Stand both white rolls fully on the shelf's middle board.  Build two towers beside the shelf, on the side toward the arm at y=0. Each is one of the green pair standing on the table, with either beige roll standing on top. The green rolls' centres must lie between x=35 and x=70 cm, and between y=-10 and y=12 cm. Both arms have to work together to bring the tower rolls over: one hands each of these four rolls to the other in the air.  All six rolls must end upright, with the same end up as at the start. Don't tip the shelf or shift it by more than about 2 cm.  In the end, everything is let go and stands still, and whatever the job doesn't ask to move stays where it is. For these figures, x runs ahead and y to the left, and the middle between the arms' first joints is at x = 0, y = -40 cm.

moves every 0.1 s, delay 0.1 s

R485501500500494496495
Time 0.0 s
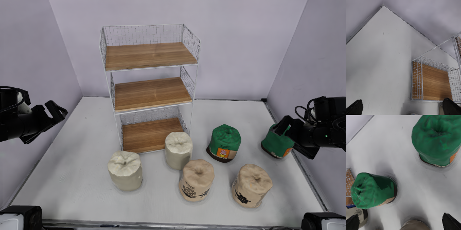C540 R598616358490575566580545460094 L406602363505557582582451529094

R470503500501489492495
R469503500501488491494
R469503502501489489494
R471503505502491487494
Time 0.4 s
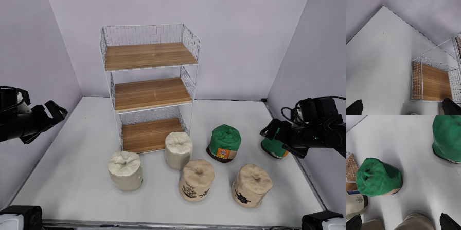C540 R588617357485576563587540472087 L406602363505557582582451529094

R475501506503492488494
R470496508505491489494
R470490511507491489494
R473488513508492491494
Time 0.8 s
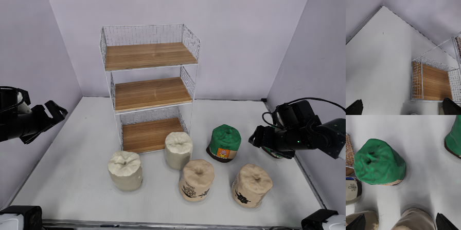C540 R578621355486580558595528484079 L406602363505557582582451529094

R467487513508490491500
R466488514509490490500
R469487514508490490500
R464488513508488490500
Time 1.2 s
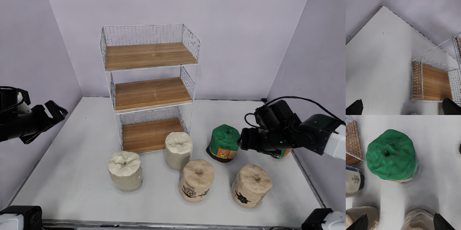C540 R567622356486581557598519498074 L406602363505557582582451529094

R464488513508488489500
R468487512508489491500
R463489511508487490500
R463490511508487489500
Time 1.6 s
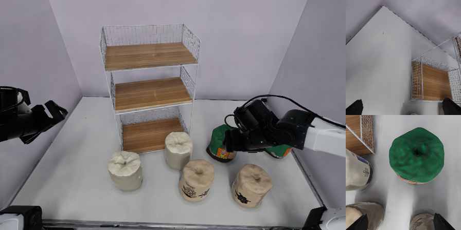C540 R556622357486581556599509512074 L406602363505557582582451529094

R466489511508488490500
R462491509507486490500
R463492509507486489500
R466491509507488491500
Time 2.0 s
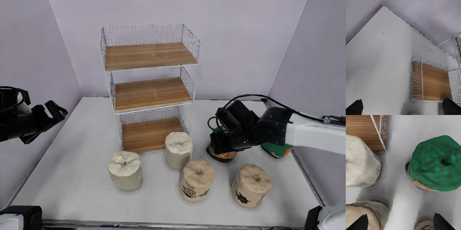C540 R545623357486582556596499527074 L406602363505557582582451529094

R463494507506486489500
R463495506506485488500
R468494507506487489500
R467497504505486488500
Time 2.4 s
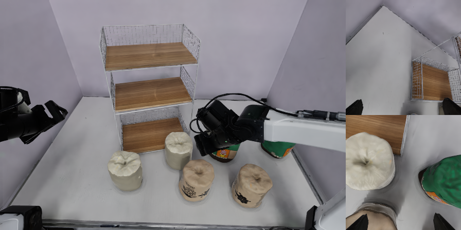C540 R532623358484581556591490541074 L406602363505557582582451529094

R467499503505485486500
R471497503505487488500
R470500501504486487500
R474501500504486487500
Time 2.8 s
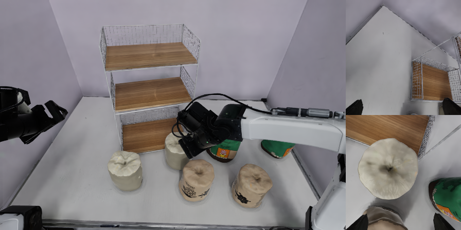C540 R520625358484582555582480553074 L406602363505557582582451529094

R473500502504487488500
R482499501504490490500
R487499501504492491500
R489498501504493492500
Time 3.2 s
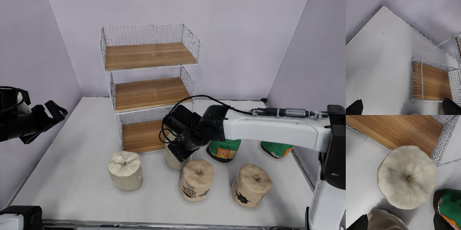C540 R512627357485583553573473563074 L406602363505557582582451529094

R487497502504493493500
R488499502504494493500
R491499501504495494500
R492497502504495494500
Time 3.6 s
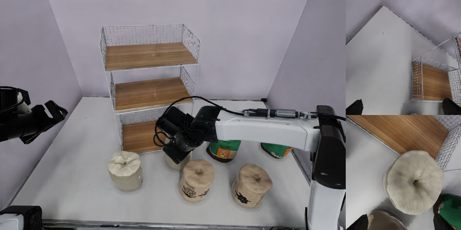C540 R508628357485583553567469567074 L406602363505557582582451529094

R492497502503496495500
R491496502503496495500
R492497502503496496500
R496497502503497496500
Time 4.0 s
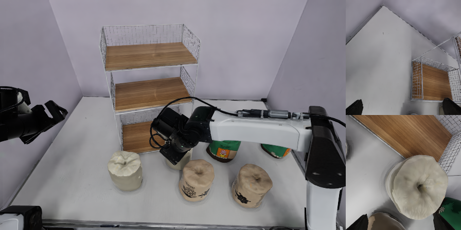C540 R506628357486584553563467570074 L406602363505557582582451529094

R498496502503498497500
R499495503503499498500
R499494503503500498500
R499495503503500498500
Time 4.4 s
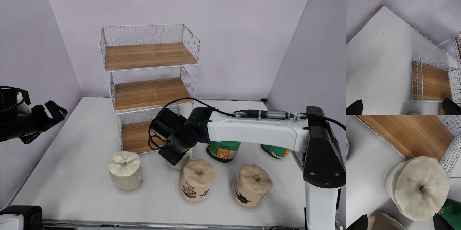C540 R505629356486584553561466571074 L406602363505557582582451529094

R499495502503500499500
R501498501
hold
hold
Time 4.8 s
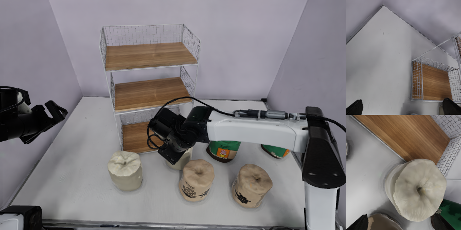C540 R504628357487583555561463570074 L406602363505557582582451529094

hold
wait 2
R499512507
R498522513
R497528516
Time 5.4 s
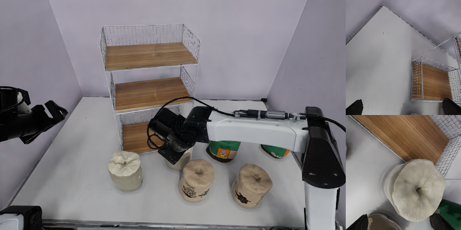C540 R504628357487582555560462570074 L406602363505557582582451529094

R496530518
R497526519
R496520517
R496517514
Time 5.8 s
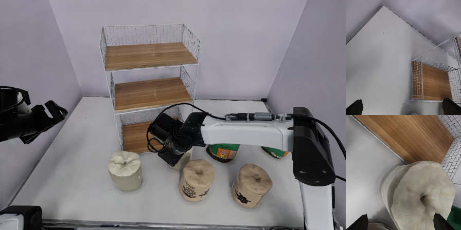C540 R504635361489582556560461570074 L406602363505557582582451529094

R495516511
R496516510
R497515510
R498515510
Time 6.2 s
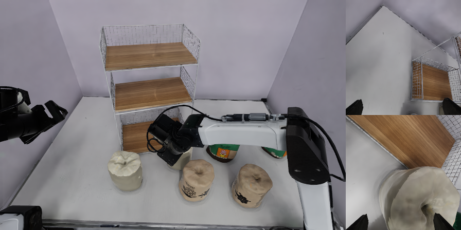C540 R503638363488582556560461570074 L406602363505557582582451529094

R498515509
R498514507
R498512505
R499510504
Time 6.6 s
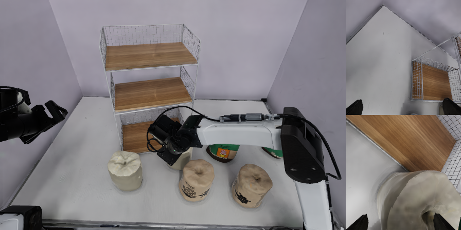C540 R503640365488581557560460570074 L406602363505557582582451529094

R499509504498500501495
R499508503498500501495
R500508503498500501494
R500507503498500502494
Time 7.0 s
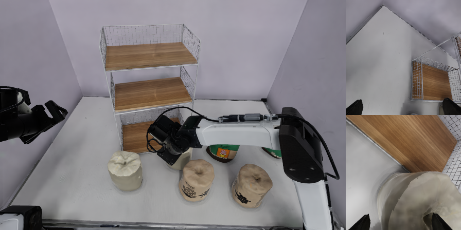C540 R503641365488582556560461570069 L406602363505557582582451529094

R500504502499500502494
R499502501499500501494
R498499499500500501494
R498498499500500500494
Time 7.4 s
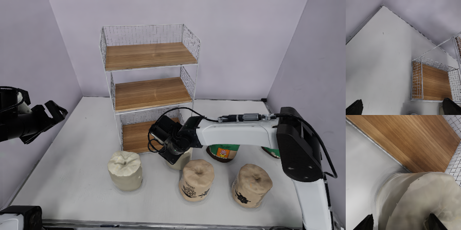C540 R503643366487582555560462570061 L406602363505557582582451529094

R498498500500500500494
R499498500500500500494
R499498500500500500494
R498497500500500500494
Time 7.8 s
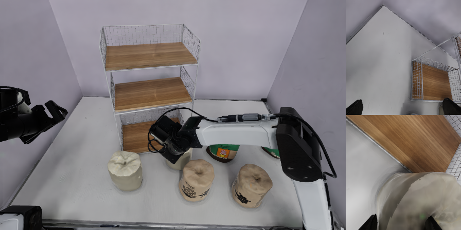C540 R503643366487583555560462570053 L406602363505557582582451529094

R499497500500500500494
R499498499500500500494
R500499499500500500494
R500499499500500500494
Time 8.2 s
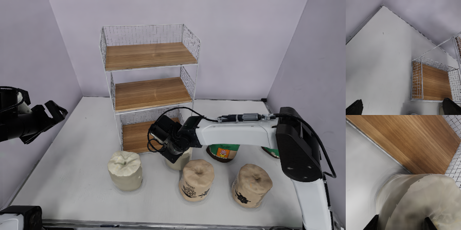C540 R503642366487582555560463570045 L406602363505557582582451529094

R500499499500500500494
R500499499500500500494
R500499500500500500494
R501499500500500500494
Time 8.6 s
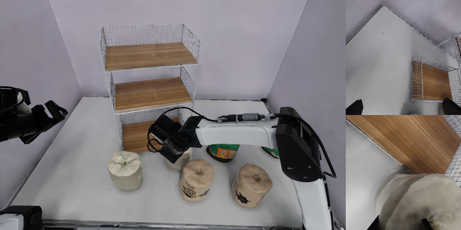C540 R503643366487583555560463571039 L406602363505557582582451529094

R501499500501500500494
R500499500501500500495
R501499500501501500507
R501499501
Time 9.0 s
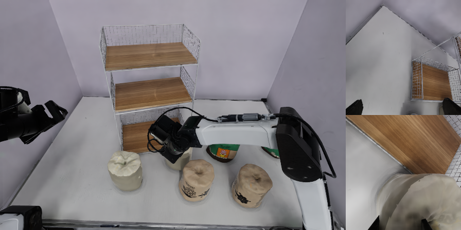C540 R503643366487583555560463571038 L406602363505557582582451529094

R502499501
R502499501
R502499501
R501499501
R501499501
R502499501
R502499501
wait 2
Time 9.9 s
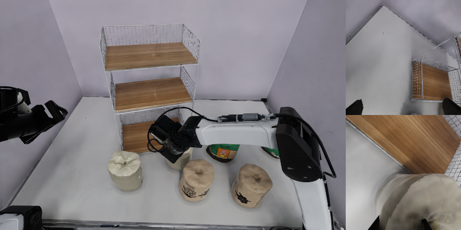C540 R503642366487582555561463570038 L406602363505557582582451529094

hold
hold
hold
R500485500500498500500 L510503497499505504495
R500469499 L520507495498511509495
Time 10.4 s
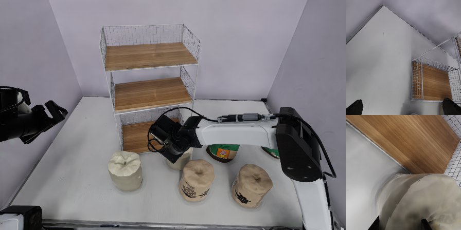C540 R503643366488582555561462570038 L406602363505557582582451529094

R500466499501497500500 L521508494498511510494
R499455498503491501500 L524512491497514513494
R498449497506486502500 L524515490496514516494
R500441491508480502500 L529518487495517519494
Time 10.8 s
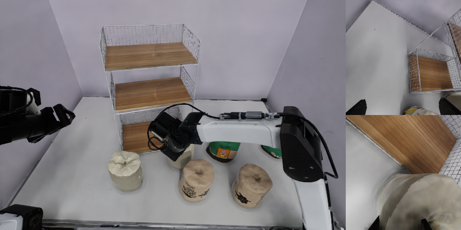C540 R504638366488583555558461571038 L414603362512558580588457518085

R500438486509476502500 L530520486495518520494
R500454487507479501500 L516516489496512516494
R497458484506479501500 L512516491496509515494
R495461481505480501500 L511517492496509515500
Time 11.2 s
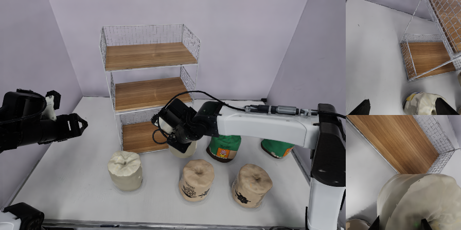C540 R507622364480578559548455576038 L425606358519562576595470501077

R495459477505479500500 L515517490496510516500
R497450475505480502500 L519515489497512516500
R500447474505480502500 L517514489497511516500
R501446474504481501500 L516513490498511516500
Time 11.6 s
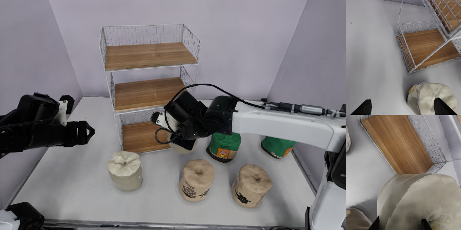C540 R508613359472575559535451579038 L431610355520566572598481490074

R498460480503485501500 L508509493499507512500
R497458480503486502500 L509507493500508512500
R498455479503485502500 L510506492500508512500
R500447476503484503500 L516507490499511514500
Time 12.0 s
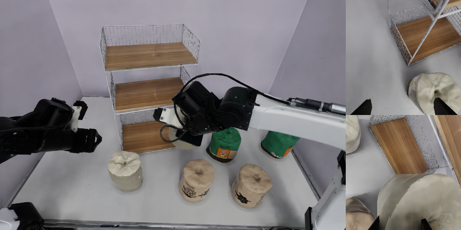C540 R510603354468574558526448581038 L436613352520571568598491481074

R498452480503487504500 L511504493500508511500
R500450480503486505500 L510503494500508511500
R501451479503485503500 L512504493501509512500
R502449478503484502500 L517504489500512513500
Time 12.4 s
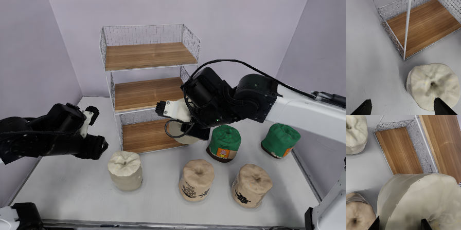C540 R511592350462573558519445581038 L442617349520574564596499471074

R500450485505480503500 L523506486500515515500
R500455493506477502500 L524508485500516517500
R496478508506478502500 L523509484500516518500
R491496522506480502500 L521509485500515518500
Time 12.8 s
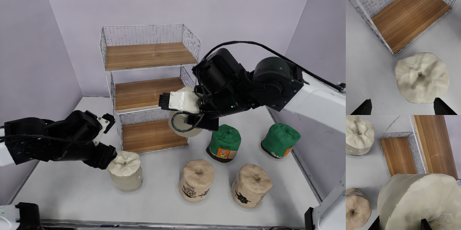C540 R513582348455571554507442581038 L451620344521578559589510455074

R487506526505483503500 L515506488501512515500
R483502516504485505500 L515506488501513515500
R481490506504487507500 L514506488501513514500
R480485500504490509500 L514506489501512514500
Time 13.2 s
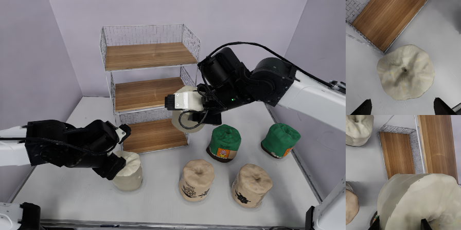C540 R515586355454572552497441581038 L458623339519582554579520442074

R483486499503492508500 L508504493502509511500
R485488500503493507500 L505502495502507510500
R486487500502494507500 L503501496502506509500
R488488500502495506500 L504501496502507509500
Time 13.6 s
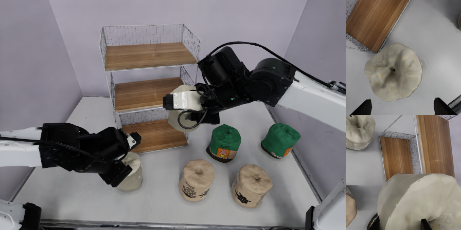C540 R512585355450571550495440580038 L463625336518584552571525434074

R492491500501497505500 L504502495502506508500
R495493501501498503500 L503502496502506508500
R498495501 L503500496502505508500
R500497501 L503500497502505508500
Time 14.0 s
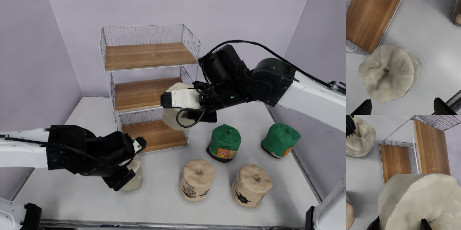C540 R510583354445568549494439579038 L465627334517585550566528430074

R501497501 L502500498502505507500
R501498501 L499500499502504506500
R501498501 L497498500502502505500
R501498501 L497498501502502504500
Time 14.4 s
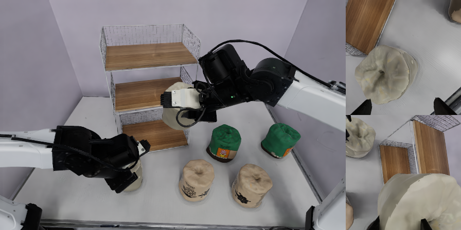C540 R510583354445568549494439579038 L467627333516585550562530428074

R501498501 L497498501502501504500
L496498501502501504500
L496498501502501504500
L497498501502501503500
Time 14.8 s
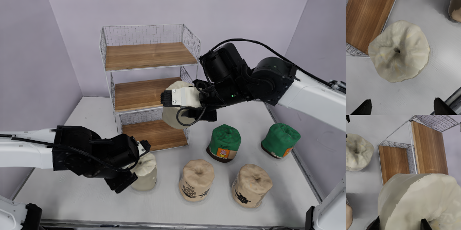C540 R510582355445567549495438578038 L467627333515585550562531428074

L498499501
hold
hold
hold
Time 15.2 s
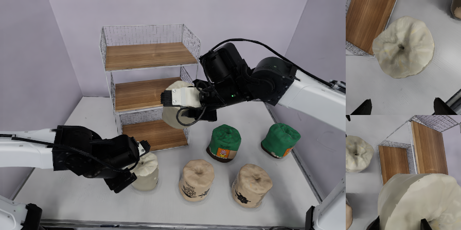C540 R510582355444567549495438578038 L466627333514585551560534428074

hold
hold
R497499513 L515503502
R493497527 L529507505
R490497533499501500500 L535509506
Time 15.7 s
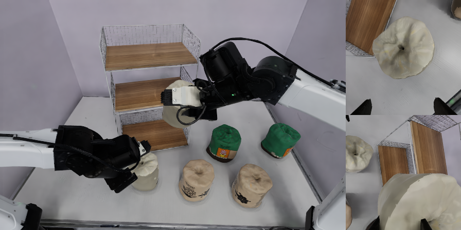C540 R510581356444566550496438578038 L467627333513585551560534427074

R488503537 L537514510
R488508535497498496500 L536516513501499496500
R489508526497497496500 L531512512501498495500
R491507525497497497500 L524517516501498494500
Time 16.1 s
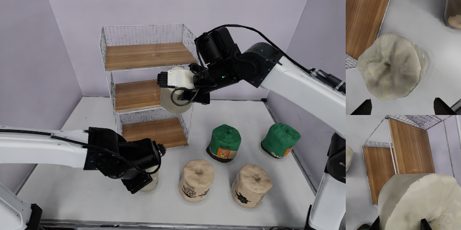C540 R506578369445565552499437578037 L477632335510586550557536426074

R491504526498497498500 L518521519501498494500
R492500528499497499500 L514523520501499494500
R492504527498497498500 L509528520500499496500
R493508516499497498500 L504523513
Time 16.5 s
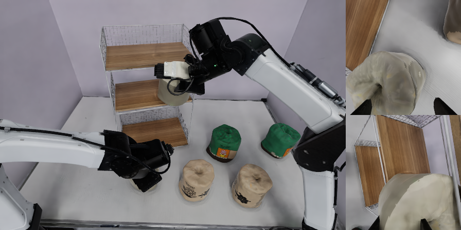C540 R504577379445566551499438578037 L483638340512585551559535428074

R495511506499497498500 L504514507
R498510497499497498500 L503507503499500497495
R498507496 L501506501499500498495
R499501495 L500506501498500498494
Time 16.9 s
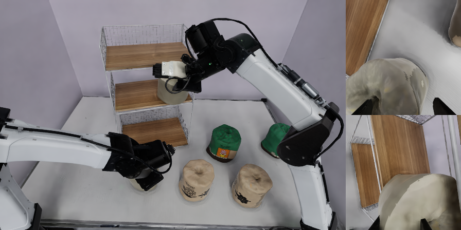C540 R503580383446567551497438579037 L484641342513584552559536428071

R499501495 L499507501498500499494
R499501495 L499506500498500499494
R499501496 L498505500498500499494
R499501496 L500503499499500499494
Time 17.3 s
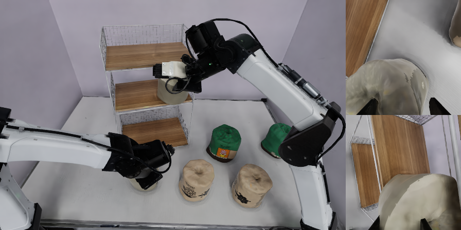C540 R503580383446567551496438578037 L484642343514584552560535428063

R499501496 L500501499499500500494
R499501497 L500499500500500500494
R499501497 L500499500500500500494
R499501498 L500499500500500500494
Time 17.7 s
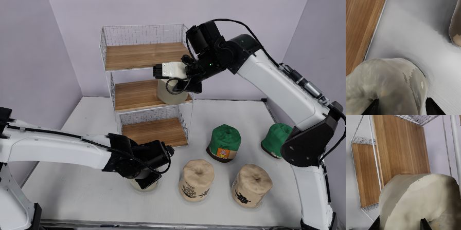C540 R503580383445567550496438578037 L483643343514585551560534427054

R499501498 L501499499500500500494
R499501498 L501499499500500500494
R499501498 L501499499500500500494
L501499499500500500494
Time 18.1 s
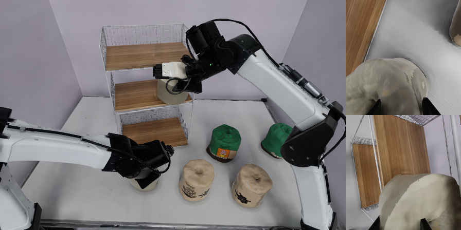C540 R503580383445567550496438578037 L483643343514585551560534427046

L501499499500500500494
L500499500500500500494
L500499500500500500494
L500499500500500500494
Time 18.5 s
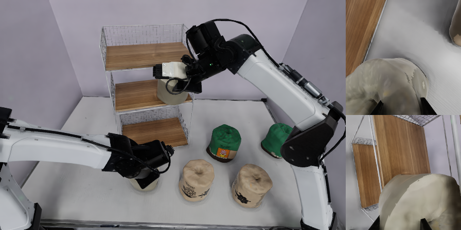C540 R503580383445567550496438578037 L483643343514585551560534427040

L500499500500500500495
L500499501500500500495
R502498502506499499514 L500499501500500500507
R504496504512498498511
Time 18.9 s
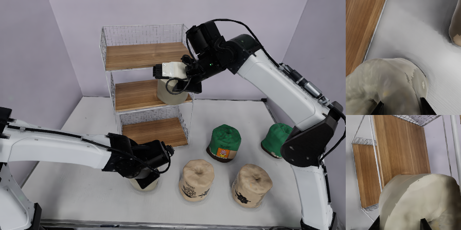C540 R503580383445567550496438578039 L483643343514585551560534427040

R505493506518497497516
R504488509524497498508
R502488511527497498509
R500487511529496498500
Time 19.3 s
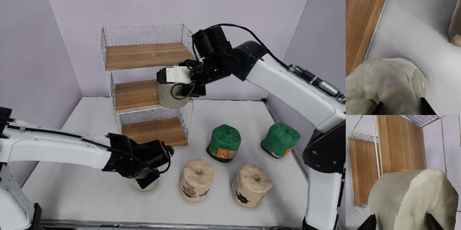C540 R506580381444562554491430571057 L483643343514585551560533427040

R498487512531499500518
R496489513533502503516
R494491513533505505510
R493489513534506506500
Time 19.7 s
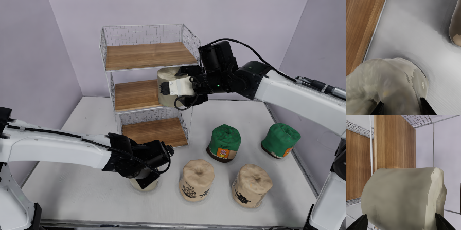C540 R507582381442549566487415551075 L483643342514585550560533427040

R492487519532507507500
R491487522531508507500
R491486528529508507500
R491487533527509507500
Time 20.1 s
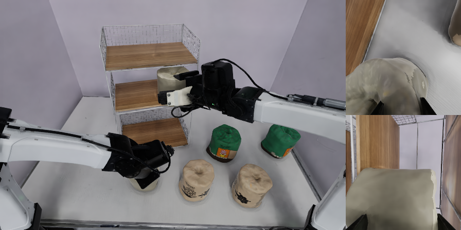C540 R505582384442526577492404527075 L483643342514585550560533427040

R490490538526509507500
R490498540524510506500
R495503531517509503500
R502502524511508502500
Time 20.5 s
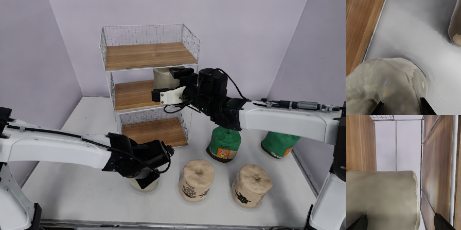C540 R500579391443504582499400505075 L483643342514585550560533427040

R510501501506506501500
R513503486503505501500
R514504477501504500500
R511495481502504502500
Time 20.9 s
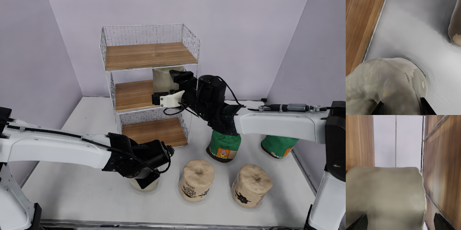C540 R502582391446501584498400500075 L483643342514585550560533427040

R507488481502503503500
R507493485502503502500
R507502486500503500500
R506503487
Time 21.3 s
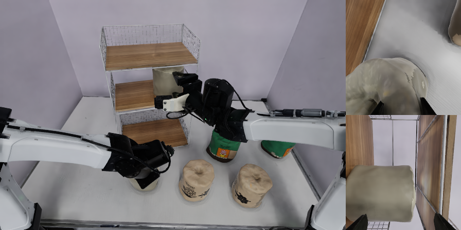C540 R504579384445499583500400499075 L483643342514585550560533427040

R505501490
R505501492500503500500
R505502493500503500500
R505503493500503500500
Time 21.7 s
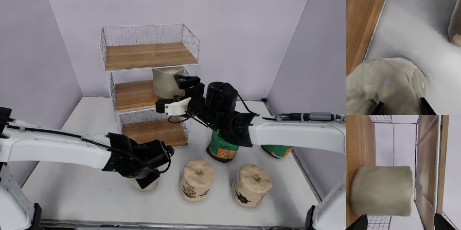C540 R505579380444499583500400499075 L483643342514585550560533427040

R504503493499503500500
R503503495499503500500
R503503498500503500500
R503505501499504500500
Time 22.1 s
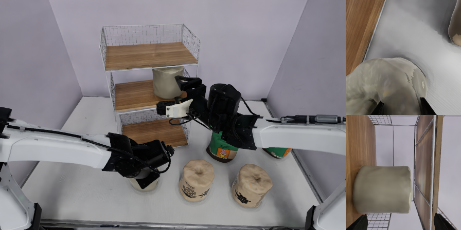C540 R506579377444499583501400499075 L483643342514585550560533427040

R502507502499504499500
R501505502499504500500
R501505502499503500500
R500505502
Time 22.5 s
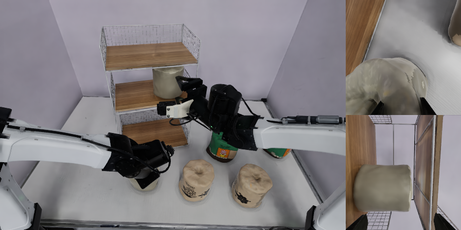C540 R506579377445499583500400499075 L483643342514585550560533427040

R500505502
R500504502
R499504501
R498504501
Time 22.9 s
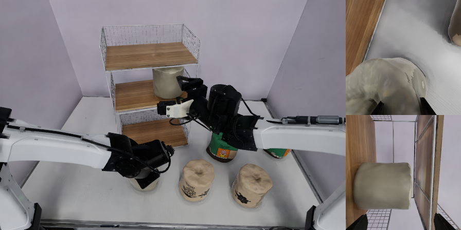C540 R507579377447499585500400499075 L483642342514585550560533427039

R498504501
R498504501
R498504501
R498504501
R498502500
R499501500
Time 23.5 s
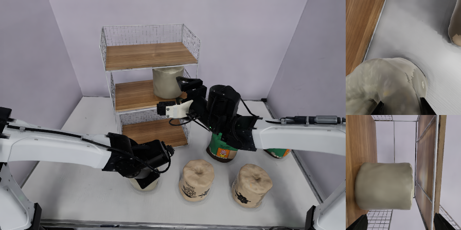C540 R506580378447499585500400500075 L483642342514585550560533427039

hold
hold
R511505495495504502500 L499485500
R523510491490508504500 L499470500
R527510490489509505500 L499465500
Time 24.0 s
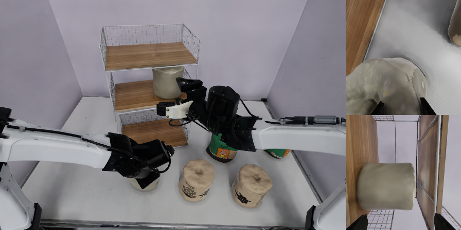C540 R507582377447501585501400502075 L484641343514585550560533427039

R538506491488511507500 L496457500502503501500
R545503494487513508500 L491454499503505503500
R546507495487513507500 L488456498503506504500
R548513498486513506500 L488453500504508505500
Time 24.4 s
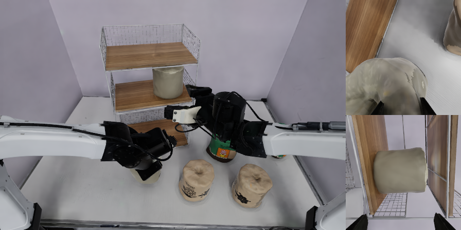C540 R515585374454508588507401513075 L486630344516584552558534426039

R550518499485513506500 L487453501505510506500
R553521502484514505500 L487454501506511507500
R555520503484514505500 L487453502506513507500
R554519502484514506500 L486452503507513507500
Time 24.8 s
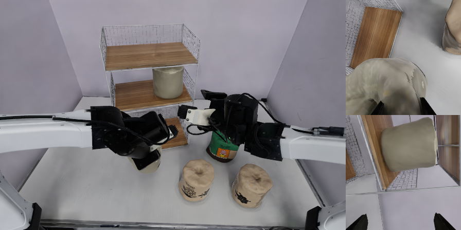C540 R527590373462517591516404525075 L485617344519582554551539423039

R554522501484514505500 L486452504507514507500
R554524500484513505500 L485452505507513507500
R553525499484512505500 L485453505507513507500
R553525499484512505500 L486453505507513508500
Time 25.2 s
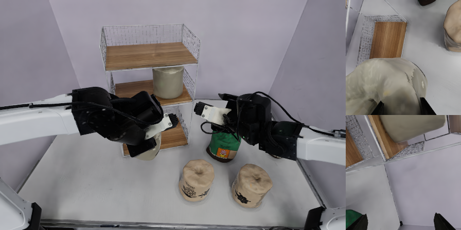C540 R542595375473527592526410534075 L484603346523579557539546420039

R537518497487508503500 L487467503505510506500
R536519497487507504500 L487467503505510506500
R537521496486507504500 L487468503505510507500
R546524497485509505500 L487460504505512506500
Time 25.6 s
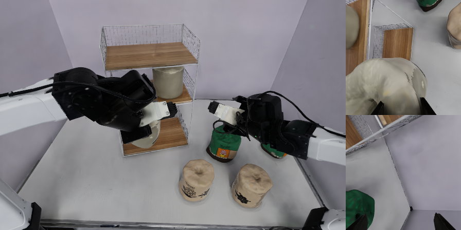C540 R553600375481536591535416541075 L483592347526576559529553420039

R536517496488507503500 L491468503504509504500
R534518494487506504500 L493487501501506505500
R535520494486506504500 L496504498498504506500
R544523495485508505500 L498507497498503504500
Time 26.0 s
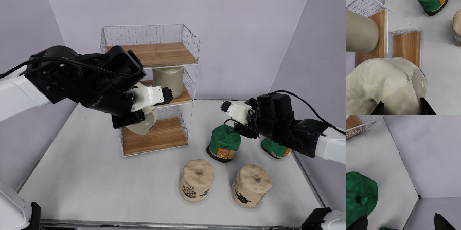C540 R564604376487545588542422546075 L481581349529573562522558421039

R534518494488506504500 L500505498498502502500
R532519492487505504500 L500503499
R532520492486505505500 L500503499
R543522493485508506500 L501503499
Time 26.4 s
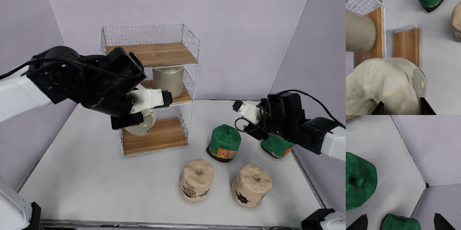C540 R575609377492553584550429550075 L480582349528574561519558421039

R546522493484509506500 L501502499
R543522491484507507500 L501502499
R540522491483506507500
R538522492483506508500
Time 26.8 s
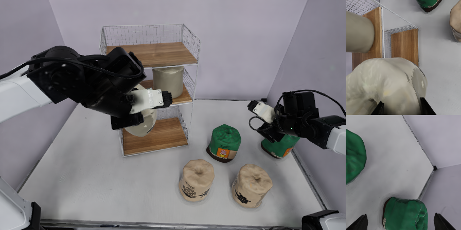C540 R591615377499563577561439551075 L480582348528575560519557420039

R536521493483506508500
R532515494485505507500
R521507495490502506500
R517504495491501505500
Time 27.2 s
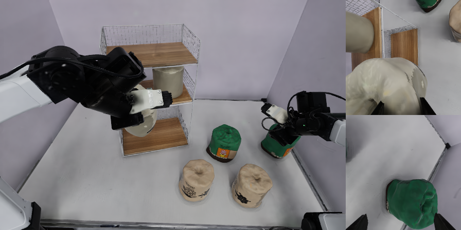C540 R604623376502574567571452552075 L480582348529575560519557420039

R514503494492500504500
R516502495492501503500
R514502495493500503500
R511501495494499503500
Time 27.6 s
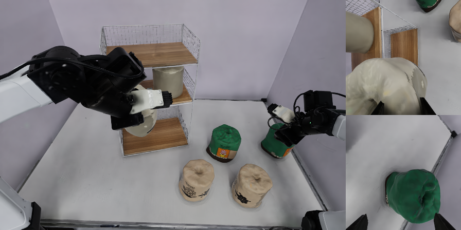C540 R609626376502579562575458551075 L480582348529575560519557420039

R509500496495499502500
R508499496495499502500
R507498497495499502500
R508498496495499502500
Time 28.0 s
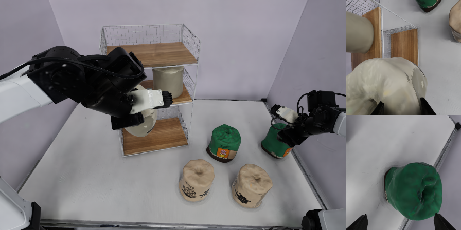C540 R613627376502581558577462551075 L480582348528575560519557420039

R507498496496499501500
R504497495497498501500
R502495496498497501500
R501495496498497501500
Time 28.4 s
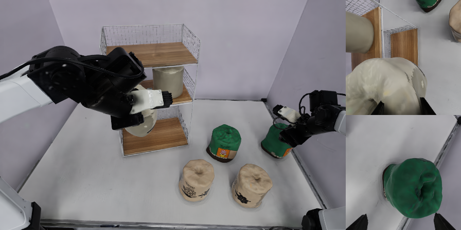C540 R615628376502583556578464550075 L480582348528575560519557420039

R500495497498497501500
R500494497498497500500
R500494497498498500500
R500495497
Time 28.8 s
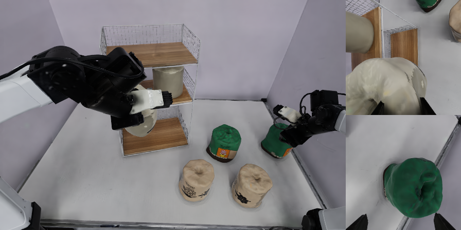C540 R615628376501583556578464551075 L480582348528575560519557420039

R500498497
R500501497
hold
hold
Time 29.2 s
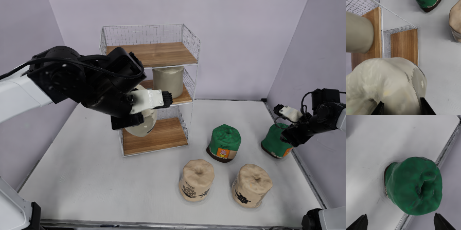C540 R615627375500584555577465553075 L480582348528575560519557420039

hold
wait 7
R500510509 L497498515
R500521516 L495495529499500501500
R500527520 L495494535
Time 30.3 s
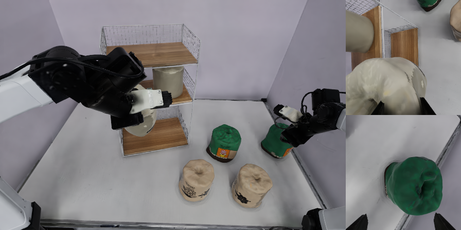C540 R615628376500584555577465553075 L479583350527575560519557420039

R499532520 L498489537
R498533518 L499486534500505499500
R498526514 L501484526501506497500
R497525514 L500484526501505497500
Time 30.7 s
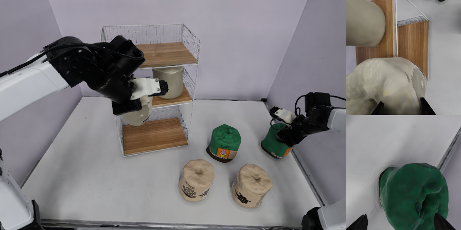C540 R616635381500584554577466553075 L476583364522577560521556420039

R497524513 L500487525501506498500
R497520509 L501485527501506497500
R497516504 L499486528501505497500
R498510500500501500495 L502492516500505498500
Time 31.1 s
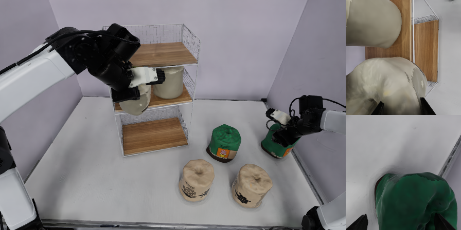C540 R615640385499583555577465553075 L474581374523576560521557420039

R498508498500501500495 L505498505500505498500
R498508497499501500494 L506500497500505498500
R498509496499501500494 L506500496499504498500
R498508496498501500494 L505497498506504499514
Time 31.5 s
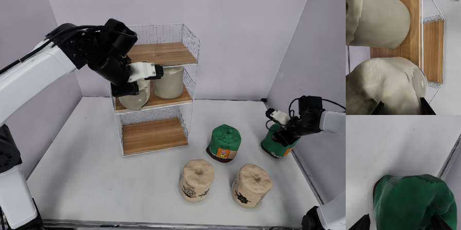C540 R615641386499583556577465553069 L473580377524576561520557420039

R498505498499500500494 L504495500512504501510
R499502499500500500494 L503492500519503502514
R500502500500500500494 L502486497523503502506
R500502499499500500494 L504484496527504503508
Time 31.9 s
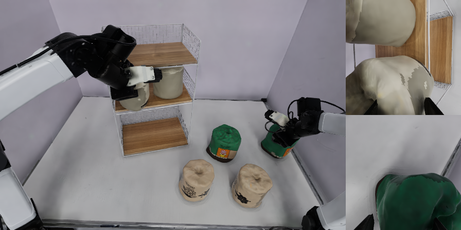C540 R615642385499583556578465553060 L471582379521570568518565427054

R500500500500500500494 L505479497529504502500
R500500500500500500494 L506480499530502502518
R500500500500500500494 L507481501531500502516
R499500499499500500494 L507483502532498502510
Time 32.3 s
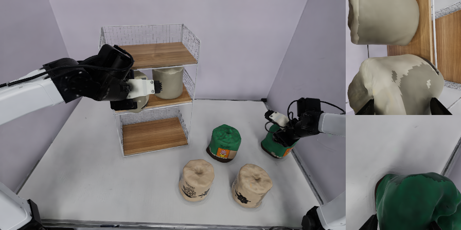C540 R615642385500583556578465552052 L471583377519554582510582443070

R499501499499500500494 L506483502532497502500
R499501499499500500494 L505482506530497502500
R499501499499500500494 L504481510529497502500
R499501499499500501494 L502482519527497502500
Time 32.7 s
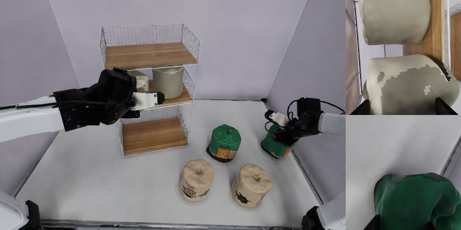C540 R615642386500583556577464552045 L471584378513532594505594467075

R499501499499500501494 L499481524526496502500
R499501498499500501494 L499481528525496502500
R499501498499500501494 L496482532525495502500
R499501498499499501495 L497483522519497500500
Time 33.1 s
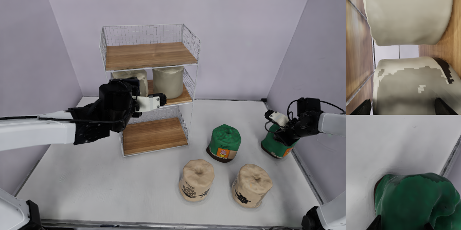C540 R615642386501583556578464552041 L471584385509511599500599489075

R499501498499499500495 L499482511513499499500
R499501498499499500507 L505481487508502497500
L509484472505503497500
L510490464502503497500
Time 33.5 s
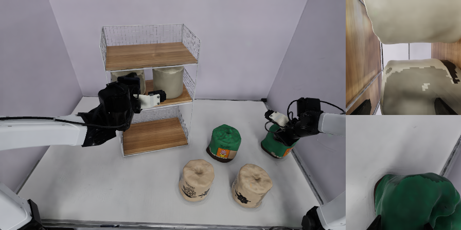C540 R615642386501583556578464552040 L470583388506501600498600499075

R499501498 L509488468502504497500
L505487473502503496500
L502491478501502497500
L504495478
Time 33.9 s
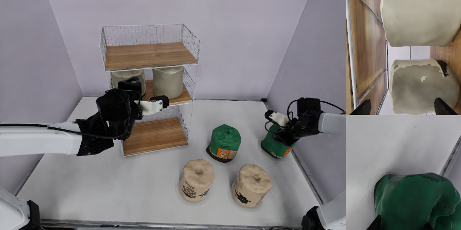C540 R615642386500583556578464552040 L473581380508499600499600501075

L506495478500503498500
L505495481499503498500
L503496484
L503497485
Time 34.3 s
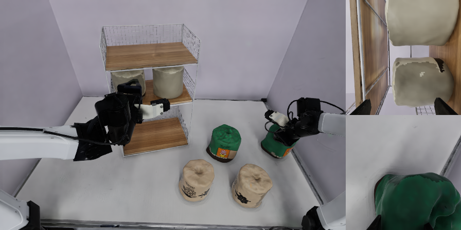C540 R615642386500583556578465552040 L474581375508499600500600501075

L504498485499503499500
L504499485499503499500
L503499487499503499500
L502499490499503498500
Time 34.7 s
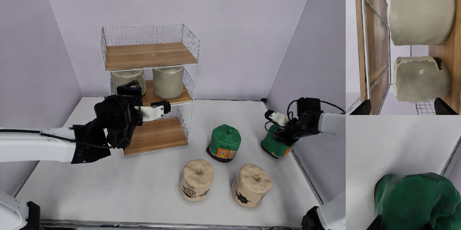C540 R615642386500583556578465552040 L474580372508499600499600501075

L502499493499503498500
L502499494499503498500
L503499494499503498500
L503498494499503498500
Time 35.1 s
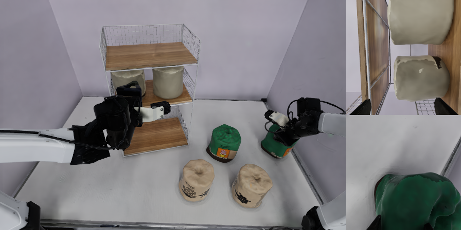C540 R615642386500583556577465552040 L474580372508500600499600500075

L503498494500503499500
L502499496
L502500499
hold
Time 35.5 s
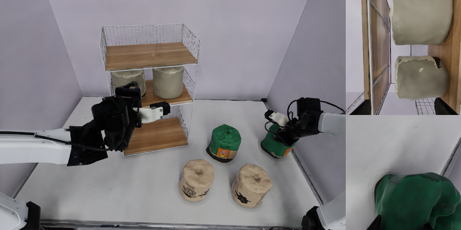C540 R615642386500583556577465553040 L474580370509500600501600500075

L502500500
L502500500
L502500500
L502500500
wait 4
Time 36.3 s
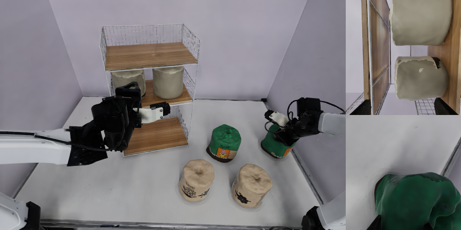C540 R615642385500583556577465553040 L474580370510500600501600500075

R499486499 L501501498494500497500
R498471498500499500500 L501502495489499495500
R498460498 L501501494486498494500
R494449498503495500500 L499498493484497492500
R490438502508493499500 L496502492483496492500
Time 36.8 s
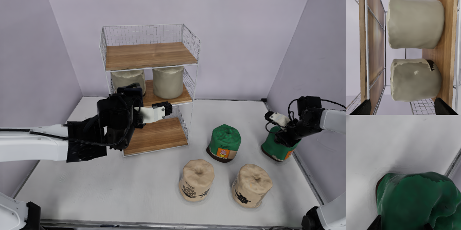C540 R614641380498588548577471556040 L476580369511508599505600492075

R487433504511491499500 L495507492482496493500
R482435501512489499500 L495512492481497494500
R478440497512488499500 L496515492481497495500
R475445493511488499500 L497518492481497496500
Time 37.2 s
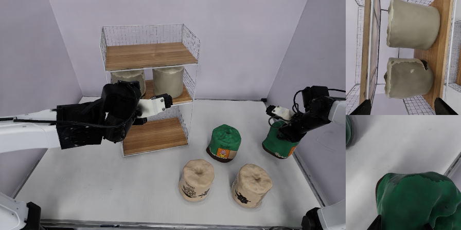C540 R609629376493589546573473563040 L476578367511521597515596477075

R481454499511491499500 L497516493485497498500
R480455499512491499500 L497514492485497498500
R479456498512491499500 L496512492485497497500
R473453495513489500500 L497509492484497495500
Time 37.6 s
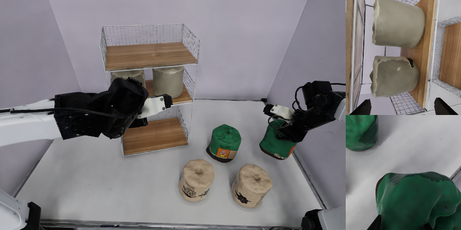C540 R602622369488590543565474571040 L477582365512535593519591463075

R479455501514492500500 L497508493487497496500
R478455500514492500500 L496510493486496497500
R476458498513492501500 L496511493486496497500
R470457494512491501500 L496510492484496496500
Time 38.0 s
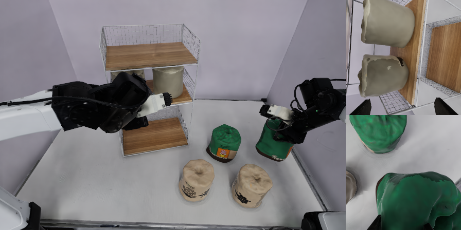C540 R594616362484589542557474578040 L477583362513546588524584452075

R478460500513494501500 L495508494487496496500
R478460499513495501500 L494508494487496496500
R477462498513496501500 L495509493486496496500
R471461494512494502500 L496509493484496495500
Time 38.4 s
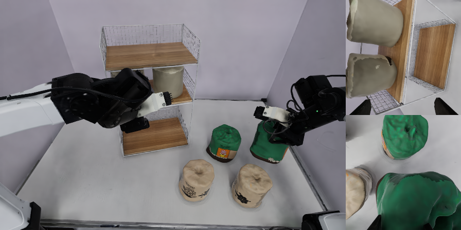C540 R585612355479590539547475585040 L478585359516556581529576442075

R477463500513497503500 L495507496487496497500
R477463500513498503500 L494508496487496497500
R475465499512498503500 L493509495486496496500
R467464495512495503500 L494509494484496495500
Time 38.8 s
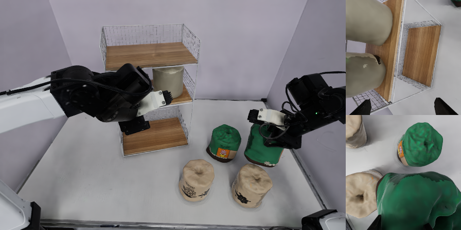C540 R577608348475590536537475589040 L479587357518565574533566433075

R474465501513498505500 L494506496488496496500
R475466502513499505500 L495507495487496496500
R472467501512499506500 L496508494486496496500
R464465497512496506500 L496509494484496495500
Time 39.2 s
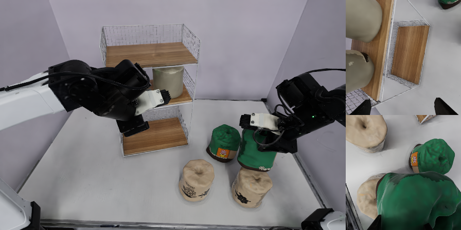C540 R568605341472590533527475593040 L479589355522573565537556426075

R469467502512498507500 L496507496487496497500
R469470503511499507500 L496508494487496497500
R466473503510499507500 L497508493486497496500
R458472499510497507500 L496508493484496495500
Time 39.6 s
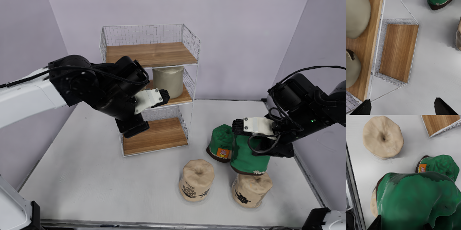C540 R560602335469590531517474595040 L479591353525579556541544420075

R463472504510498509500 L495506496487496496500
R462473505509499510500 L496506495487496496500
R460473504509498510500 L497507493486497496500
R451473500509495510500 L498508492484497495500
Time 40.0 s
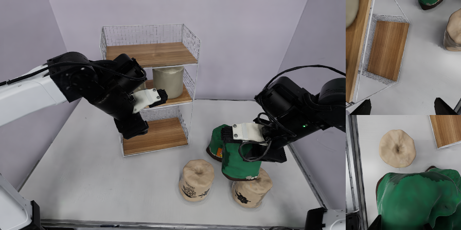C540 R551600329467591527507474596039 L479593351528584546544531416075

R457474503509497511500 L497506495487497496500
R457476504508497511500 L498506494486497496500
R453476505508497512500 L498506493485497496500
R444475502508494513500 L498508491483497495500
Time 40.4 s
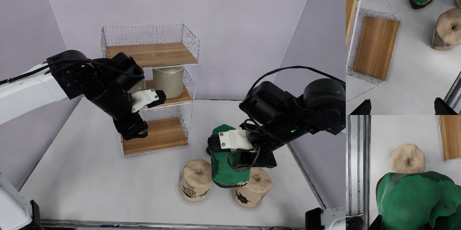C540 R542600323466591522496475597039 L479595349532588536546518413075

R451477504508496514500 L498506493486497496500
R449479506508495515500 L498506492486498496500
R445479507507494516500 L498508491485498496500
R435480504507490516500 L497510490482497495500
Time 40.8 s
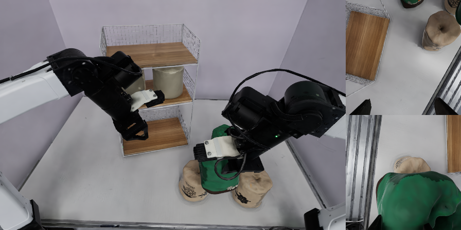C540 R534602320466592519486475596039 L480596347537589526548505412075

R442479507507492516500 L496510492485497497500
R441482508506490517500 L497512490484498497500
R441484509506489517500 L497513489483498497500
R433487508506486517500 L497513488481498496500
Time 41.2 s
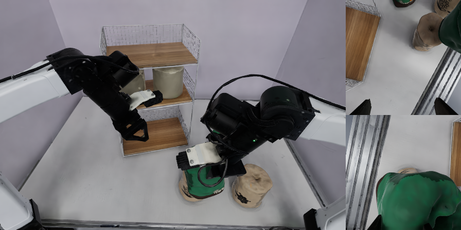C540 R524605318465592515477476594039 L480597345542589515549492413075

R441485509506489517500 L497511491484498497500
R442488511505488518500 L497508493489499499500
R443490515505488518500 L498506494493499500500
R440493518505487518500 L497506496494499501500
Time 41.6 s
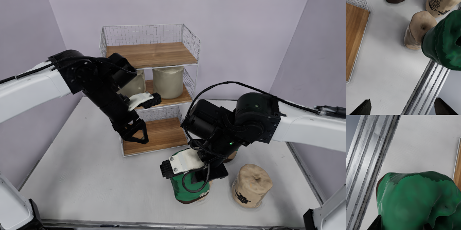C540 R514610317463593509465478591039 L480599343546588506549480415075

R445491518505489517500 L496506498495499502500
R450489522506491518500 L496504498496499502500
R457488524506494517500 L496504499497499502500
R458491526506495517500 L497503499497499502500
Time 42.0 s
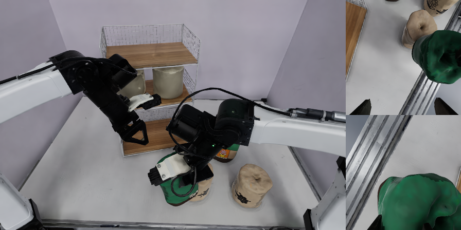C540 R506615317461592502455478586039 L480600343546589504549478416075

R460492526506496515500 L498502500
R464492526506497514500
R467493526506498513500
R470495526505499512500 L500497500
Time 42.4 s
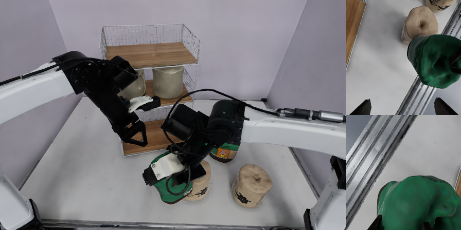C540 R501617318457590499450477584039 L479601343544590502550477417075

R472497527506499511500 L501497501
R473499528506500510500 L501497501
R474501529507501509500 L501497501
R477501529507501508500 L501497501
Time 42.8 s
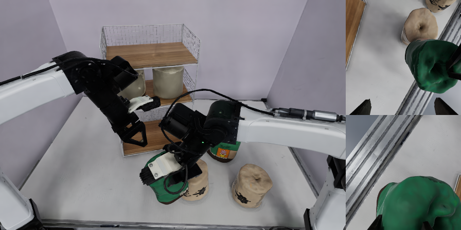C540 R498617318454589496448477582039 L479601343544590502551477417075

R478500529507502507500 L501497501
R480500528507503507500
R482500528507503507500
R483500527507504506500
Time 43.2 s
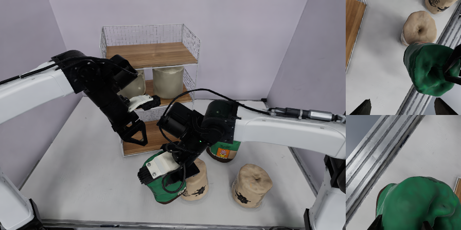C540 R496617318453588494447476581039 L479600343545589502550477417075

R483500527507504506500
R484500525507504506500
R487501524507504505500
R488501523506504505500
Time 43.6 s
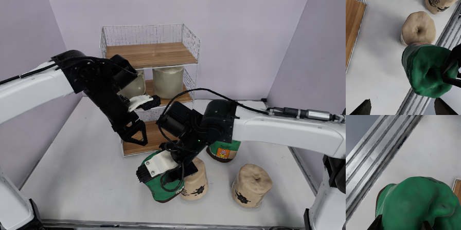C540 R495617319451587495447475581039 L479600343545589502550477417075

R489501522506504504500
R491502520506503503500
R496502516505503501500
R501503511504502499500
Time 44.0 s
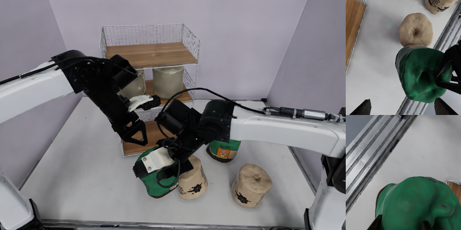C540 R491616323446584498449470581040 L479600343545589502550477417075

R506503506502502497500
R509504501500502496500
R509504496498501496500
R506501491497500498500
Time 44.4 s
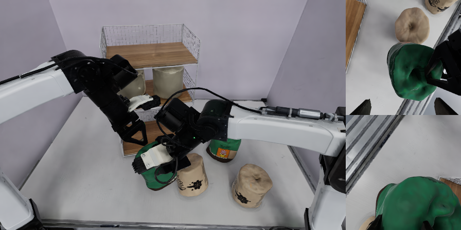C540 R491617327446584504451465580040 L479600343545589502550477417075

R504499490496499499500
R504499491497499499500
R503499491497499499500
R502499492
R502498492
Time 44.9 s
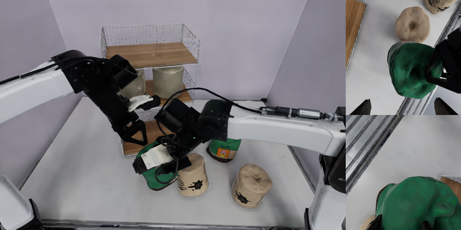C540 R491617327447585503451466580040 L479600343545589502550477417075

R501497494
R496494497
R486485501502499508500
R483482503503499510500
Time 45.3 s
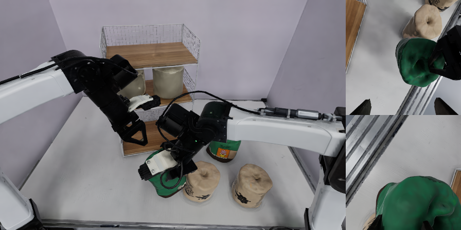C540 R497622325456590500449474582040 L479600343545589502550477417075

R483483504503499510500
R484483504503499509500
R487485503502499508500
R490487502501499506500
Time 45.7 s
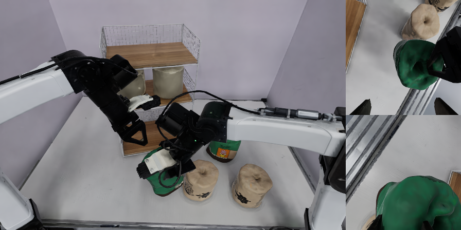C540 R495620326452588501450472582040 L479600343545589502550477417075

R493489501501499505500
R496492499500499503500
R499496499
R501498499
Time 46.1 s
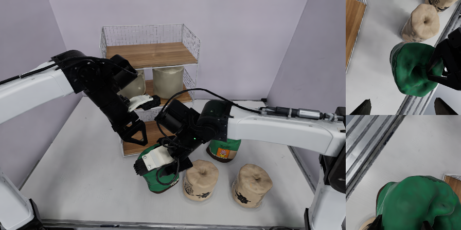C540 R492618326449586502451468581039 L479600343545589502550477417076

R501498499
R502499499
R502499499
R502499500
R502499500
R502499500
R502499499
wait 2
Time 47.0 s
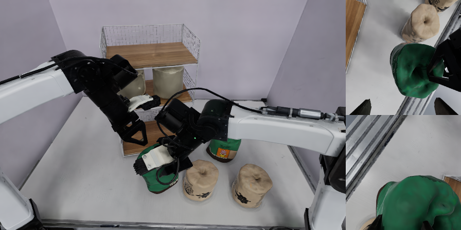C540 R492617326448585502451468581039 L479600343545589502550477417076

R502501500
R501502500
R501502500
R501502499
hold
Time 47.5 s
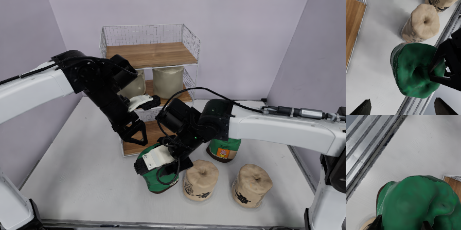C540 R492617326448585502451469581039 L479600343545589502550477417076

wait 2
L507514499501500500500
L512524498
L515531498
L516528500503499500500
L517521502504499499500
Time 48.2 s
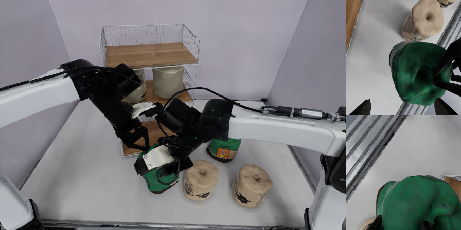C540 R493617326448585502451469581039 L481607342543590500551476417076

L515519504505499499500
L512518504504499499500
L509515503503499500500
L508513503
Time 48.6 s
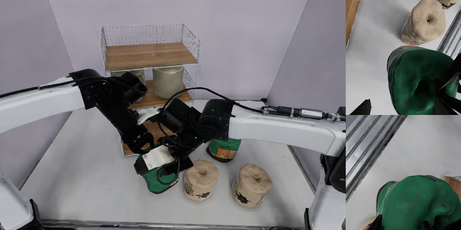C540 R493617326448585502451469581039 L484611342544590502550477417076

L508513502
L507515502
L506517501
L506517501
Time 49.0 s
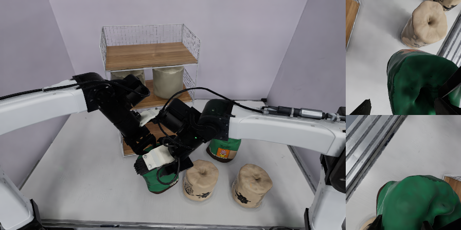C540 R493617326448585502451469581039 L486613343545589503550478416076

L506515501
L505512500
L504510500
L502509500501499501495
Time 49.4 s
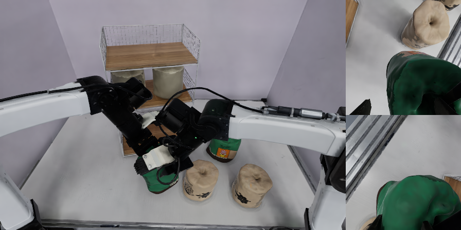C540 R493617326448585502451469581039 L487615343545589503550478416076

L501509500501499501495
L501509499501499501494
L501508499501499501494
L501505500501499501494
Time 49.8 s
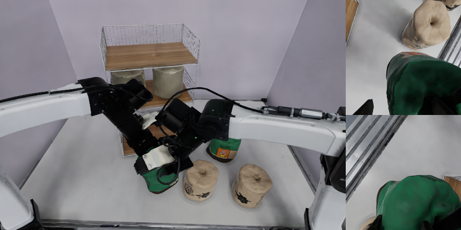C540 R493617326448585502451469581039 L487616343545589503551478417069

L501501501501500500494
L501500501501500500494
L500500500500500500494
L500501500500500500494
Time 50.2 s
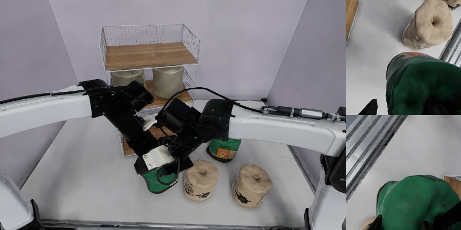C540 R493617326448585502451469581039 L487617343545589505551479417060

L499501499500500500494
L499501499500500500494
L499500499500500500494
L500498500500500500494
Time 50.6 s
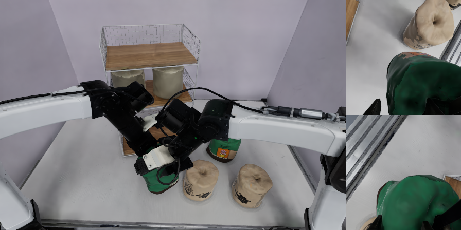C540 R493617326448586501451469581039 L487618343544590505551479417051

L500498500500500500494
L500498500500500500494
L500498500500500500494
L500498500500500500494
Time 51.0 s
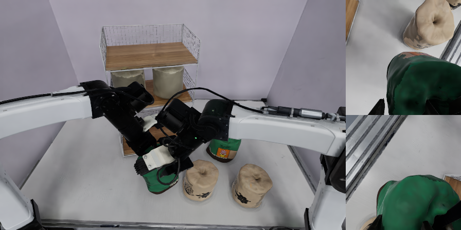C540 R493617326448586501451469581039 L487618343544590504551479417043

L500498500500500500494
L500498501500500500494
L500498501500500500494
L500498501500500500494
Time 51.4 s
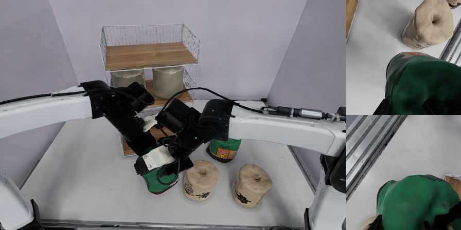C540 R493617326448586501451469581039 L487618343544590504551479417035

L500498501500500500494
L500498501500500500494
L501498500500500499494
L501498500500500499494
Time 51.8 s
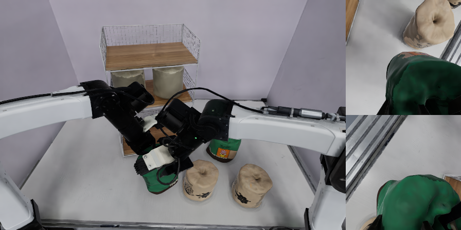C540 R493617326448585502451469581039 L487618343543590505551480417028

L502498500500500499494
L502498500500500499494
L502498499500501499494
L502498499500501498495
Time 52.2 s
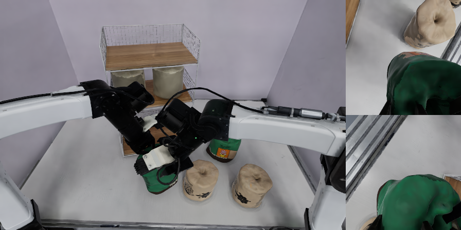C540 R493617326448585502451469581039 L487618343543590505552480417025

L502499499499501498495
L502499499499501498507
L503499499
L503499498
L503499498
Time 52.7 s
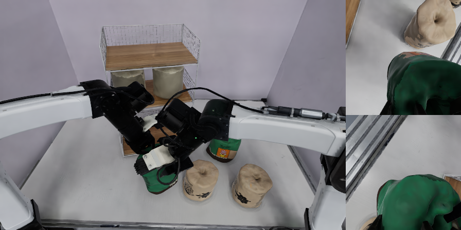C540 R493617326448585501451469581039 L487618343543590505552480417024

L503499498
L503499498
L503499498
L503499498
L503499498
L502499498
L502499499
L502499499
L502499499
L502499499
L502499499
L502499499
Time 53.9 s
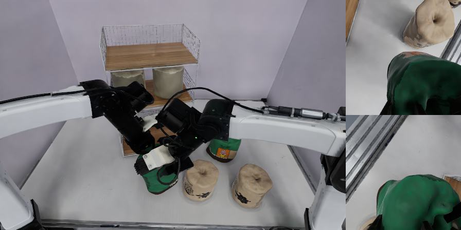C540 R493617326448585501451469581039 L487618343543590504551480416024

hold
R499501501501501500514
R499501501500501500509
R500501501500501500505
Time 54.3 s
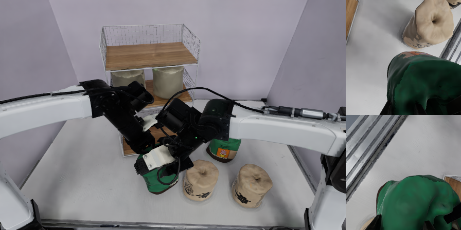C540 R493617326448585501451469581047 L487617343545589504550478416024

R500501502 L498502501
L497502501
L497502501501498502500
L497502502501498502500
R500501500500500500508 L497502502501498503500
R499501500500500500508 L497502501501499503500
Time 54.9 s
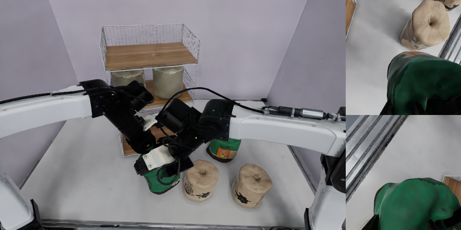C540 R493617326448585501451468581050 L488617343546589503550477416024

R500501500500500500506 L496502502501499502500
L496502502501499503500
L496502501501499503500
L496502502501499503500
R505487500499501500500 L496502502
R510473501499502500500 L496502502
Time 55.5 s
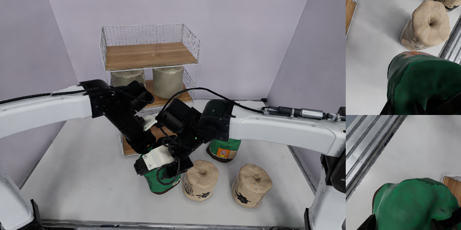C540 R492617326448585502451468581056 L488617343546589503550477417024

R513463501498503500500 L497502501
R519459506497506501517 L483502496501495502500
R526464510495509500517 L470503492500490501500
R533470512492512500511 L457504487500486500500
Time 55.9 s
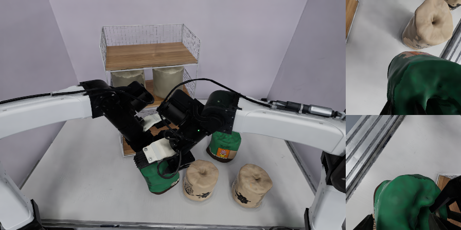C540 R494610327447585503453468582067 L486618342543590504552479418024

R526476507493509500500 L465498491501488499500
R527478507492510501500 L467495496502486497500
R529480508491510502500 L465498501502484498500
R533481512490513503500 L455507500500481500500
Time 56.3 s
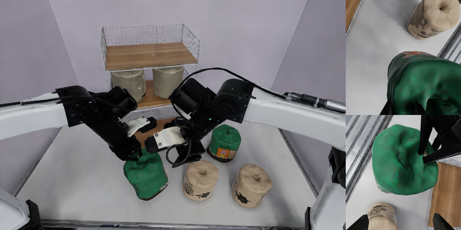C540 R501606332449586506462472588073 L476618337543590509561479423024

R539484516489514503500 L451505502500480500500
R541490515487515503500 L451503505500479499500
R539496513487513502500 L454505506500480500500
R538499513486513502500 L454508509499480501500
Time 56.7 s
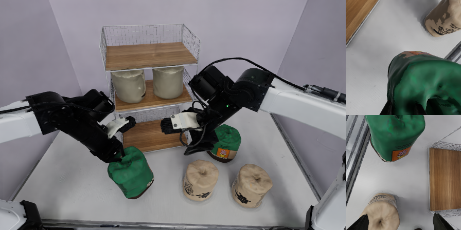C540 R511602340447584509478476595073 L462618337541589517574478436024

R538500513486513502500 L454509511498480501500
R536500512487512502500 L456509512498481501500
R537501513487513503500 L457509515498481501500
R537502512487513503500 L459509516498482501500
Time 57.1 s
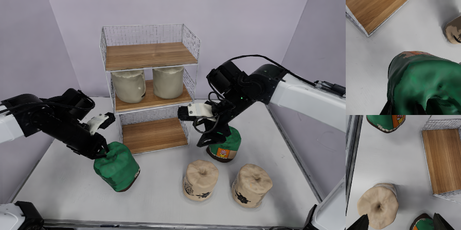C540 R523603349448585510494485599073 L449619342537589525585478452024

R536502511487512504500 L461509517498483501500
R536503513487512504500 L462510520498483501500
R535504513487512504500 L464509521498484501500
R533504511487512504500 L467509522499485501500
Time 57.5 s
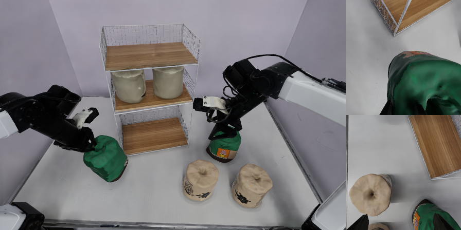C540 R534606357448585512510493599073 L437619348531590531593478472024

R533506511487512504500 L468510526499486500500
R532508511486512505500 L470509531499486500500
R531511512486512505500 L471506535501486500500
R530513513486512505500 L474502540502486499500
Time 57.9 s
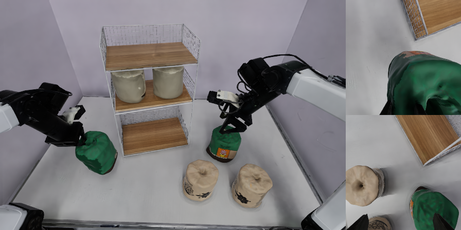C540 R546607365448584514526500597073 L426623355523592532597479491024

R527517513485511504500 L475497544505486499500
R526519514484512504500 L474496547505485499500
R526520514484512505500 L474497549505483499500
R525518514485513505500 L474498549505482500500
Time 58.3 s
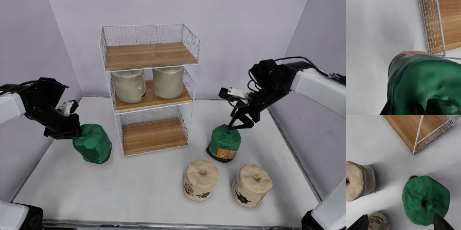C540 R556612373449585515539508592073 L418624366518592534598479505024

R524515514486513506500 L473498550505482500500
R514510508489509506500 L479497537505486500500
R513510509489509506500 L479497538505486500500
R513510511490509506500 L478497540504485500500
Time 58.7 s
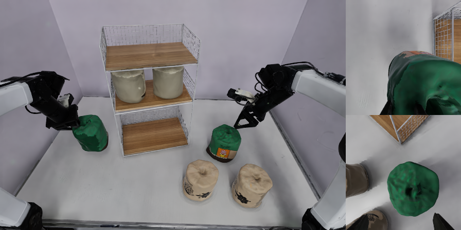C540 R565617378450585514551517584073 L412625377513592536596479520024

R517512516489512507500 L475498548504482500500
R513508513491510506500 L478499539504485501500
R511508515492510506500 L478500538504484501500
R510508516493511507500 L479499538504484501500
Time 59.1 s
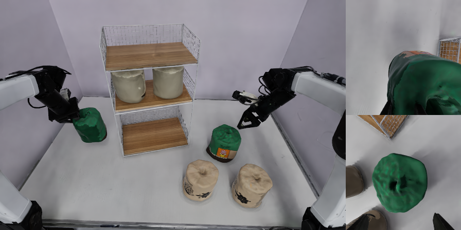C540 R571623382450586512560524576073 L407626388508592538592479533024

R513511521492513507500 L476498547504481501500
R510508516493510507500 L479500536503485501500
R504502511496506506500 L479501534503484501500
R497495505498502506500 L480501530503484501500
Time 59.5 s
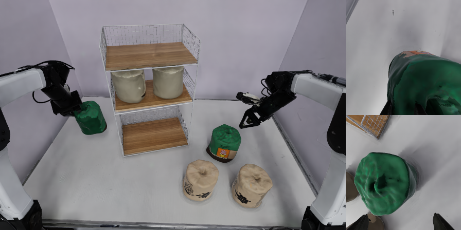C540 R576628387451586512568530567073 L404627400502592539587479544024

R494491503500501506500 L480499533503483501500
R494491502500500505500 L480502529502484501500
R495492502499500505500 L483502518501488501500
R496493501499500504500 L484503512500488501500
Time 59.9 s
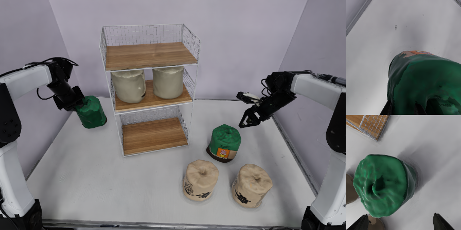C540 R575628388449585512568531567073 L401628409498591541581478554024

R497496499498500503500 L485502509500488501500
R499502496497500502500 L486502511500488502500
R501504495497500501500 L486504511500489502500
R501503497 L487504509500490502500
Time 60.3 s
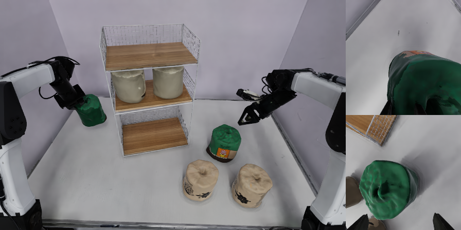C540 R574626389446583513567533567073 L400629413495591540576478561024

R501502497 L488504508500491502500
R501502498 L488502508501491502500
R500502498 L489501508501492502500
R500502499 L490500506501494502500
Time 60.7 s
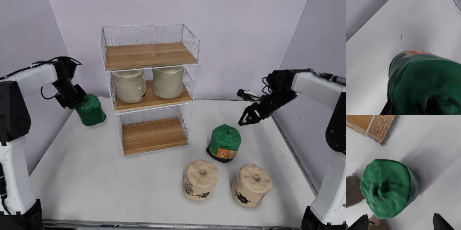C540 R574626388446583512567534566073 L398631415492592539571478566024

R500502499 L491500503500495502500
R500502499 L492499501500497502500
R500502499 L492499501500497502500
R500502499 L492499501501498502500
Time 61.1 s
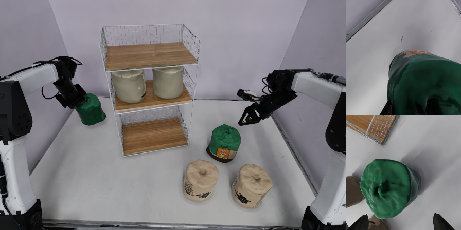C540 R574626388446583512567534566073 L398631416491592539570478568024

L492499501501498502500
L493500501
L494499501
L495500501
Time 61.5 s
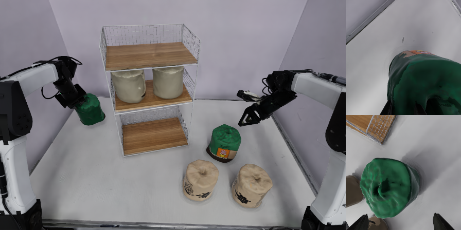C540 R574626388446583511567534566073 L397631416490592539569479569024

L496500501
L498500501
hold
hold
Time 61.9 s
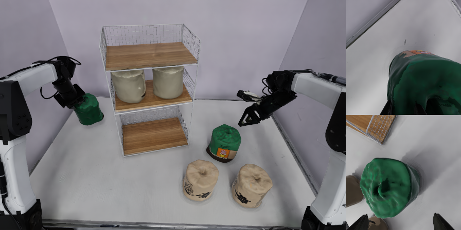C540 R574626388446583511567534566073 L396631416488592539569479570024

hold
hold
hold
hold
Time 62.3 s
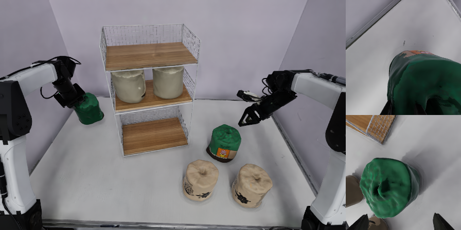C540 R574626388446583511567534566073 L396630416488591540569479569023

L501501499
hold
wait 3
R493512503 L500508497498500500500
R485525505 L498517494496500500500
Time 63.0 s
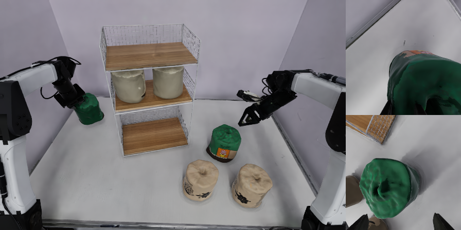C540 R574627388446583512567534566073 L396631416488591539569479570023

R483527505 L498519493496500501500
R480529507 L498521494497500501500
R480529511 L497520497498500501500
R482528511 L497518500
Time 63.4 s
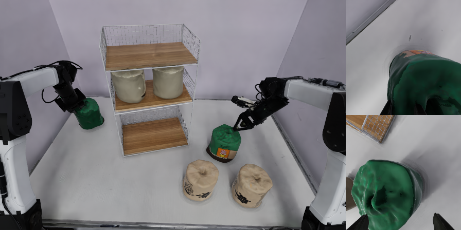C540 R570634388446583510566535567073 L396636413488593535569482570023

R483528510 L497516502
R489518509 L497512503
R494509508 L497509503
R498503507501502499495 L497506503500500501518
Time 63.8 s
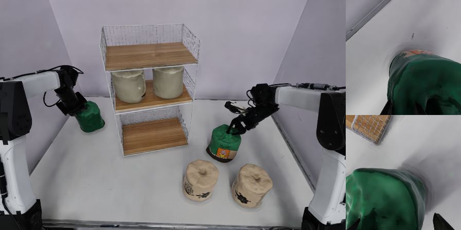C540 R566641389446583511566534567073 L396640413489593535569482570023

R499502504500502499495 L497505502500500501518
R499502503500502499494 L497505501499500501513
R498502502499501499494 L497505500
R498502501499500499494 L497506499
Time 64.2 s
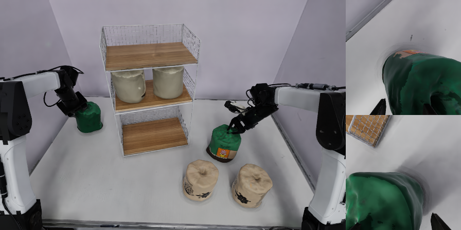C540 R565642390446583512567533566067 L396640414488592537569481570041

R499501500499500500494 L498506498
R500499501500500500494 L500505497
R501497501501500500494 L502504497
R501497501501500500494 L503502498
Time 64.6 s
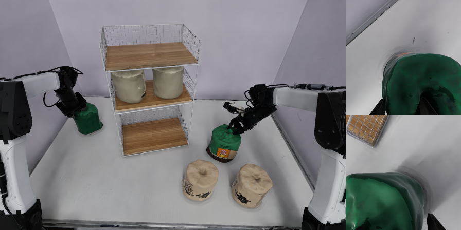C540 R565643390447584511567534566058 L394640414487592536568482571041

R501497501501500500494 L503502498
R501497501501500500494 L503501498
R501497501501500500494 L503500498
R500497501501500500494 L503500499
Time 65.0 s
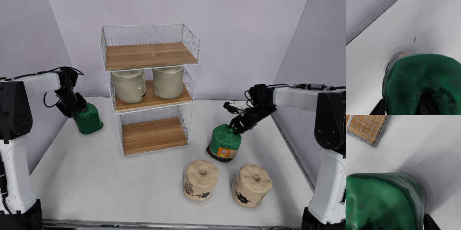C540 R565643390447584511567534566050 L394641414487593535568482571041

R500498501501500500494 L502499499
R500498500500500500494
R501498500500500500494
R500498500500500500494
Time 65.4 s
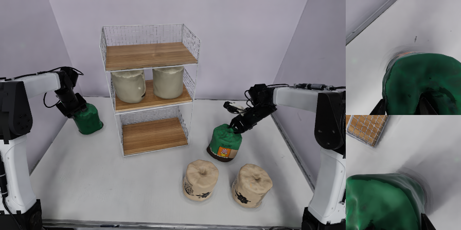C540 R565643390447584512567534566043 L394641414487593535568483571041

R500498500500500500494
R500498500500500500494
R500499500500500500494
R500499500500500500494
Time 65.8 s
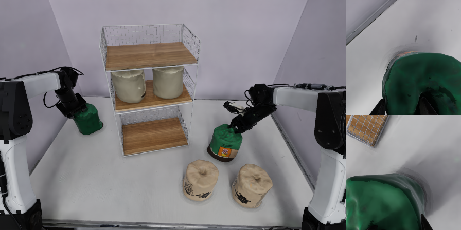C540 R565642390447584512568534566038 L394641413487593535568483571041

R499499500500500500495
R499499500500500500495
R499499500500500501507
hold
L500490500
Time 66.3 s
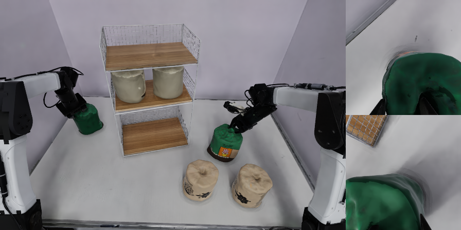C540 R565642391447584512568533566037 L394641413487593535568483571041

L501483499
L501477499
L500481499
L499482497
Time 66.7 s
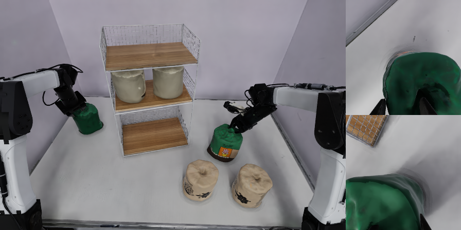C540 R565642391447584512568533566037 L394638414487593535568483571041

L499484496
L500482497
L500480498
L499480497
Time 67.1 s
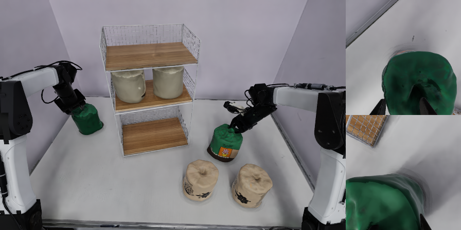C540 R565642391447584512568533566037 L395636414488593534568483571041

L499481496
L499481496
L499484497
L499486497
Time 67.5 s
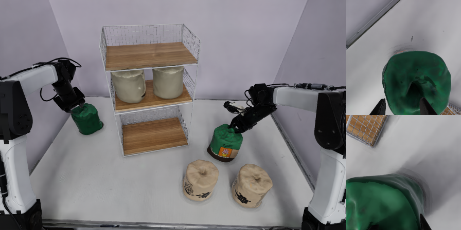C540 R565642391447584512568533566037 L395633413488593534568483571041

L499488497
L499489497
L498488498
L498488498
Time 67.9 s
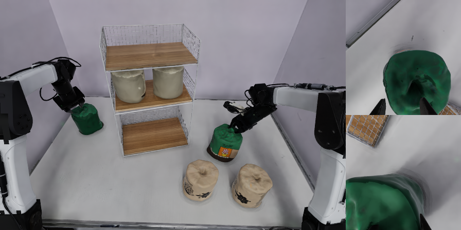C540 R565642391447584511567534566037 L395633413488594533568484571041

L499488499
L499489499
L500492500
L499496500
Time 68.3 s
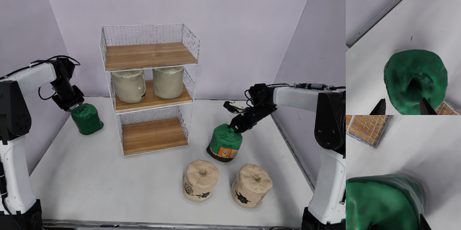C540 R565642390446584511567534566037 L395631413488593535568483571041

hold
L499503500
L499503500
L500502501
L500502500
L500502501
L499502500
L499502500
L499503500
L500502500
R500485499 L500500499501506501532
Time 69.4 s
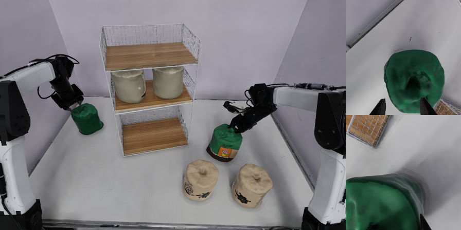C540 R565642391446584511567534566036 L395629413488593535568482571041

R500470498 L501497497502512502532
R500462497 L502495496502514503520
R499452493501499499500 L505492494504517502500
R497448486 L506489494505519502500
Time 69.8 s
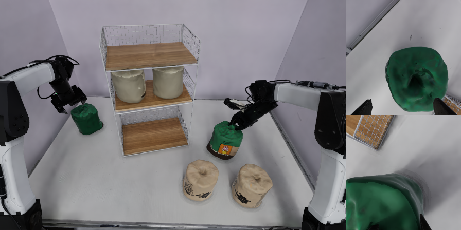C540 R565637391446583512567534566036 L395630411488593535575485565073

R497449481 L506489493506520502500
R493451475499498499500 L506490492506520502500
R491455470498498498500 L506492491506520502500
R490457467497498498500 L506493491505520501500
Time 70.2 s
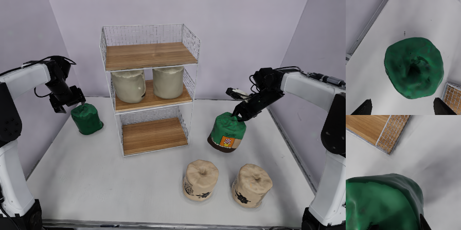C540 R563623388446583513566532568036 L397627408492591540585486551074

R488459465497498498500 L508493490505520501500
R488460464498498498500 L509493489506520501500
R488462462498498497500 L510494487506520501500
R486465462498498497500 L510493485506520501500
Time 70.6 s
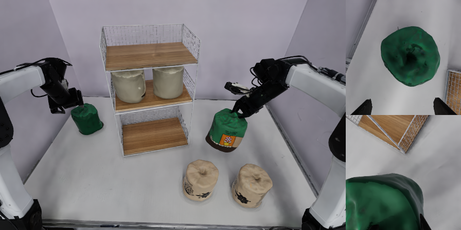C540 R558612379445583510563533571036 L398625404497590543593487534074

R485466462498498497500 L511492486506520501500
R484469463498499497500 L511493486506520501500
R483472463498499496500 L513495484505521501500
R481474463498499496500 L513496483505521501500
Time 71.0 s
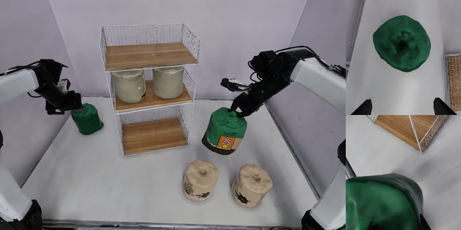C540 R551602369444583507559533574036 L401623398503589546598488517074

R480476464499499496500 L514496483505521501500
R478480465499500497500 L515496482505521500500
R477483467499500497500 L516496482505521500500
R476485470500501497500 L517497481504521500500
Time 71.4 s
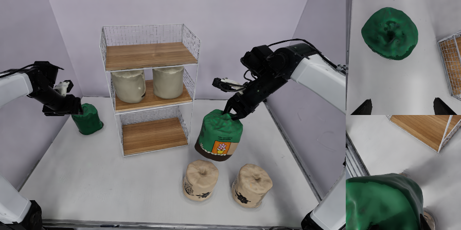C540 R542596358445583503555533576036 L404621392509588547600491499074

R472489474500501497500 L518498480504521500500
R470493477501501497500 L519499479504521500500
R468495480502501497500 L521500477503521500500
R465501486503501498500 L522500476502521500500
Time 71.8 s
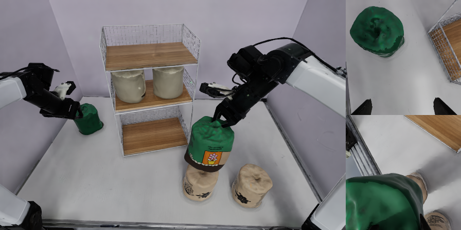C540 R532594347447585498552534578036 L407619386514586549598494482074

R462506493504502499500 L523500475502522500500
R459512499503502499500 L524502473501522500500
R457520505503502499500 L525503472500522500500
R456525508503502498500 L526503472500522500500
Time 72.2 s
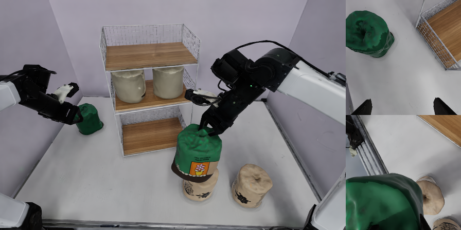C540 R521595339447585497549534580036 L411616380520584550594498465074

R457525510504502499500 L526504472499522500500
R457527512504502500500 L526505471499522500500
R458528514504502500500 L526505470499522500500
R458530515504502501500 L527505470499522500500
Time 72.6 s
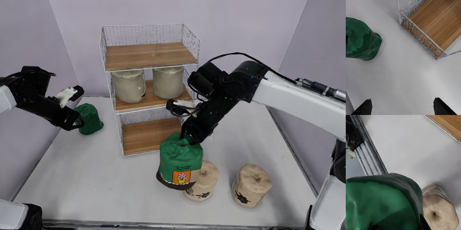C540 R510603338449586495548533581036 L416614373526584547586503448074

R459532517504502501500 L527504470499522499500
R458531517505502501500 L527504471499522499500
R459531518505502501500 L527505471498521499500
R469521516505502501500 L531504468498524500500
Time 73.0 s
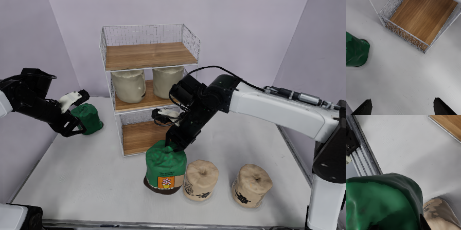C540 R499614340450586494547533582036 L422613367532584544574507434074

R479508514505502502500 L534503464499526501500
R488497512506502503500 L537502462499528501500
R491492511506502503500 L537501461499529501500
R492494510505502503500 L537501462498529502500
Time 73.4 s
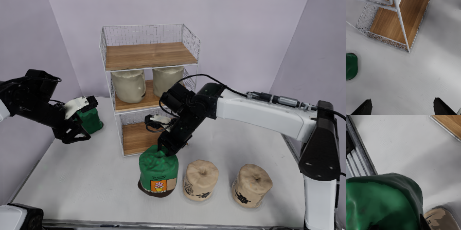C540 R495619341450587494547533582036 L431610358539584539556512418074

R493494510505502502500 L537501463498528502500
R494495508504502502500 L538498465499528502500
R496497506503502501500 L538493467501528502500
R498502503 L538490470502527502500
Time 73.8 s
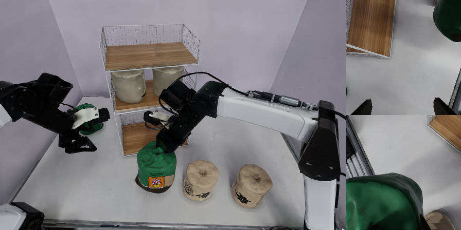C540 R493617343448585498548531582036 L442610348544586527530514406074

R500503500 L537491472502526502500
R500504499 L537494474501525504500
R500503499 L537497476501525505500
R500504499 L538497478501525506500
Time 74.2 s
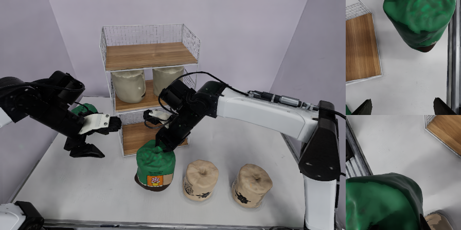C540 R493617344448585500548530582036 L455605339549585518502519402074

R501503499 L538496479502525505500
R501502499 L536496481502524505500
L532497484501521505500
L526499487500518505500
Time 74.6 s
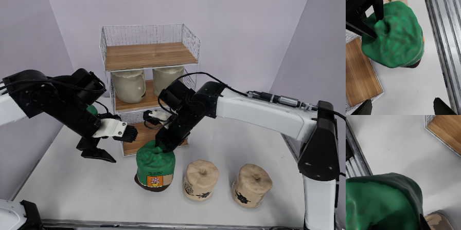C540 R493617344448586499549530582036 L467602333549587508476523406074

L516502491499512504500
L513504492499510503500
L511504491499509503500
L514502492499509503500
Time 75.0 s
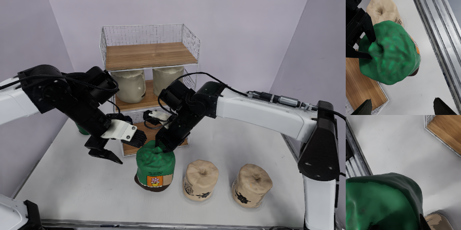C540 R493617344448586499549530582036 L472601331548588504464524410074

L514502493499509503500
L512504494498507503500
L510505494498507503500
L510504493498507503500
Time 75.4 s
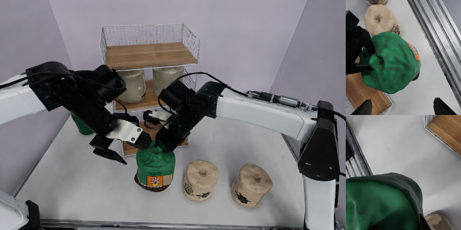C540 R493617344448586499549530582036 L476600330547588502457524413074

L510504493498507502500
L508505494498505502500
L505506495498504502500
L504506496498503502500
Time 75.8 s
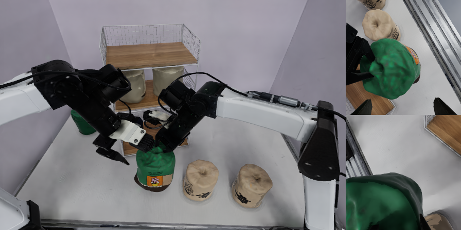C540 R493617344448586499549530582036 L478599329546589500453525415074

L503505497498502502500
L503506497497502502500
L503506497497501502500
L503506497497501501500
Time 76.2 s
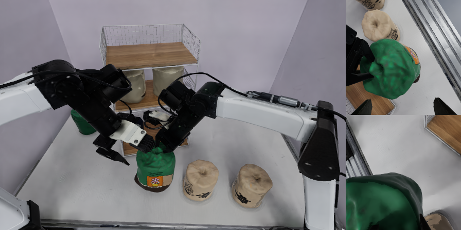C540 R493617344448586499549530582036 L478600329545589500452524416074

L502503497
L501501497
L501500497
L501500497
L501500498
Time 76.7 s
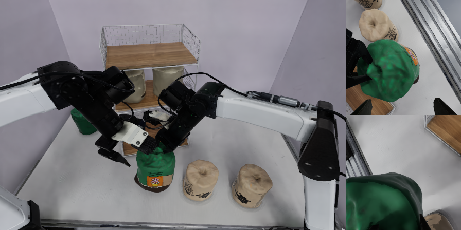C540 R493617344448586499549530582036 L479601328544590499451523416074

hold
hold
hold
hold
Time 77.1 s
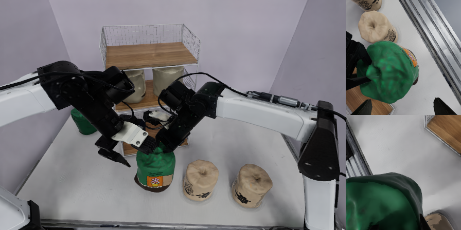C540 R493617344448586499549530582036 L479600328545589498451522416074

hold
L507513500
L512523500499500501500
L515528501
L518526503
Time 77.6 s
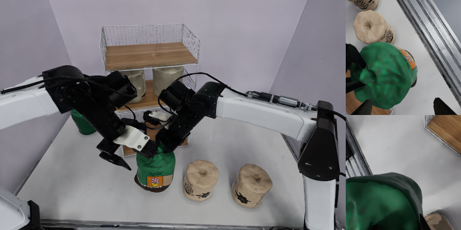C540 R493617344448586499549530582036 L480604327543590496449520416074

L518521505
L516517505501498498500
L514513506501498498500
L512511506501498498500
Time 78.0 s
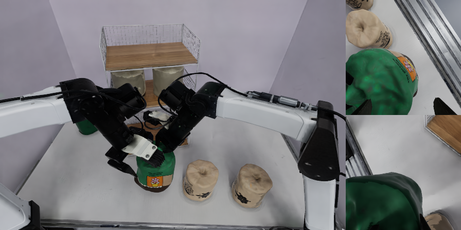C540 R493617344448586499549530582036 L483611326543590494449519416074

L510511505
L508511503
L508511503
L508511503
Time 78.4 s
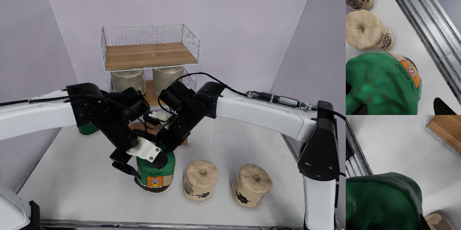C540 R493617344448586499549530582036 L485614327543590494449520416074

L507509504
L506506504
L505504504
L504503503501498500495
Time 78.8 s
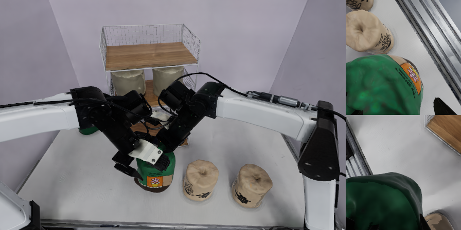C540 R493617344449586499549530582036 L487615327544590494449520416074

L503503503501498500495
L503503503501498500494
L502503504501498500494
L501502503501498500494
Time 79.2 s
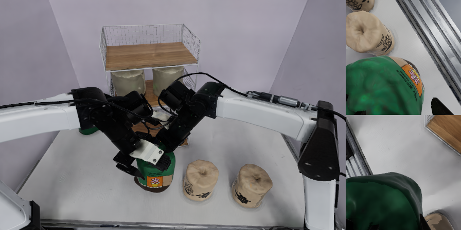C540 R493617344449586499549530582036 L487616327544589494449520416067

L500502503501498501494
L499501502501499501494
L499501501501500501494
L499500501501500500494
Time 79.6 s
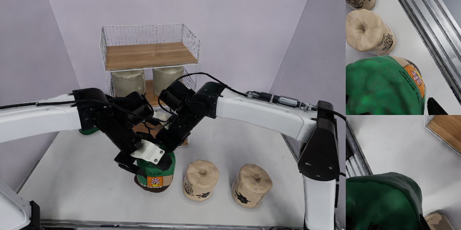C540 R493617344448586499549530582036 L488616327544590496451520415058

L499500500500500500494
L499500499500500500494
L498500499500500500494
L498500499500500500494
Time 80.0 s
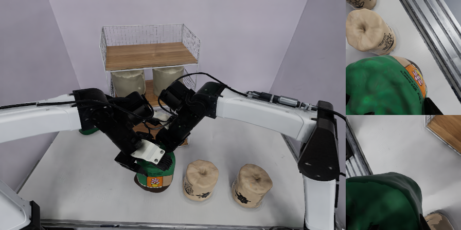C540 R493617344448586499548530582036 L488616328544590496451521416050

L499499500500500500494
L499499500500500500494
L499499500500500500494
L499499500500500500494
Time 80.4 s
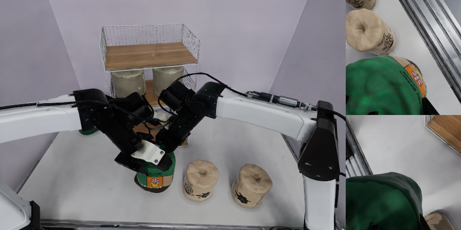C540 R493618344449586499549530582036 L488617328544590496450521416044

L499499500500500500494
L499499500500500500495
L499499500500500500507
hold
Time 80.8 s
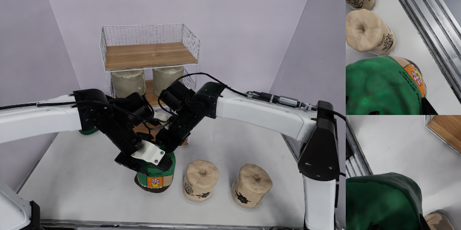C540 R493618344449586499549530582036 L488617327544590496450521416043

hold
hold
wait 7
R500500501500500500514
R500500501500500500510
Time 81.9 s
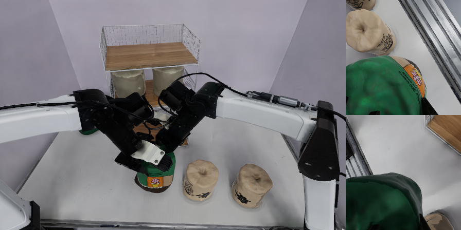C540 R493618344449586499548530582037 L488617327544590496450520416042

R500500500500500500506
L502498501
L502498501
L502498501
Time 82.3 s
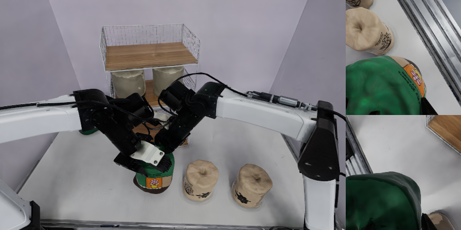C540 R493617344448586498548531582046 L487617327543590495450519416042

L502498501
R500500501500500500510 L502498501
R500500501500500500510 L502498501
R500500501500500500506 L502498501
L502498501
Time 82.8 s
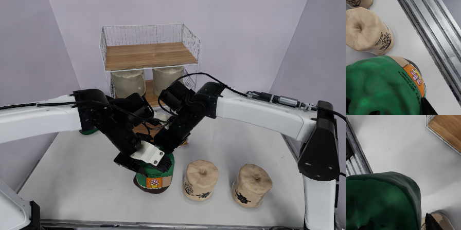C540 R493617344448586498548531582055 L487617327543590495450519416042

L502498501
L502498501
R506487500 L502499501
R513473500 L502499501
R516467499
R527470497500499499518 L486501503500495500500
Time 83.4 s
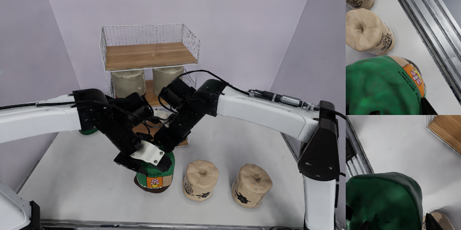C540 R493614344448585499548531582055 L487617327544590496450520416042

R538477495500499499518 L471502506500490500500
R546481494499499498512 L457504508500486501500
R536489494 L467501509500487501500
R536495494498498498500 L469502511500486501500
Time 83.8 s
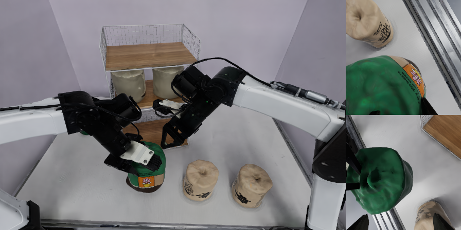C540 R502605344447585501549530582073 L479617328545589500457521412042

R538503493498498497500 L467507512498486502500
R547506492497498496500 L457512515497483503500
R536502494499498498500 L467507512498487503500
R536497493499497499500 L468505512498487502500
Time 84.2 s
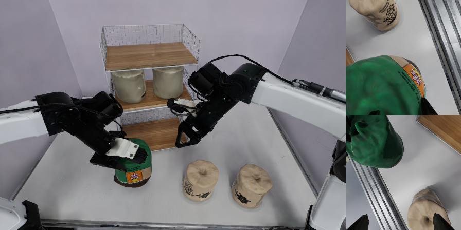C540 R513603343448585500550530581073 L469617332545589506469522407042

R537499491499497499500 L467507512498487503500
R545503491498497497500 L458511514496484504500
R536504492498497497500 L467509511496488503500
R521503493498497498500 L467508511497489503500
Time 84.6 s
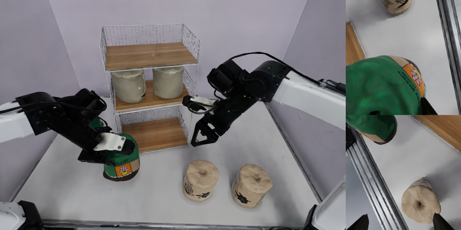C540 R523601342447585502550529581073 L459617337544589514483523404042

R508507493497496498500 L467510511496489503500
R505511494496497497500 L460512515496487503500
R504511495496498497500 L469509510496491503500
R504511496496498497500 L471508509496493502500
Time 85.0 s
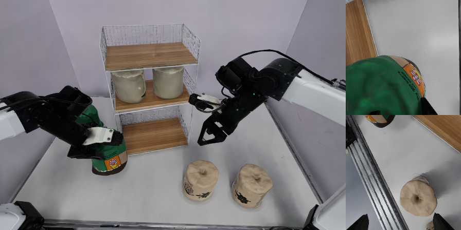C540 R526599341447585502549529582073 L448618343541589521499524403042

R504510497497499498500 L471509510495493502500
R503508498498499498500 L464510515495490501500
R501506500 L472509510495492501500
L475510509495494501500
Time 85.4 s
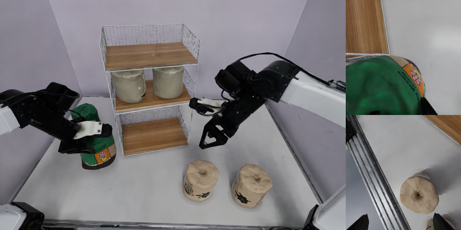C540 R527602340449586499548530582073 L437619350536589527512525404042

L476511511494493500500
L470512516494491500500
L476512513494492500500
L478510515495493499500
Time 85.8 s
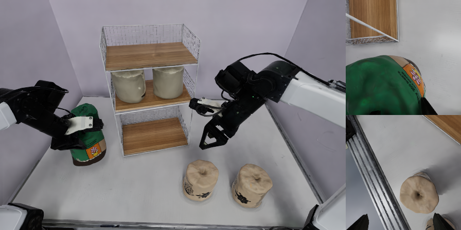C540 R527602340449586498548530583073 L428620355532590531523524406042

L478508519497493498500
L472507526497490498500
L478505523498492499500
L481502526500493498500
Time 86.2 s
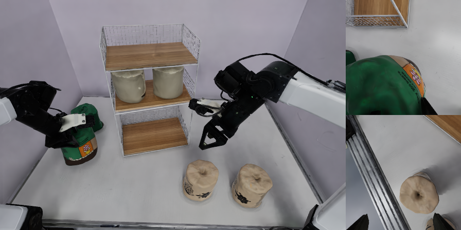C540 R527602340449586498548530582073 L419623359528591531534520408042

L479500529501492498500
L472501535501489498500
L478501528501491499500
L479503528501490499500
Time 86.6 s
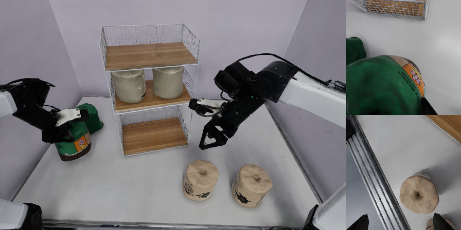C540 R527602340449586498548530582073 L411625366524591534544520413042

L479503528501489499500
L475505531500487499500
L476505529500487499500
L480506525500488499500
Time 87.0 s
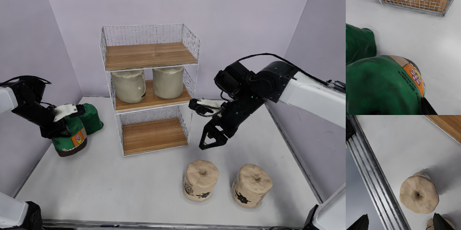C540 R527602340449586498548530582073 L405626373522591536552521417042

L483505521500489499500
L485505519500490500500
L486505518500490500500
L488505516500492500500
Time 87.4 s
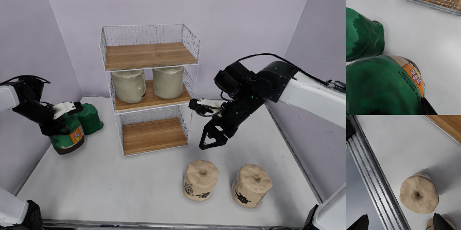C540 R527602340449586498548530582073 L401628377519591538559521422042

L488504515500492500500
L488504514500492500500
L488504514500492500500
L489504514500493500500
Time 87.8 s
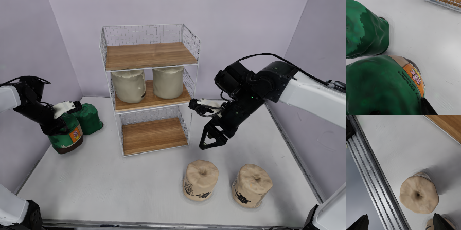C540 R527602340449586498548530582073 L399630380517591539563521425042

L490503512500494500500
L492501510500496500500
L494500508500497500500
L495500507
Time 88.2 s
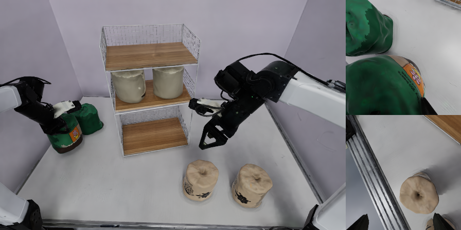C540 R527602340449586498548530583073 L397631381515590540565521427042

L495500507
L495500507
L496500506
L497501503
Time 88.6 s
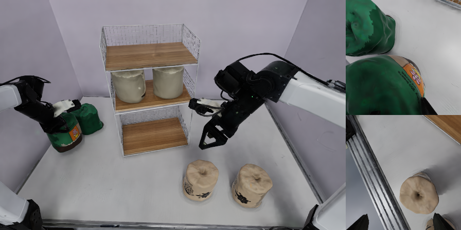C540 R527602340449586498548530583073 L397630382515590540566521428042

hold
hold
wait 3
R507512504499498501500 L501508498
R513525509499495501500 L501515497498500500500
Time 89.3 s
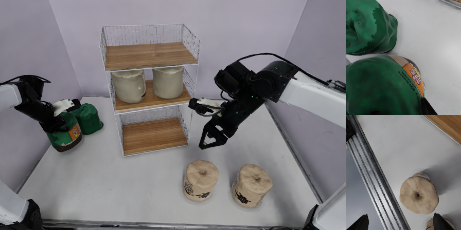C540 R527602341449586499548530583073 L396630383514590540567521429041

R516533510498494501500 L501520496
R518538508498491502500 L502525494496500500500
R516536507500488504500 L502526492496500500500
R514534506500488504500 L502522493
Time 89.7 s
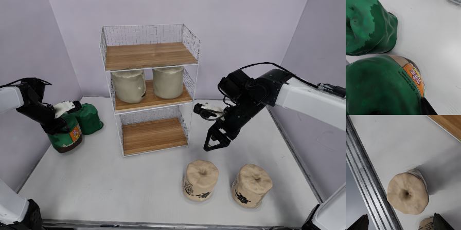C540 R533612346450586496547531582073 L396634383514591540567521429041

R515535506500487504500 L503520494
R513535506500487505500 L503519495
R514538505498487504500 L503518496
R509529501498490503500 L503515495
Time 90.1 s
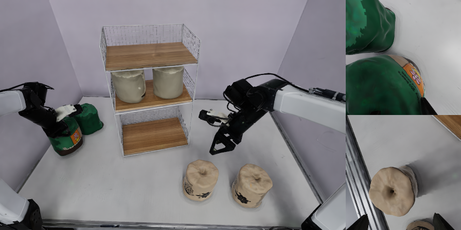C540 R538621350448585493541532586073 L396637383513591540567521429041

R502516496498492503500 L503512495
R498507491499493503500 L503510494498500499518
R498505490498495502500 L503509493498500499518
R499505489497496502500 L504510493497501499512
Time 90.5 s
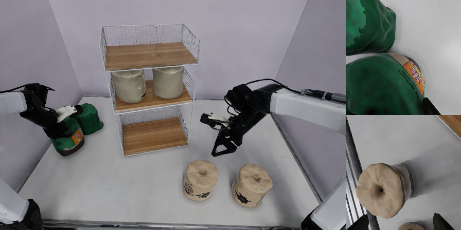C540 R540626353447585491536531588073 L395638384513590540567522429053

R500505489496497501500 L504510491497501499500
R500505490497497501500 L504509492497501499500
R500502493498498500500 L503507493
R500501494 L503503496
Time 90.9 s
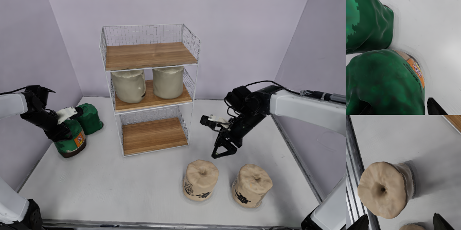C540 R540627351447584489534533588073 L396640383514591539567521429059

R500500496 L502501497
R501500497 L502492497
R502500498 L501485496
R501500498 L501479496
R501500498 L501479497
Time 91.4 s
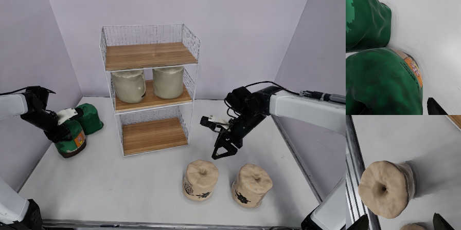C540 R540627351447584488533534588073 L396640382514591538568519429059

L501477498
L501477498
L501477498
L501476499
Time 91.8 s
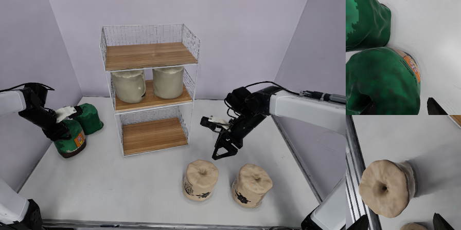C540 R540627350447584488533534588073 L396637381514592537568518429059

L500476499
L500477499
L500478498
L500481498
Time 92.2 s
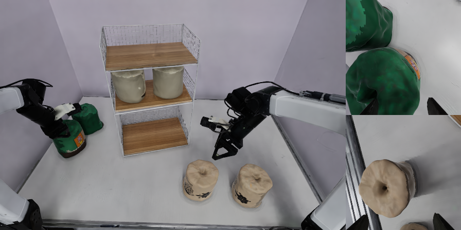C540 R540627350447584487533534588073 L396634381514592537568518429059

L500484499
L500486500
L500486500
L500486501
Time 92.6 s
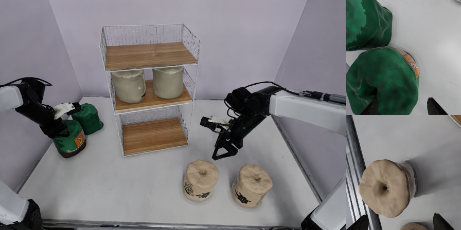C540 R540627350447584487533534588073 L396633381514592536568518429059

L500486501
L500487501
L500492500
L500497499
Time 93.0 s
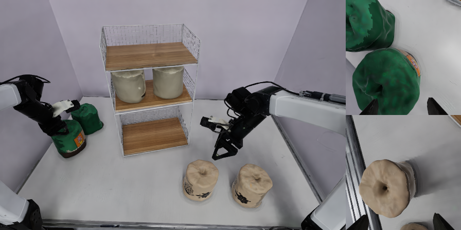C540 R540627350447584487533534588073 L396630381514591538568520429059

hold
hold
hold
hold
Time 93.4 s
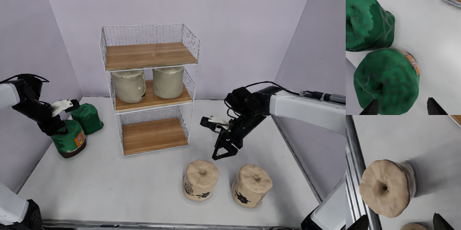C540 R540627350447584487533534588073 L396629381514591538567519428059

hold
R493513499
R487523498
R483527499
R482525505
R483523510502502502500
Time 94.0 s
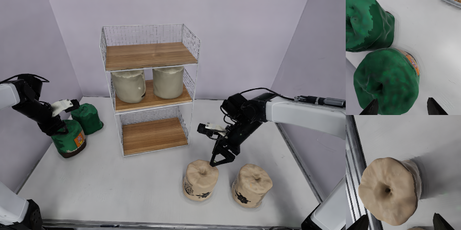C540 R537632346448584485532535588073 L396629381514591538567519428059

R485524510
R487523509
R490516508
R491513508
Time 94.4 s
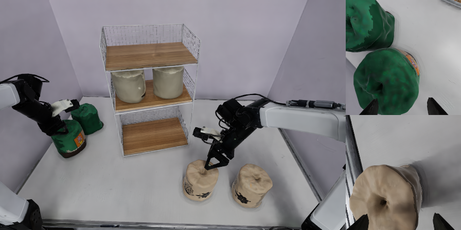C540 R534637347446583486532535588073 L396629381514591538567519428059

R492514507
R492516506
R493518505
R493518505
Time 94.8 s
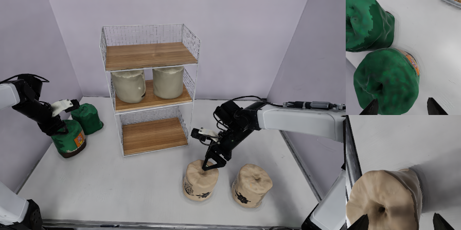C540 R532638347446583487532535588073 L396629381514591538567519428059

R494516506
R495513506
R496511507
R497510506501501499495
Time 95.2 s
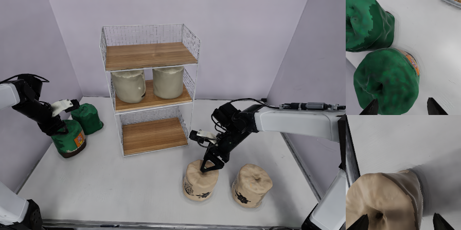C540 R531640347446583487532535588073 L396629381514591538567519428059

R498510506500501499495
R498508504500501499494
R499505503500501499494
R499501502501500500494
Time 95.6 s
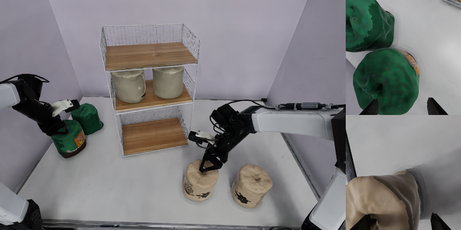C540 R531642348446583487533535588067 L396630381514591538567519428059

R500499501501500500494
R500499500500500500494
R500500499500500500494
R500500499500500500494
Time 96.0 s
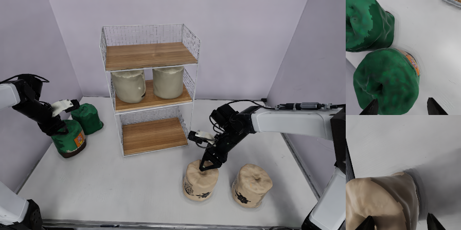C540 R530643348446583488533534588058 L396630381514591538567519428059

R500499500500500500494
R501499500500500500494
R501499501500500500494
R501499500500500500494
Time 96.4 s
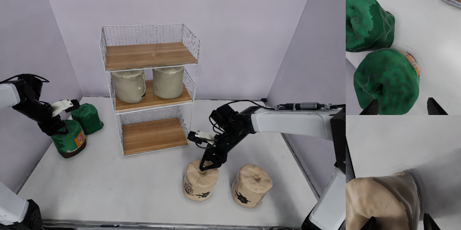C540 R530643348446584488533534588050 L396630381514591538567519428059

R501499500500500500494
R501499500500500500494
R501499500500500500494
R500499500500500500494
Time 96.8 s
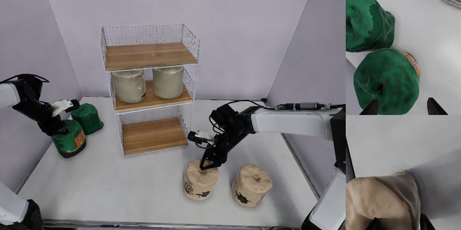C540 R530643348446583488533534588042 L396630381514591538567519428059

R500499500500500500494
R500500500500500500494
R500499500500500500494
R500499500500500500494
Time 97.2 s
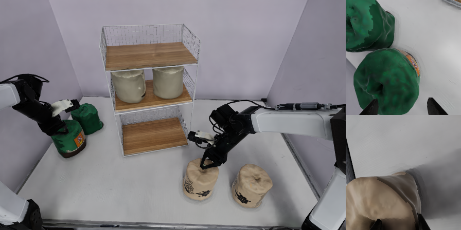C540 R530643348446583488533534588034 L396630381514591538567519428059

R500500500500500500494
R500500500500500500494
R500500500500500500494
R500499500500500500494
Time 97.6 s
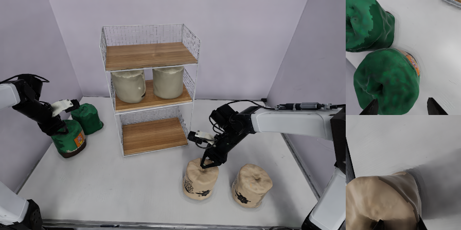C540 R530643348446584488533534588030 L396630381514591538567519428059

R500499500500500500495
R500499500500500500507
hold
hold
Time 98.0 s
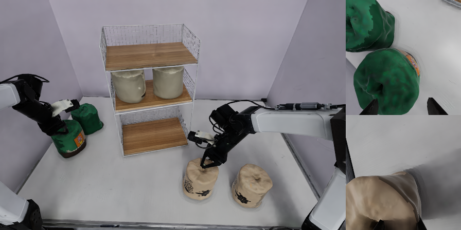C540 R530643348446584488533534588029 L396630381514591538567519428059

hold
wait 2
R499485499 L510494494500506500515
R498470499 L519488488500512500515
R497463499 L522486486500514500509
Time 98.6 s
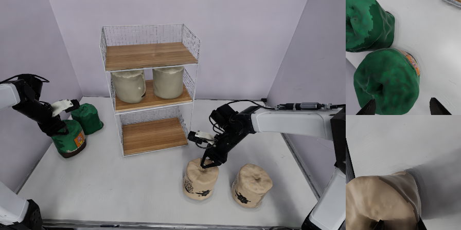C540 R531642348447584487534534588029 L396630381515591538566519428069

R486456500501501502500 L531481479500517500500
R479455498501502502500 L539477475501520499500
R475459495501503501500 L540478473501520499500
R468465495501504501500 L541480470500520499500
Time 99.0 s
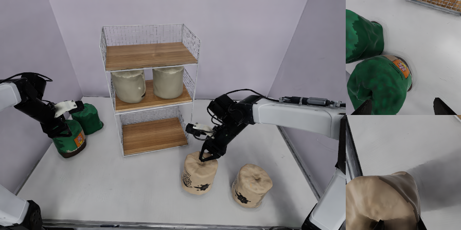C540 R527632348448584488534533588029 L403626377519591536555520419073

R463474495500506500500 L541483469499519499500
R459480496500507500500 L541485467498518499500
R455486498499508500500 L542485466498518499500
R454490499499509499500 L542485465498518499500
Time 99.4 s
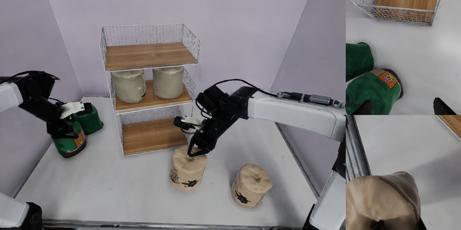C540 R516623346447584491536532588029 L415621371526591533540521411073

R454489500500510499500 L541486465498518499500
R453486500501510500500 L541486465498518499500
R453484498501510501500 L540485465499518499500
R454483499501510501500 L539484466499517499500
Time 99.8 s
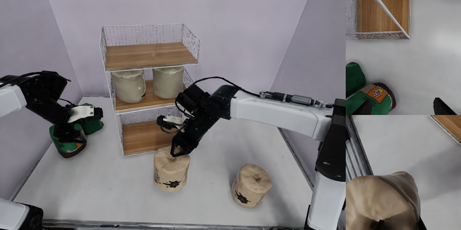C540 R502621344449586494542531585029 L428618363531591527524520405073

R468488501500508501500 L538484466499517499500
R482493503500506501500 L538484466499516499500
R494497504500505500500 L537485467499515499500
R496496504501503501500 L536485467499515499500
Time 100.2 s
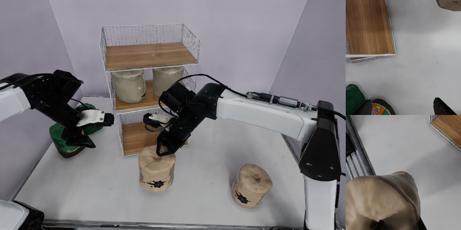C540 R494618342449586496546531583029 L441614355537591521505521402073

R495495505501502502500 L535484467499514499500
R494494506502502503500 L533484468499513499500
R493494505502501503500 L533485468498513500500
R494496504 L533486469498514500500
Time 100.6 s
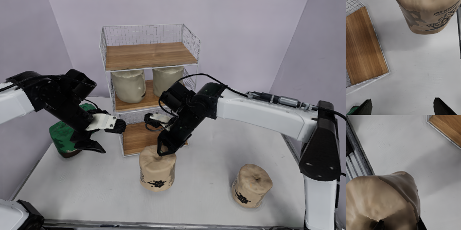C540 R494618343450586497548531582029 L453610347542589516487523403073

R494497503 L532488471498513501500
R496498503 L531491471498514502500
R497499502 L529491471498513502500
R498499502 L526491474498512502500
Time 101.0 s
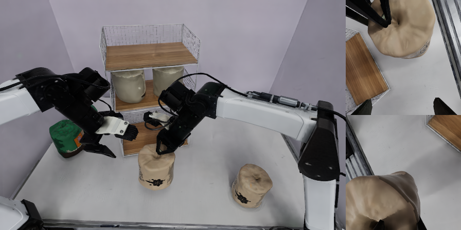C540 R493618343449586498548531582029 L465606339545589509471524407073

L517493481498508502500
L513495483498507503500
L510496484498506503500
L511496483499507502500
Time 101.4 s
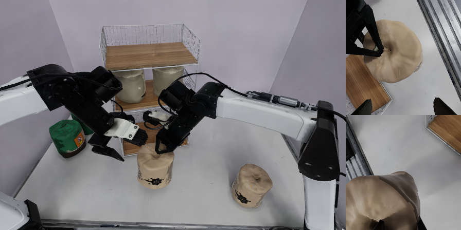C540 R492617344448585499548531582029 L473603334546589504462524411073

L509496485499506502500
L507497487499505502500
L505497489499505502500
L505498489499505502500
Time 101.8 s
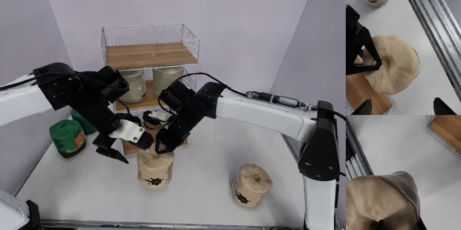C540 R492617344448585499548531582029 L477602331546589501457524413073

L504498488499505502500
L505497488499505502500
L503498489499505502500
L501499491499504502500
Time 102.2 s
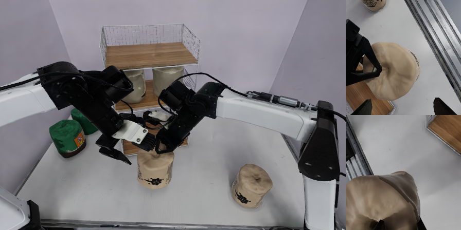C540 R492617344448585499548531582029 L479601330546589500454524414073

L498501492499503502500
L497500492499503502500
L497500492499503502500
L498500493
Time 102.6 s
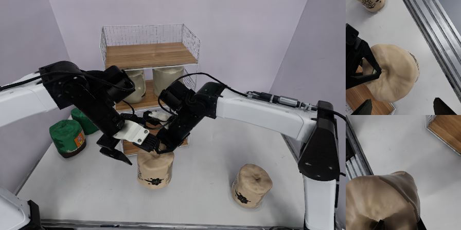C540 R492617344448585499548531582029 L479601329546589499453523415073

L499500495
L499500498
hold
hold
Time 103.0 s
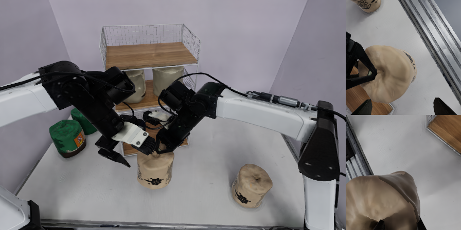C540 R492617344448585499548531582029 L479601328544590497451522416073

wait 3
L507512502
L512522503
L515529503499499500500
L517531503
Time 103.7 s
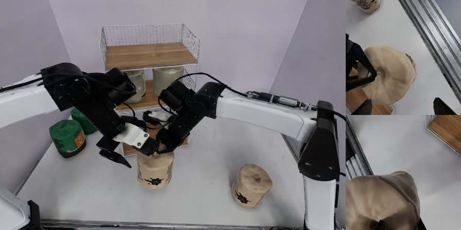C540 R492617344448585499548531582029 L480603328544590497450522416073

L517526504
L515521504
L513518504500498498500
L511516503
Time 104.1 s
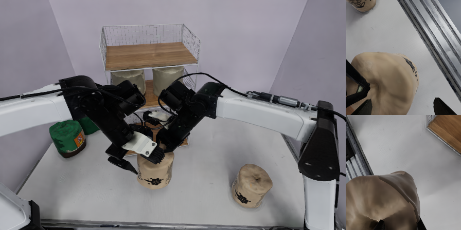C540 R492617344448585499548531582029 L483610328543590496449520417073

L510515502
L508515501
L507515501
L507516501499497500500
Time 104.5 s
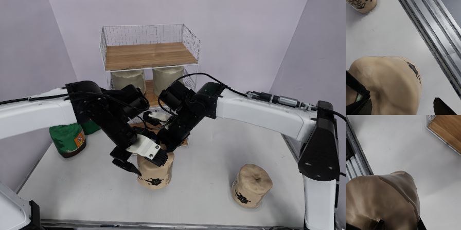C540 R492618344448585499548531582029 L485613329544590496449521417073

L506514501499497500500
L505511500
L503509500
L502508501500497500495
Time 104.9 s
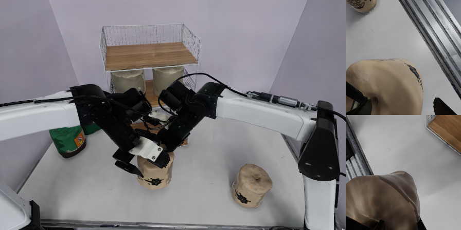C540 R492618344448585499548531582029 L487615329544590496449521417073

L501508501500497500495
L501508500500498501494
L501505501500498501494
L501502502501498500494
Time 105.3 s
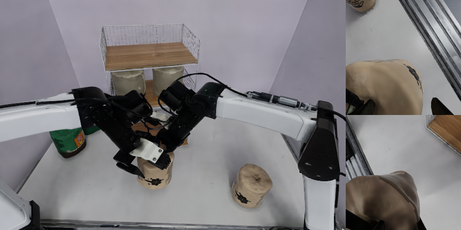C540 R492618344448585499548531582029 L487616328544590495450520416067

L500501502501499500494
L499502502501499501494
L499501502501500501494
L499500501501500500494
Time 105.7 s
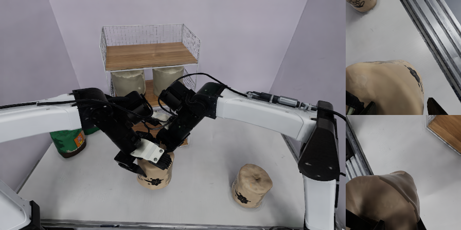C540 R492618344448585499548531582029 L487617328545589496451521415058

L499500501500500500494
L499500500500500500494
L499500500500500500494
L499500500500500500494
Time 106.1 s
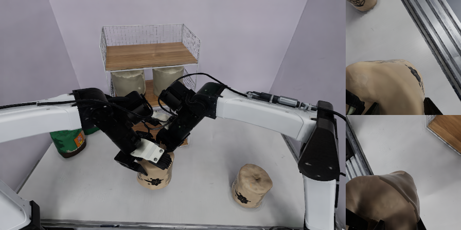C540 R492618344448585499548531582029 L487617329544590497451521415049

L499500500500500500494
L499500499500500500494
L499500499499500500494
L499499499499500500494
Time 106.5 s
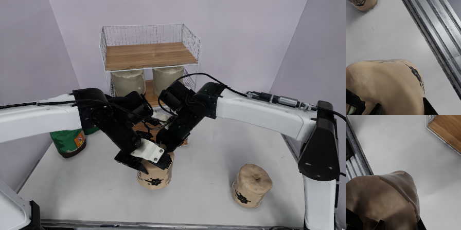C540 R492618344448585499548531582029 L487617329544590497451521415042

L499499499499500500494
L500499499499500500494
L500499499500500500494
L500499499500500500495
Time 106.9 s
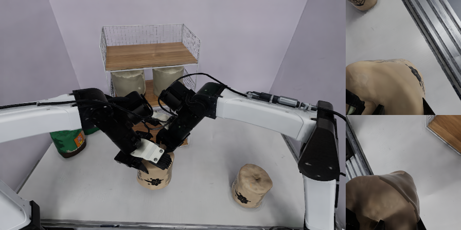C540 R493618344448585499548531582028 L487617329544590497451521415038

L500499499500500500495
L500499499500500500507
hold
hold
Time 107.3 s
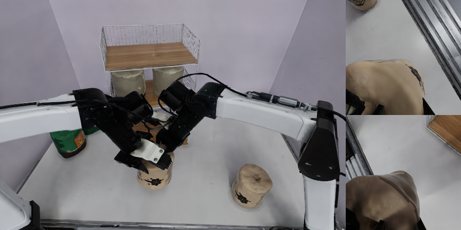C540 R492618344448585499548531582028 L487617329544590497451521415037

hold
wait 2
R500500500500500500514
R500500500500500500511
R500500500500500500507
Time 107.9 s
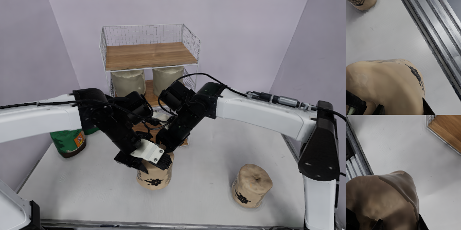C540 R492618344448585498548531582036 L487617329544590496451520415037

L501498502
L501498502
L501498502
R500500500500500500511 L501498502
R500500500500500500511 L501498501
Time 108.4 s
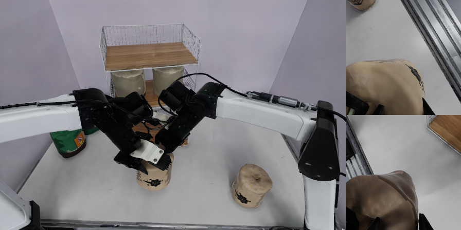C540 R492618344448585498548531582041 L487617328543590496451520415037

R500500500500500500507 L501498501
L501499501
L501498502
L501499501
R507486500 L501499501
R513473499500502500500 L501499501
R516465498 L501499501
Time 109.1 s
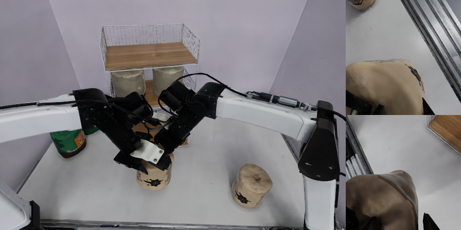C540 R493617343448586498548531582050 L487617328543590496451520415037

R526464498501503501523 L487495504500495499500
R536468498501505501523 L473491506500490499500
R543474497500506500515 L461489508500486500500
R548486497500506500500 L454487510500483500500
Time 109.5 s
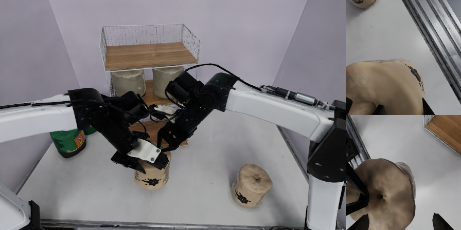C540 R499609343447585500549531581072 L484616329545589498454521414037

R548497498499506499500 L452489511499482502500
R549505499499506499500 L451494510497482504500
R545503501500505501500 L451496511496482505500
R543502502501504502500 L451497511496482505500
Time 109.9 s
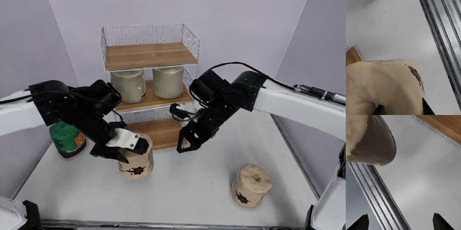C540 R514608341450586502556531577073 L471609333548588508470525408037

R540502502502503503500 L451497510496482505500
R540503502502503503500 L452496511496482505500
R540505501502502503500 L452495512496483504500
R540505501502502503500 L454495513496483504500
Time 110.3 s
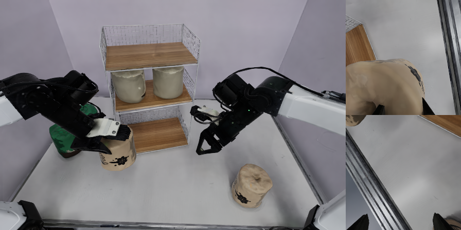C540 R529610341450586504560531573073 L457605338545588516487524404037

R540506501502502502500 L456492515496484503500
R540507501502502502500 L459488516497485502500
R539509500 L462486517498487501500
R540511498501501502500 L464487518498487501500
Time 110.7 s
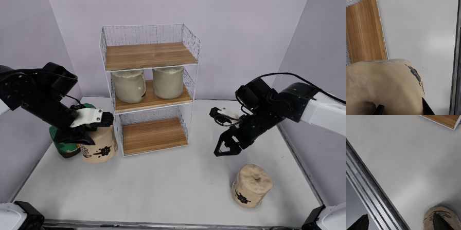C540 R543613342449586508564531570073 L443603345539589523508522403037

R541512497500501501500 L466489519497488500500
R541512495500501501500 L468491520496488500500
R541513493499500501500 L470494524496488500500
R542515491498500501500 L472496526496488500500
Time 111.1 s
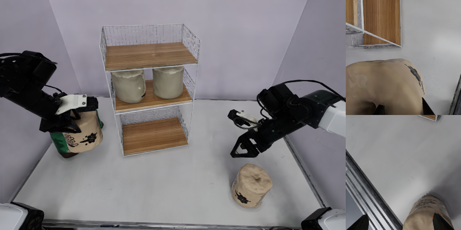C540 R556616343448585513567531567073 L431598352533589531525524406037

R541516490497500501500 L474496526497488499500
R541516488497500501500 L475497529497488499500
R540517487497499501500 L476499532497487498500
R538516485497499501500 L477499534497487498500
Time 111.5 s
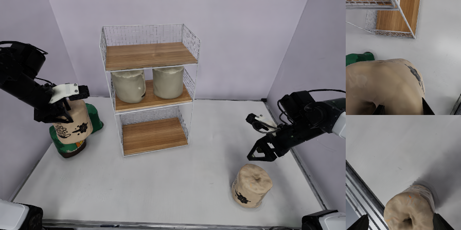C540 R570620343449585516571531563073 L421597361528589535539523411037

R537517485497499502500 L478503537498485498500
R536518484497499502500 L480503539499484498500
R533517483498499503500 L482504540500484498500
R521512485498497503500 L485502533500487499500
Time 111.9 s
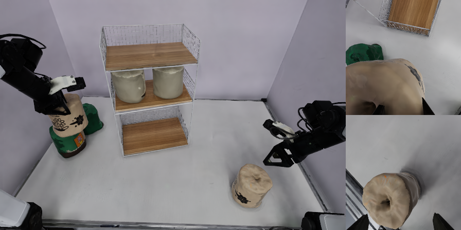C540 R584625341451585518575531558073 L415598371524590536550520416037

R507507487498495503500 L486502530501488500500
R497503490498495504500 L488502526501489500500
R495502491497496504500 L488502526501489500500
R495502491496498504500 L488503525501490500500
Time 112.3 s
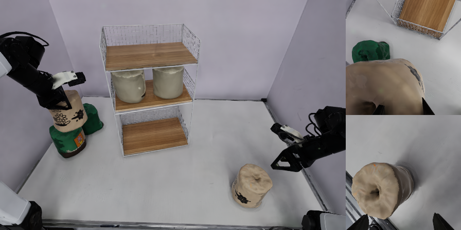C540 R589627340451585519574530560073 L412599378522590538558520421037

R496502491496499504500 L489503523501491501500
R496502492495499503500 L490503519501492501500
R497502493496500503500 L491502517501492501500
R498502495497500502500 L491501517501493500500
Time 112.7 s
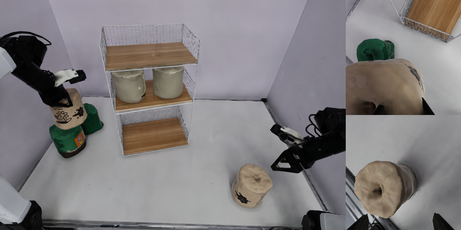C540 R588627339449584517573532560073 L410600383519590539563519425037

R499501497 L491501517501493500500
L491502517501493500500
L492502514501494501500
L493501511501496501500
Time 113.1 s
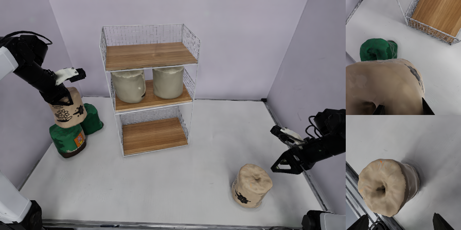C540 R588627337448584515573535559073 L409600386518590540566519427037

L494500509501497501500
L495500509501497501500
L495500508501497501500
L495500508501497501500
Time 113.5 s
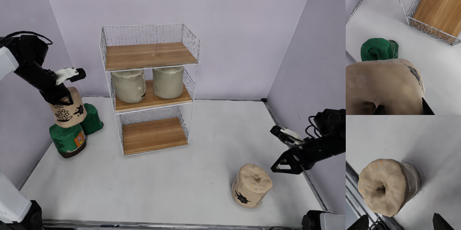C540 R588627337447584515573535559073 L409600386517590540566520428037

L495500507
L496500505
L498500502
hold
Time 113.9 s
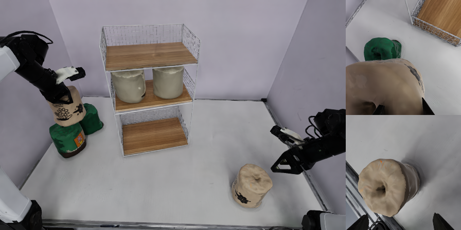C540 R588627337447584515573535559073 L408600388516590541568521429037

hold
hold
R493512504 L500501514
R485524506 L500503529499501499500
R482528507 L500504534
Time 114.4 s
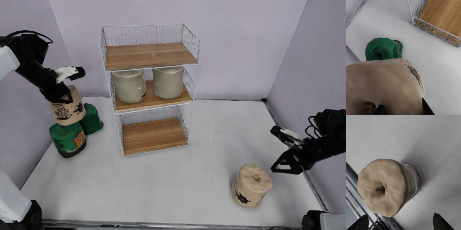C540 R587629337447584515573535559073 L407600390515589542568522430037

R482527510 L500509536497501498500
R485523515504502499500 L500511533497501497500
R489519515504502499500 L501505526498501497500
R489519514503502498500 L502510523497501497500
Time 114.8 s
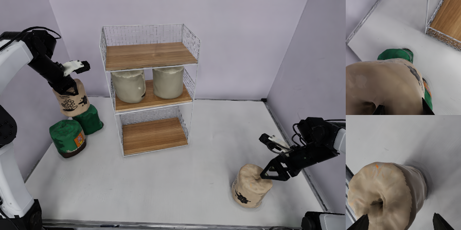C540 R581637337446583512571537560073 L406602405515589543568522431037

R490519514503503498500 L504515519496501497500
R493515511503502498500 L505520514496502497500
R497509510503503498500 L505524508496502497500
R501503510503503497495 L506522501497502497500
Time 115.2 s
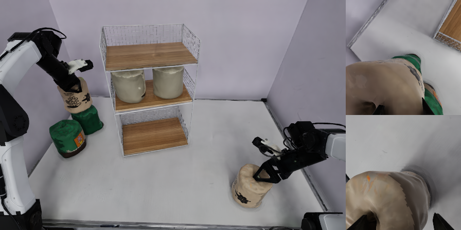C540 R578642339445583512571538560073 L406606412515589542569522431037

R501502507503502497495 L506520500498502497500
R501503505502501497494 L506515498499502497500
R501503504502500497494 L506506498500501497500
R501502503501500498494 L506501498501501497518
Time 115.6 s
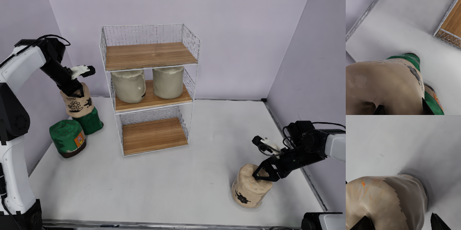C540 R578642340446583515572536559066 L406612413515590540569519430037

R501502502501500498494 L506497497501502497518
R501501501501501499494 L506498496500502497512
R500501501501500499494 L506499493499502497500
R500500501501500500494 L505499493499501498500
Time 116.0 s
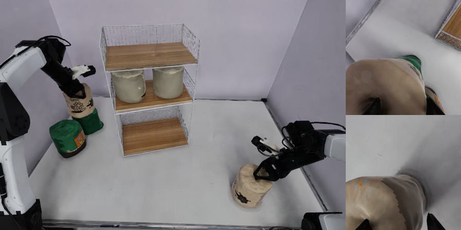C540 R578643340448584515573535559058 L406612414516590541569520430054

R500499502501500500494 L503499494
R501499502501500500494 L502497495
R501499502501500500494 L502497497
R501499502501500500494 L501500498
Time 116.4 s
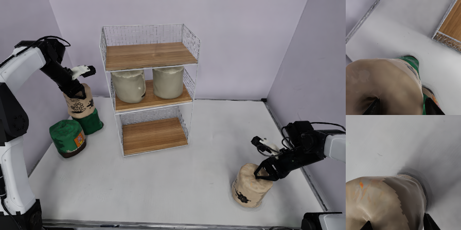C540 R578643340448584515573535559050 L407611413517589541569519430054

R500499501501500500494 L501502498
R500499501501500500494 L501503498
R500499501501500500494 L500503499
R500499501500500500494 L500502499
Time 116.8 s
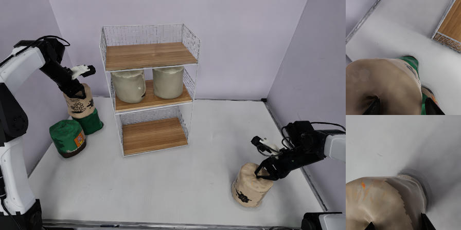C540 R578643340448584515573535559043 L407611413518589541569519430054

R500499501500500500494
R500499500500500500494
R500499500500500500494
R500499500500500500494
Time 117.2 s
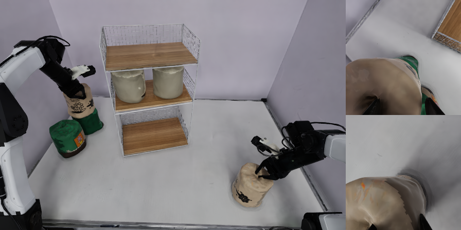C540 R578643341448584515573534560037 L407611413518589541569519430054

R500499500500500500494
R500499500500500500495
R500499500500500500495
R499499500500500500507
hold
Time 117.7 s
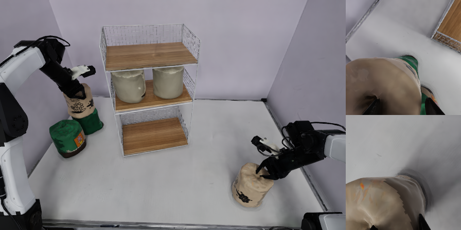C540 R578643341448584516573534560035 L407611413518590541569519430054

L499492499
L499484499
L499479499
L499485501
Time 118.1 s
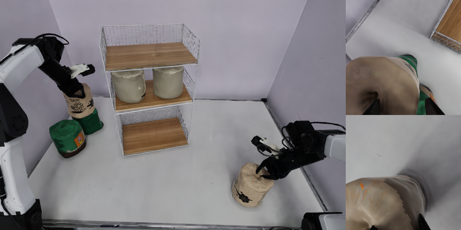C540 R578643341448584516573534560035 L407608412518589542569519430054

L499496499
L499503499496501500500
L499502500496501500500
L499500501497501500500
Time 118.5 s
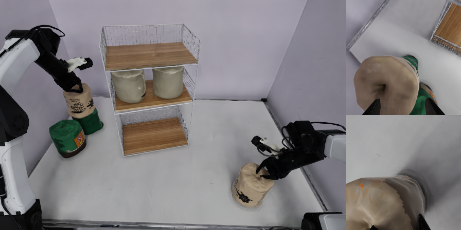C540 R578643341448584516573534560035 L407602411518589543569520430054

L499499502
L499500501
L498501502
L498504502
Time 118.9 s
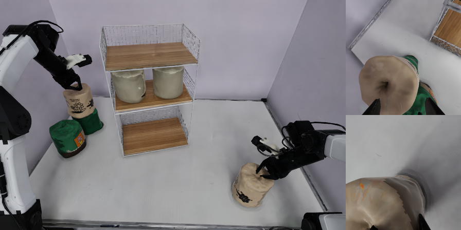C540 R578643341448584516573534559035 L407599411517589543569520430054

L498507502
L498509502
L498509503
L498509504
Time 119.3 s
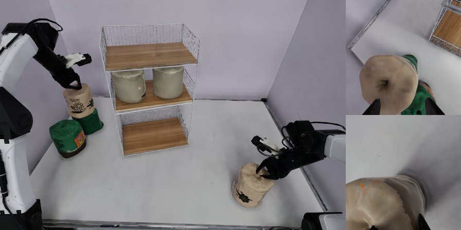C540 R578643341448584516573534559035 L407598410517589542569520430054

L498509504
L498508504
L499504503
L499500502
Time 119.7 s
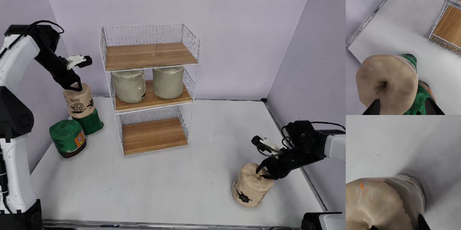C540 R578643341448584516573534559035 L407601411518590540569518430054

L501498501
L500497501
L500499500
hold
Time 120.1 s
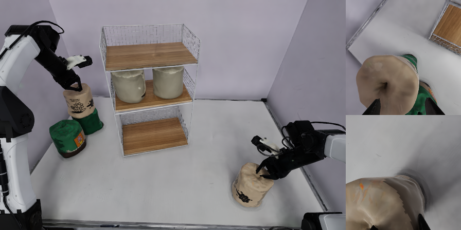C540 R578643341448584516573534559035 L407601411518590540568518429054

hold
hold
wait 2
R498485500 L503497488501505499520
R496470500 L506494475502511498520
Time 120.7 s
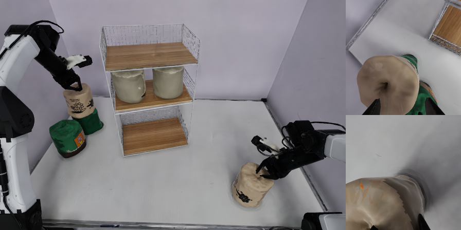C540 R578643341448584516573534559035 L407601411518590540568518429058

R495465499 L507491471503514498512
R487468497498499500500 L510479466508516499500
R479476492495498500500 L514475464510518499500
R475481492494498499500 L516482460508518499500
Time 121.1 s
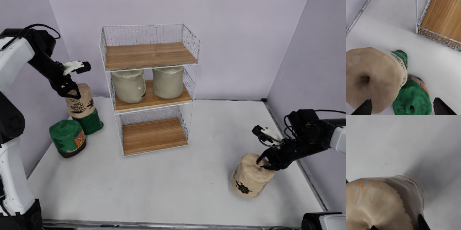C540 R575632343447583518571531563035 L408602402524590535560515421073

R470485495495499499500 L518486460507518499500
R467491499495500498500 L519491461507518499500
R463495502495500497500 L521494460506518499500
R461497507497501497500 L523494459505518500500
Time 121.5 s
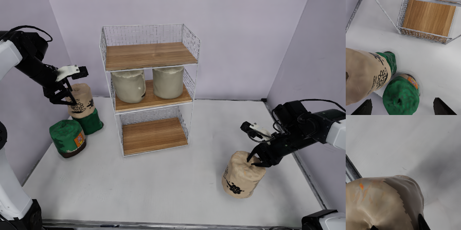C540 R563626340445583511565534568035 L412600388530589534547517413073

R459496512500501498500 L525493460505518500500
R458495514502501499500 L527495459505519500500
R457494515502501499500 L529498457503519499500
R456494516503501499500 L529499456502518499500
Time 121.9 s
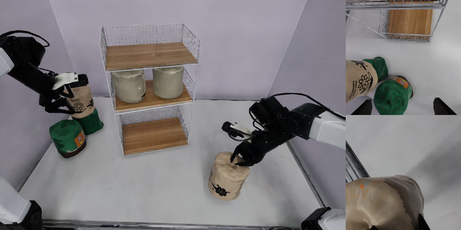C540 R550624339447584505562535571035 L417599376535588532533520408073

R455494516503501499500 L530499456502518499500
R455495515504500500500 L531501455500518500500
R454496515504500500500 L531502455500517500500
R454496514504500500500 L531503455499517500500
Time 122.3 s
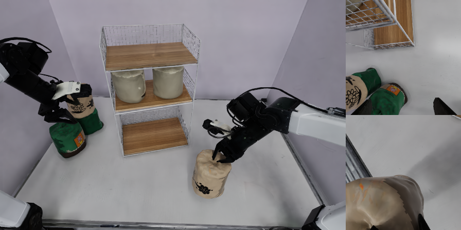C540 R535623340447585502558534574035 L426598365540587528517523404073

R453495514504500500500 L532505456498516500500
R453494514504499500500 L533504457498516500500
R453494514504499500500 L533505459498515501500
R454494513503499500500 L533505461498514501500
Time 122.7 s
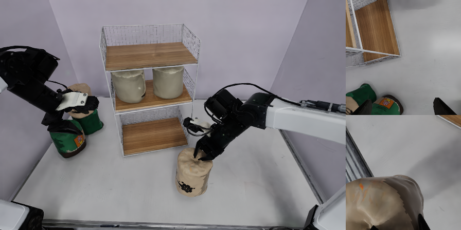C540 R521621341448585500554533577035 L436598353545587521499525403073

R455496510503499500500 L533506464498513502500
R457497508502498499500 L532506467498511503500
R458497506502498498500 L532506471499510503500
R458496506501498497500 L533506475499509503500
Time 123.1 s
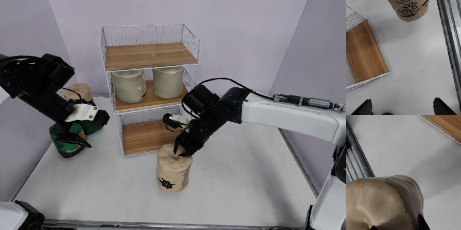C540 R505619342446584499549533580035 L448598341548587511479524405073

R459497505501498497500 L534505479500508503500
R475500505501500497500 L537505483501508503500
R491504504501501497500 L540505487501507503500
R504506504501503496500 L539502492502506502500
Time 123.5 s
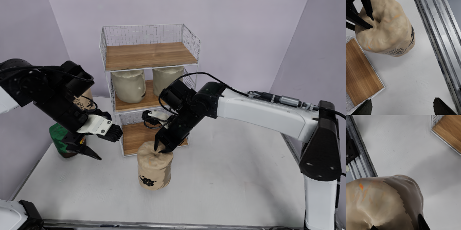C540 R492616343446584496545533583035 L459600332547588502464521409073

R505504506501503497500 L530498497503503500500
R503503507501503498500 L525497500504502500500
R502502507502503499500 L523497501504502500500
R501501507502502499500 L523497500503502500500
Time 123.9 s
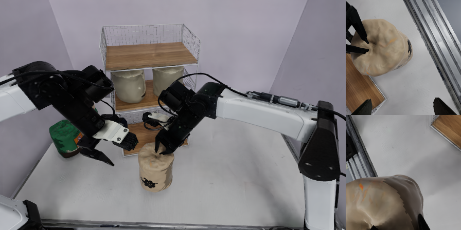C540 R492617342448585496546532583035 L468601329545589498457520412073

R500501505 L522498500503502500500
R499500504 L518498501
R499501502 L515497501503500500500
R499500502 L514497502503500499500
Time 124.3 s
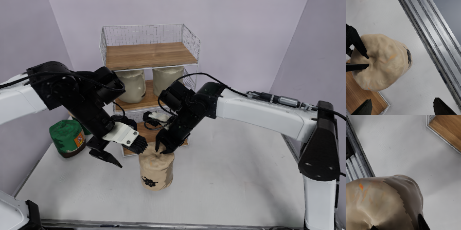C540 R493617343448586498548530582035 L474601328545589496452520414073

R499501500 L513497502503500499500
L513498501502500500500
L513498501502500500500
L510498502
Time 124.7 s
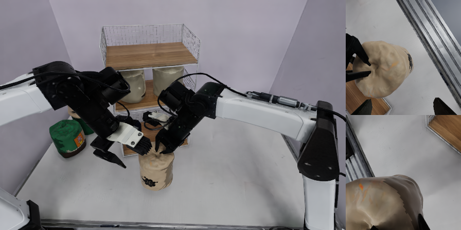C540 R493618343449586498548530582035 L477601327545589496450521416073

L506499502
L504498502503498499500
L504497502503498499500
L504497502503498499500
L504498502
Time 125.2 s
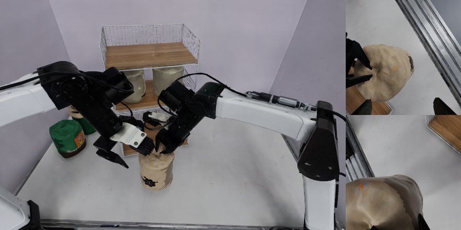C540 R493618343449586498548530582034 L478601327544589495450521416073

L503498502
L502498502
L501498502
hold
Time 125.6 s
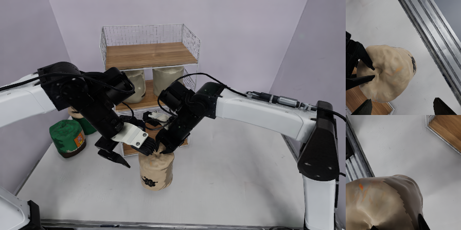C540 R493618343449586498548530582034 L479601328545589498451522416073

hold
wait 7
L506511500499501500500
L512520501
L515526502498501501500
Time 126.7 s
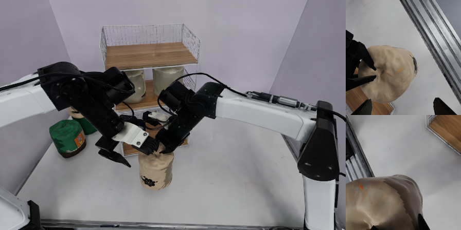C540 R492617343448586499548530583034 L480601328546589499451524416073

L514532501497501502500
L513531502497500503500
L512530502497500503500
L510526501497500503500
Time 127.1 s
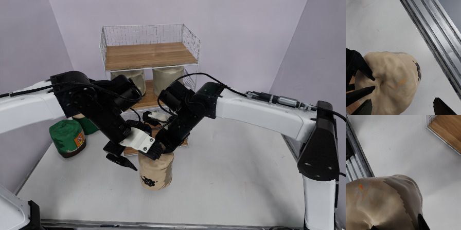C540 R492617343448586499548530583034 L483606328546589498450524417073

L508524501497499502500
L506523500497499503500
L505523499497499503500
L505523499497499503500
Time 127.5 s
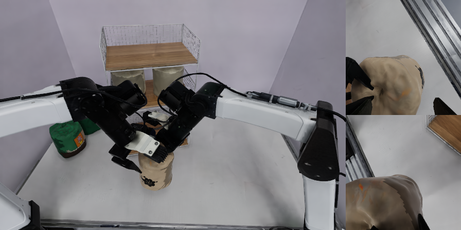C540 R492617343448586499548530583034 L486609329546589498450524416073

L504524499497499503500
L503522499498499503500
L502519500498499503500
L500517500498499504500
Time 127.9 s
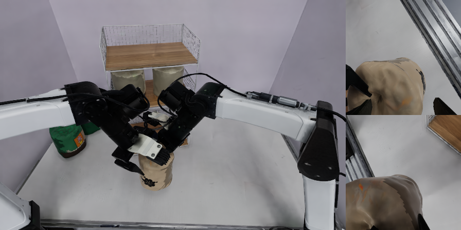C540 R492618343448586498548530583034 L487612328547588497451524416073

L499516500498499504495
L498516500498499504495
L498516500498499504494
L498514500498500504494
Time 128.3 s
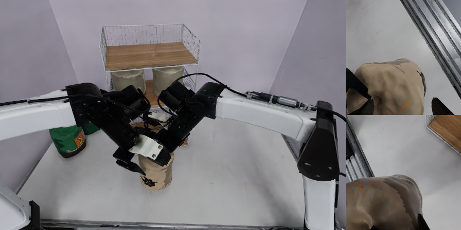C540 R492618343448586498548530583034 L488613328547588497451524416068

L499509500498500503494
L499503500499500501494
L498501500499500501494
L497501499499500501494
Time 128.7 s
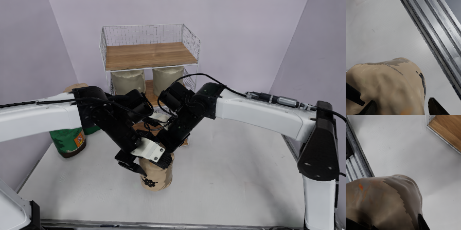C540 R493618343449586498548530582034 L488615329545589496450522416060

L497501499499500501494
L497501499499500501494
L497501499499500501494
L497501498499500501494
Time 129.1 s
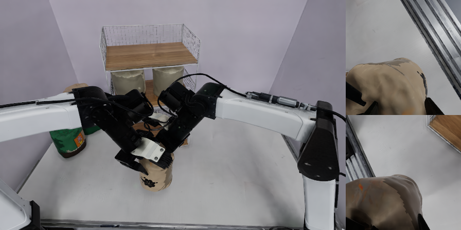C540 R492618343448586498547531582034 L488615329545589497450522416052

L498501498499500501494
L498501498499500501494
L498501498500500501494
L498501498500500501494
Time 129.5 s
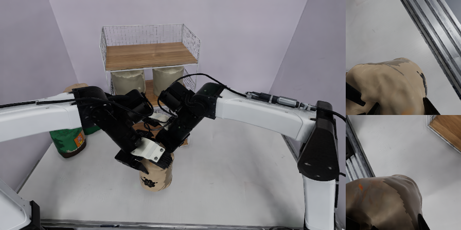C540 R492618343448586498547531582034 L488615329545589496450522416045

L498501499500500501494
L498500500500500501494
L498500500500500501494
L498500500500500501494
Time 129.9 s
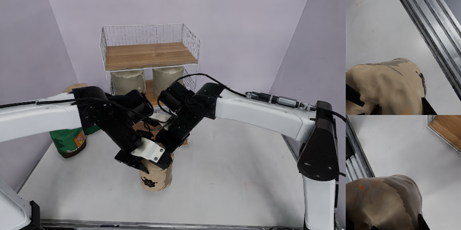C540 R492618343448586498547531582034 L488615328545589496450521416041

L498500500500500501495
L498500500500500501507
hold
hold
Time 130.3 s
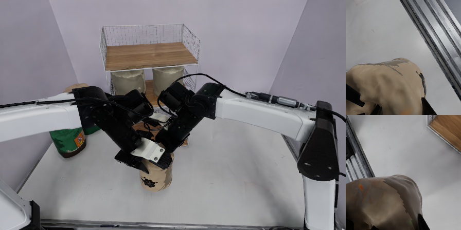C540 R492618343448586498547531582034 L488615328545589496450521416040

hold
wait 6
R500499501500500500514
R501499501500501500510
R501499501500501500506
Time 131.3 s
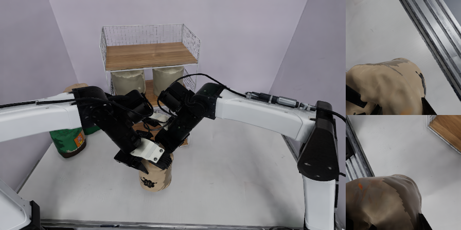C540 R492618343448585498547531583042 L487616328543590496450520416040

L504498501
L505497501500500497500
L507495502501500496500
L507495502501500495500
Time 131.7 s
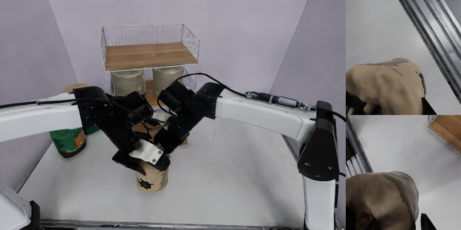C540 R492617343448585498547531583045 L485617328540591495449518416040

R501501500500500499509 L508495502501500495500
R501501500500500499509 L507495502501500496500
R501501500500500499506 L507495502501500496500
L507496501501500496500
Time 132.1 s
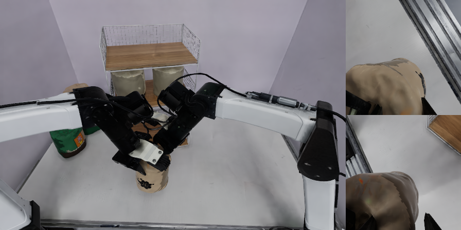C540 R492618343448585499548530583053 L486617328541591496450518416040

L506496501500500496500
L504497500
R507487499 L501498499
R514474499
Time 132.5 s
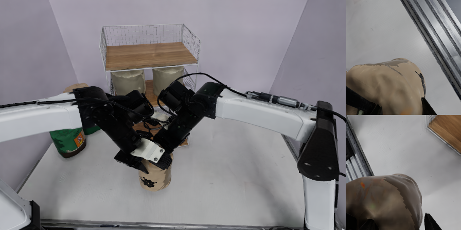C540 R492617343448586499548530582053 L487616329544590496450521416040

R517468499 L499500498
R529470498499500500520 L485497503500495501500
R540475494499499500520 L470494509500489501500
R542480492499498500513 L463492511500486501500
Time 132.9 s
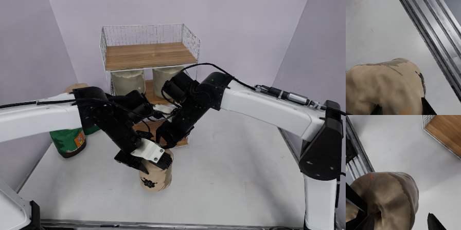C540 R496610345449586500550530581066 L487616328544590496451520415040

R545486489499497500500 L458489514501483501500
R544493488498496500500 L457491513500483503500
R545499488498496499500 L456496512499483505500
R546499488498496499500 L453498513499482506500
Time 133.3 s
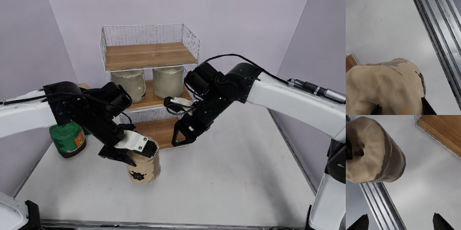C540 R510604344448586502551529581073 L477610332548587503465523409040

R546497488498495500500 L452499513499481507500
R545497487498495500500 L453498512499482507500
R531500489498495500500 L451496513499481506500
R516503489497495500500 L449496513499481506500
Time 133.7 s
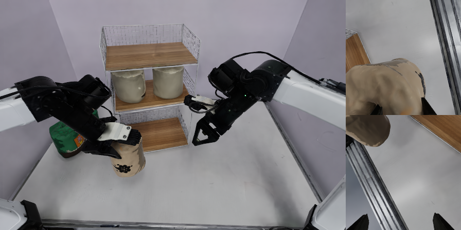C540 R524601343449586503552529581073 L465607336547587511482522404040

R504507490497494500500 L452498511498482507500
R501509491496495500500 L452498510498482507500
R501509492496496500500 L452498509497482507500
R501509493496496500500 L455498509498483506500
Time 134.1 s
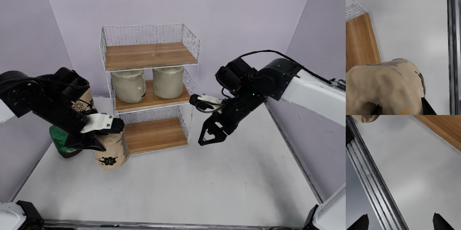C540 R527600342448586502550529582073 L452604340544588519500522402040

R500507494497497500500 L454495510498483506500
R500503497 L453493510499483505500
L457493509499485505500
L456491509499485505500
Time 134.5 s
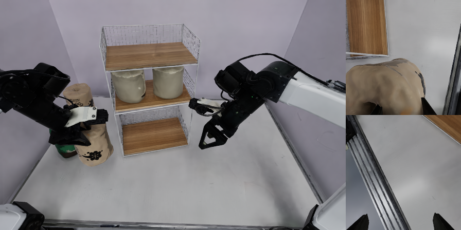C540 R527602340448586498548531582073 L439603344538589526520520404040

L457490509499486505500
L460491508499488504500
L459493509499488504500
L459495508498488504500
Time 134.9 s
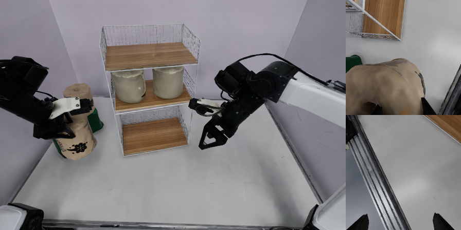C540 R527602340448585497547531582073 L426600348531589533537521410040

L463496508498489503500
L462497510498488503500
L464500510497489502500
L464500510497489502500
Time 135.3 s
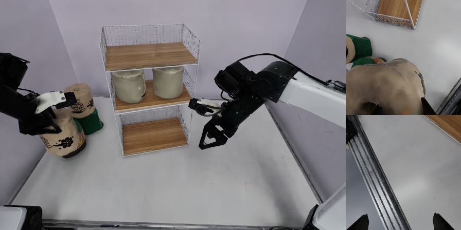C540 R527602340448585497547531582073 L414599352524589538552522417040

L476500507498494502500
L481500506498496501500
L484501506498497501500
L482501507498496501500
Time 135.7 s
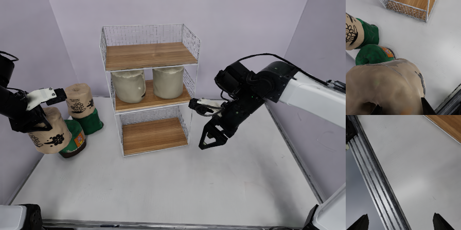C540 R527602340448585497547531582073 L406599354519590540560521423040

L482501507498496502500
L486500507499497502500
L487498507
L487499507500498502500
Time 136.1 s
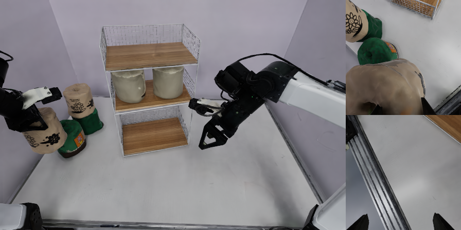C540 R527602340448585497547531582073 L402600355517590540565520427040

L487499507
L488499507500498502500
L490499507
L492499507
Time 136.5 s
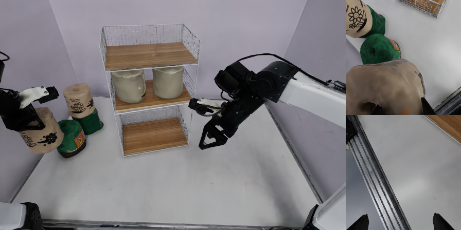C540 R527602340448585497547531582073 L399600356515590540567520429040

L494498506
L495498505
L495497505
L495498505
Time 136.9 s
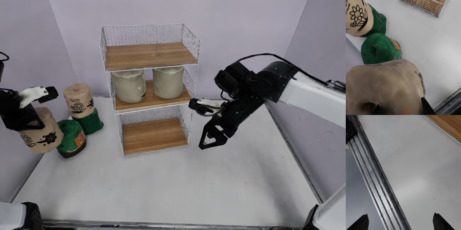C540 R527602340448585497547531582073 L398600356515590540568520429040

L496498504
L497500501
hold
hold
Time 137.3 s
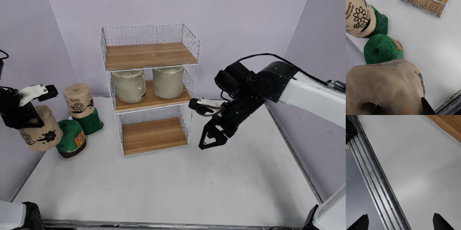C540 R527602340448585497547531582073 L398599358515590540567521429040

hold
hold
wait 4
L499502514
L499503529500499500500
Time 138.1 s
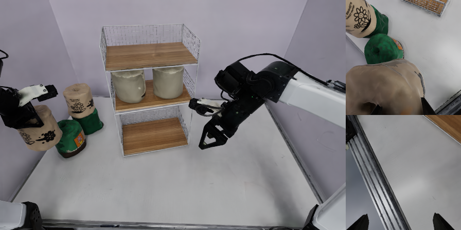C540 R527602340448586498548531582073 L397599358514590540567521429040

L500504536
L500506543502499500500
L502504545504499500500
L502501541504498500500
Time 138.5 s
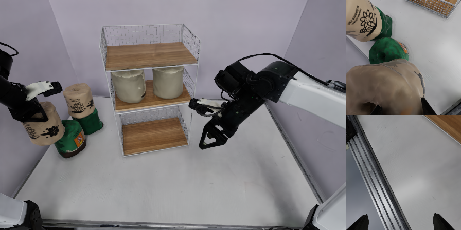C540 R527602340448586498548531582073 L396602367514591538566520428040

L501505541504498499500
L502510539504498499500
L502516532504498499500
L504518525503499500500
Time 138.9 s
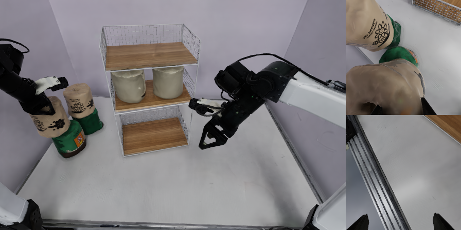C540 R527602340448586498548531582073 L395605378514591539567521428040

L504517516503499500500
L504520508
L504517505
L504512503
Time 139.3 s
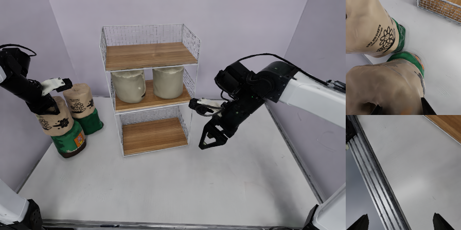C540 R527602340448586498548531582073 L395609383513590541567522429040

L504505503501499499518
L504505502501499499518
L505506501500499499512
L505506499
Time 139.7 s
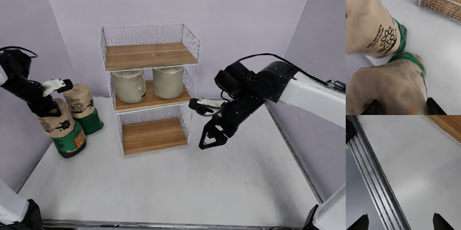C540 R527602340448586498548531582073 L395609384513590543567524429057

L504506498
L502503498
L501501498
L501499498
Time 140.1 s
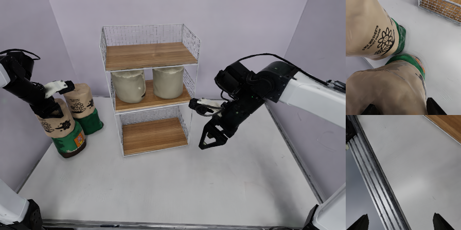C540 R527602340448586498548531582073 L396611384514590542567523430057

L500485495
L500471492
L499462482
L499460473
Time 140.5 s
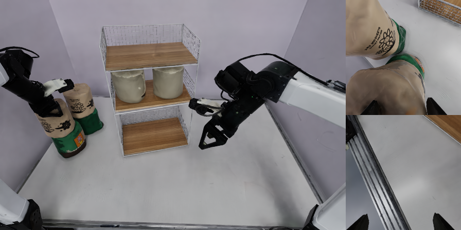C540 R527602340448586498548531582073 L396607384513589543568524430057

L499473459497500499517
L500482453496501499517
L498487456496501499510
L500495468496502499500
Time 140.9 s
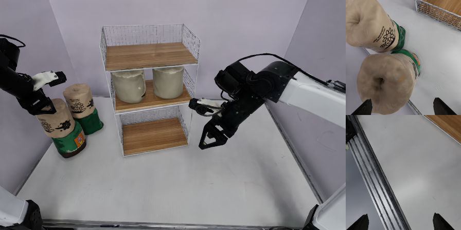C540 R527602340448586498548531582073 L396597375512588546569526432073

L501502473495503498500
L502505477494503498500
L501505477495503498500
L502501478496503498500
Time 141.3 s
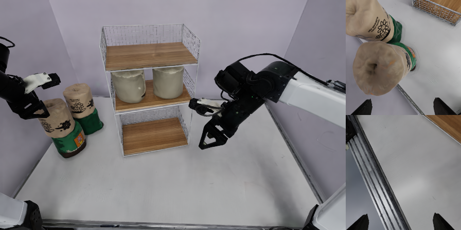C540 R527602340448586498548531582073 L396596369511589545569526432073

L502500480497503498500
L503501483497503498500
L503503484496503497500
L503503484496503497500
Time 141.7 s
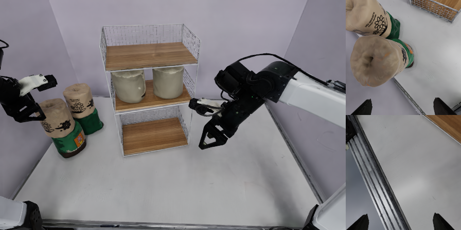C540 R527602340448586498548531582073 L396595364511589545568526432073

L502502485496503497500
L503503488497503498500
L504503490497503498500
L504504493497503497500
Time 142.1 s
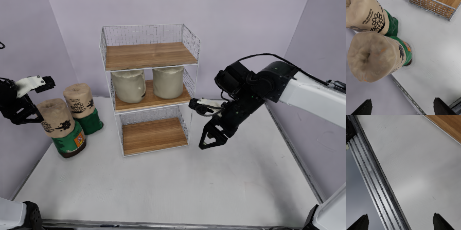C540 R527602340448586498548531582073 L395594362511589545569526432073

L503503494497503497500
L503504495497503497500
L503504495497503498500
L503503496497502498500
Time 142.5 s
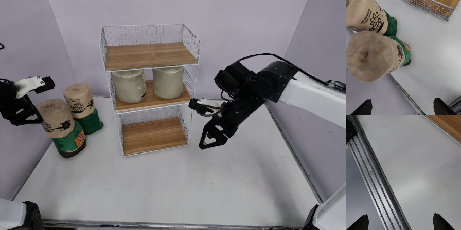C540 R527602340448586498548531582073 L396594361512589544568525431073

L502503497498502498500
L501502498
hold
hold
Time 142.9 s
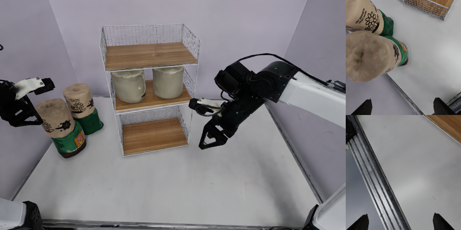C540 R527602340448586498548531582073 L396595360514589543567523430073

L500501502
L500501502
hold
hold
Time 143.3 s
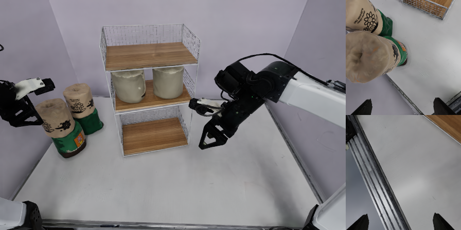C540 R527602340448586498548531582073 L396595360515590542567522429073

hold
hold
hold
hold
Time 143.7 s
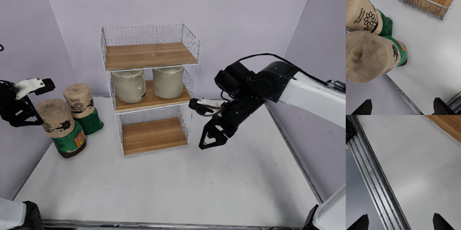C540 R527602340448586498548531582073 L396595360515590542567522429073

hold
hold
hold
hold
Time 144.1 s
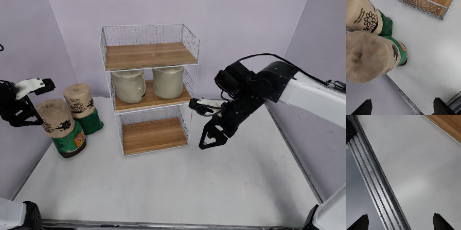C540 R527602340448586498548531582073 L396595360515590542567522429073

hold
hold
hold
hold
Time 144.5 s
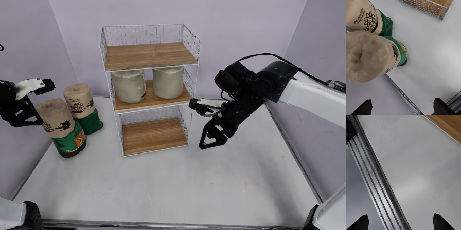C540 R527602340448586498548531582073 L396595360515590542567522429073

done
